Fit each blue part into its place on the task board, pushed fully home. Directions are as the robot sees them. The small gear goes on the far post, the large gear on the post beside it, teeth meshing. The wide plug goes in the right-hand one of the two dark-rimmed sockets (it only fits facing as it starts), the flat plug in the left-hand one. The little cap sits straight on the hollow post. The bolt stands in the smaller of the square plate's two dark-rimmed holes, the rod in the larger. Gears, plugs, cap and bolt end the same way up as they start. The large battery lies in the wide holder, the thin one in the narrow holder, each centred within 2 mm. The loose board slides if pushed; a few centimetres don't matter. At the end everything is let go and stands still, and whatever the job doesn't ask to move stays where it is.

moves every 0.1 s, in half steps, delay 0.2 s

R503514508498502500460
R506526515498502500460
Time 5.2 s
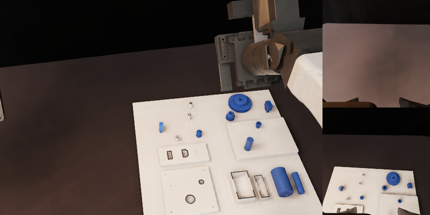C549 R540629375487569571598499518073 L414629355486571569598500520074

R508552529494504499467
R510580540488506498489
R515596538484506498509
R517612537480506497500
R517608537482506497500
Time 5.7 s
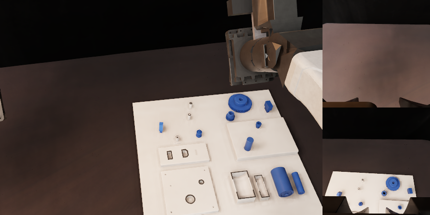C549 R540631380488568573599499517030 L414629355486571569598500520074

R515598537486506498500
R515604535486506498500
R515608533486506498500
R516604529486506498500
R515604522486506498500
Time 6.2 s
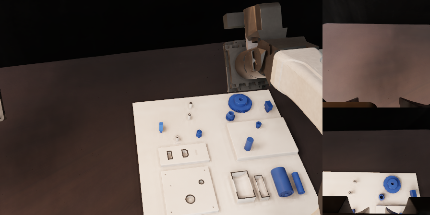C549 R543646389491573568599499514028 L414629355486571569598500520074

R514596514488506498500
R513588510490504499500
R512574502490504499500
R510570497490504499500
R509566495490504499500
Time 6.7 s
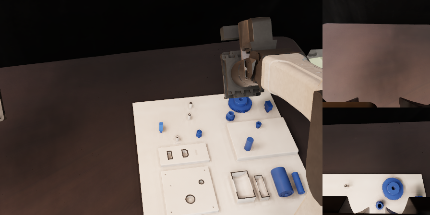C549 R544657393492574566599499512028 L414629355486571569598500520074

R509570491490504499500
R510568487488504498500
R510566483486504498500
R510564485488504498500
R510566483488504498500
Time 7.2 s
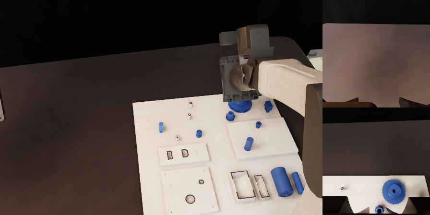C549 R543661395492574567599499512028 L414629355486571569598500520074

R511568479486504498500
R511562479486504498500
R511556481486504498500
R511550481486504498500
R511550479486504498500
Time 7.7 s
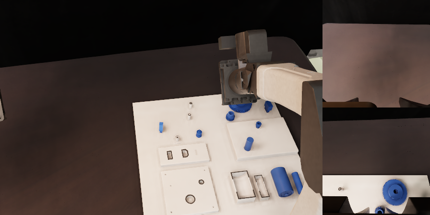C549 R543664395492573568599499512028 L414629355486571569598500520074

R511550479486504498500
R511550479486504498500
R511544479486504498500
R508528485492504499500
R505508493
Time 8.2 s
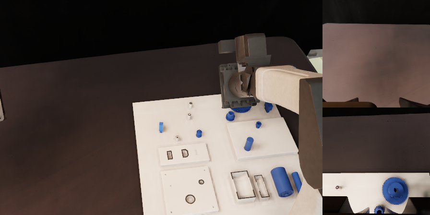C549 R544668394493575565599499512028 L414629355486571569598500520074

hold
hold
R500496502
hold
hold
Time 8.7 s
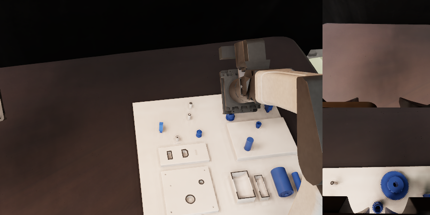C549 R545671393494577563600499510028 L414629355486571569598500520074

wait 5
R500502502
R500508502
R500514502
R500514502
R500518502
R500522502
R500522500
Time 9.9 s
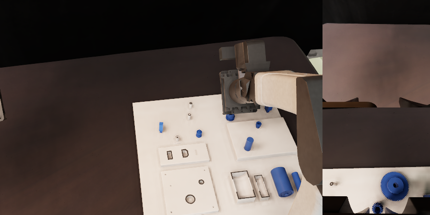C549 R545671393494576564600499510028 L414629355486571569598500520074

R500522498
R500518498
R500516498
R500516498
R501516496
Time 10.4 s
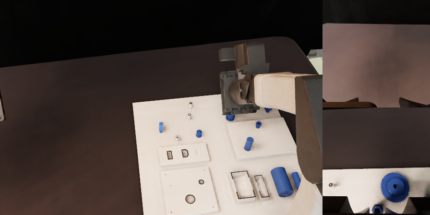C549 R545672394494576565600499510028 L414629355486571569598500520074

R501514496
R501508496
hold
hold
hold
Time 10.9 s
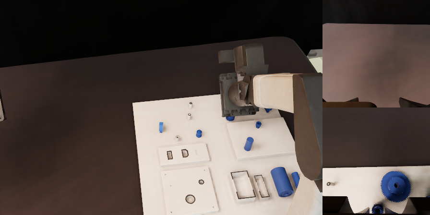C549 R545674393494577564600499510028 L414629355486571569598500520074

R500500500500498502472
R500500500500498502472
R500500500500498502485
R496500499500498500488
R496500499498498500488
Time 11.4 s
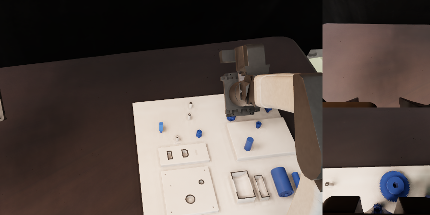C549 R546674393495577564600499509013 L414629355486571569598500520074

R496500499498498500488
R496486499
R496470499
R490442499500498500490
R484412500502496500490
R460402512510490503490
R434402521520484505490
R422418519520480505490
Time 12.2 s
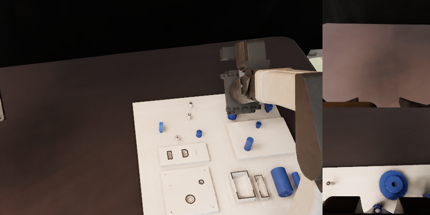C549 R546671393495578562600499509013 L414629355486571569598500520074

R415442518520478505490
R413450528523478505490
R412452536529480508490
R432454537527484508490
R443468534523486507490
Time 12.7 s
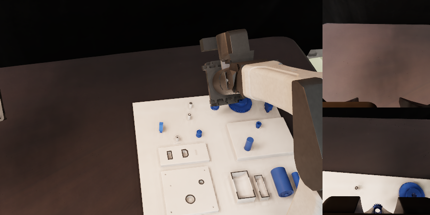C549 R531664396485573567597499523013 L414629355486571569598500520074

R451484529520488505490
R450496525518488505490
R457498516512490504490
R472504510510492503490
R481508507508494503490
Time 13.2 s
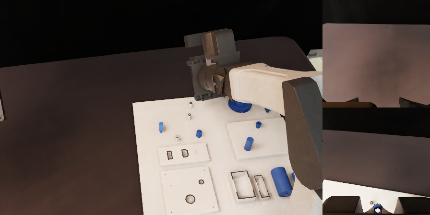C549 R523662400479566573596499528013 L414629355486571569598500520074

R483512506506494503490
R483512504504496501490
R485508504504496501490
R485508504504496501490
R486510502504496501490
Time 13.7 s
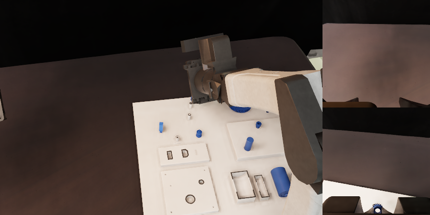C549 R522665401478564573596500529013 L414629355486571569598500520074

R488512502
R488506500
R486500502
R486494502504496501490
R486494502504496501490
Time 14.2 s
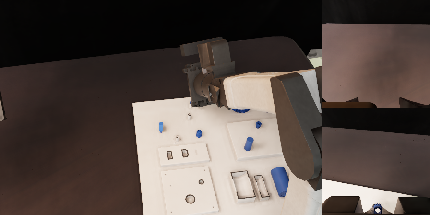C549 R522667401478564573596500529013 L414629355486571569598500520074

R488496500
R488496500
R490496501
R494498499
hold
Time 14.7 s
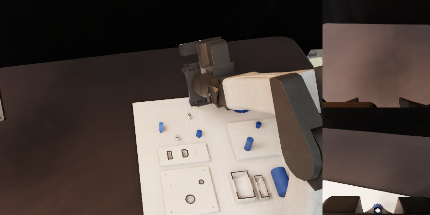C549 R521667402477563574595500530013 L414629355486571569598500520074

hold
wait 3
R498502500500502502490
R498506498497502504490
R498510498
R498512498495502503490
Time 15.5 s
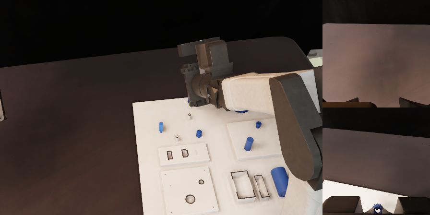C549 R520667401477563574595499531013 L414629355486571569598500520074

R498514498
R498516498
R498514500
R498512500
R498508500
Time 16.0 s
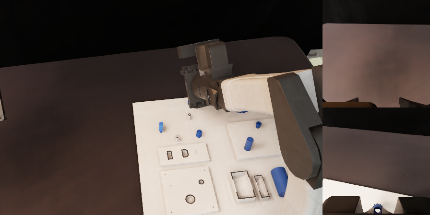C549 R520669401477564574595499531013 L414629355486571569598500520074

R498506500
R498506500
R498506500
R498506500
hold
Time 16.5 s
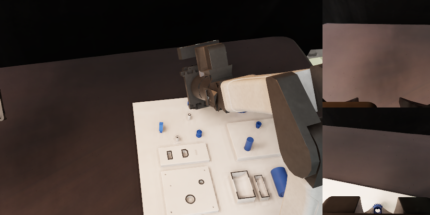C549 R520669401477564574595499531013 L414629355486571569598500520074

hold
hold
R502504498
R503502496
R503502496
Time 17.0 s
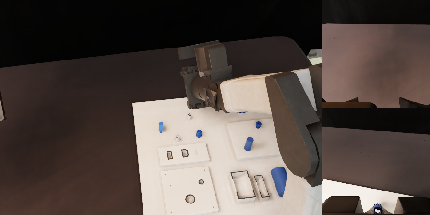C549 R520670402476563574595501530013 L414629355486571569598500520074

R503504496
R503502496
R504504499499498496490
R504504499499496494490
R504504499499496492490
R504504499499496492490
R504506501499496492490
R503506505499496494490
R503506507499496494490
R501506506499496494490
R501504504498498498490
R501502504498500500490
R502502502
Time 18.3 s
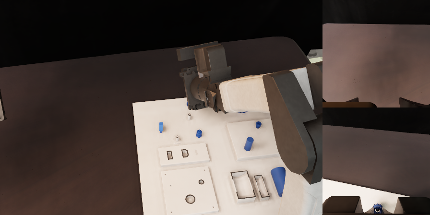C549 R520671402476564573595500531013 L414629355486571569598500520074

R500502502
R500502502494500497490
R499502504490500497490
R501502504483500493490
R501498504479500493490
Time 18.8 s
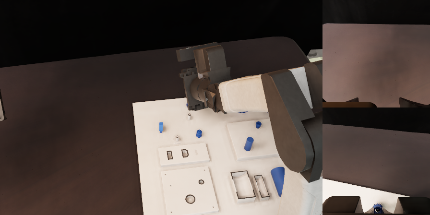C549 R520672402476564573595500531013 L414629355486571569598500520074

R502496502477500493490
R502494502477500493490
R502492500483500493490
R502490500490500497490
R502490500
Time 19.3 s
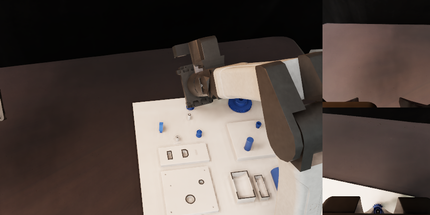C549 R519674403479574564595500531013 L414629355486571569598500520074

R502488502
R502488502
R502488502
R502490502
R500492502
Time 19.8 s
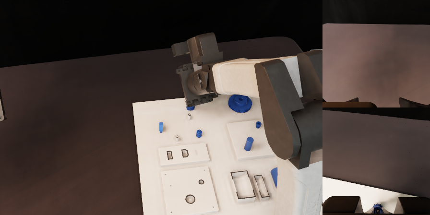C549 R519673402480576562595500531013 L414629355486571569598500520074

R500494502
R500496502
R500496502
R500496502
R500496502
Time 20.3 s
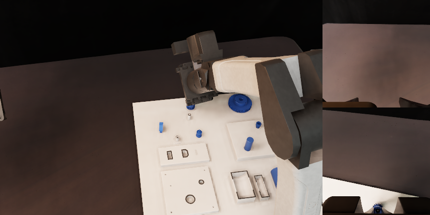C549 R519673402480576561595500531012 L414629355486571569598500520074

R500496502
R500496502
hold
R500496502
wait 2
R500502502
R500506502
R500510502
R500512502
R500512502
R500512502
R500512502
R500512502
R500512502
R498512502
R500510500
R500508498
R500504498
R500504498
R500504498
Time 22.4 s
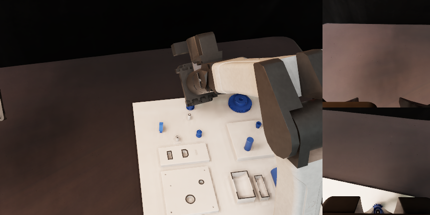C549 R519674403480576562595500531012 L414629355486571569598500520074

R502504498
R500504498
R500504498
R500504498
R502504498
R500504498
R500504498
R500504498498500500514
R500504498498500500511
R500504498498500500511
R501504496
hold
R500496500
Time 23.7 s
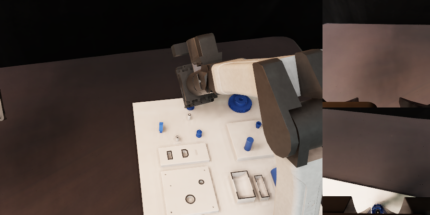C549 R519675403480576562595500531022 L414629355486571569598500520074

R500494500
R500478500
R500462500
R508426499500502500500
R516386504502504500500
R543388510506512501500
R573404511508520501500
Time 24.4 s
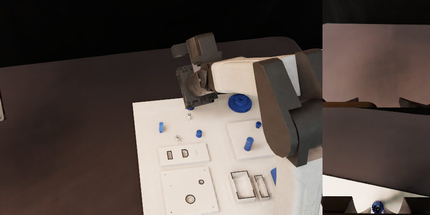C549 R520673402481579559595500531022 L414629355486571569598500520074

R598438504504526501500
R575464499500520500500
R571474496498518500500
R573474496500518500500
R585474496502522500500
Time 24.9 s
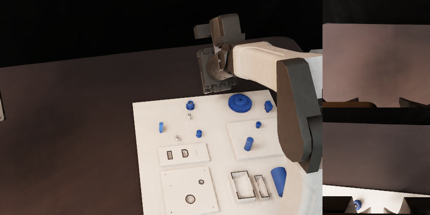C549 R532665405487577562598500520022 L414629355486571569598500520074

R571474496502518500500
R566480493502516498500
R553484494502514498500
R553488494502514498500
R551486495504514499500
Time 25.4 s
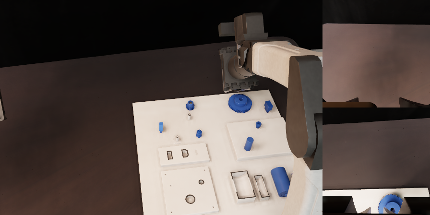C549 R545665405494578562600500509022 L414629355486571569598500520074

R539492498504510499522
R524498501506506499522
R516498504508504499512
R515496508508504499500
R515496510508504499500
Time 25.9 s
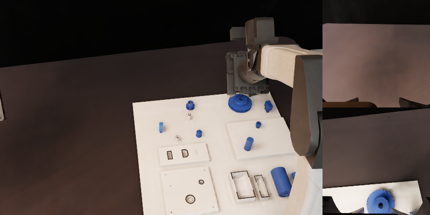C549 R552668404497579561600500504046 L414629355486571569598500520074

R512496512508504499500
R509504509506504499500
R509508507506502499500
R509508507
R509504507
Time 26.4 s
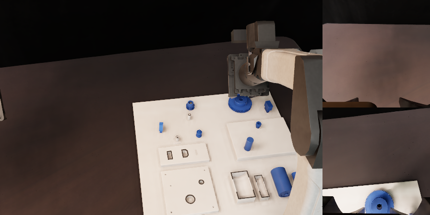C549 R552670404498578562600500503045 L414629355486571569598500520074

R509500509
R509498507
R509500505
R509500505
R508500503
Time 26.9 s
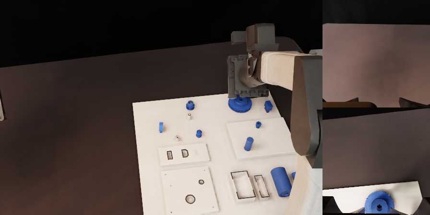C549 R552670404498577563600500503045 L414629355486571569598500520074

R506500503
hold
hold
hold
R502506500
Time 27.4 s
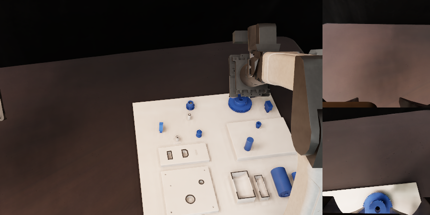C549 R553670405498577564600500502045 L414629355486571569598500520074

R502512500
R502518502498502498500
R502518500
R502516502
R500508502
R499502504
hold
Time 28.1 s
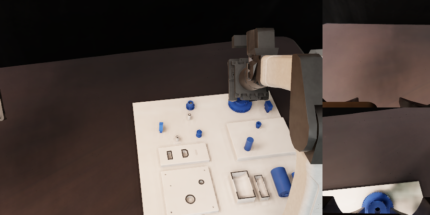C549 R553674405498578563600500502045 L414629355486571569598500520074

hold
hold
hold
R500498500500500498460
R500498500500500498460
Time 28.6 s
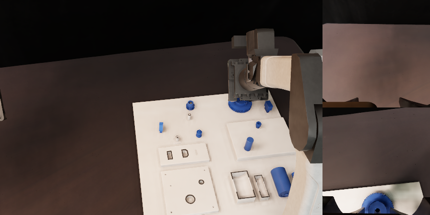C549 R553674405498577563600500502045 L414629355486571569598500520074

R500500500500500498469
R500500500500500500471
R500498500500500500471
R500500500500500500471
R500484500
R500470500
R494440497502498500490
R486412496502496500490
R464402487508490501490
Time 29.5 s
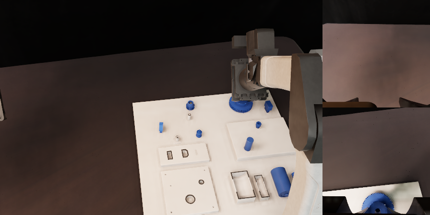C549 R554674405499578563600500502030 L414629355486571569598500520074

R436398479516482502490
R423412473516478502490
R417442462514476504490
R416472455510476503490
R416484453512476504490
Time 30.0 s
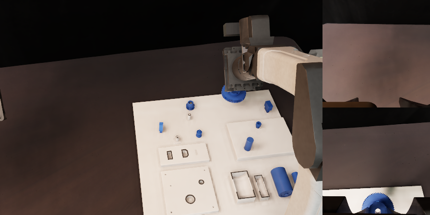C549 R545662404494574567600500509030 L414629355486571569598500520074

R410476463517474507490
R411464473525474508490
R415454484527478508490
R438454495525484508490
R450462499523486507490
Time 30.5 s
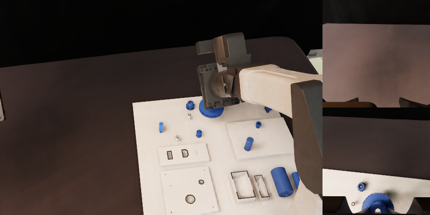C549 R530665393484573566597500525030 L414629355486571569598500520074

R460470498519490507490
R458476494518490505490
R466470497516492504490
R477474503515494506490
R489478506513498506490
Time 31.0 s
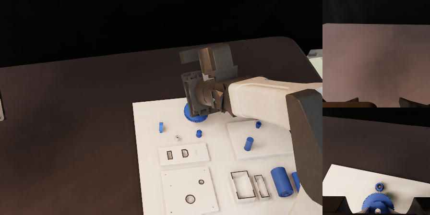C549 R520666391476568569594499534030 L414629355486571569598500520074

R491484507511498506490
R491484507512498504490
R491486507510498503490
R491492505508498503490
R492498503506498503490
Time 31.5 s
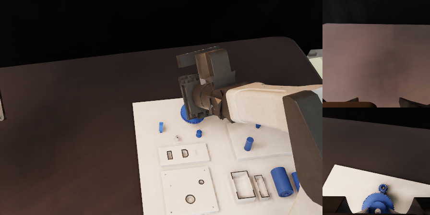C549 R520667391475566571594499534030 L414629355486571569598500520074

R492502501
R492500501
R492498501
R492498501
R492498501
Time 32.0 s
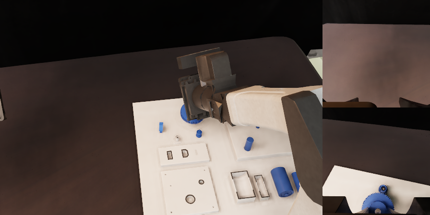C549 R520667391475564572594499534030 L414629355486571569598499520074

R492498499
R494500499
R496500497
hold
hold
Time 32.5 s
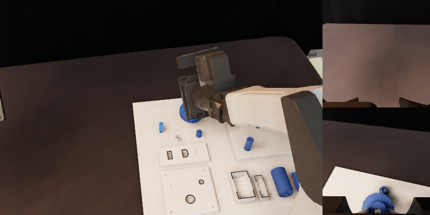C549 R519667392474564573594499534030 L414629355486571569598499520074

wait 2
R496502499497504506490
R494506497497506510490
R494510497495506507490
R494514497495504505490
R496514497495504503490
R498510500
R500508500
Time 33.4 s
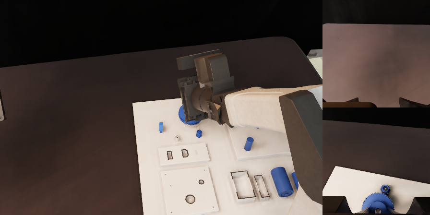C549 R518669391474565572595502532030 L414629355486571569598499520074

R500508500
R500506500
R500504502
R500504500
R500504500
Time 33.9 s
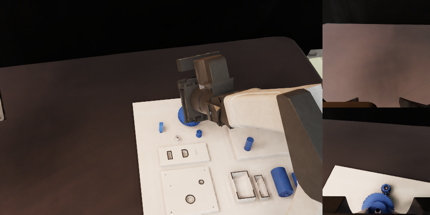C549 R518670391474564572595502532030 L414629355486571569598499520074

R500504500
R500504500
R500504498
R502504498
R502504498
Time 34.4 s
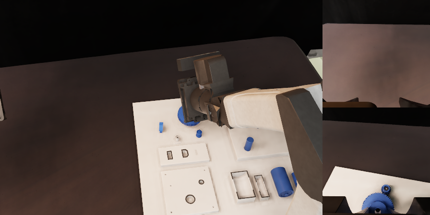C549 R518670391474564572595503532030 L414629355486571569598499520074

R502504498
R502504498
R502504498
R500504498
R500506500
R500508502
R500508502
R498506502
hold
R498498502
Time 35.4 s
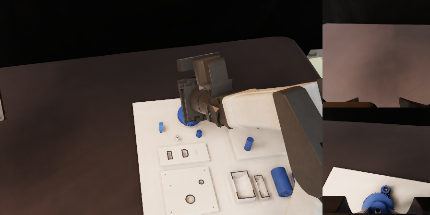C549 R518671392475564573595503531030 L414629355486571569598499520074

R498498500
R498498500
R498500500
R498500500
R498500500492498497490
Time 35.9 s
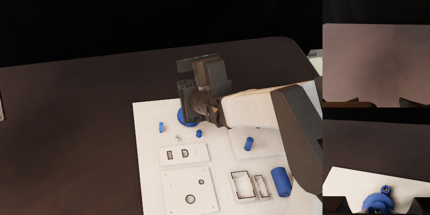C549 R518672392475564572595503531030 L414629355486571569598499520074

R498498500486498496490
R498498502481498493490
R498498502477498493490
R498496500475498492490
R498496500473498490490
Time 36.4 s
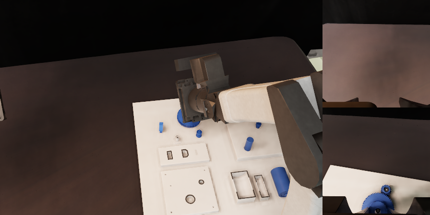C549 R518673393477570567595503530030 L414629355486571569598499520074

R498498500481498493490
R500500498488498496490
R500504498
R500506498
R500506498
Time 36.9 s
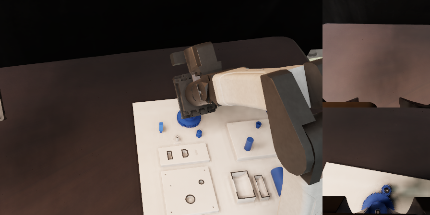C549 R518674393479577560595502530030 L414629355486571569598499520074

R500506498
R500506498
R498506498
R500506498
R500506498
R500506498
R500506498
R500506498
R500506498
R500506498
R500506498
R500506498
R500506498496498499514
R500506498496498499510
R500506498498498500510
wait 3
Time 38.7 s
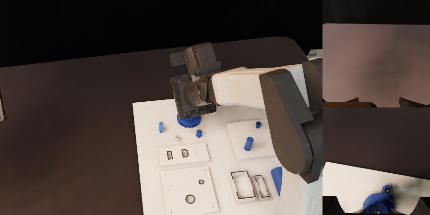C549 R518674393479578559595502530041 L414629355486571569598499520074

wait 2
R500486498
R501470496
R508434497
R514400500500500500500
R539396510506502501500
R566402520512504502500
R587422517514504502500
R590440517512502502500
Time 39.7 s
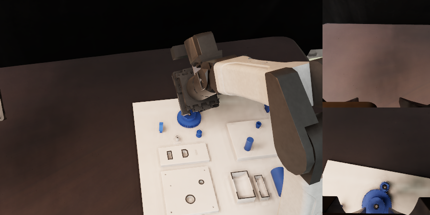C549 R521669392481581555595502530040 L414629355486571569598499520074

R585446516514500502500
R580448518516498500500
R580446518516496500500
R582448518518496501500
R582450518518498499500
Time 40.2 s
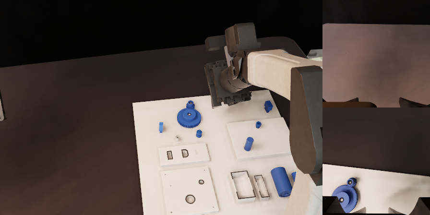C549 R539667395484582555597502524040 L414629355486571569598499520074

R582450520518498499485
R582450522518498499485
R581450524516498498495
R577456525517496496506
R567462528517496496500
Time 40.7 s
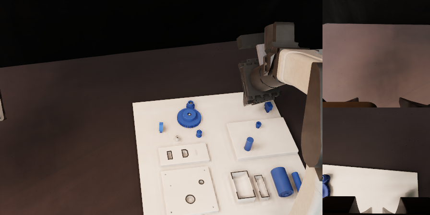C549 R557667395486581557598502521023 L414629355486571569598499520074

R553476524512496498500
R539480522510496497500
R525484522512496498500
R517486521512496498500
R513488522515496496500
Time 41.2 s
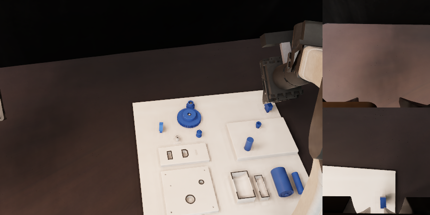C549 R569666397486580558598502520024 L414629355486571569598499520074

R515490522515498496500
R513490522515500496500
R513494520515500496500
R512500518512500498500
R512502516512500498500
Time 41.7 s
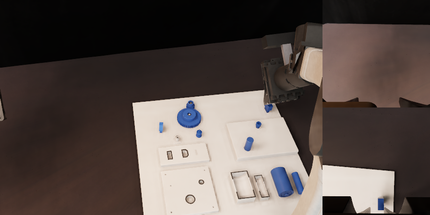C549 R569668397486580558598502522024 L414629355486571569598499520074

R512496518512500498500
R510488518513500496500
R509482520515500496500
R510484518513500496500
R508484517513500496500
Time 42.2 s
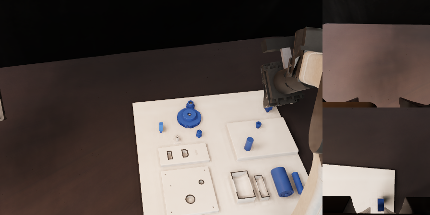C549 R570671397485580558598502521024 L414629355486571569598499520074

R508484515513500496500
R508484513510500497500
R506484511508500497500
R505484509508500499500
R503486505
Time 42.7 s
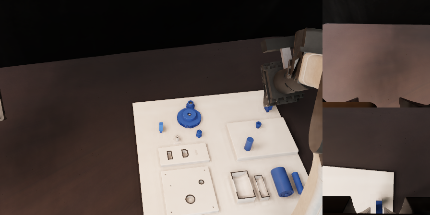C549 R570671399486579560598501522024 L414629355486571569598499520074

R502488502
R500488500
R498488500
R498488500
R498490500
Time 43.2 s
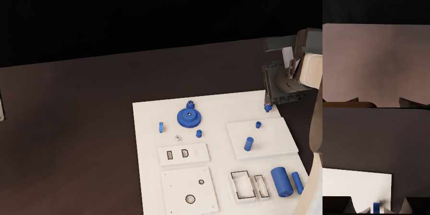C549 R571670400486577562598500521024 L414629355486571569598499520074

R498496498
hold
hold
hold
hold
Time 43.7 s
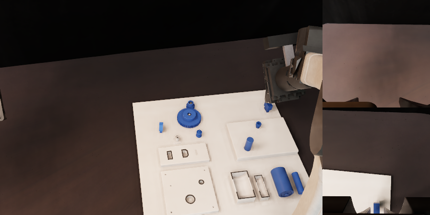C549 R571669400486576563598500522024 L414629355486571569598499520074

R496510499498498500500
R496516501
R493520503498494498500
R493524505498494498500
R493526507
R495532505
R495536505
R495534503
R495530505
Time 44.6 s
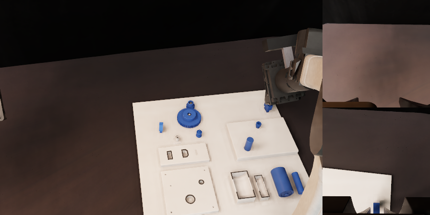C549 R571670400486576563597498523024 L414629355486571569598499520074

R495528505
R495528503
R495530503
R496526501
R496516501
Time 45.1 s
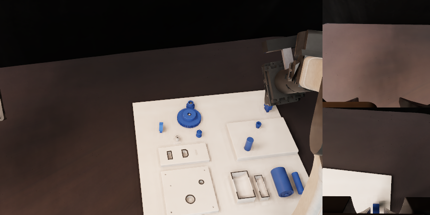C549 R571671400486576564597498523024 L414629355486571569598499520074

R496504501
R495498503
R497498504
hold
hold
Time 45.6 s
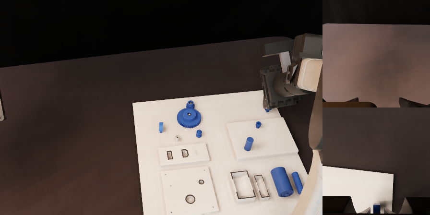C549 R571674400486577562597499524024 L414629355486571569598499520074

hold
R500498500500500500476
R500498500500500500476
R500500500500500500488
R500498500500500500491
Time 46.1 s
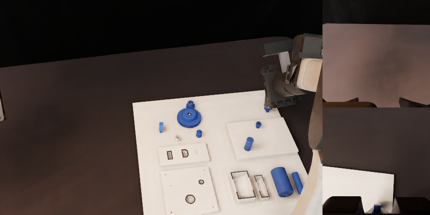C549 R570674400486577562597499524011 L414629355486571569598499520074

R500498500500500500491
R500498500500500500491
R500482500
R500468500
R487440492
R474416482500504500491
R450418467
R436428454500508500491
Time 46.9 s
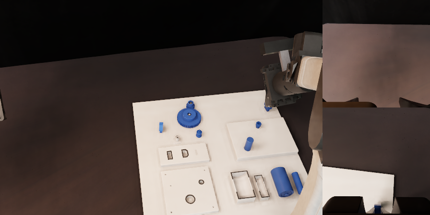C549 R570672400485578561597499525009 L414629355486571569598499520074

R433448446498512500491
R433480430492516501491
R437500422488520500491
R440504423488520500491
R466496444492520499491
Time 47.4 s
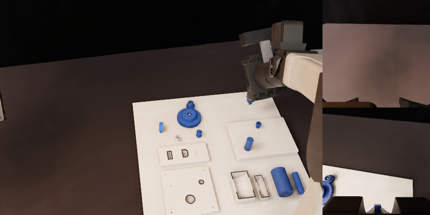C549 R554662395482576563596499528009 L414629355486571569598499520074

R469490451496520499491
R465490448496520499491
R448492438496520499491
R462492452496516499491
R467492451496520499491
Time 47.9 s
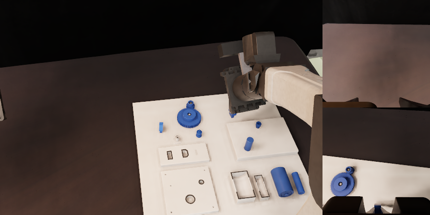C549 R542663386484578561597500525009 L414629355486571569598499520074

R467496449496522499491
R455496437494522497491
R467496447496518499491
R471496449496520499491
R471498447496522497491
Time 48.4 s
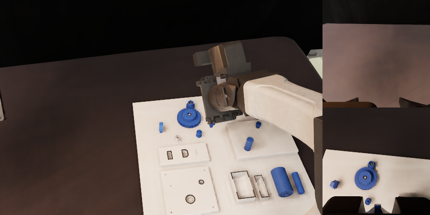C549 R528662378485578560597500524009 L414629355486571569598499520074

R462498442496520497491
R471496451496518497491
R486502458496520497491
R495506465496522497491
R493508465498520498491
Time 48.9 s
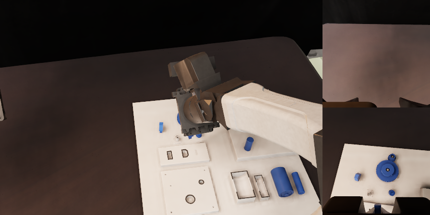C549 R516663370486579559598501521009 L414629355486571569598499520074

R496508469496516497491
R510518475497514495491
R518522484497514495491
R520528485497512495491
R516522490499512496491
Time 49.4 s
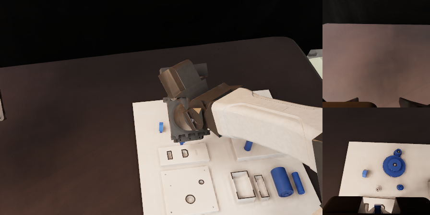C549 R512664366488580560598501518009 L414629355486571569598499520074

R511520495500510498491
R508518501502510498491
R510522501502510498491
R510520501502508498491
R508514501504508499491
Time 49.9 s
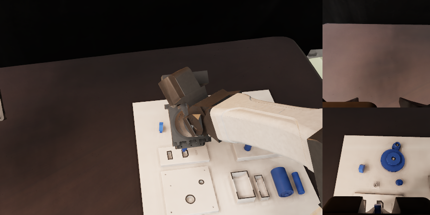C549 R513667365490581558599500516009 L414629355486571569598499520074

R508508503504508499491
R508504503504508499491
R510504503504508499491
R510504501502508498491
R510504501502508498491
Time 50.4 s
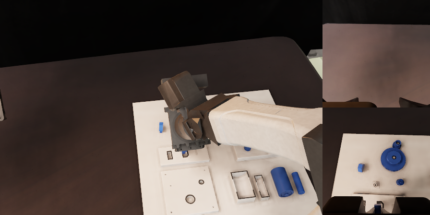C549 R513669365490580559599500516009 L414629355486571569598499520074

R508502501502508500491
R506502501
hold
hold
R500496502
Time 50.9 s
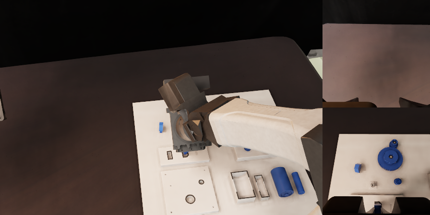C549 R514670365493580559599499513009 L414629355486571569598499520074

R500496502
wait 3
R502500500498498498491
R502504500
R504508501
R502510498496498497491
R502512498
R501516496494496497491
R501518496494496497491
R501518496494496499491
R501516496494496499491
R501516496494496499491
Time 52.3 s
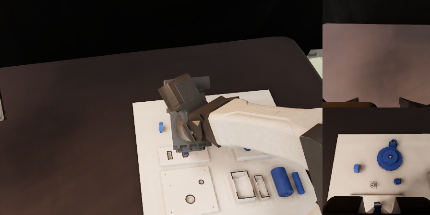C549 R514670365493580560599500512009 L414629355486571569598499520074

R501514496494496499491
R501514496494496499491
R501512496
R503508496
R500504498
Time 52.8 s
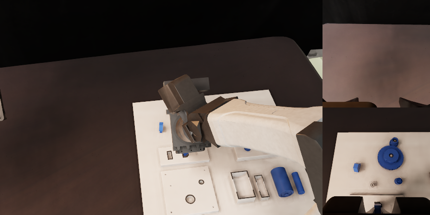C549 R514672365493581558599500513009 L414629355486571569598499520074

hold
hold
hold
R502502500
R502504500
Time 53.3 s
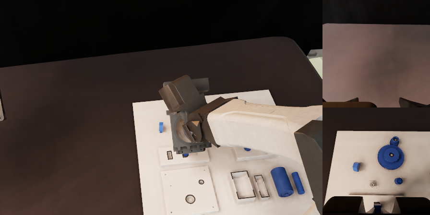C549 R514672365492581558599499514009 L414629355486571569598499520074

R500504500504500499491
R498502498508500499491
R498500498512500500491
R501496496514500500491
R500496498512502500491
R502498498510502499491
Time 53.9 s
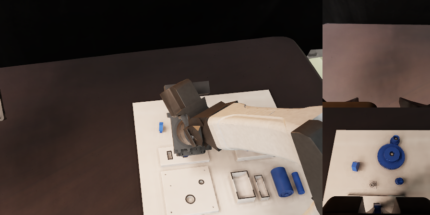C549 R514674365492580560599500514010 L414629355486571569598499520074

R502502500507502497491
R502504498
R502504500
R502504498
R502504498
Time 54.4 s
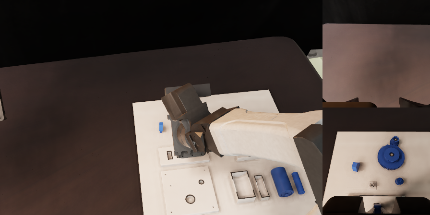C549 R514674365491578562599500514010 L414629355486571569598499520074

R502504500
R502504498
R502504498
R502504498
R502504498
R502504500
R502504498
R502504498
R502504498
R502504498
R502504498502502498514
R502504500502502498511
R502504498502502498510
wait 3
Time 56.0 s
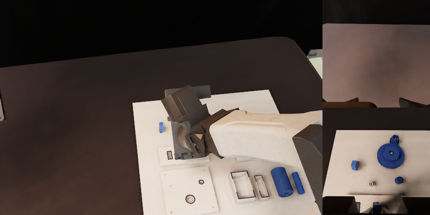C549 R514675364492578562599500514018 L414629355486571569598499520074

hold
hold
R500480502
R500464500
R495422503
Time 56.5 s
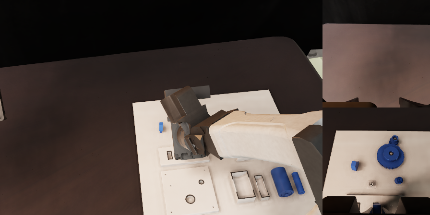C549 R515675365493577563599498513018 L414629355486571569598499520074

R491382507502502502500
R471388532503510505500
R458418551503518505500
R456466554496524501500
R475502531488520496500
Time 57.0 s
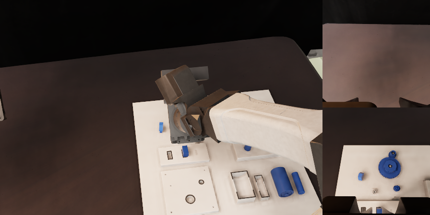C549 R510659371493574567599501510018 L414629355486571569598499520074

R478512527490520497500
R477504531494520499500
R465498543498520502500
R468494540497518504500
R480500525497514504500
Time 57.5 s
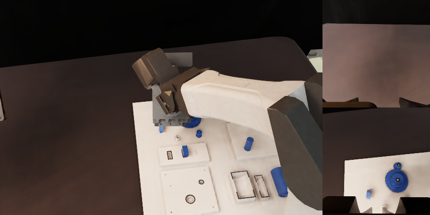C549 R504663378502576564600498500018 L414629355486571569598499520074

R488506514498510502500
R491512507496508501500
R491508507
R489504506
R489500508
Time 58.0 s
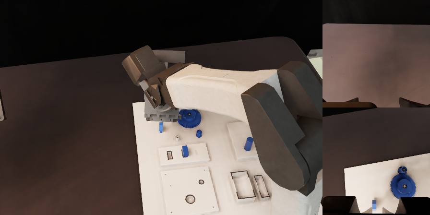C549 R502666383506577563600498493018 L414629355486571569598499520074

R489502508
R489506508
R489506508
R491504507
R492502503
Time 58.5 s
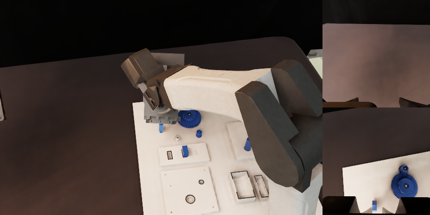C549 R501668383507577563600498492018 L414629355486571569598499520074

R494502501
R494502501
R494502501
R494502501
R496500501
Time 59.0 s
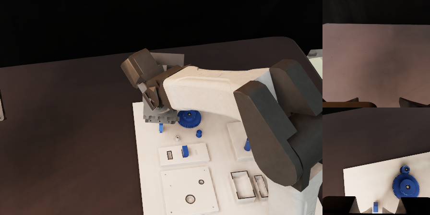C549 R501669383507577563600499491018 L414629355486571569598499520074

R496496501
R496496501
R496496501
R496496501
R496496501
R496496501
R496504501502498500500
R495510503502496500500
R498518502
R502524500
R505532495496496497500
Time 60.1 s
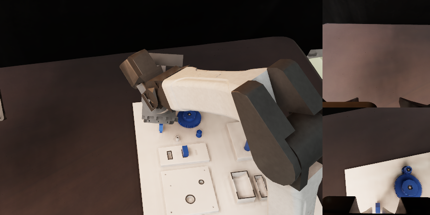C549 R500669384505576564600500491018 L414629355486571569598499520074

R507536491494496497500
R507534491495496495500
R509528491495496495500
R510526489495496495500
R512528488493496495500
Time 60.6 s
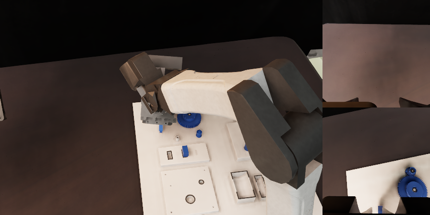C549 R499671385504575566600502491018 L414629355486571569598499520074

R512528486493496493500
R514528484491496493500
R514530484491496493500
R514528484491496493500
R515528482491498493500
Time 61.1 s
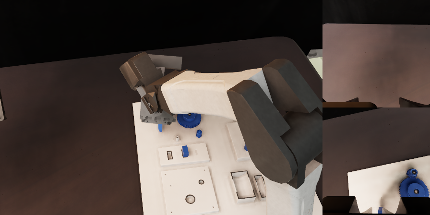C549 R498670386503574567600503492018 L414629355486571569598499520074

R515526482491498495500
R513526482488500496500
R511526479488500496500
R511526477486500496500
R511526477486500496500
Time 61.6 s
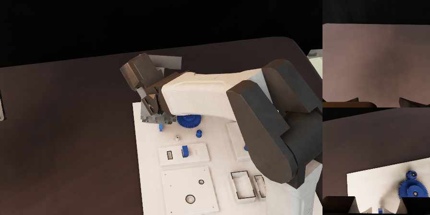C549 R499671387504573568600502493018 L414629355486571569598499520074

R501504490496498499500
R492484501503498505500
R492476503505498507500
R492468503507498507500
R492460503507498509500
R491452505508498511500
R494452501507498509519
R496454499503500507519
R501454496502500502510
R507452497502502500500
R506448503504504501500
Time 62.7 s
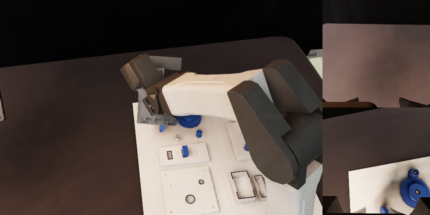C549 R498671385502575566600502494040 L414629355486571569598499520074

R505444507504504503500
R503444510506504503500
R500442514506504503500
R493440519511504506500
R490444525513504506500
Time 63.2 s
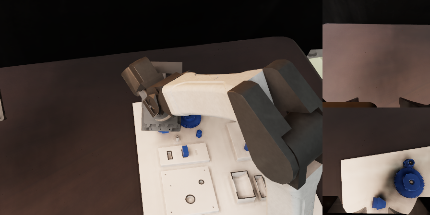C549 R501674380505580560600497495039 L414629355486571569598499520074

R488450529515504508500
R488450529515506508500
R488450529515506508500
R488450529515504508500
R488450529515506508500
R488450529515504508500
R488452529515504508500
R493458523513504506500
R498468516510504503500
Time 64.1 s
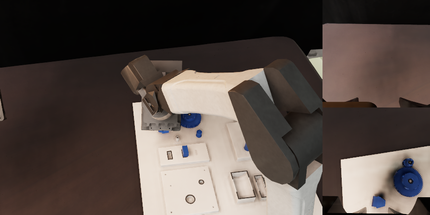C549 R500672381505580560600498495039 L414629355486571569598499520074

R503476510508504501500
R503480508506502501500
R503490505
R502496502
hold
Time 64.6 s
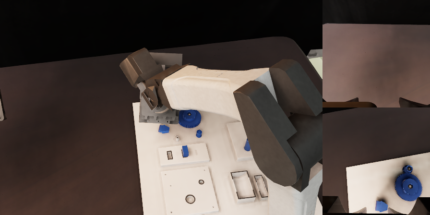C549 R500668383504578563600500493039 L414629355486571569598499520074

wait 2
R500486500500500500495
R502468498500500500495
R503440496498498500500
R505420493498496500500
R508438489492480501500
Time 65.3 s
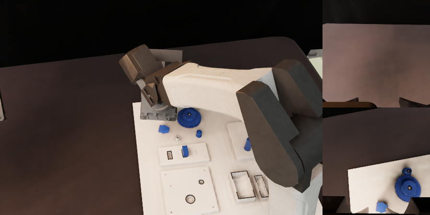C549 R499665384504577564600500493031 L414629355486571569598499520074

R510470483484466500500
R514506476476452499500
R508524473474444498500
R498522471478438501500
R492516471481436503500
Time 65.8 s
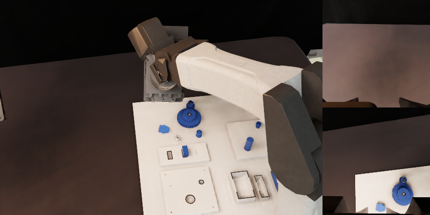C549 R501653386495577563600504503032 L414629355486571569598499520074

R492514471485434506500
R492516471487434508500
R492518473493434509500
R492520473495434509500
R490522474498434512500
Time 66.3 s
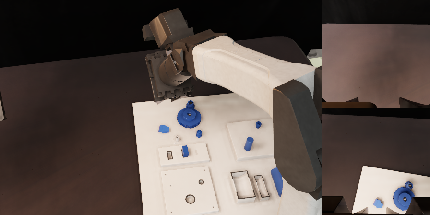C549 R502653386473581552593508536032 L414629355486571569598499520074

R489518480504436515500
R488516482510438518500
R486512484513438520500
R484508488517438521500
R483506491521440521500
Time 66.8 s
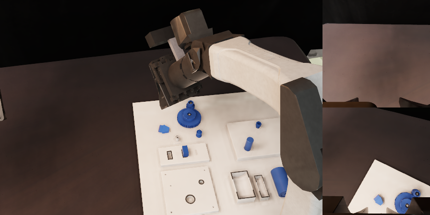C549 R504654384452578541576514563032 L414629355486571569598499520074

R485506490523442524500
R485506490525442524500
R485504490529444524500
R485502490531446525500
R486504488532448527500
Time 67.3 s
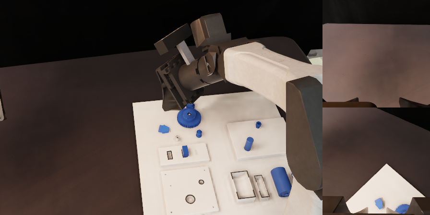C549 R504655384435568533556514582032 L414629355486571569598499520074

R487504490534448527500
R489520490534452527500
R487536490535452525500
R485560490523464520500
R485572492514474514500
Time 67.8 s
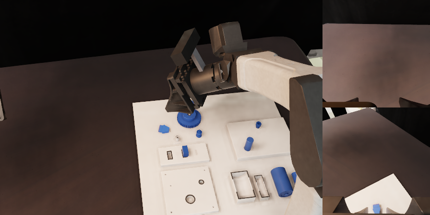C549 R504655385419554525532504594032 L414629355486571569598499520074

R485578492507482509500
R489572490503488507500
R491562493501490504500
R493556493501492504500
R493554491499492504500
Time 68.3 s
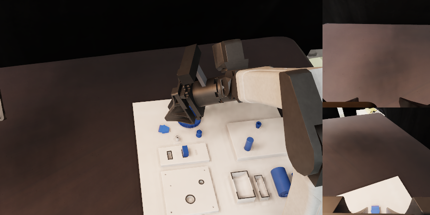C549 R503662385414547521523497597032 L414629355486571569598499520074

R494554485495492503500
R494554483495492503500
R496556483495494503500
R497558481493494503500
R497554481493494503500
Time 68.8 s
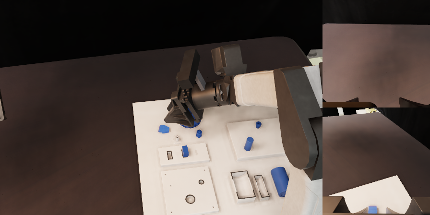C549 R502666386414546522522495597032 L414629355486571569598499520074

R495546481493494503500
R497540481493494503500
R497538481493494503500
R497540479492494503500
R497540479492494503500
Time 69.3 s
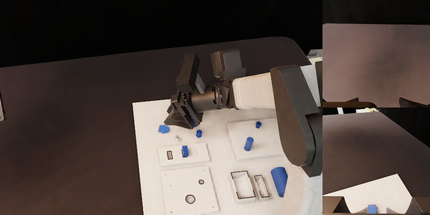C549 R502668386414546522522494597032 L414629355486571569598499520074

R497536479492494503500
R498520488
hold
R499496504
R499496504
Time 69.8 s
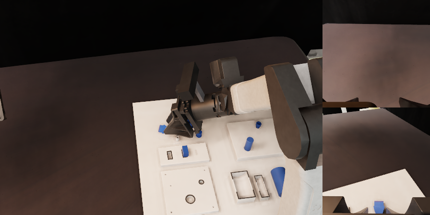C549 R502673383413545517519499598032 L414629355486571569598499520074

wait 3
R493504503
R490510503500502498500
R490510503
R488512502
R486518502497502495500
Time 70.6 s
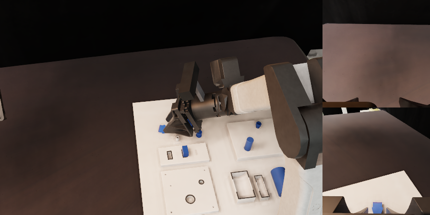C549 R502673384412544518519497598032 L414629355486571569598499520074

R484522500495502495500
R486524498495504495500
R492520501495504495500
R493514503497504495500
R494514499495504495500
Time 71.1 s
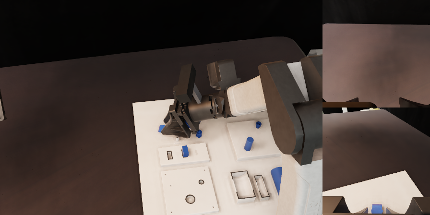C549 R500675385412544518518497598032 L414629355486571569598499520074

R494510499497504495500
R494508499497504495500
R494508499497504495500
R494508497497504495500
R496508497497502495500
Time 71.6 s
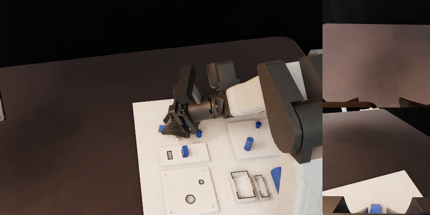C549 R500676385412545518519497598032 L414629355486571569598499520074

R498506498
R502504498
hold
hold
hold
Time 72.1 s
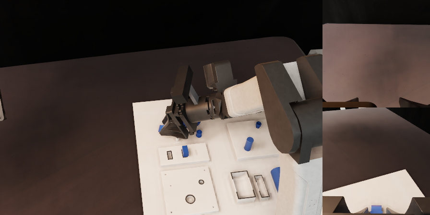C549 R499677385413546519520498598032 L414629355486571569598499520074

R500502498498500500467
R500502498498500500468
R502500500500500500480
R504500501500500500483
R502500500500500500483
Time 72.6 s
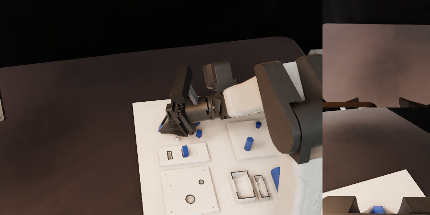C549 R499677384413546518520498598018 L414629355486571569598499520074

R502500500500500500483
R502484500
R502466500
R502428498
R500392498
R493366491501498490490
R486358484503496482490
R481400463496494469490
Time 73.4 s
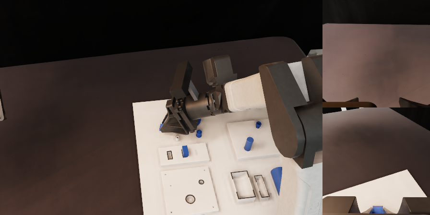C549 R500671384414549517520502598018 L414629355486571569598499520074

R481450439486494458490
R489490424479494450490
R501502423479496447490
R510498433486494445490
R513494439492494444490
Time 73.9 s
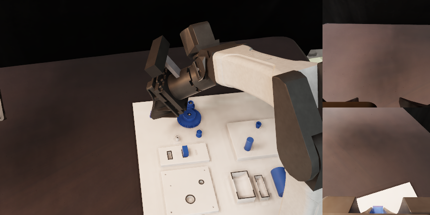C549 R494657378425565511516502599018 L414629355486571569598499520074

R518496442494490445490
R523502441494488445490
R528506443496488445490
R532506446498486443490
R531502450500484445490
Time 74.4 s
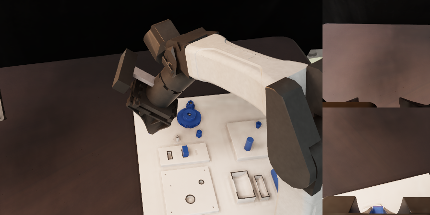C549 R494657366453588502509502600018 L414629355486571569598499520074

R531498456504482446490
R534496460505482448490
R535494465507480449490
R535492469509478451490
R532492474511476451490
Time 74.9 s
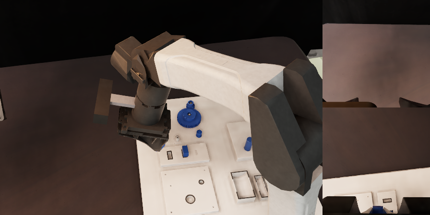C549 R498658357481598498498501600018 L414629355486571569598499520074

R529490478513476453490
R525490481513474453490
R522488487515474456490
R520488491516472458490
R520490491516472458490
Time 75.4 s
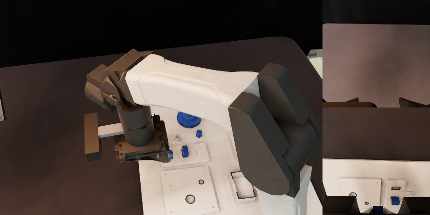C549 R502658351511599503483499598018 L414629355486571569598499520074

R519494493516472458490
R519520493511476463490
R519540495508480471490
R517542496505488479490
R501540504505492493490
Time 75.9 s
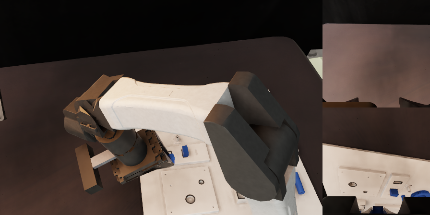C549 R504659348534593516466497594017 L414629355486571569598499520074

R489538508506494503490
R487532508505496507490
R485534506503496507490
R485532504503496507490
R485532504503496507490
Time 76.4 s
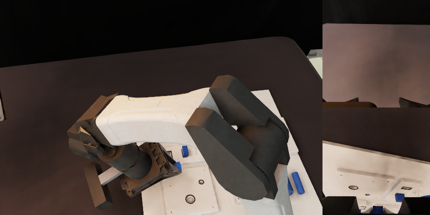C549 R508665348542589517462499593017 L414629355486571569598499520074

R488528502503496505490
R485526504503496507490
R486528502501498506490
R488528502501498506490
R488528500501498506490
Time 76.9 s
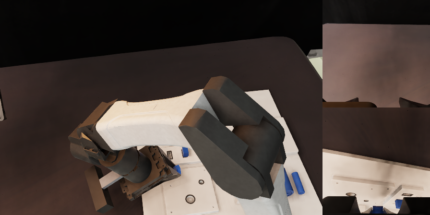C549 R507668348541589518462499593017 L414629355486571569598499520074

R490522501501496506490
R488516500501498506490
R488514502501498506490
R488512502
R488512500
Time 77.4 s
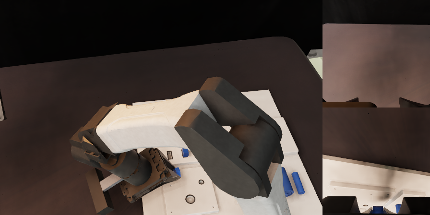C549 R507671348541589518462498592017 L414629355486571569598499520074

R488510500
R490510501
R494506499
R496504497
R499502496
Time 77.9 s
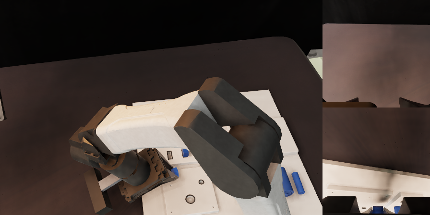C549 R506672349539590520462497592017 L414629355486571569598499520074

hold
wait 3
R502506498498500498490
R503510496497500495490
R505512497497500495490
R505512497497500495490
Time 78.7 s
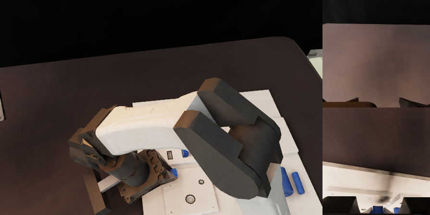C549 R506672348539590520461497592017 L414629355486571569598499520074

R503508496
R502508498497500495490
R502508498
R502508498
R500506498
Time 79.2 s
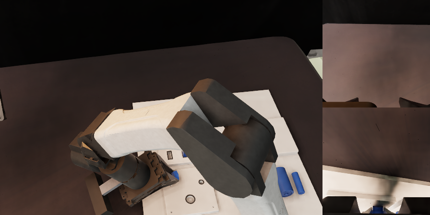C549 R507674348542589518461499592017 L414629355486571569598499520074

R500506498
R500506498
R500506498
R500506498
R500506498
R500506498
R502504500
R502504500
R502504500
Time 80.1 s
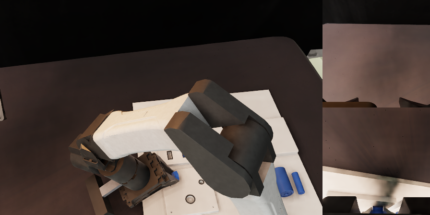C549 R507674348542589519460500592017 L414629355486571569598499520074

R500504500
R500504500
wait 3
R500504500498502500527
R500504500498502500527
R500504500498502500525
R497500504502502502505
R495502507503502505500
R495500507503502505500
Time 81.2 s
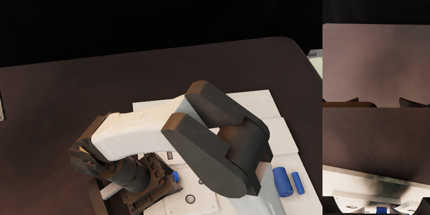C549 R507675346545588517460503592045 L414629355486571569598499520074

R495500507503502505500
R495484507
R495466507
R495430507
R495396505
R508380499507508509500
R524374489510518512500
R535396483516528518500
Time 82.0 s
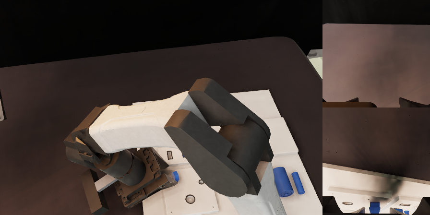C549 R504671349541590517461500592044 L414629355486571569598499520074

R533420483519534523500
R531444480519538525500
R531462480520538527500
R527472482520540529500
R518474486523540534500
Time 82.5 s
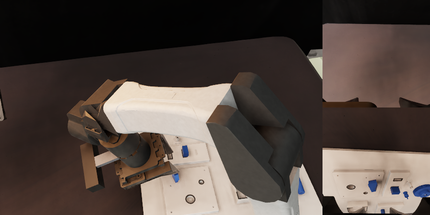C549 R506659349532593520477487597044 L414629355486571569598499520074

R510472489525540536500
R509472491525540538500
R507474491523542538500
R507476491523542538500
R507476491523542538500
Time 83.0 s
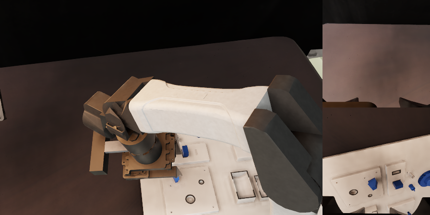C549 R509658347519595525503474597044 L414629355486571569598499520074

R505478491521540539500
R505476493521540539487
R503476494520540541487
R503478494518540541500
R501478494518540541506
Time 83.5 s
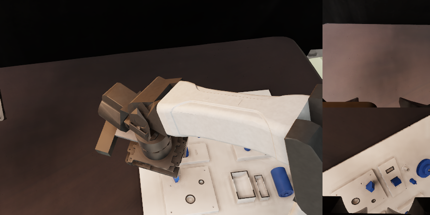C549 R510658347504594533535467588025 L414629355486571569598499520074

R501478494516540543500
R499478494516540543500
R499480494516540543500
R499480496516540545500
R499480496514538544500
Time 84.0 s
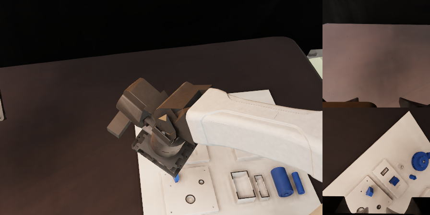C549 R509658347492591541558471576032 L414629355486571569598499520074

R498480498514538544500
R494478499513536546500
R494480499512536546500
R494482499512536546500
R494484499512536546500
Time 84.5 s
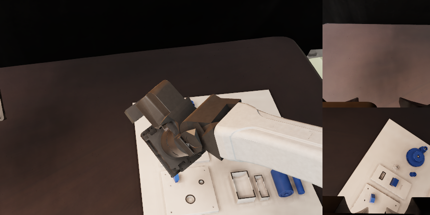C549 R508658347481584551579483559032 L414629355486571569598499520074

R496500497510530540500
R498512500510524532500
R498508500507516521500
R498506500506510513500
R498502500506506511500
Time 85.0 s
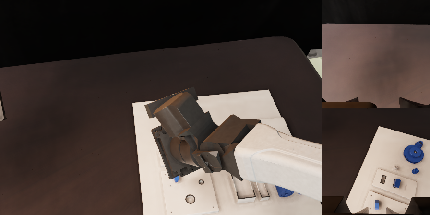C549 R508662347473576559590499543032 L414629355486571569598499520074

R503510496505506507500
R507512493501504504500
R507510493
R507512495
R509516493
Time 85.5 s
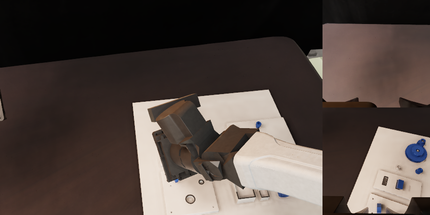C549 R506664348471574561591502542032 L414629355486571569598499520074

R511520492
R511516492
R511510492
R511504492
R511504492
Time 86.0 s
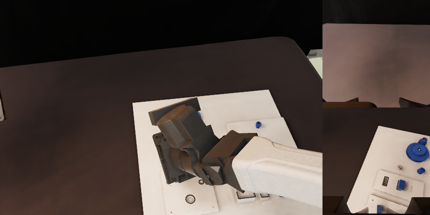C549 R506666348470573562591502542032 L414629355486571569598499520074

R512504490
R514506490
R512504490
R509500491
R507494495
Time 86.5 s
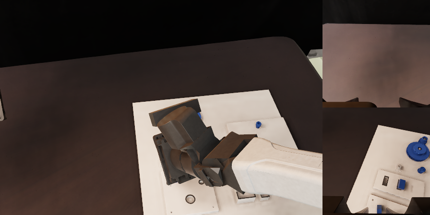C549 R506667348470573561591502541032 L414629355486571569598499520074

R505494495
R507500495
R507504495
R505502497
hold
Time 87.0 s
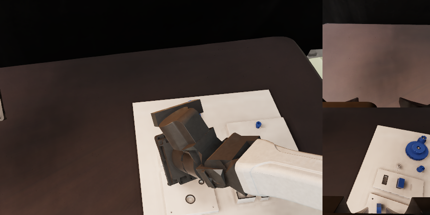C549 R507666348470573562591503541032 L414629355486571569598499520074

hold
hold
R499498504
R499498504
R499498504
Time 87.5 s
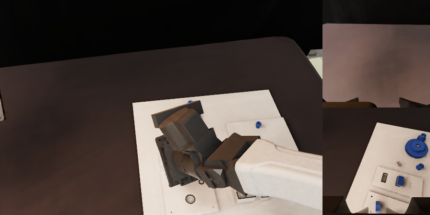C549 R508667347471574561591502540032 L414629355486571569598499520074

R498498502
R498498502
R499498504
R499504506500500498500
R499512506499498496500
R497512506
R497516506
R497520508497498493500
R497522508497498493500
R495524507497498493500
R495520509
R492514511
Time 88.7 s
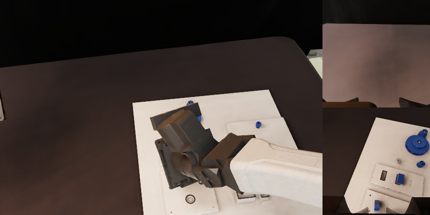C549 R508670346474577559592500540032 L414629355486571569598499520074

R492508511
R495508509
R495508507
R495508507
R495508507
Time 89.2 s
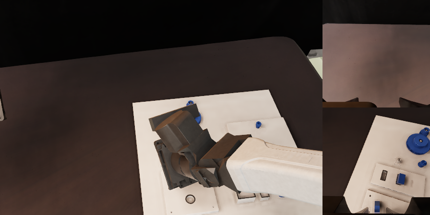C549 R508671347474577558592500540032 L414629355486571569598499520074

R497508506
R499504504
hold
hold
hold
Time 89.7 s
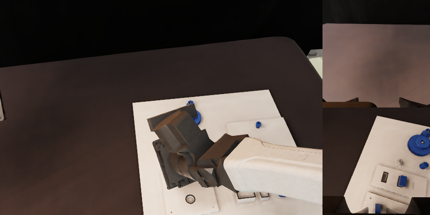C549 R507672348474576559591500541032 L414629355486571569598499520074

hold
hold
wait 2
R500502500498500498468
R500502500498500498468
R500500500498500500482
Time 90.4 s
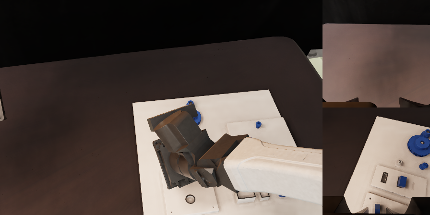C549 R507672348474576559591499541025 L414629355486571569598499520074

R500498500498500500493
R500498500498500500493
R500498498498500500493
R500482498
R498468498
R498448516498510500493
R493432535500518502493
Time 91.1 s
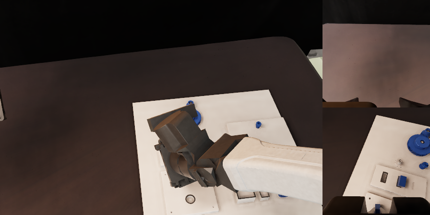C549 R508672348475578558591499541007 L414629355486571569598499520074

R489444559498532502493
R493470566496538501493
R500496544492532499493
R503504533492530499493
R500500530496528501493
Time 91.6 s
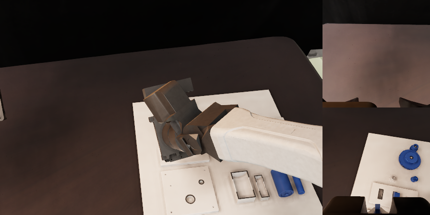C549 R505663358482577561596499529007 L414629355486571569598499520074

R495496534498526502493
R496500526499520504493
R498506516501514504493
R497510510501510504493
R495506507501508504493
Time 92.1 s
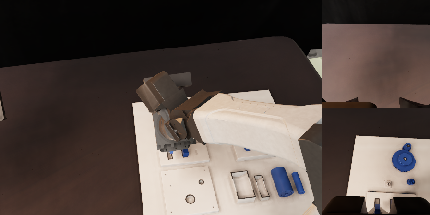C549 R505666363491580560599498517007 L414629355486571569598499520074

R493510507503506505493
R493510507503506505493
R493514507505506505493
R495518505503506505493
R495514503503504505493
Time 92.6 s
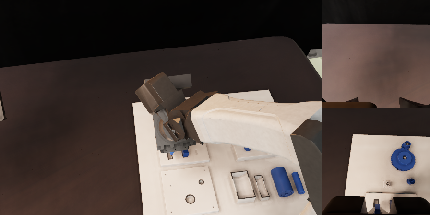C549 R505668363493580559599498515007 L414629355486571569598499520074

R493508505503504505493
R493502505505504507493
R493502505503504505493
R493502503503504505493
R493502503503504505493
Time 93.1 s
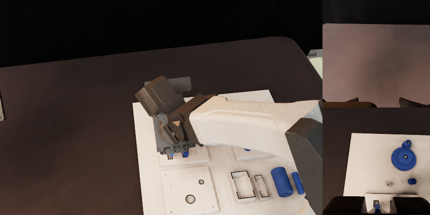C549 R505669363493580559599498515007 L414629355486571569598499520074

R495502503503504505493
R496502501
hold
hold
hold
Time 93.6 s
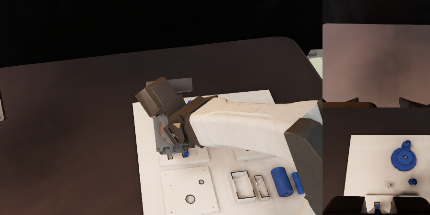C549 R505670364493579561599499513007 L414629355486571569598499520074

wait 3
R501504496
R503508496496500499493
R501510496
R499510496
R497510495496498499493
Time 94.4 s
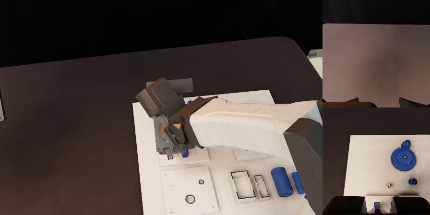C549 R505670364493579561599499512007 L414629355486571569598499520074

R499510496
R498510498496498501493
R496508497
R494506497
R494504497
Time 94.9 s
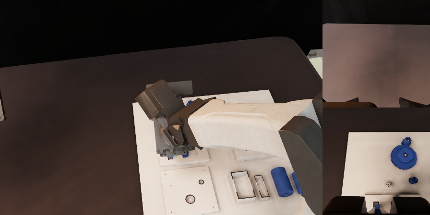C549 R506672363494580560599499512007 L414629355486571569598499520074

R495504495
R495504495
R495502495
R495504495
R495502495
R496502497
R498502498
R498502498
R498502498
R498502498
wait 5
R498502498498502502493
R496502497
R498502498498504502493
R498502498
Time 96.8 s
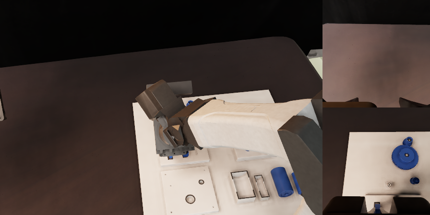C549 R505672364493580560599500512007 L414629355486571569598499520074

R496504497
R498504500
R498504500
R498504502
R500502498502502500493
R500502498506498499493
R501502496510500499493
R503502496514500500493
R505506497512500500493
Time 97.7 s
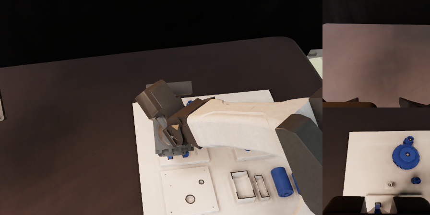C549 R505673364493580559599500511007 L414629355486571569598499520074

R505502497510500497493
R505504497507500497493
R505506497507500497493
R505506497506500499493
R505506497506500499493
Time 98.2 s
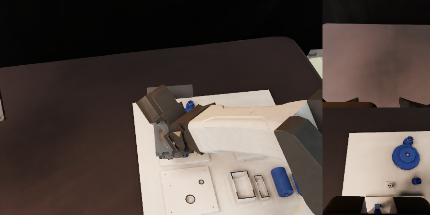C549 R505674364493578562599501511007 L414629355486571569598499520074

R505506497
R505506497
R505504497
R505504497
R505504497
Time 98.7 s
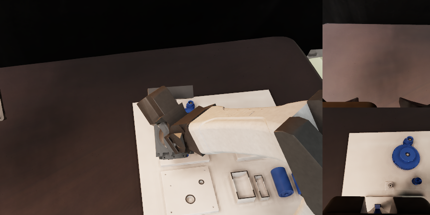C549 R505674364492578562599501511007 L414629355486571569598499520074

R505504497
R505504497
R505504497
R505502497
R505502497
R505502497
R505502497505500497518
R505502497505500497518
R505502497505500497517
R506498503505502497500
R508498503
R506498503
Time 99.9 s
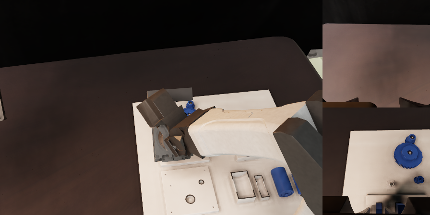C549 R504675363492578562599501512026 L414629355486571569598499520074

R506498503
R506498503
R506480503
R506464501
R511424506504500499500
R517386509504498499500
R534390533506490501500
R551412554508482501500
R576452562507476497500
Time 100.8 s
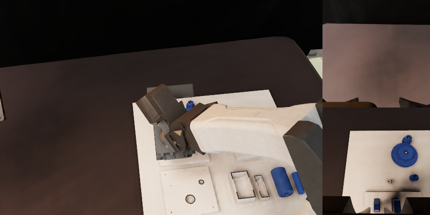C549 R505670363492579561599501513025 L414629355486571569598499520074

R560472543503476492500
R547476541507470495500
R538478544508468497500
R539480550510470499500
R539484550512476498500
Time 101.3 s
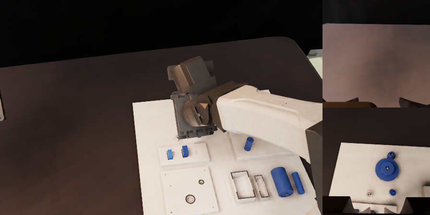C549 R516665371486580559598501521025 L414629355486571569598499520074

R525494540510480497500
R514502532510482497500
R512504528508488497500
R513502524508492497500
R511500524510494497500
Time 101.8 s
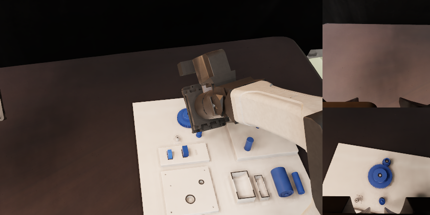C549 R522667376479579557595501532025 L414629355486571569598499520074

R509500522510496497500
R509502522510498497500
R511502522508500497500
R511498522508500497500
R511490522508500499500
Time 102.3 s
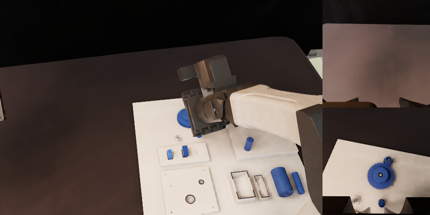C549 R522670377478579557594501535025 L414629355486571569598499520074

R511486520510500499500
R511486520510500497500
R512486518508500497500
R512484518508500497500
R510484518508502497500
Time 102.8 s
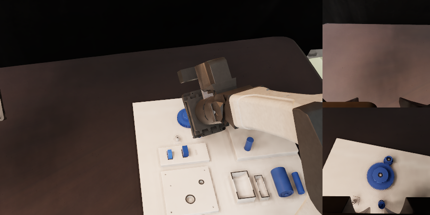C549 R522672377477579557594501535025 L414629355486571569598499520074

R506484515506502499500
R502486512
R501486510
R501486508
R499486508
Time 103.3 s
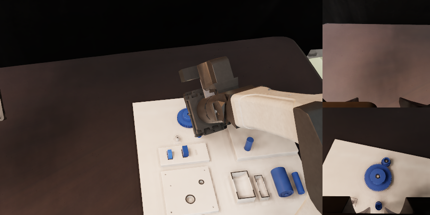C549 R523671378478578558594500535025 L414629355486571569598499520074

R499488508
R499490506
R502494502
hold
hold
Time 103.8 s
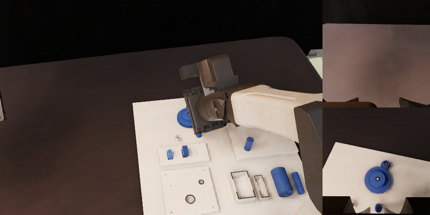C549 R523670379477577559594500535025 L414629355486571569598499520074

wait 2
R502508500
R502514500502500498500
R502520500
R502526500
R505536495
R506544489
R506552485493500495500
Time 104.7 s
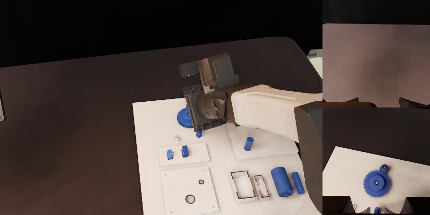C549 R523669381477575562594500535025 L414629355486571569598499520074

R506552485493500495500
R506550485491500495500
R507546483490498497500
R505544480490498497500
R505544480490498497500
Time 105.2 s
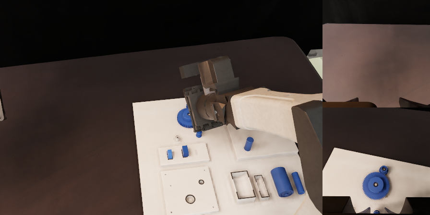C549 R523670382477574564594499534025 L414629355486571569598499520074

R505544480488498496500
R505538482488498496500
R502522488494498497500
R499508494
hold
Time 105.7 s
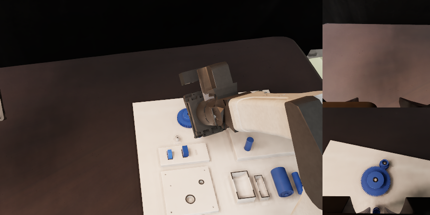C549 R524675380478576561594499535025 L414629355486571569598499520074

R498496502
R496496501
R496496501
R498496502
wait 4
R498498502500500500475
R498498502500500500475
R500498502500500500488
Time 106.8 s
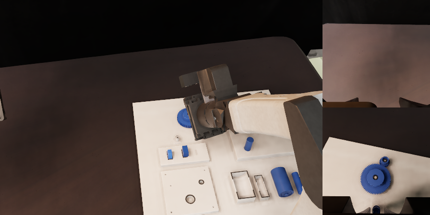C549 R524676380479577560594499535018 L414629355486571569598499520074

R500498502500502500490
R500498502500500500490
R500498502500500500490
R500480500
R500462500
R488432496504498503490
R479404491507494505490
R458412480517488509490
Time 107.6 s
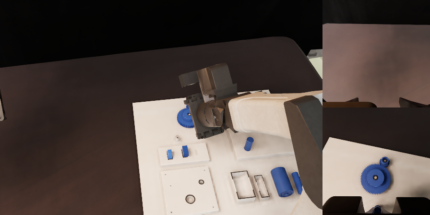C549 R524675380479577560594499535011 L414629355486571569598499520074

R442438469521482511490
R454476467511486508490
R460504468511488508490
R465510477513490510490
R462504480517490510490
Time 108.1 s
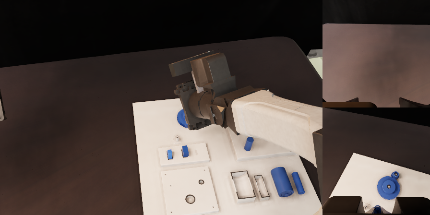C549 R516662378470569566590498543011 L414629355486571569598499520074

R467500491517492510490
R476498501515496510490
R481500503513498510490
R488502500509498507490
R490508499505498505490
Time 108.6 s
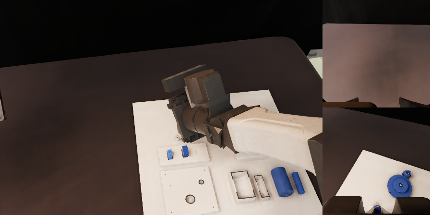C549 R511666375464564568588498548011 L414629355486571569598499520074

R492514497
R493520495
R495528491
R495528491
R495522489
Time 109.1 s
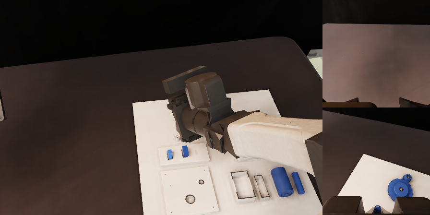C549 R511666376463560570588498548011 L414629355486571569598499520074

R495516491
R495514491
R495514489
R495516489
R497514490
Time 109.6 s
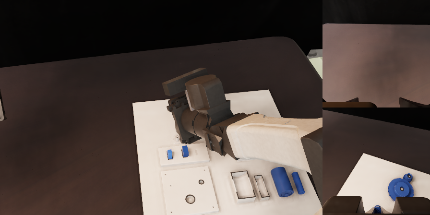C549 R510667376462560571588498548011 L414629355486571569598499520074

R499510494
R500504498
hold
hold
R498504498498502502490
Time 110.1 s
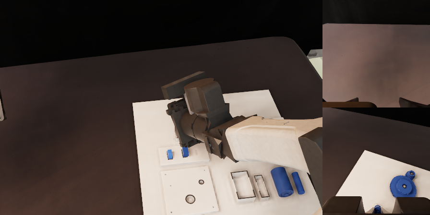C549 R510669375462561569587498549011 L414629355486571569598499520074

R498508498495504503490
R500512498
R500512498
R502510498496502499490
R502508498
R500506500
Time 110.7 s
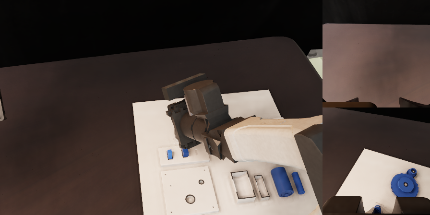C549 R510671374463562569588501547011 L414629355486571569598499520074

R500506500
R500504500
R500504498
R502504498
R502504498
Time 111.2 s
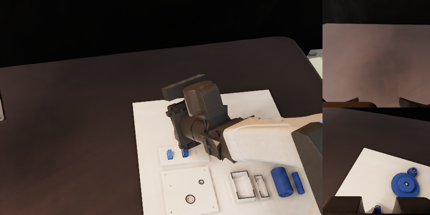C549 R510671375463563569588501547011 L414629355486571569598499520074

R502504498
R502504498
R502504498
R502504498
R503504496
R503504496
R503504496
R503504496
R503504496
R500506498
R500508502
R500508502
R498506502
R500506502
R500506500
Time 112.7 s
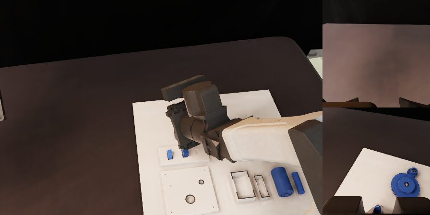C549 R510672375463563569588501547010 L414629355486571569598499520074

R500506500
R500508500
R500508500493500495490
R500508500489500492490
R500508502481498489490
R500508502476498486490
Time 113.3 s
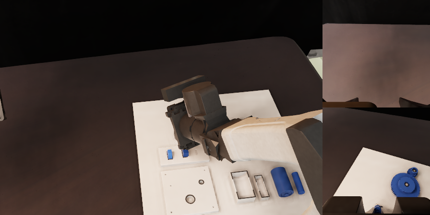C549 R510673375463563569588501547010 L414629355486571569598499520074

R500508500472498484490
R500508500470500484490
R502506498478500487490
R502506498485500492490
R502504498493500495490
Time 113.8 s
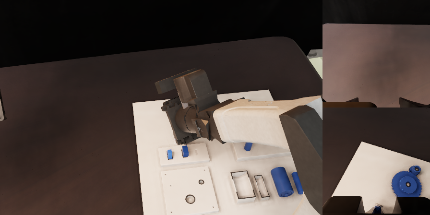C549 R510673376468574559588500547010 L414629355486571569598499520074

R500504498494500497490
R502504498494500497490
R500504498494498497490
R500504498
R502504498
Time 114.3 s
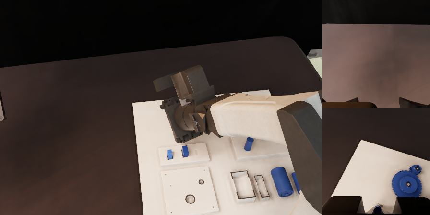C549 R510673376470576557588500547010 L414629355486571569598499520074

R502504498
R502504498
R502504498
R502504498
R502504498
R502504498498500500514
R502504498498500500511
R502504498498500500511
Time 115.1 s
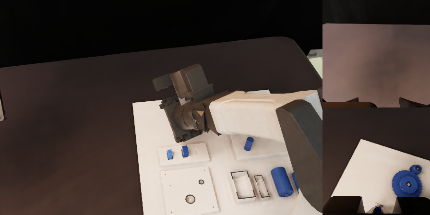C549 R510673376470577556589500547011 L414629355486571569598499520074

R500492502
R495482509508500503500
R493482509508500503500
R494482511508500503500
R494466511508500503500
R497452510508500503500
R497416510508500503500
R497384510508500503500
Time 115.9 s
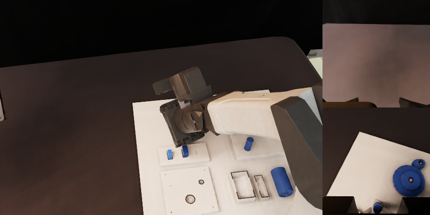C549 R510676374472580553589500547020 L414629355486571569598499520074

R527398512506508503500
R559428511502518500500
R583470500495522495500
R595498498491526495500
R593502501495526495500
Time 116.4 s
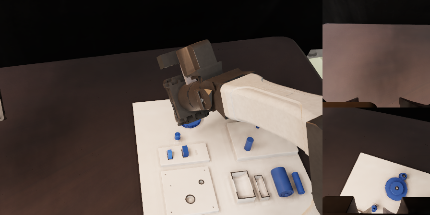C549 R515659378473576560591500541020 L414629355486571569598499520074

R592500505498528498500
R594506504498528498500
R597514500496528497500
R595516500496528497500
R593514501498526498506
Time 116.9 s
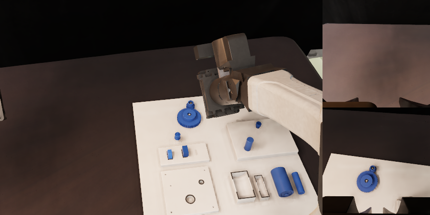C549 R533658381485577563597500522020 L414629355486571569598499520074

R591510503500526498506
R588508507502524498500
R582508508502522498500
R569510510504518499500
R555512510504514499500
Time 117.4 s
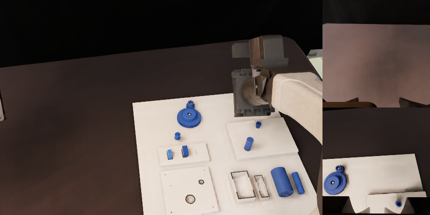C549 R552660381498578563600500502026 L414629355486571569598499520074

R541514512502510498500
R529524510502506498500
R519532509
R515536508500502498500
R511534506
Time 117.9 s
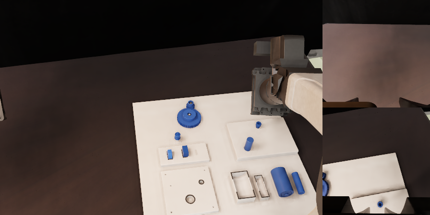C549 R559661382503577564600500494026 L414629355486571569598499520074

R511532508
R509530507
R509534505
R507534505
R507528505
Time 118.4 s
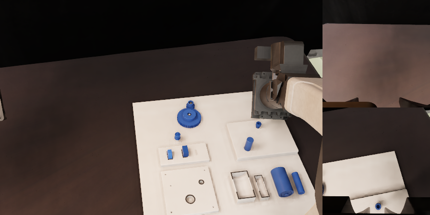C549 R560665382504577564600500494026 L414629355486571569598499520074

R507522505
R507516505
R508516503
R506516503
R506518501
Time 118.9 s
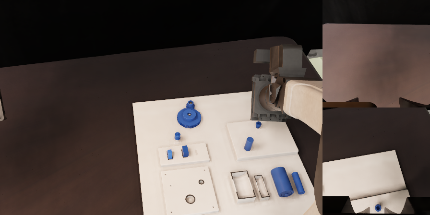C549 R560666383504577564600500494026 L414629355486571569598499520074

R506516501
R504510501
hold
hold
hold
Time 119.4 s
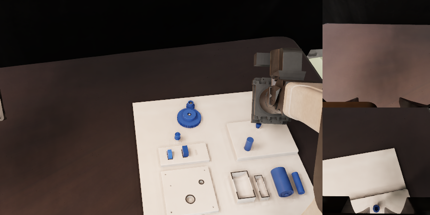C549 R561668383505577563600499494026 L414629355486571569598499520074

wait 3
R496508499
R494514499
R492518499
R492518499
R494516501
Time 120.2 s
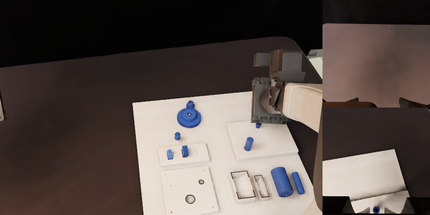C549 R561669383505577564600499494026 L414629355486571569598499520074

R495514503
R495512503
R495506503
R495502503
R495500503
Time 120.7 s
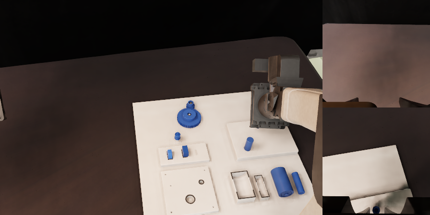C549 R561673382505577563600499494026 L414629355486571569598499520074

R496500501
R496502499
R496502499
R496502499
R496500499
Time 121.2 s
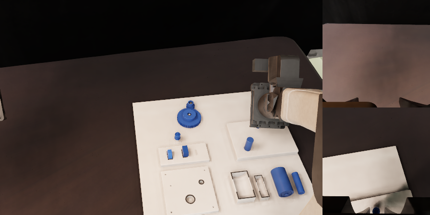C549 R561673383505577564600499494026 L414629355486571569598499520074

hold
hold
hold
hold
R500500500500500500474
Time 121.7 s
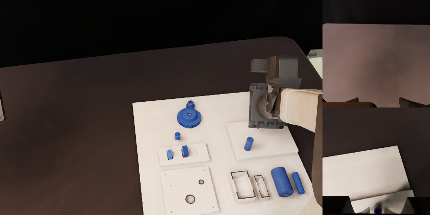C549 R560673383504577564600500494026 L414629355486571569598499520074

R500500500500500500474
R500500500500500500487
R500500500500500500490
R500500500500500500490
R500500500500500500490
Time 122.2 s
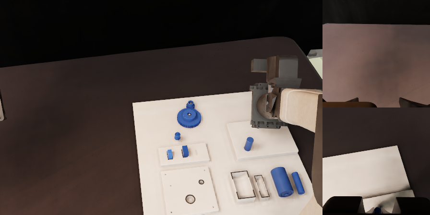C549 R560673383504577564600500494010 L414629355486571569598499520074

R500484500
R500466500
R498434498
R497402495500498500490
R477394478500488500490
R457402459500480500490
R449430444496476499490
R444460429490472499490
R440476425490468497490
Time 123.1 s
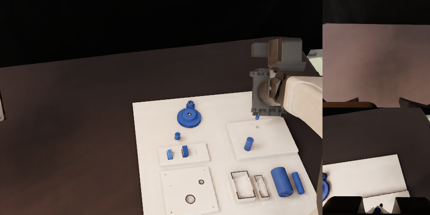C549 R557660382502576565600499498010 L414629355486571569598499520074

R435484420490464497490
R455494433490472499490
R457500431490472499490
R454500429490472497490
R437498416490466497490
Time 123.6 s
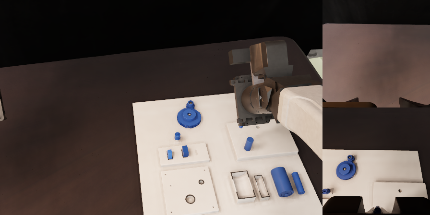C549 R545656372492577563599499515010 L414629355486571569598499520074

R455494435492472497490
R461496436494474497490
R457500431492474497490
R445500417492468497490
R463498436492476497490
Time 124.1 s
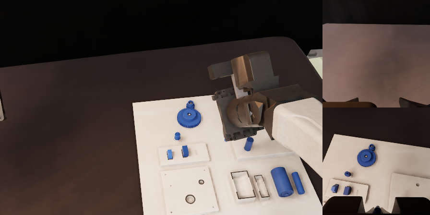C549 R535656362482579559595499531010 L414629355486571569598499520074

R470508439492480497490
R470518441492482497490
R465524436492480497490
R477526450494486497490
R492526471498494498490
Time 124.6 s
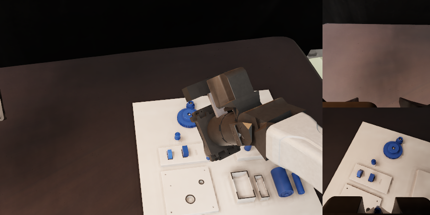C549 R522659350470581551586500551010 L414629355486571569598499520074

R502518486
R502512498
R499504508508502503490
R498504512510502503490
R499502510508502503490
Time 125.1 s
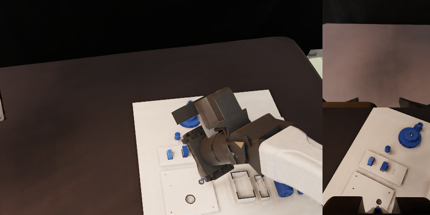C549 R522665345470584546584500554010 L414629355486571569598499520074

R499502510508502503490
R499504510508502503490
R499508510506502501490
R499508508506502501490
R499502510506502501490
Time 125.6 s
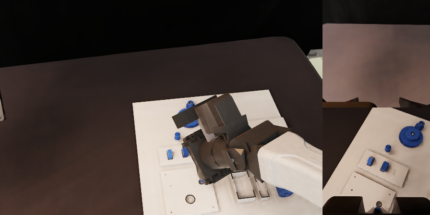C549 R522668345470583547584500554010 L414629355486571569598499520074

R501498508
R501496508
R501494508
R503496507
R503496505
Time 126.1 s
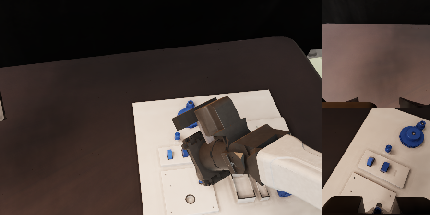C549 R521669345469582548584500554010 L414628355486571569598499520074

R503496505
R501496504
R502496502
hold
hold
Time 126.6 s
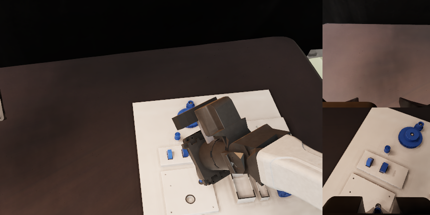C549 R521669346470582549585499553010 L414628355486571569598499520074

hold
R502500500500498500490
R502504500500498498490
R502508500
R500510498498496498491
R502514498497498495490
R503514496495498495490
R503516496495498495491
R502514498497498495490
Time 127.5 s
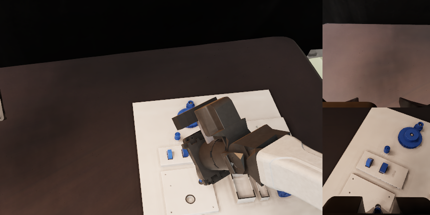C549 R521670346470582549585499553010 L414628355486571569598499520074

R502510498
R502510498
R502510498
R503510496
R503510496
R503508496
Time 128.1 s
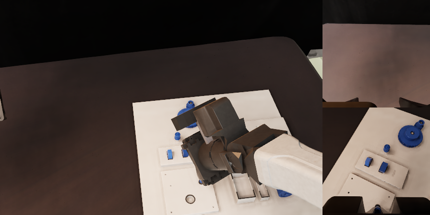C549 R522670346471583548585499553010 L414628355486571569598499520074

R502504498
R502504498
R503502496
R503502496
R503502496
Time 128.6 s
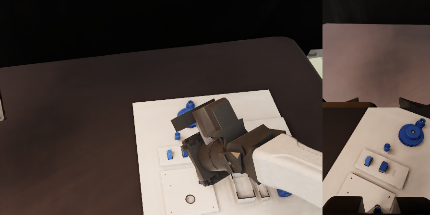C549 R522671346471583548584498554010 L414628355486571569598499520074

R503502496
R503502496
R503502496
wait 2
R500504498
R500506500
R500506500504500503491
R500506500507500505491
R500502498513500510491
R502494498518500513491
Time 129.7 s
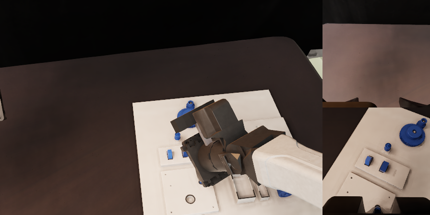C549 R522672346471583548584498554010 L414628355486571569598499520074

R500494500515500510491
R498498500507500507491
R498502502
R498504502
R496504501
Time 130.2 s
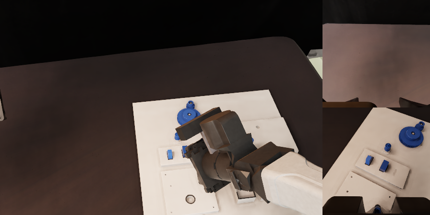C549 R522673345467578553584498555010 L414628355486571569598499520074

R496504501
R498504502
R496504501
R498504500
R498504500
R498504500
hold
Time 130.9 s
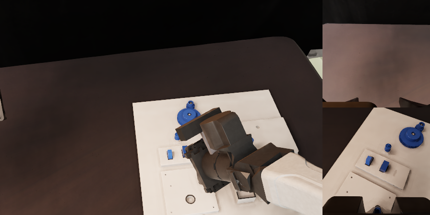C549 R522673346467577554584498555010 L414628355486571569598499520074

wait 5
R498504498500502502514
R498502498500502502511
R498502500500502502511
R497494506
R495490507
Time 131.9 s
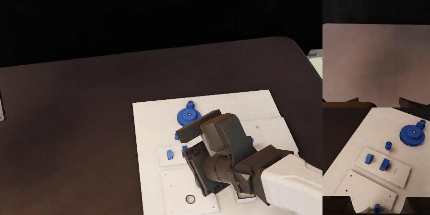C549 R522675345467578553583498555022 L414628355486571569598499520074

R493490507
R493490507
R495474507
R495458507
R499418508
R503386507502504502500
R528398516500514502500
R557430522496526499500
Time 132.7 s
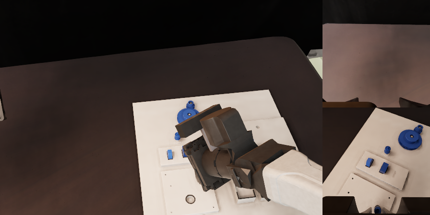C549 R521668347466577555584498555020 L414628355486571569598499520074

R569474512488528496500
R571496510484528496500
R570498522488528496500
R561498527492524499500
R558496533494526501500
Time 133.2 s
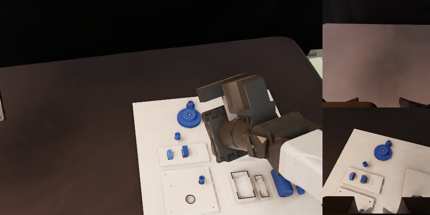C549 R531656354476575562592498538020 L414628355486571569598499520074

R559494539496526501500
R551490540498522502500
R547490541502522502509
R538490542504520503509
R536490544506520503505
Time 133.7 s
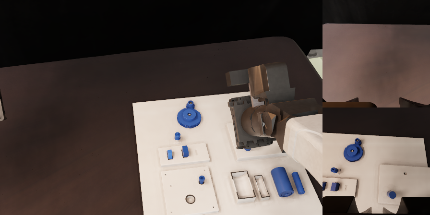C549 R545658360491578561598498517022 L414628355486571569598499520074

R527486538508514503500
R518492531508510503500
R512496528508508503500
R510502526508506503500
R507504521506506503500
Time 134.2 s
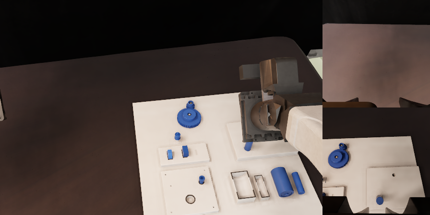C549 R551659364496579561600499508029 L414628355486571569598499520074

R506508515506504501500
R503516508
R502522502
R502528498
R502522498
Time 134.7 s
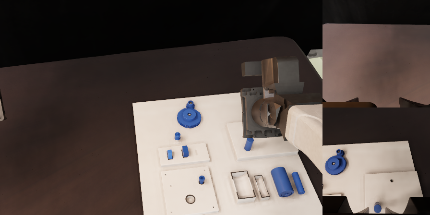C549 R551660367497576565600499506029 L414628355486571569598499520074

R502516500
R502510500
R502510500
R502510498
R503512496
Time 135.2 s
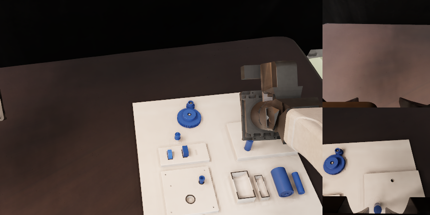C549 R551662367497576565600499506029 L414628355486571569598499520074

R503510496
R503506496
hold
hold
hold
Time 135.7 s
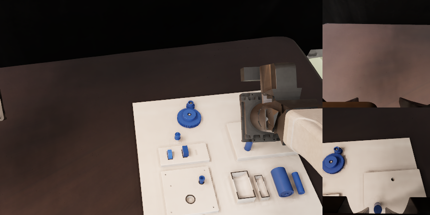C549 R551663367497577564600499505029 L414628355486571569598499520074

R502512500
R502524500500500502500
R502522500
R502520502
R499514508
R497514508
R497516506
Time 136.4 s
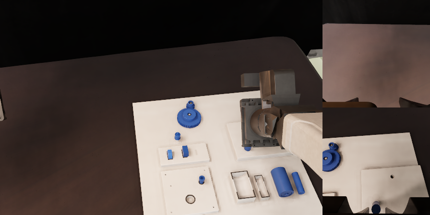C549 R552667366498578563600499504029 L414628355486571569598499520074

R495510505
R495510507
R495510505
R495510505
R495506503
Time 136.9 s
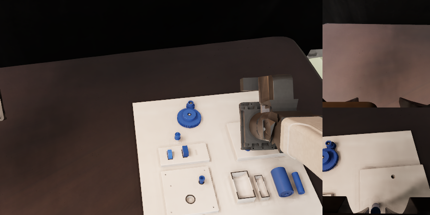C549 R552670367498577563600499504029 L414628355486571569598499520074

R495500505
R495498503
R496500501
R496500501
hold
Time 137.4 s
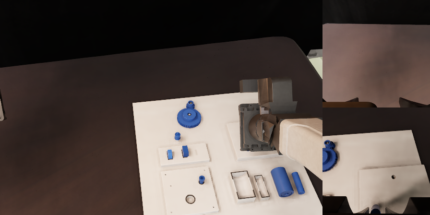C549 R552671367498577564600499504029 L414628355486571569598499520074

R498500502500498500471
R498500500500498500471
R500500500500498500484
R502498500500500498487
R502498500500500498487
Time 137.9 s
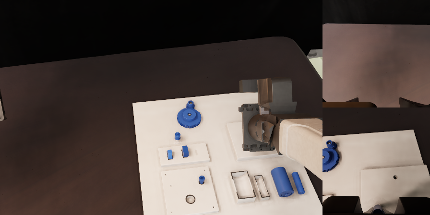C549 R552672367497577564600501504014 L414628355486571569598499520074

R502498500500498498487
R502480500
R502462500
R489436490498494498490
R479410481498488498490
R457418461498476498490
R438446440496466497490
R435478430488464496490
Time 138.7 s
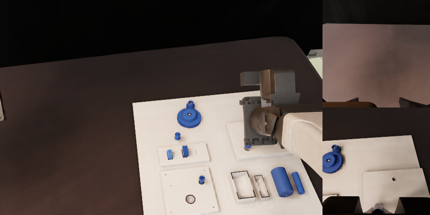C549 R551664367496576565600500507014 L414628355486571569598499520074

R436496424486464496490
R435502422486462496490
R440502427488464498490
R438506422488464498490
R439510418486462496490
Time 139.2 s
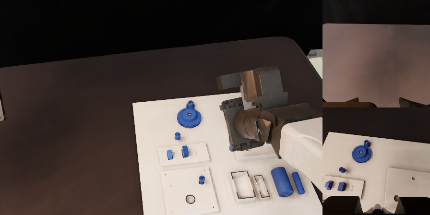C549 R537658358482576562595498531014 L414628355486571569598499520074

R442510423486464496490
R444508423488464496490
R445508421488466496490
R450508426488468496490
R457512431490472497490
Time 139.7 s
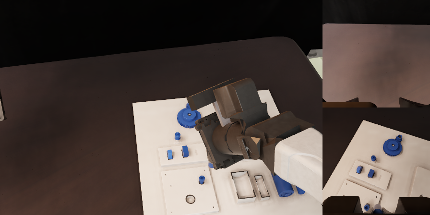C549 R525658349470578554586498551014 L414628355486571569598499520074

R468516441490480497490
R472518445490482497490
R484512459492490497490
R494518471494496497490
R501524480494500497490
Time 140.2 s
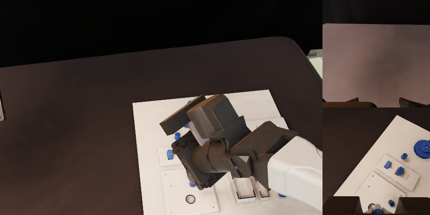C549 R515660339460580545574499567014 L414628355486571569598499520074

R503528482
R497518490
R493512495
R492512499
R494514501
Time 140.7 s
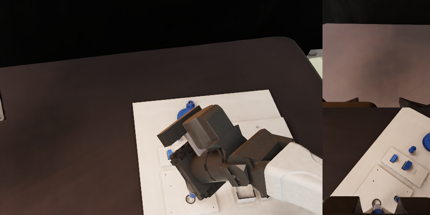C549 R515665336461582541573500569014 L414628355486571569598499520074

R496518499
R494512499
R494506499
R494500501
R494498499
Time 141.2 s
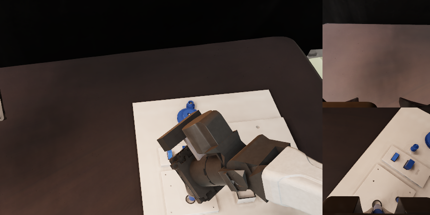C549 R515667336461582542573500569014 L414628355486571569598499520074

R496500497
hold
hold
hold
hold
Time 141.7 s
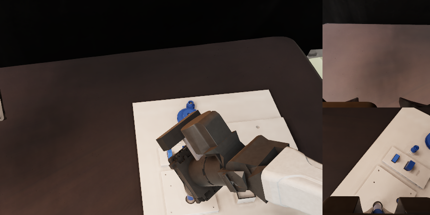C549 R515667336461582542573500568014 L414628355486571569598499520074

R498498502512498512490
R495496505525498522490
R495492505523498520490
R490482511518498515490
R488480514511498510490
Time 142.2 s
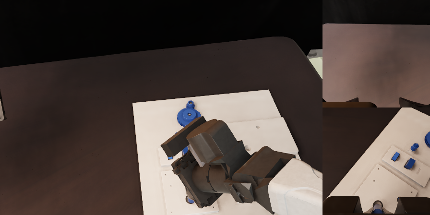C549 R516670335457577547573500568014 L414628355486571569598499520074

R492486511507498505490
R495490505505498505490
R497490504
R498492502
R500496502
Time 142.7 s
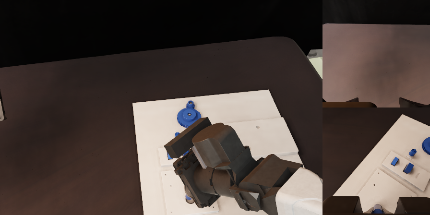C549 R514668336454573550573500568014 L414628355486571569598499520074

hold
hold
hold
R502504498498500498490
R502508498497500495490
R502512498
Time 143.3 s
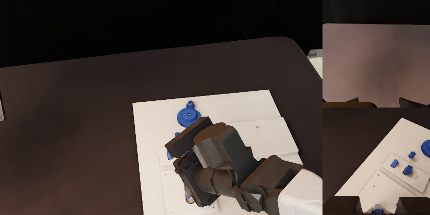C549 R514667337453572551573499568014 L414628355486571569598499520074

R503516496495500495490
R502516498495500493490
R502518498495500493490
R500516498495500495490
R500512500495500495490
R500510500
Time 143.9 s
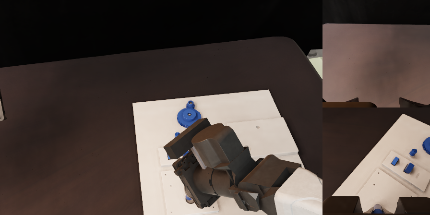C549 R514669336455574549573499568014 L414628355486571569598499520074

R500508500
R500504500
R500504500
R500504500
R500504498
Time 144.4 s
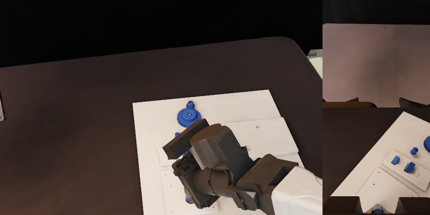C549 R514670336455575549573499568014 L414628355486571569598499520074

hold
R502504498
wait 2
R500502500
R498502502
R497504504
R495504503
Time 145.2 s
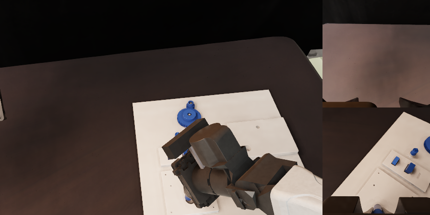C549 R514670337455575549573499568014 L414629355486571569598499520074

R495504503
R495504503
R500504502503500505490
R502504498509500507490
R505506495512500512490
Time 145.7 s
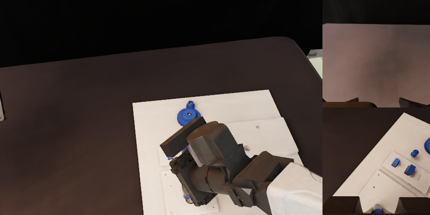C549 R513670338455575549573499568014 L414629355486571569598499520074

R507508493516500514490
R507508491518500517490
R507508491518500517490
R507510493512500512490
R505514495505500507490
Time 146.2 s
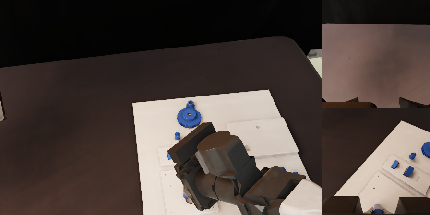C549 R513670337449566555573499568014 L414629355486571569598499520074

R503516496
R503520496
R503520494
R505518495
R505516493
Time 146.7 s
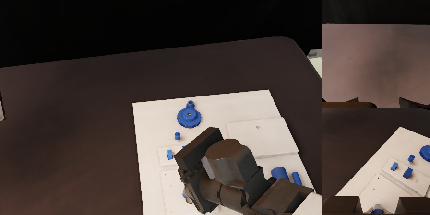C549 R513669337446561558573499568014 L414629355486571569598499520074

R505516493
R507518493
R507518493
R507520491
R507518491495500495490
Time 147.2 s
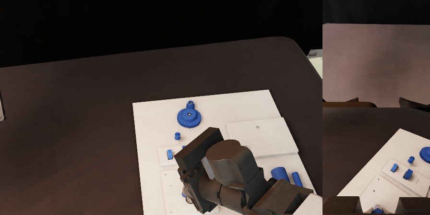C549 R513669338446560559573499568014 L414629355486571569598499520074

R507518491
R509516491497500495490
R507514491
R510516489495500495490
R510518489495500495490
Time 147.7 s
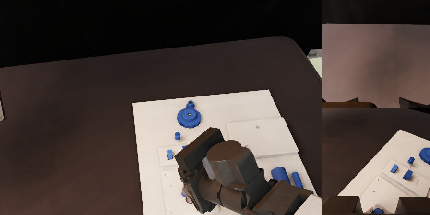C549 R513669338445559559573499568014 L414629355486571569598499520074

R509516491495500495490
R510516489495500495490
R509514491495500495490
R507514491495500495490
R507504491495500495490
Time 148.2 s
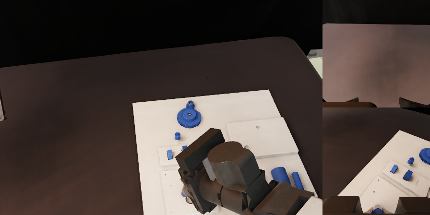C549 R513669338445558560573499568014 L414629355486571569598499520074

R507496491495500495490
R509482491495500495490
R507470491495500495490
R505460493495500495490
R500452500
R495452505
R488448514507500507490
R484450516509500509490
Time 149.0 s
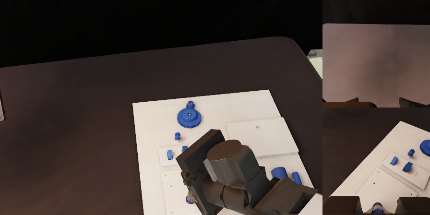C549 R516670335449566555573499568014 L414629355486571569598499520074

R484450516511500510490
R483450518511500510490
R483450518511500510490
R483454518511502510490
R481458521512500512490
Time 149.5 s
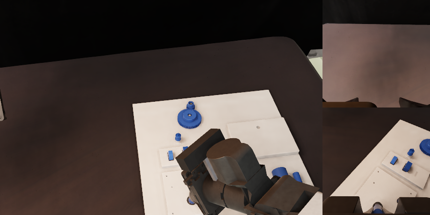C549 R516669334450567554573499568014 L414629355486571569598499520074

R481464521512502512490
R483472518511502510490
R486478514509500509490
R488480512509500509490
R490484511507500507490
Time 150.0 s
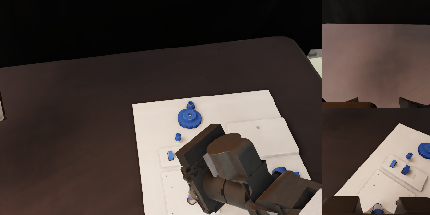C549 R516666335449566555573499568014 L414629355486571569598499520074

R493490507503500505490
R497496504
hold
hold
R500504498
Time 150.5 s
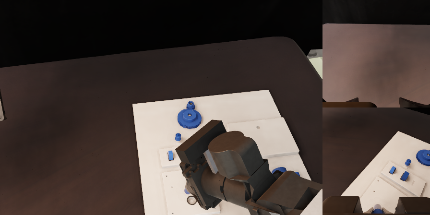C549 R514663337447562558573499568014 L414629355486571569598499520074

R500504498
R500504498
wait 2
R500504498496500497490
R500506498495500495490
R500510500493500493490
R502516498489502490490
R505522497491502491490
R505524497493502493490
R507520495495500495490
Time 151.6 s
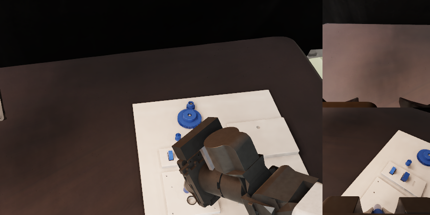C549 R513664337449565556573499568014 L414629355486571569598499520074

R505516497
R505514497
R505514497
R505512497
R505512497
R505512497
R505512497
R505512497
R505512497
R505510497
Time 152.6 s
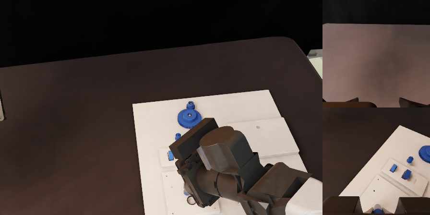C549 R513666337450567555573499568014 L414629355486571569598499520074

R502506498
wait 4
R500504498
R502506498501498496490
R502510498499498496490
R502510498
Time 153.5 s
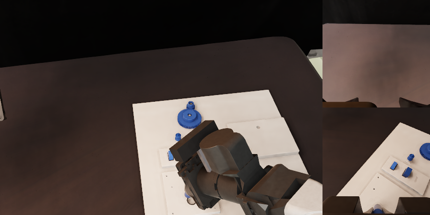C549 R514668337450568554573499568014 L414629355486571569598499520074

R502510498499500496490
R500508498
R500506500498500498490
R500506500
R500504500
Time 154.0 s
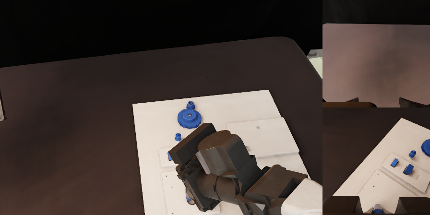C549 R514670336452570552573499569014 L414629355486571569598499520074

R500504498
R502504498
R503504496
R503504496
R503504496
R503504496
R503504496
R502504498
R504504499
R504504499
R502504498
R503504496
R502506498
R502508498
R502508498502500500490
R503506496507500505490
R505508493511500510490
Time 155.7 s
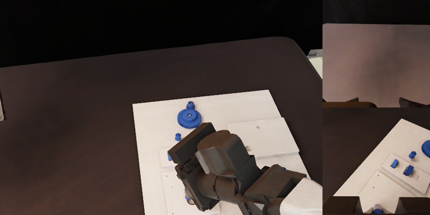C549 R514670337451569553573499569014 L414629355486571569598499520074

R507508491514500512490
R507512493509500507490
R505514495
R503512496
R503516496
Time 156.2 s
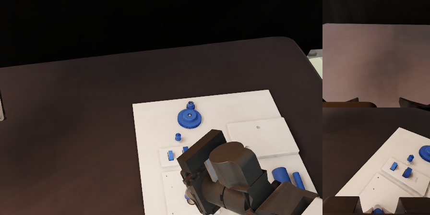C549 R514669337446560559573499569014 L414629355486571569598499520074

R505516495
R505516495
R505516493495500495490
R507516493495500495490
R507516493495500495490
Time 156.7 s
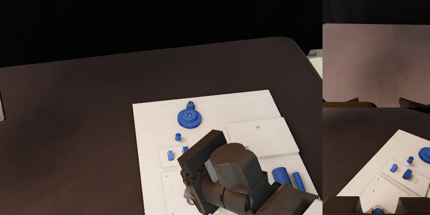C549 R514669337445559559573499569014 L414629355486571569598499520074

R507516493495500495490
R507516491495500495490
R507516493495500495490
R507516493495500495490
R507516493495500495490
R507516491495500495490
R507516491495500495490
R507516491495500495490
R507506491495500495490
R507496491495500495490
R507484491495500495490
R507472491495500495490
R507462491495500495490
R505454495
R498454502
R493454507505500505490
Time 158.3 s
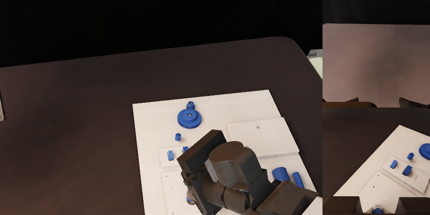C549 R515670335448563557573499569014 L414629355486571569598499520074

R491456509507500507490
R488456510509500507490
R488456512507500507490
R488456512507500507490
R488460512509500507490
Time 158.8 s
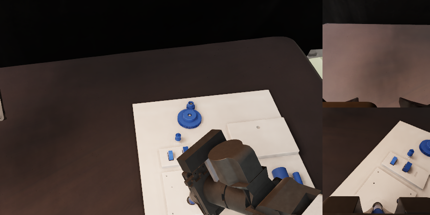C549 R516669334449566555573499569014 L414629355486571569598499520074

R491474509507500507490
R495488503
R498492502
R498496502
R498496502
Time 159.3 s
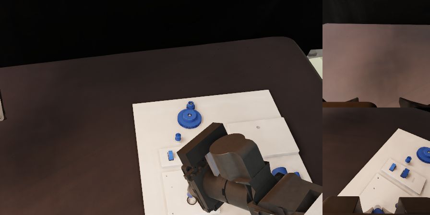C549 R515665336447563557573499569014 L414629355486571569598499520074

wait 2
R498500502498500500490
R498502502496500497490
R497506504495500495490
R497510504493500493490
R498520502493500493490
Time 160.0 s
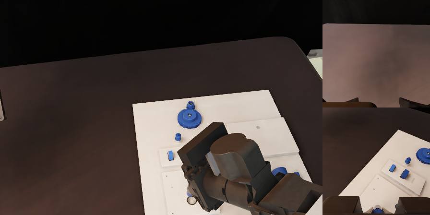C549 R515664336447562558573499569014 L414629355486571569598499520074

R498522502495500495490
R498514502
R497510504
R497508504
R497508504
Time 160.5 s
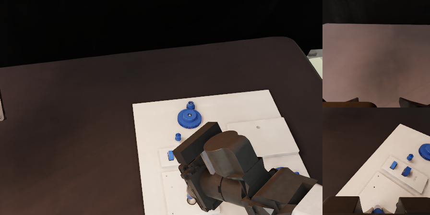C549 R515666336449567555573499569014 L414629355486571569598499520074

R497508504
R497508504
R500508502
R500508500
R502510498
R505512497
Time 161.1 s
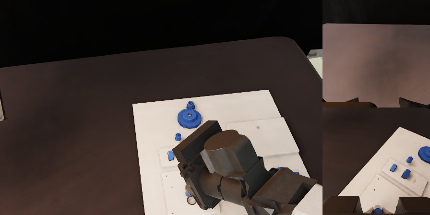C549 R514665337448565556573499569014 L414629355486571569598499520074

R505510497
R504506499
hold
hold
hold
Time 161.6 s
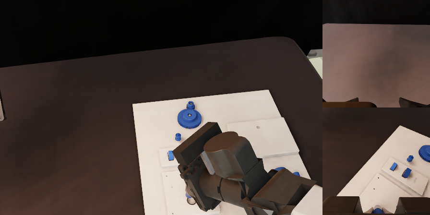C549 R514667336449565555573499569014 L414629355486571569598499520074

R500504498
R503508496496500497490
R503512496
R502514498497500495490
R503512496497500495490
R502510498
R502506500498500498490
R500506500
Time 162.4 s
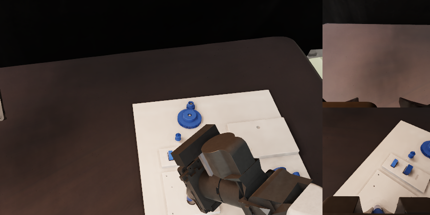C549 R515670336451569553573499569013 L414629355486571569598499520074

R500506500
hold
hold
hold
hold
R500504502
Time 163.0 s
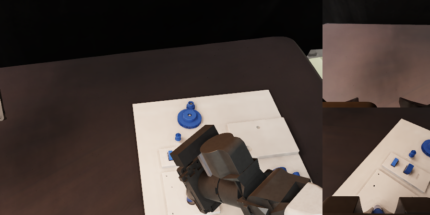C549 R515670336451569553573499569013 L414629355486571569598499520074

R500506502
R497506504
R497506504
R500506502
R500506500
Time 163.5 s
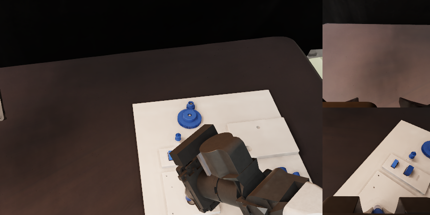C549 R514670336450568554573499569013 L414629355486571569598499520074

R505506497500500500490
R507506495505500505490
R509508491509500507490
R514512484511500510490
R514514486505500505490
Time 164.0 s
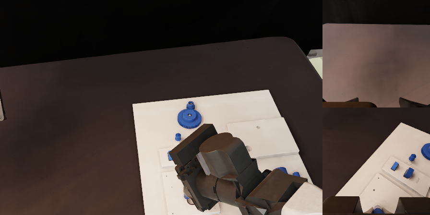C549 R513670337449565555573499569013 L414629355486571569598499520074

R512518488
R507518491
R507518493
R507518493495500495490
R507518491495500495490
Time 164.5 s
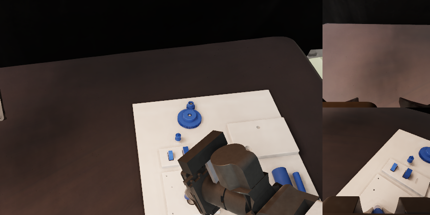C549 R514669337445559559573499569013 L414629355486571569598499520074

R507518491495500495490
R509518491495500495490
R509518491495500495490
R509518491495500495490
R510518489493500495490
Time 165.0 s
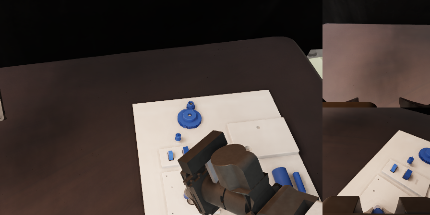C549 R514669337445558560573499569013 L414629355486571569598499520074

R510518489493500495490
R510518489493500495490
R508518489495500495490
R508518489495500493490
R510518489495500493490
R509518491495500493490
R510508489493500493490
R510500489493500495490
R510486489493500495490
R510474489493500495490
R510464489495500495490
R505456493
R500458498
R495458503
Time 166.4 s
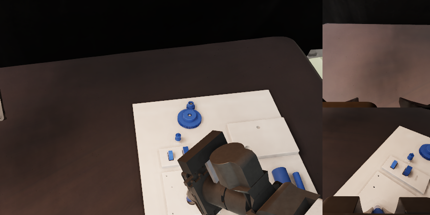C549 R515670335447562557573499569013 L414629355486571569598499520074

R493458507505500505490
R493460509505500505490
R493460509505500505490
R491458509507500507490
R488460512507500507490
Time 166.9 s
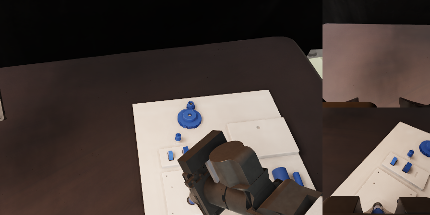C549 R516669334449565556573499569013 L414629355486571569598499520074

R488466512509500507490
R491478509507500505490
R495490505
R497494504
R497496504
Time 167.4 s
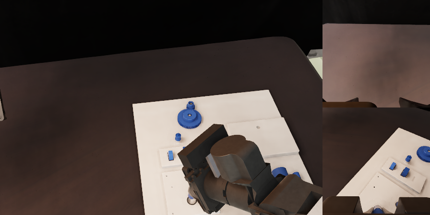C549 R515665335447563557573499569013 L414629355486571569598499520074

R497496504
R497498504
R497498504
R497498504
R497498504
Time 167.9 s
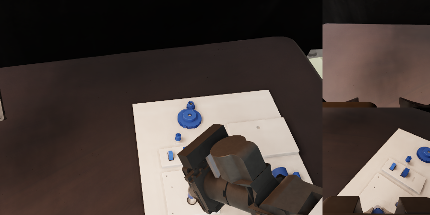C549 R515665335447563557573498569013 L414629355486571569598499520074

R497498504
hold
hold
hold
hold
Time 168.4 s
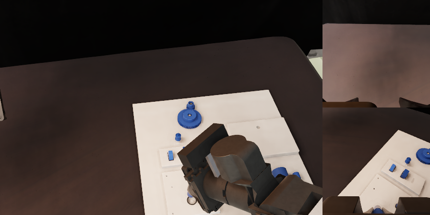C549 R515664336447562558573498569013 L414629355486571569598499520074

hold
R502504498
R502506498496500497490
R500508500494500497490
R500512500491500495490
R498512502491500493490
R496514501493500495490
R495508503
R495498507
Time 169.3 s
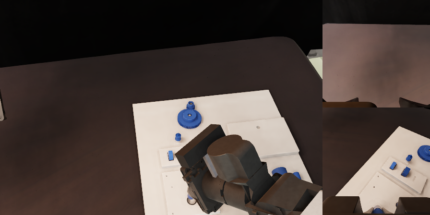C549 R515667335449566555573498569013 L414629355486571569598499520074

R495498505
R496500501
hold
hold
hold
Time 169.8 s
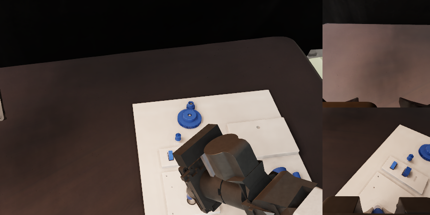C549 R515667336449566556573498569013 L414629355486571569598499520074

R502506500496500499490
R502508498496500497490
R500508498
R502510498494500497490
R501510496
R501510496
R500508498496500497490
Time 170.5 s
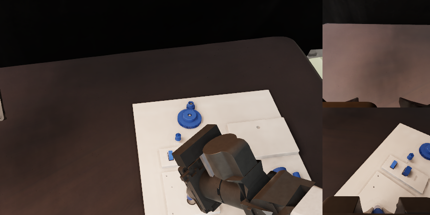C549 R515668336450567555573498569013 L414629355486571569598499520074

R500508498
R500506498
hold
hold
hold
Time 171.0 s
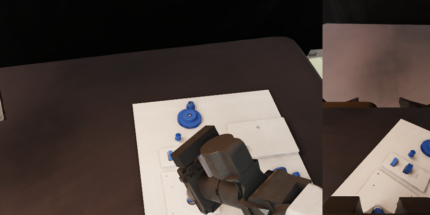C549 R515670336451569554573498569013 L414629355486571569598499520074

hold
R500504502
R497506504
R497504506
R495502507
R497502506
R497504506
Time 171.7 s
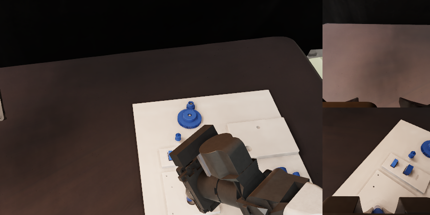C549 R514670336451568554573498569013 L414629355486571569598499520074

R502504500504500503490
R503502496507500507490
R510508489511500510490
R512508486512500512490
R510512489509500509490
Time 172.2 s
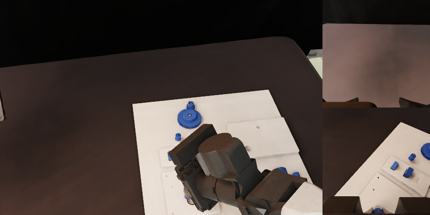C549 R514670337449566556573498569013 L414629355486571569598499520074

R505514493
R503516496
R503520496
R505520495
R505520493
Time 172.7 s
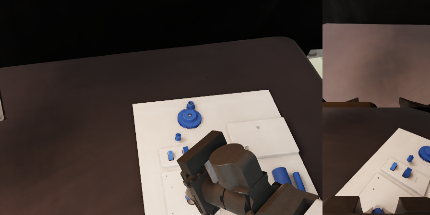C549 R514670337446560559573498569013 L414629355486571569598499520074

R507518493
R507518493
R507520491
R507518491
R507518491
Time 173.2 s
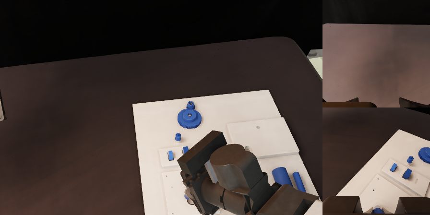C549 R514669337445559560573498569013 L414629355486571569598499520074

R510520489495500495490
R510520489495500495490
R510520489495500493490
R510520489493500493490
R507516491495500495490
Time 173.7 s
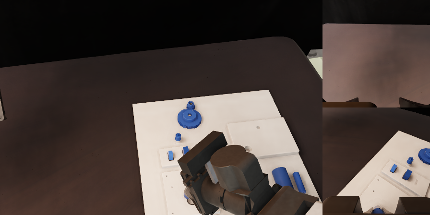C549 R514669337445557561573498568013 L414629355486571569598499520074

R509514491495500495490
R507514491495500495490
R507514491495500495490
R507514491495500495490
R507514493495500495490
R507514493495500495490
R507514493495500495490
R507514493495500495490
R507514493495500495490
R507512493495500495490
R507512493495500495490
R507512493495500495490
R507512493495500495490
R505510493497500495490
R505510495
R505510495
R507510495
R505510495
R505510495
R505510495
R507510495
R507510495
R505510495
R505500495
R505492495
R507478495
R507466495
R503456496
R498448502
R491446509507500507490
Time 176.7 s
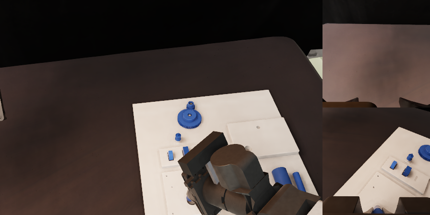C549 R515670335447562558573498569014 L414629355486571569598499520074

R486442516511500510490
R481442519514500512490
R479442521514500514490
R478440523516500514490
R478440523516500514490
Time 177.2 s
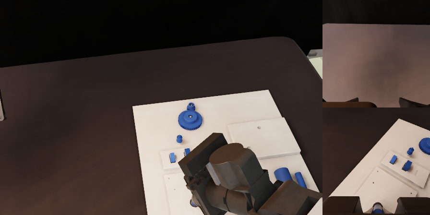C549 R518671333450567555573498568013 L414629355486571569598499520074

R476442523516500514490
R476450525516500514490
R478454525516500514490
R478460525516500514490
R478464523514500514490
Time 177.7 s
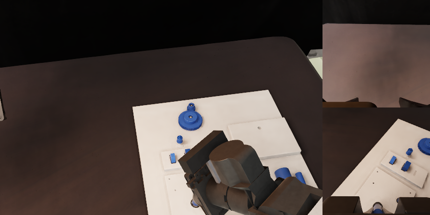C549 R518669333451568555573498568013 L414629355486571569598499520074

R481472519512500512490
R483476518511500510490
R486482514509500507490
R490486511507500505490
R495492505
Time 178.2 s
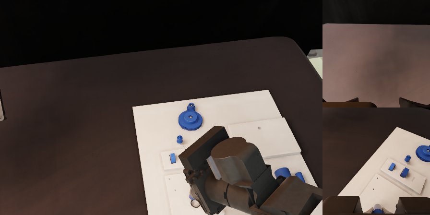C549 R516665335448563558573498568013 L414629355486571569598499520074

hold
hold
hold
hold
hold
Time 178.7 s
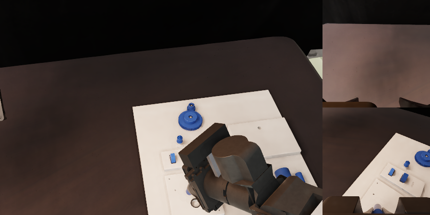C549 R515664336446560559573498568013 L414629355486571569598499520074

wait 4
R502504498
R504504499496500497490
R505506497495500495490
R507508495493500493490
R509512493489500490490
R514518490486500488490
R516526488484500486490
R516532488486500488490
R514534488487500490490
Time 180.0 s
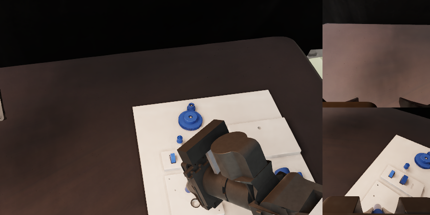C549 R514662336447562558573498569013 L414629355486571569598499520074

R512530490489500492490
R512530490491500493490
R512528490491500493490
R511528492491500493490
R511528492491500493490
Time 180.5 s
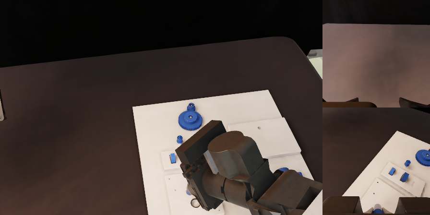C549 R515663336448563557573498569013 L414629355486571569598499520074

R511526492491500493490
R511524492493500495490
R509520491495500495490
R507518491495500495490
R505514493
R503508496
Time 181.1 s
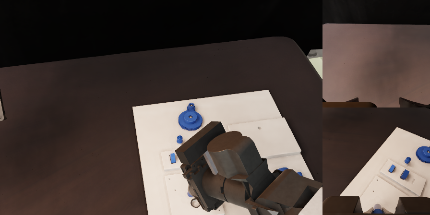C549 R516665335449566556573498568013 L414629355486571569598499520074

R502504498
hold
hold
hold
R500496500496500497490
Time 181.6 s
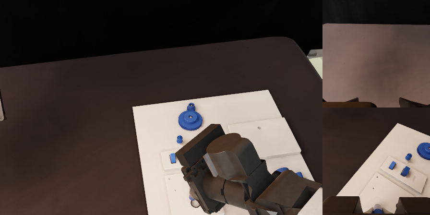C549 R516667335450567555573498568013 L414629355486571569598499520074

R500494498493500493490
R500490498489500490490
R497476504489502490490
R495462509491502493490
R493464507489502490490
R495474505489502490490
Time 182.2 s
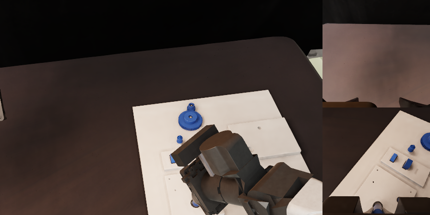C549 R518669333456576549573499568013 L414629355486571569598499520074

R497480504489502490490
R497488506495504495490
R495492507
R493492509
R492488511503502505490
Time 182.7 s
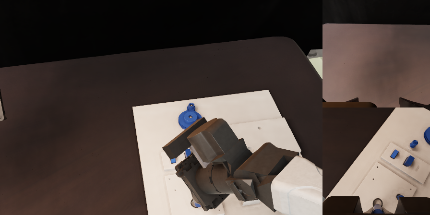C549 R518669332463583541573499568013 L414629355486571569598499520074

R492488511503502505490
R492488511503502505490
R492488511503504505490
R492488511503502505490
R492488511503502505490
R492488511503502505490
R490488511505502505490
R491488509505502505490
R491488509505502505490
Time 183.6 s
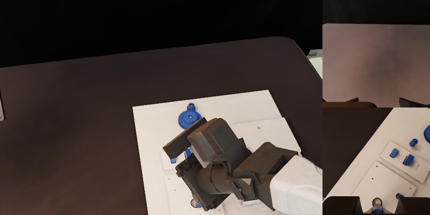C549 R519669333463583541573499568013 L414629355486571569598499520074

R491488509503500505490
R493490507
R495494503
hold
hold
hold
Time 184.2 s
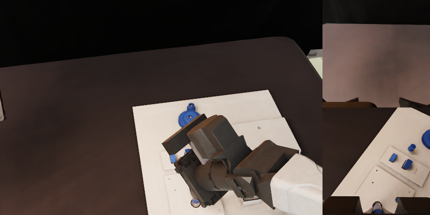C549 R517667334462582543574499568013 L414629355486571569598499520074

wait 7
R502506498
R505510497498500498490
R505512497497500495490
R505516497495500495490
R505518497495500493490
R505518497495500495490
R505516497497502495490
R505514497
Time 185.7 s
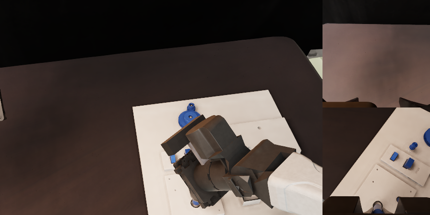C549 R517668333463583541573499568013 L414629355486571569598499520074

R504514499
R504512499
R505512497
R505512497
R505512497
R505512497
R505512497
R505510497
R504506499
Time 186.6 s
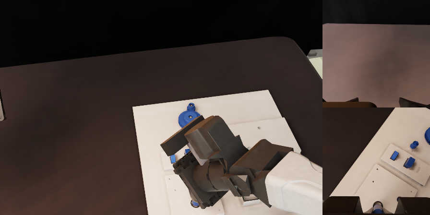C549 R517669333463584541574500568013 L414629355486571569598499520074

hold
hold
R500504502
R499508504
R497508504
R497506504
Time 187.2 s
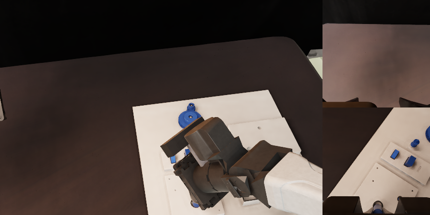C549 R517670333463584540574500567013 L414629355486571569598499520074

R498504502
R497500504
R498498502502498502490
R500498502505498505490
R500496500509498507490
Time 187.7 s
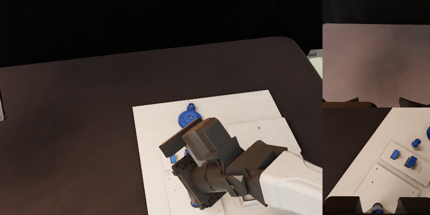C549 R517671334464584540574500567013 L414629355486571569598499520074

R501494496513498510490
R503494494514498512490
R505494495514498512490
R503496496509498509490
R502500498505498505490
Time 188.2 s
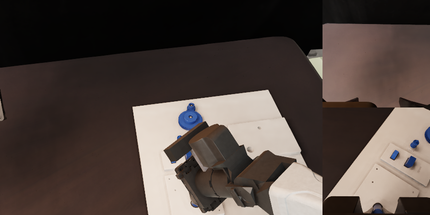C549 R517672334460580545574500567013 L414629355486571569598499520074

R500504498
R498504498
R501504496
R501504496
R500502498
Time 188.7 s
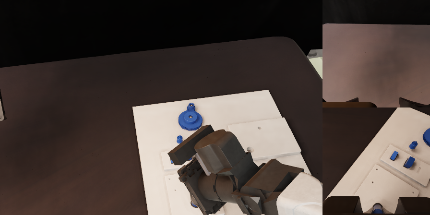C549 R517672333458577547574500567013 L414629355486571569598499520074

R500502498
hold
R501502496
R501502496
hold
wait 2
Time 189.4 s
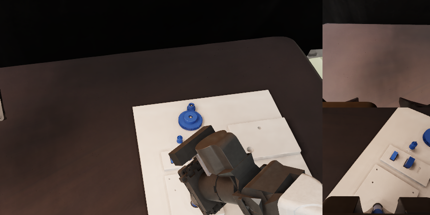C549 R517672333457577548574500567013 L414629355486571569598499520074

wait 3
R502502498498500498514
R502502498498500498511
R502502498498500498511
hold
R498496502
R498496502
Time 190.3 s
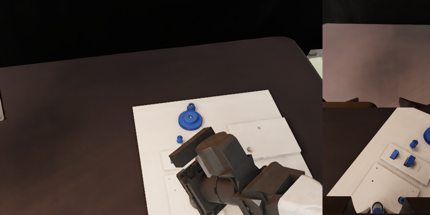C549 R518673333457577547574499568023 L414629355486571569598499520074

R498494502
R497478504
R498462502
R498424502
R497390504
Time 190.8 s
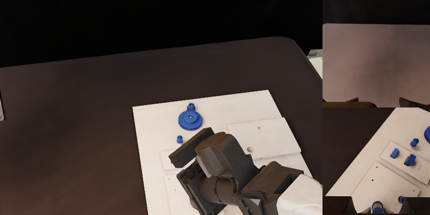C549 R518673333458578546574499568023 L414629355486571569598499520074

R527398506504508503500
R560426507504518501500
R573468498499520496500
R580496493497520493500
R579500497499518496500
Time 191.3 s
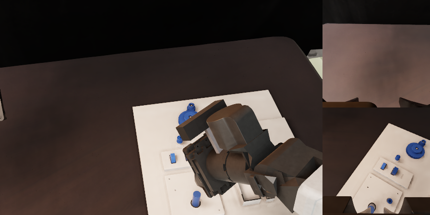C549 R522656337460575553578498562023 L414629355486571569598499520074

R584500506504522499500
R584508504505522497500
R581520502501518496500
R579526499501516496500
R578524503500516498523
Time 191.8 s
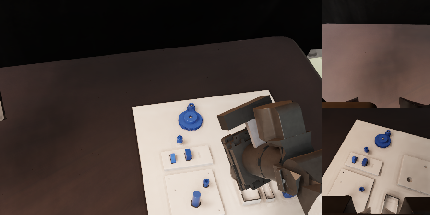C549 R540655339474574562590495543023 L414629355486571569598499520074

R574520505504514499523
R570516508506514499512
R565516513508512499500
R556512518510510499500
R549508525510508499500
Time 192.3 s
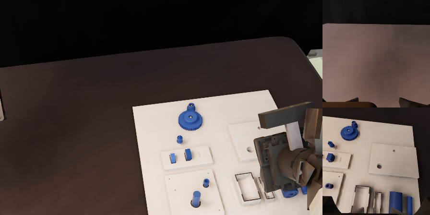C549 R558659340489574566597493523047 L414629355486571569598499520074

R539506526512504498500
R529508524512502498500
R521512519510500497500
R517514519508500497500
R514510516508500497500
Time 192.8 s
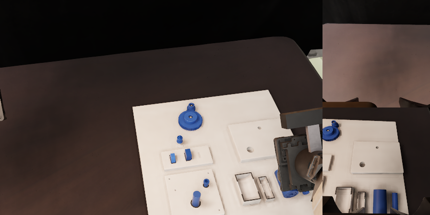C549 R567662341495573568599493514046 L414629355486571569598499520074

R510510516508500497500
R506510513508498499500
R504514513508498499500
R505516511506498499500
R505510511506498499500
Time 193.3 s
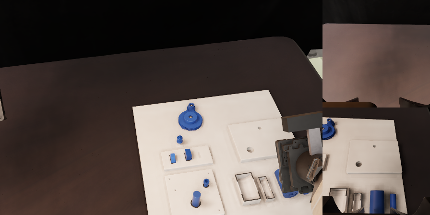C549 R569665342496572569599493514046 L414629355486571569598499520074

R504504513506500499500
R504498513508500499500
R505498511506500499500
R503500508506500499500
R503500508
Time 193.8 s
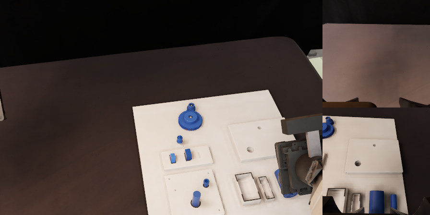C549 R569667342496572569599492514046 L414629355486571569598499520074

R501500506
R501498504
R501498504
hold
hold
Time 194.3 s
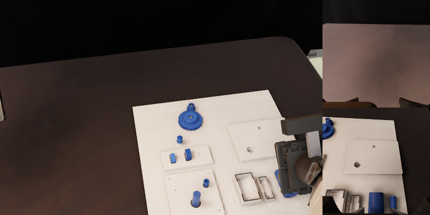C549 R569667343496571570599492514046 L414629355486571569598499520074

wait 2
R498506500498500502500
R496510499495500503500
R496514501493500505500
R495516503491502507500
R495518503491502507500
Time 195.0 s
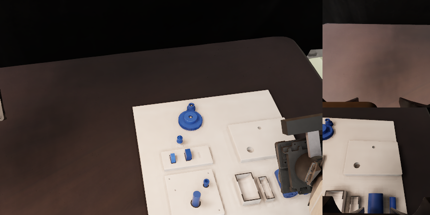C549 R569667343495571570599492514046 L414629355486571569598499520074

R499516504491502505500
R499510504
R499508504496500501500
R499508504496500501500
R499508504
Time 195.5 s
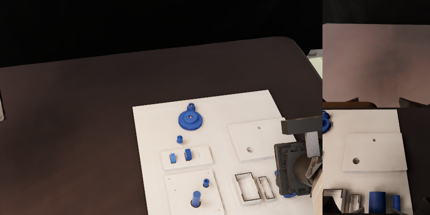C549 R569672343493576565599498514046 L414629355486571569598499520074

R499508504495500503500
R499508504
R499504504
R497500504
R497500504
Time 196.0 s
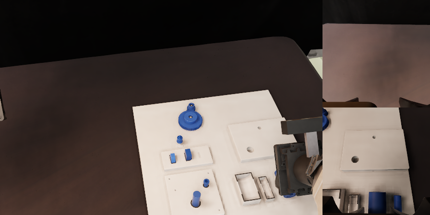C549 R569674343491577563599500514046 L414629355486571569598499520074

hold
hold
hold
R498500500498500502460
R498500500498500502460
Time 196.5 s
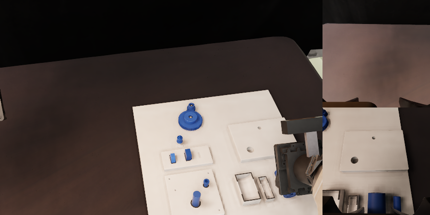C549 R569674344492577563599499514046 L414629355486571569598499520074

R498498500498500500468
R500498500498500500471
R500498500498500500472
R500498500498502500472
R500482500
R500468498
R493440495
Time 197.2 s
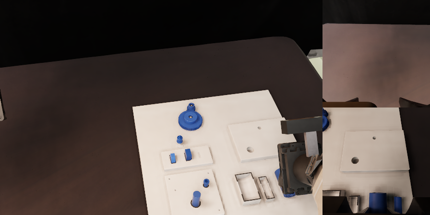C549 R569674344491577563599500514029 L414629355486571569598499520074

R482416495
R455426489501500496490
R432450480496500497490
R422478468492504501490
R456492469490510501490
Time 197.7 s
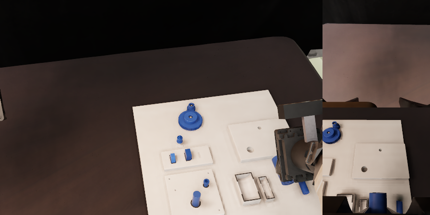C549 R563663346489576565598499518029 L414629355486571569598499520074

R471494476492516499490
R478496483494518497490
R468496485496512497490
R473496488500512498490
R491502491500514498490
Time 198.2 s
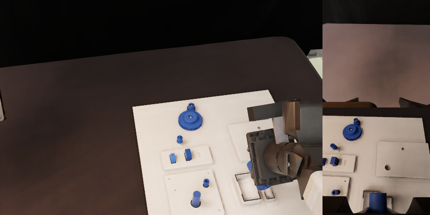C549 R550662342486579560598501522029 L414629355486571569598499520074

R501510494501514496490
R505516495501512496490
R507516495501508496490
R508516499502506498490
R510512503504506499490
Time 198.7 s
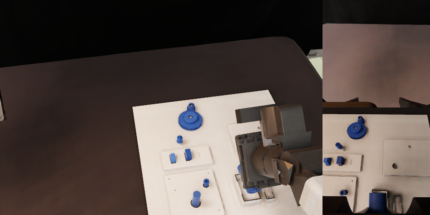C549 R546664340488580559598501519029 L414629355486571569598499520074

R507516505506504499490
R507514507506504499490
R507506509508504497490
R506498511508504497490
R506496511508504497490
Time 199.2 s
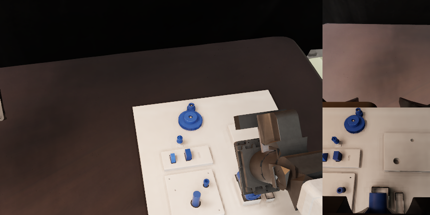C549 R546667339489581557598501518029 L414629355486571569598499520074

R507496509508502499490
R507496509508502499490
R505498507506502499490
R503498505
R504500503
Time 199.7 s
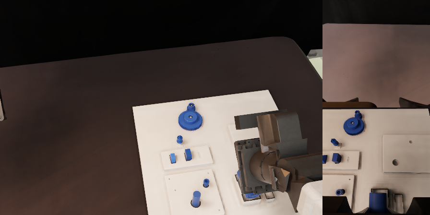C549 R546667340489580559598500517029 L414629355486571569598499520074

R504500501
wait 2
R504502501
R506504501
R506502501
hold
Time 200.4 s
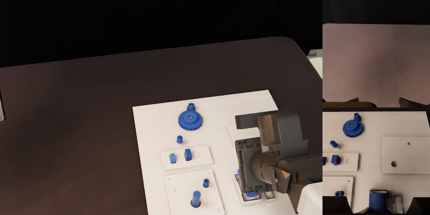C549 R546667341490579561599500516029 L414629355486571569598499520074

hold
hold
hold
hold
hold
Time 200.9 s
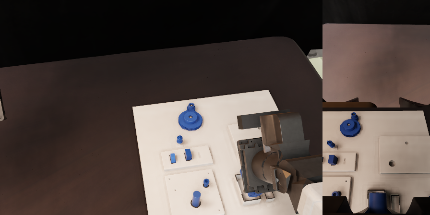C549 R547667341491579561599499516029 L414629355486571569598499520074

R494502501
R490502501
R490502501
R492504499
R494504499
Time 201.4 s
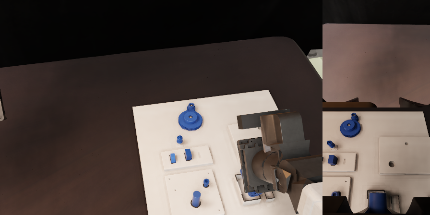C549 R547667341491579561599499516029 L414629355486571569598499520074

R494504499
R494504497
R494504497
R494504497
R496504497
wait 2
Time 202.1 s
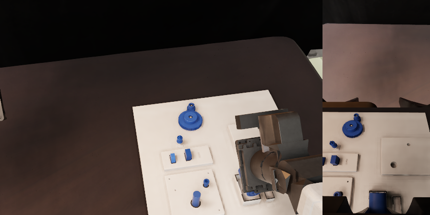C549 R547667341490578561599499517029 L414629355486571569598499520074

hold
hold
R502506500496500499490
R502512500494500499490
R502516500492500499490
R502516502490500499490
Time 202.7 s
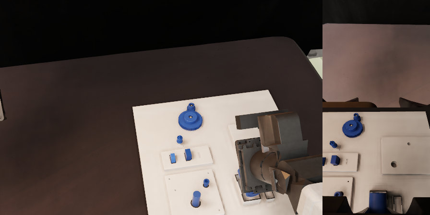C549 R546667341490579561599500516029 L414629355486571569598499520074

R502514502492500499490
R501512504494500499490
R501508504496500499490
R502508502494500499490
R501506504
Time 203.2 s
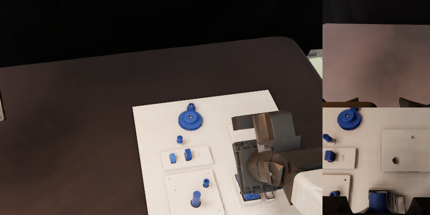C549 R546671341491583555599500516029 L414629355486571569598499520074

R501504504
R501500504
R501498506
R501500506
R501500506
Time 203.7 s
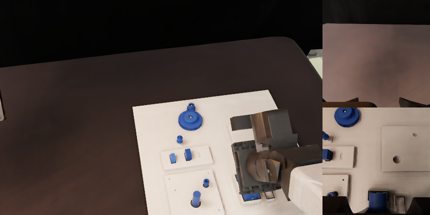C549 R547673341492585553599500516029 L414629355486571569598499520074

R501498506
R501498504
R501498504
R501498504
R501498504
R501498504
R501498504
R501496504
R501496504
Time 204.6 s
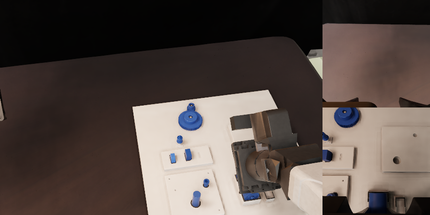C549 R546673341492585553599500516029 L414629355486571569598499520074

R501496504
R501498504
R499498504
R499496504
R501496504502498500514
R501496504502498500512
R499498504502498500512
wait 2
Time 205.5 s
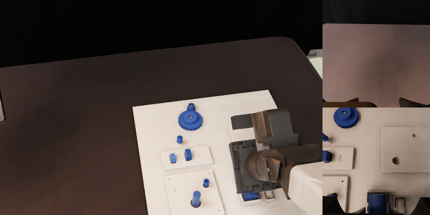C549 R547673342491584553599500516042 L414629355486571569598499520074

hold
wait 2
R498482498
R499468496
R503430496
R505396497
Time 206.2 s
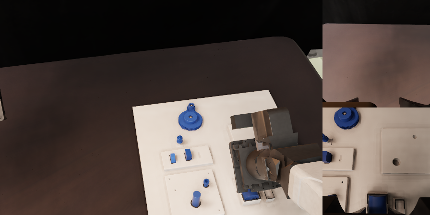C549 R547673342491584553599500517041 L414629355486571569598499520074

R535420495504502499500
R566462487505506497500
R589508474499506494500
R583528474497498495500
R576538479499492496500
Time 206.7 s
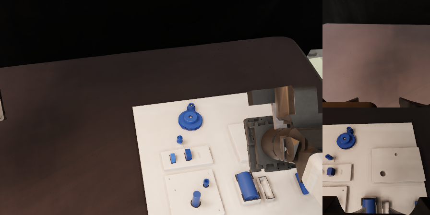C549 R554658346494579561599498511041 L414629355486571569598499520074

R570536488504490499500
R565530499508488497500
R557524510512488498500
R547522513513488496500
R536518513511490495500
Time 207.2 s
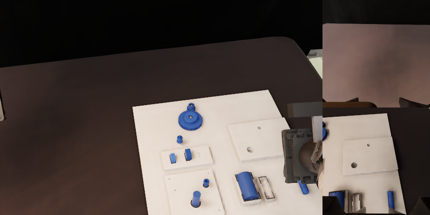C549 R571663342499579562600497505041 L414629355486571569598499520074

R527520512508490497500
R519522511506492499500
R513526506504496499500
R508522503
R506522503
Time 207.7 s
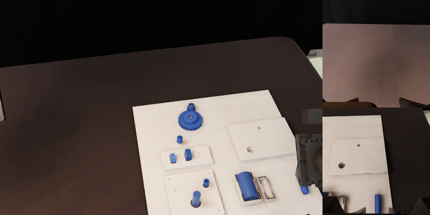C549 R578666344497575566600496509041 L414629355486571569598499520074

R504522501
R502526498
R502528498
R502522498
R502514498
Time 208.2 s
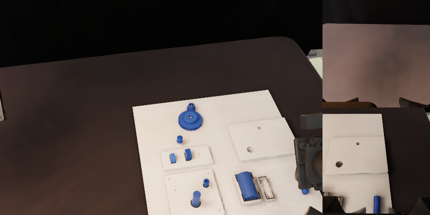C549 R578670345497574567599495510041 L414629355486571569598499520074

R502508498
R502508498
R501510496
R501510496
R499510496
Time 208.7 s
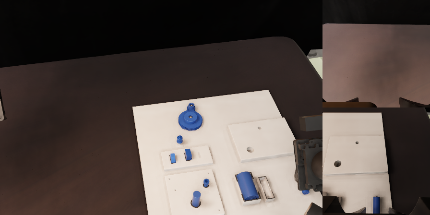C549 R579671345497574567599494510041 L414629355486571569598499520074

R499506496
hold
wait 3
R500506500500498502500
R498512502497498504500
R498516502495498505500
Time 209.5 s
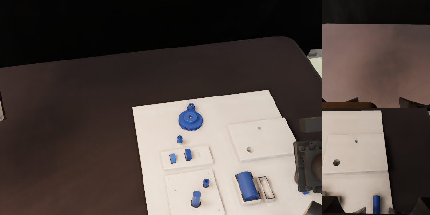C549 R579672345497575567599495509041 L414629355486571569598499520074

R498518502495498505500
R499510504
R501508504500498502500
R501506504500500502500
R501504504
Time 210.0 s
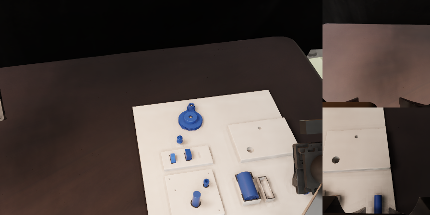C549 R578675344494577564599499510041 L414629355486571569598499520074

hold
hold
hold
R500500502500500500460
R500500500500500500460
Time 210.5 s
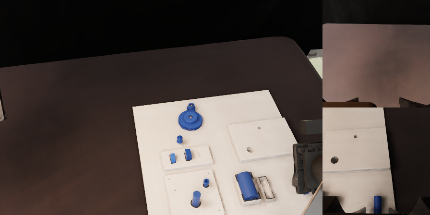C549 R578676345494577564599500510041 L414629355486571569598499520074

R500500500500500500473
R500500500500500500489
R500500500500500500489
R500500500500500500489
R500482500
R500466500
R486438498498498500490
R474408496
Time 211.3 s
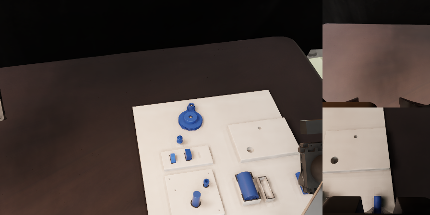C549 R578676344493577563599500510011 L414629355486571569598499520074

R449416491496496497490
R424444479490496501490
R410480463481500503490
R439494461481506505490
R455504463484510502490
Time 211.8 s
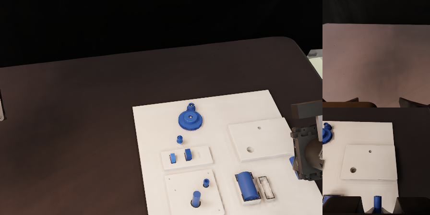C549 R568663346489575565598498519011 L414629355486571569598499520074

R464512467484512500490
R458516470486508500490
R470518469488508500490
R488524472488512500490
R497526477490512499490
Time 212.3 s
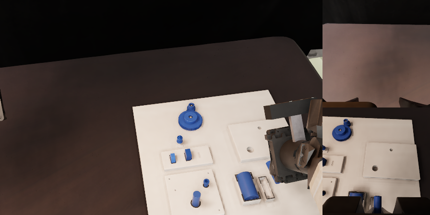C549 R559663344487578562598500522011 L414629355486571569598499520074

R501526482492510497490
R502520488496508497490
R505512495501506496490
R506508501503506496490
R506510503505504495490
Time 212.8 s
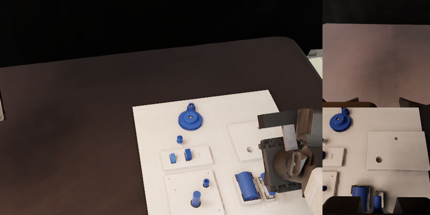C549 R557669340488581557598502518011 L414629355486571569598499520074

R505510505505504495490
R505506505505504497490
R505498507505504497490
R507494507505504497490
R505494505503504496490
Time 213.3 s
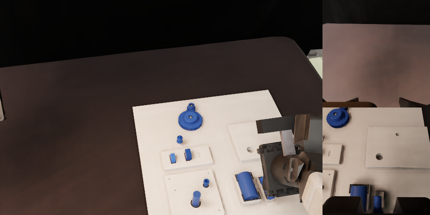C549 R557672340488581557598502518011 L414629355486571569598499520074

R506494503
R506496503
R504494503
R504494503
R502494502
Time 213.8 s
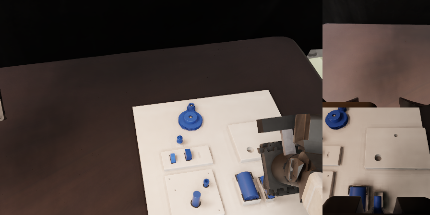C549 R557671340489581557599501517011 L414629355486571569598499520074

R502494502
R502494502
R500496502
hold
R500496502
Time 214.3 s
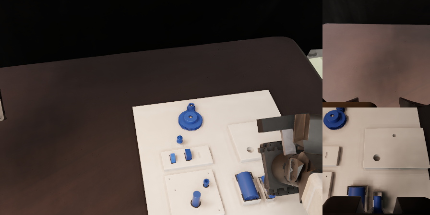C549 R557671340490581558599500516011 L414629355486571569598499520074

hold
R500502502
R499504504498500500490
R499508504496500499490
R499512506494500499490
R501512504494500499490
R501514504492500499490
R501512504494500499490
R501510504
R499506506
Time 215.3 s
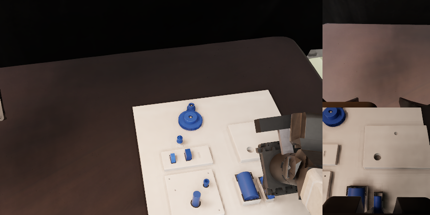C549 R557673340491583555599500517011 L414629355486571569598499520074

R499506506
R499506508
R499506508
R499506508
R499504508
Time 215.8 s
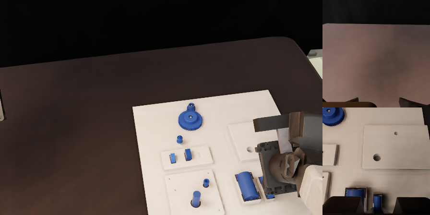C549 R557674341491583554599500517011 L414629355486571569598499520074

R499502506
R499502506
R499502504
R499502504
hold
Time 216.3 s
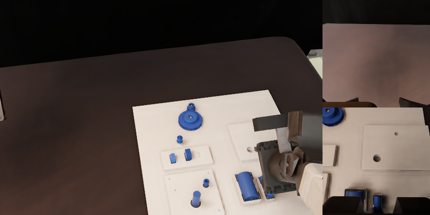C549 R557674342491584554599500517011 L414629355486571569598499520074

hold
R499498504
R499498504
R499498504
R499496504
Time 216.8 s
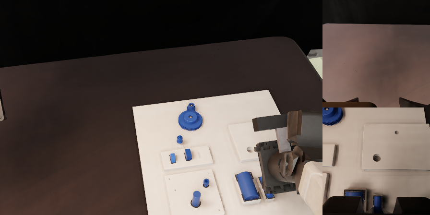C549 R557675342491584553599500517011 L414629355486571569598499520074

R499496504
R499496504
R499496504
R501496504502500500514
R501496504502500498511
R502498502502500498511
hold
R499508490
R497508490
R497508490
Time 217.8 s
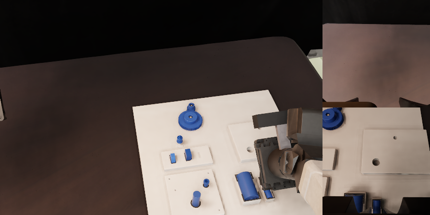C549 R557673344491583556599499517021 L414629355486571569598499520074

R497492490
R500476488
R498436484
R496402483498502502500
R485394453504502503500
R471410419507502505500
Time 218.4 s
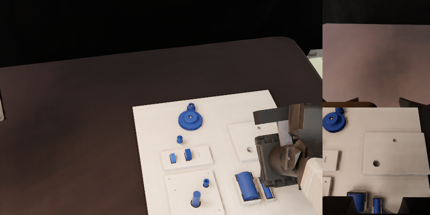C549 R557667344491582557599499517021 L414629355486571569598499520074

R468452400501500506519
R473482405493502505519
R487504434485504504509
R496514455482504501500
R504512472486506500500
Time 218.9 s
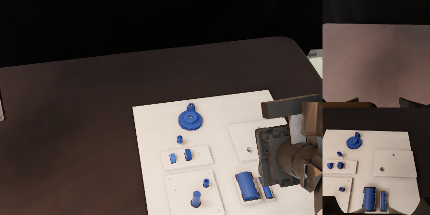C549 R552649336489572569598498518042 L414628355486571569598499520074

R503506480490504501500
R502504484492504499500
R502504486492502499500
R502502488494502499500
R501502492
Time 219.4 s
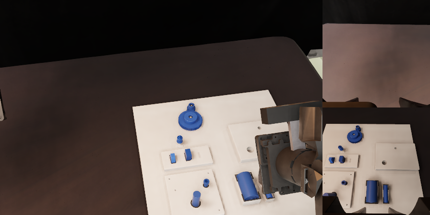C549 R552651333490575565599499517040 L414628355486571569598499520074

R501502496
hold
hold
hold
hold
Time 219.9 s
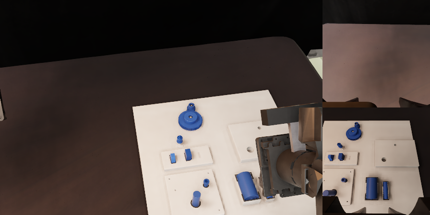C549 R552651332490577564599499516040 L414628355486571569598499520074

hold
hold
hold
hold
hold
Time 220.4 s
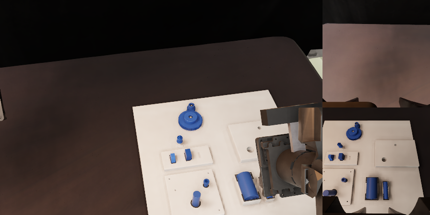C549 R552651332490577563599499516040 L414628355486571569598499520074

hold
hold
hold
hold
hold
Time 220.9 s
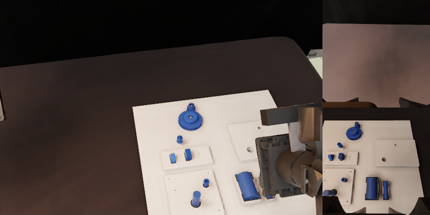C549 R552651332490577563599499516040 L414628355486571569598499520074

done
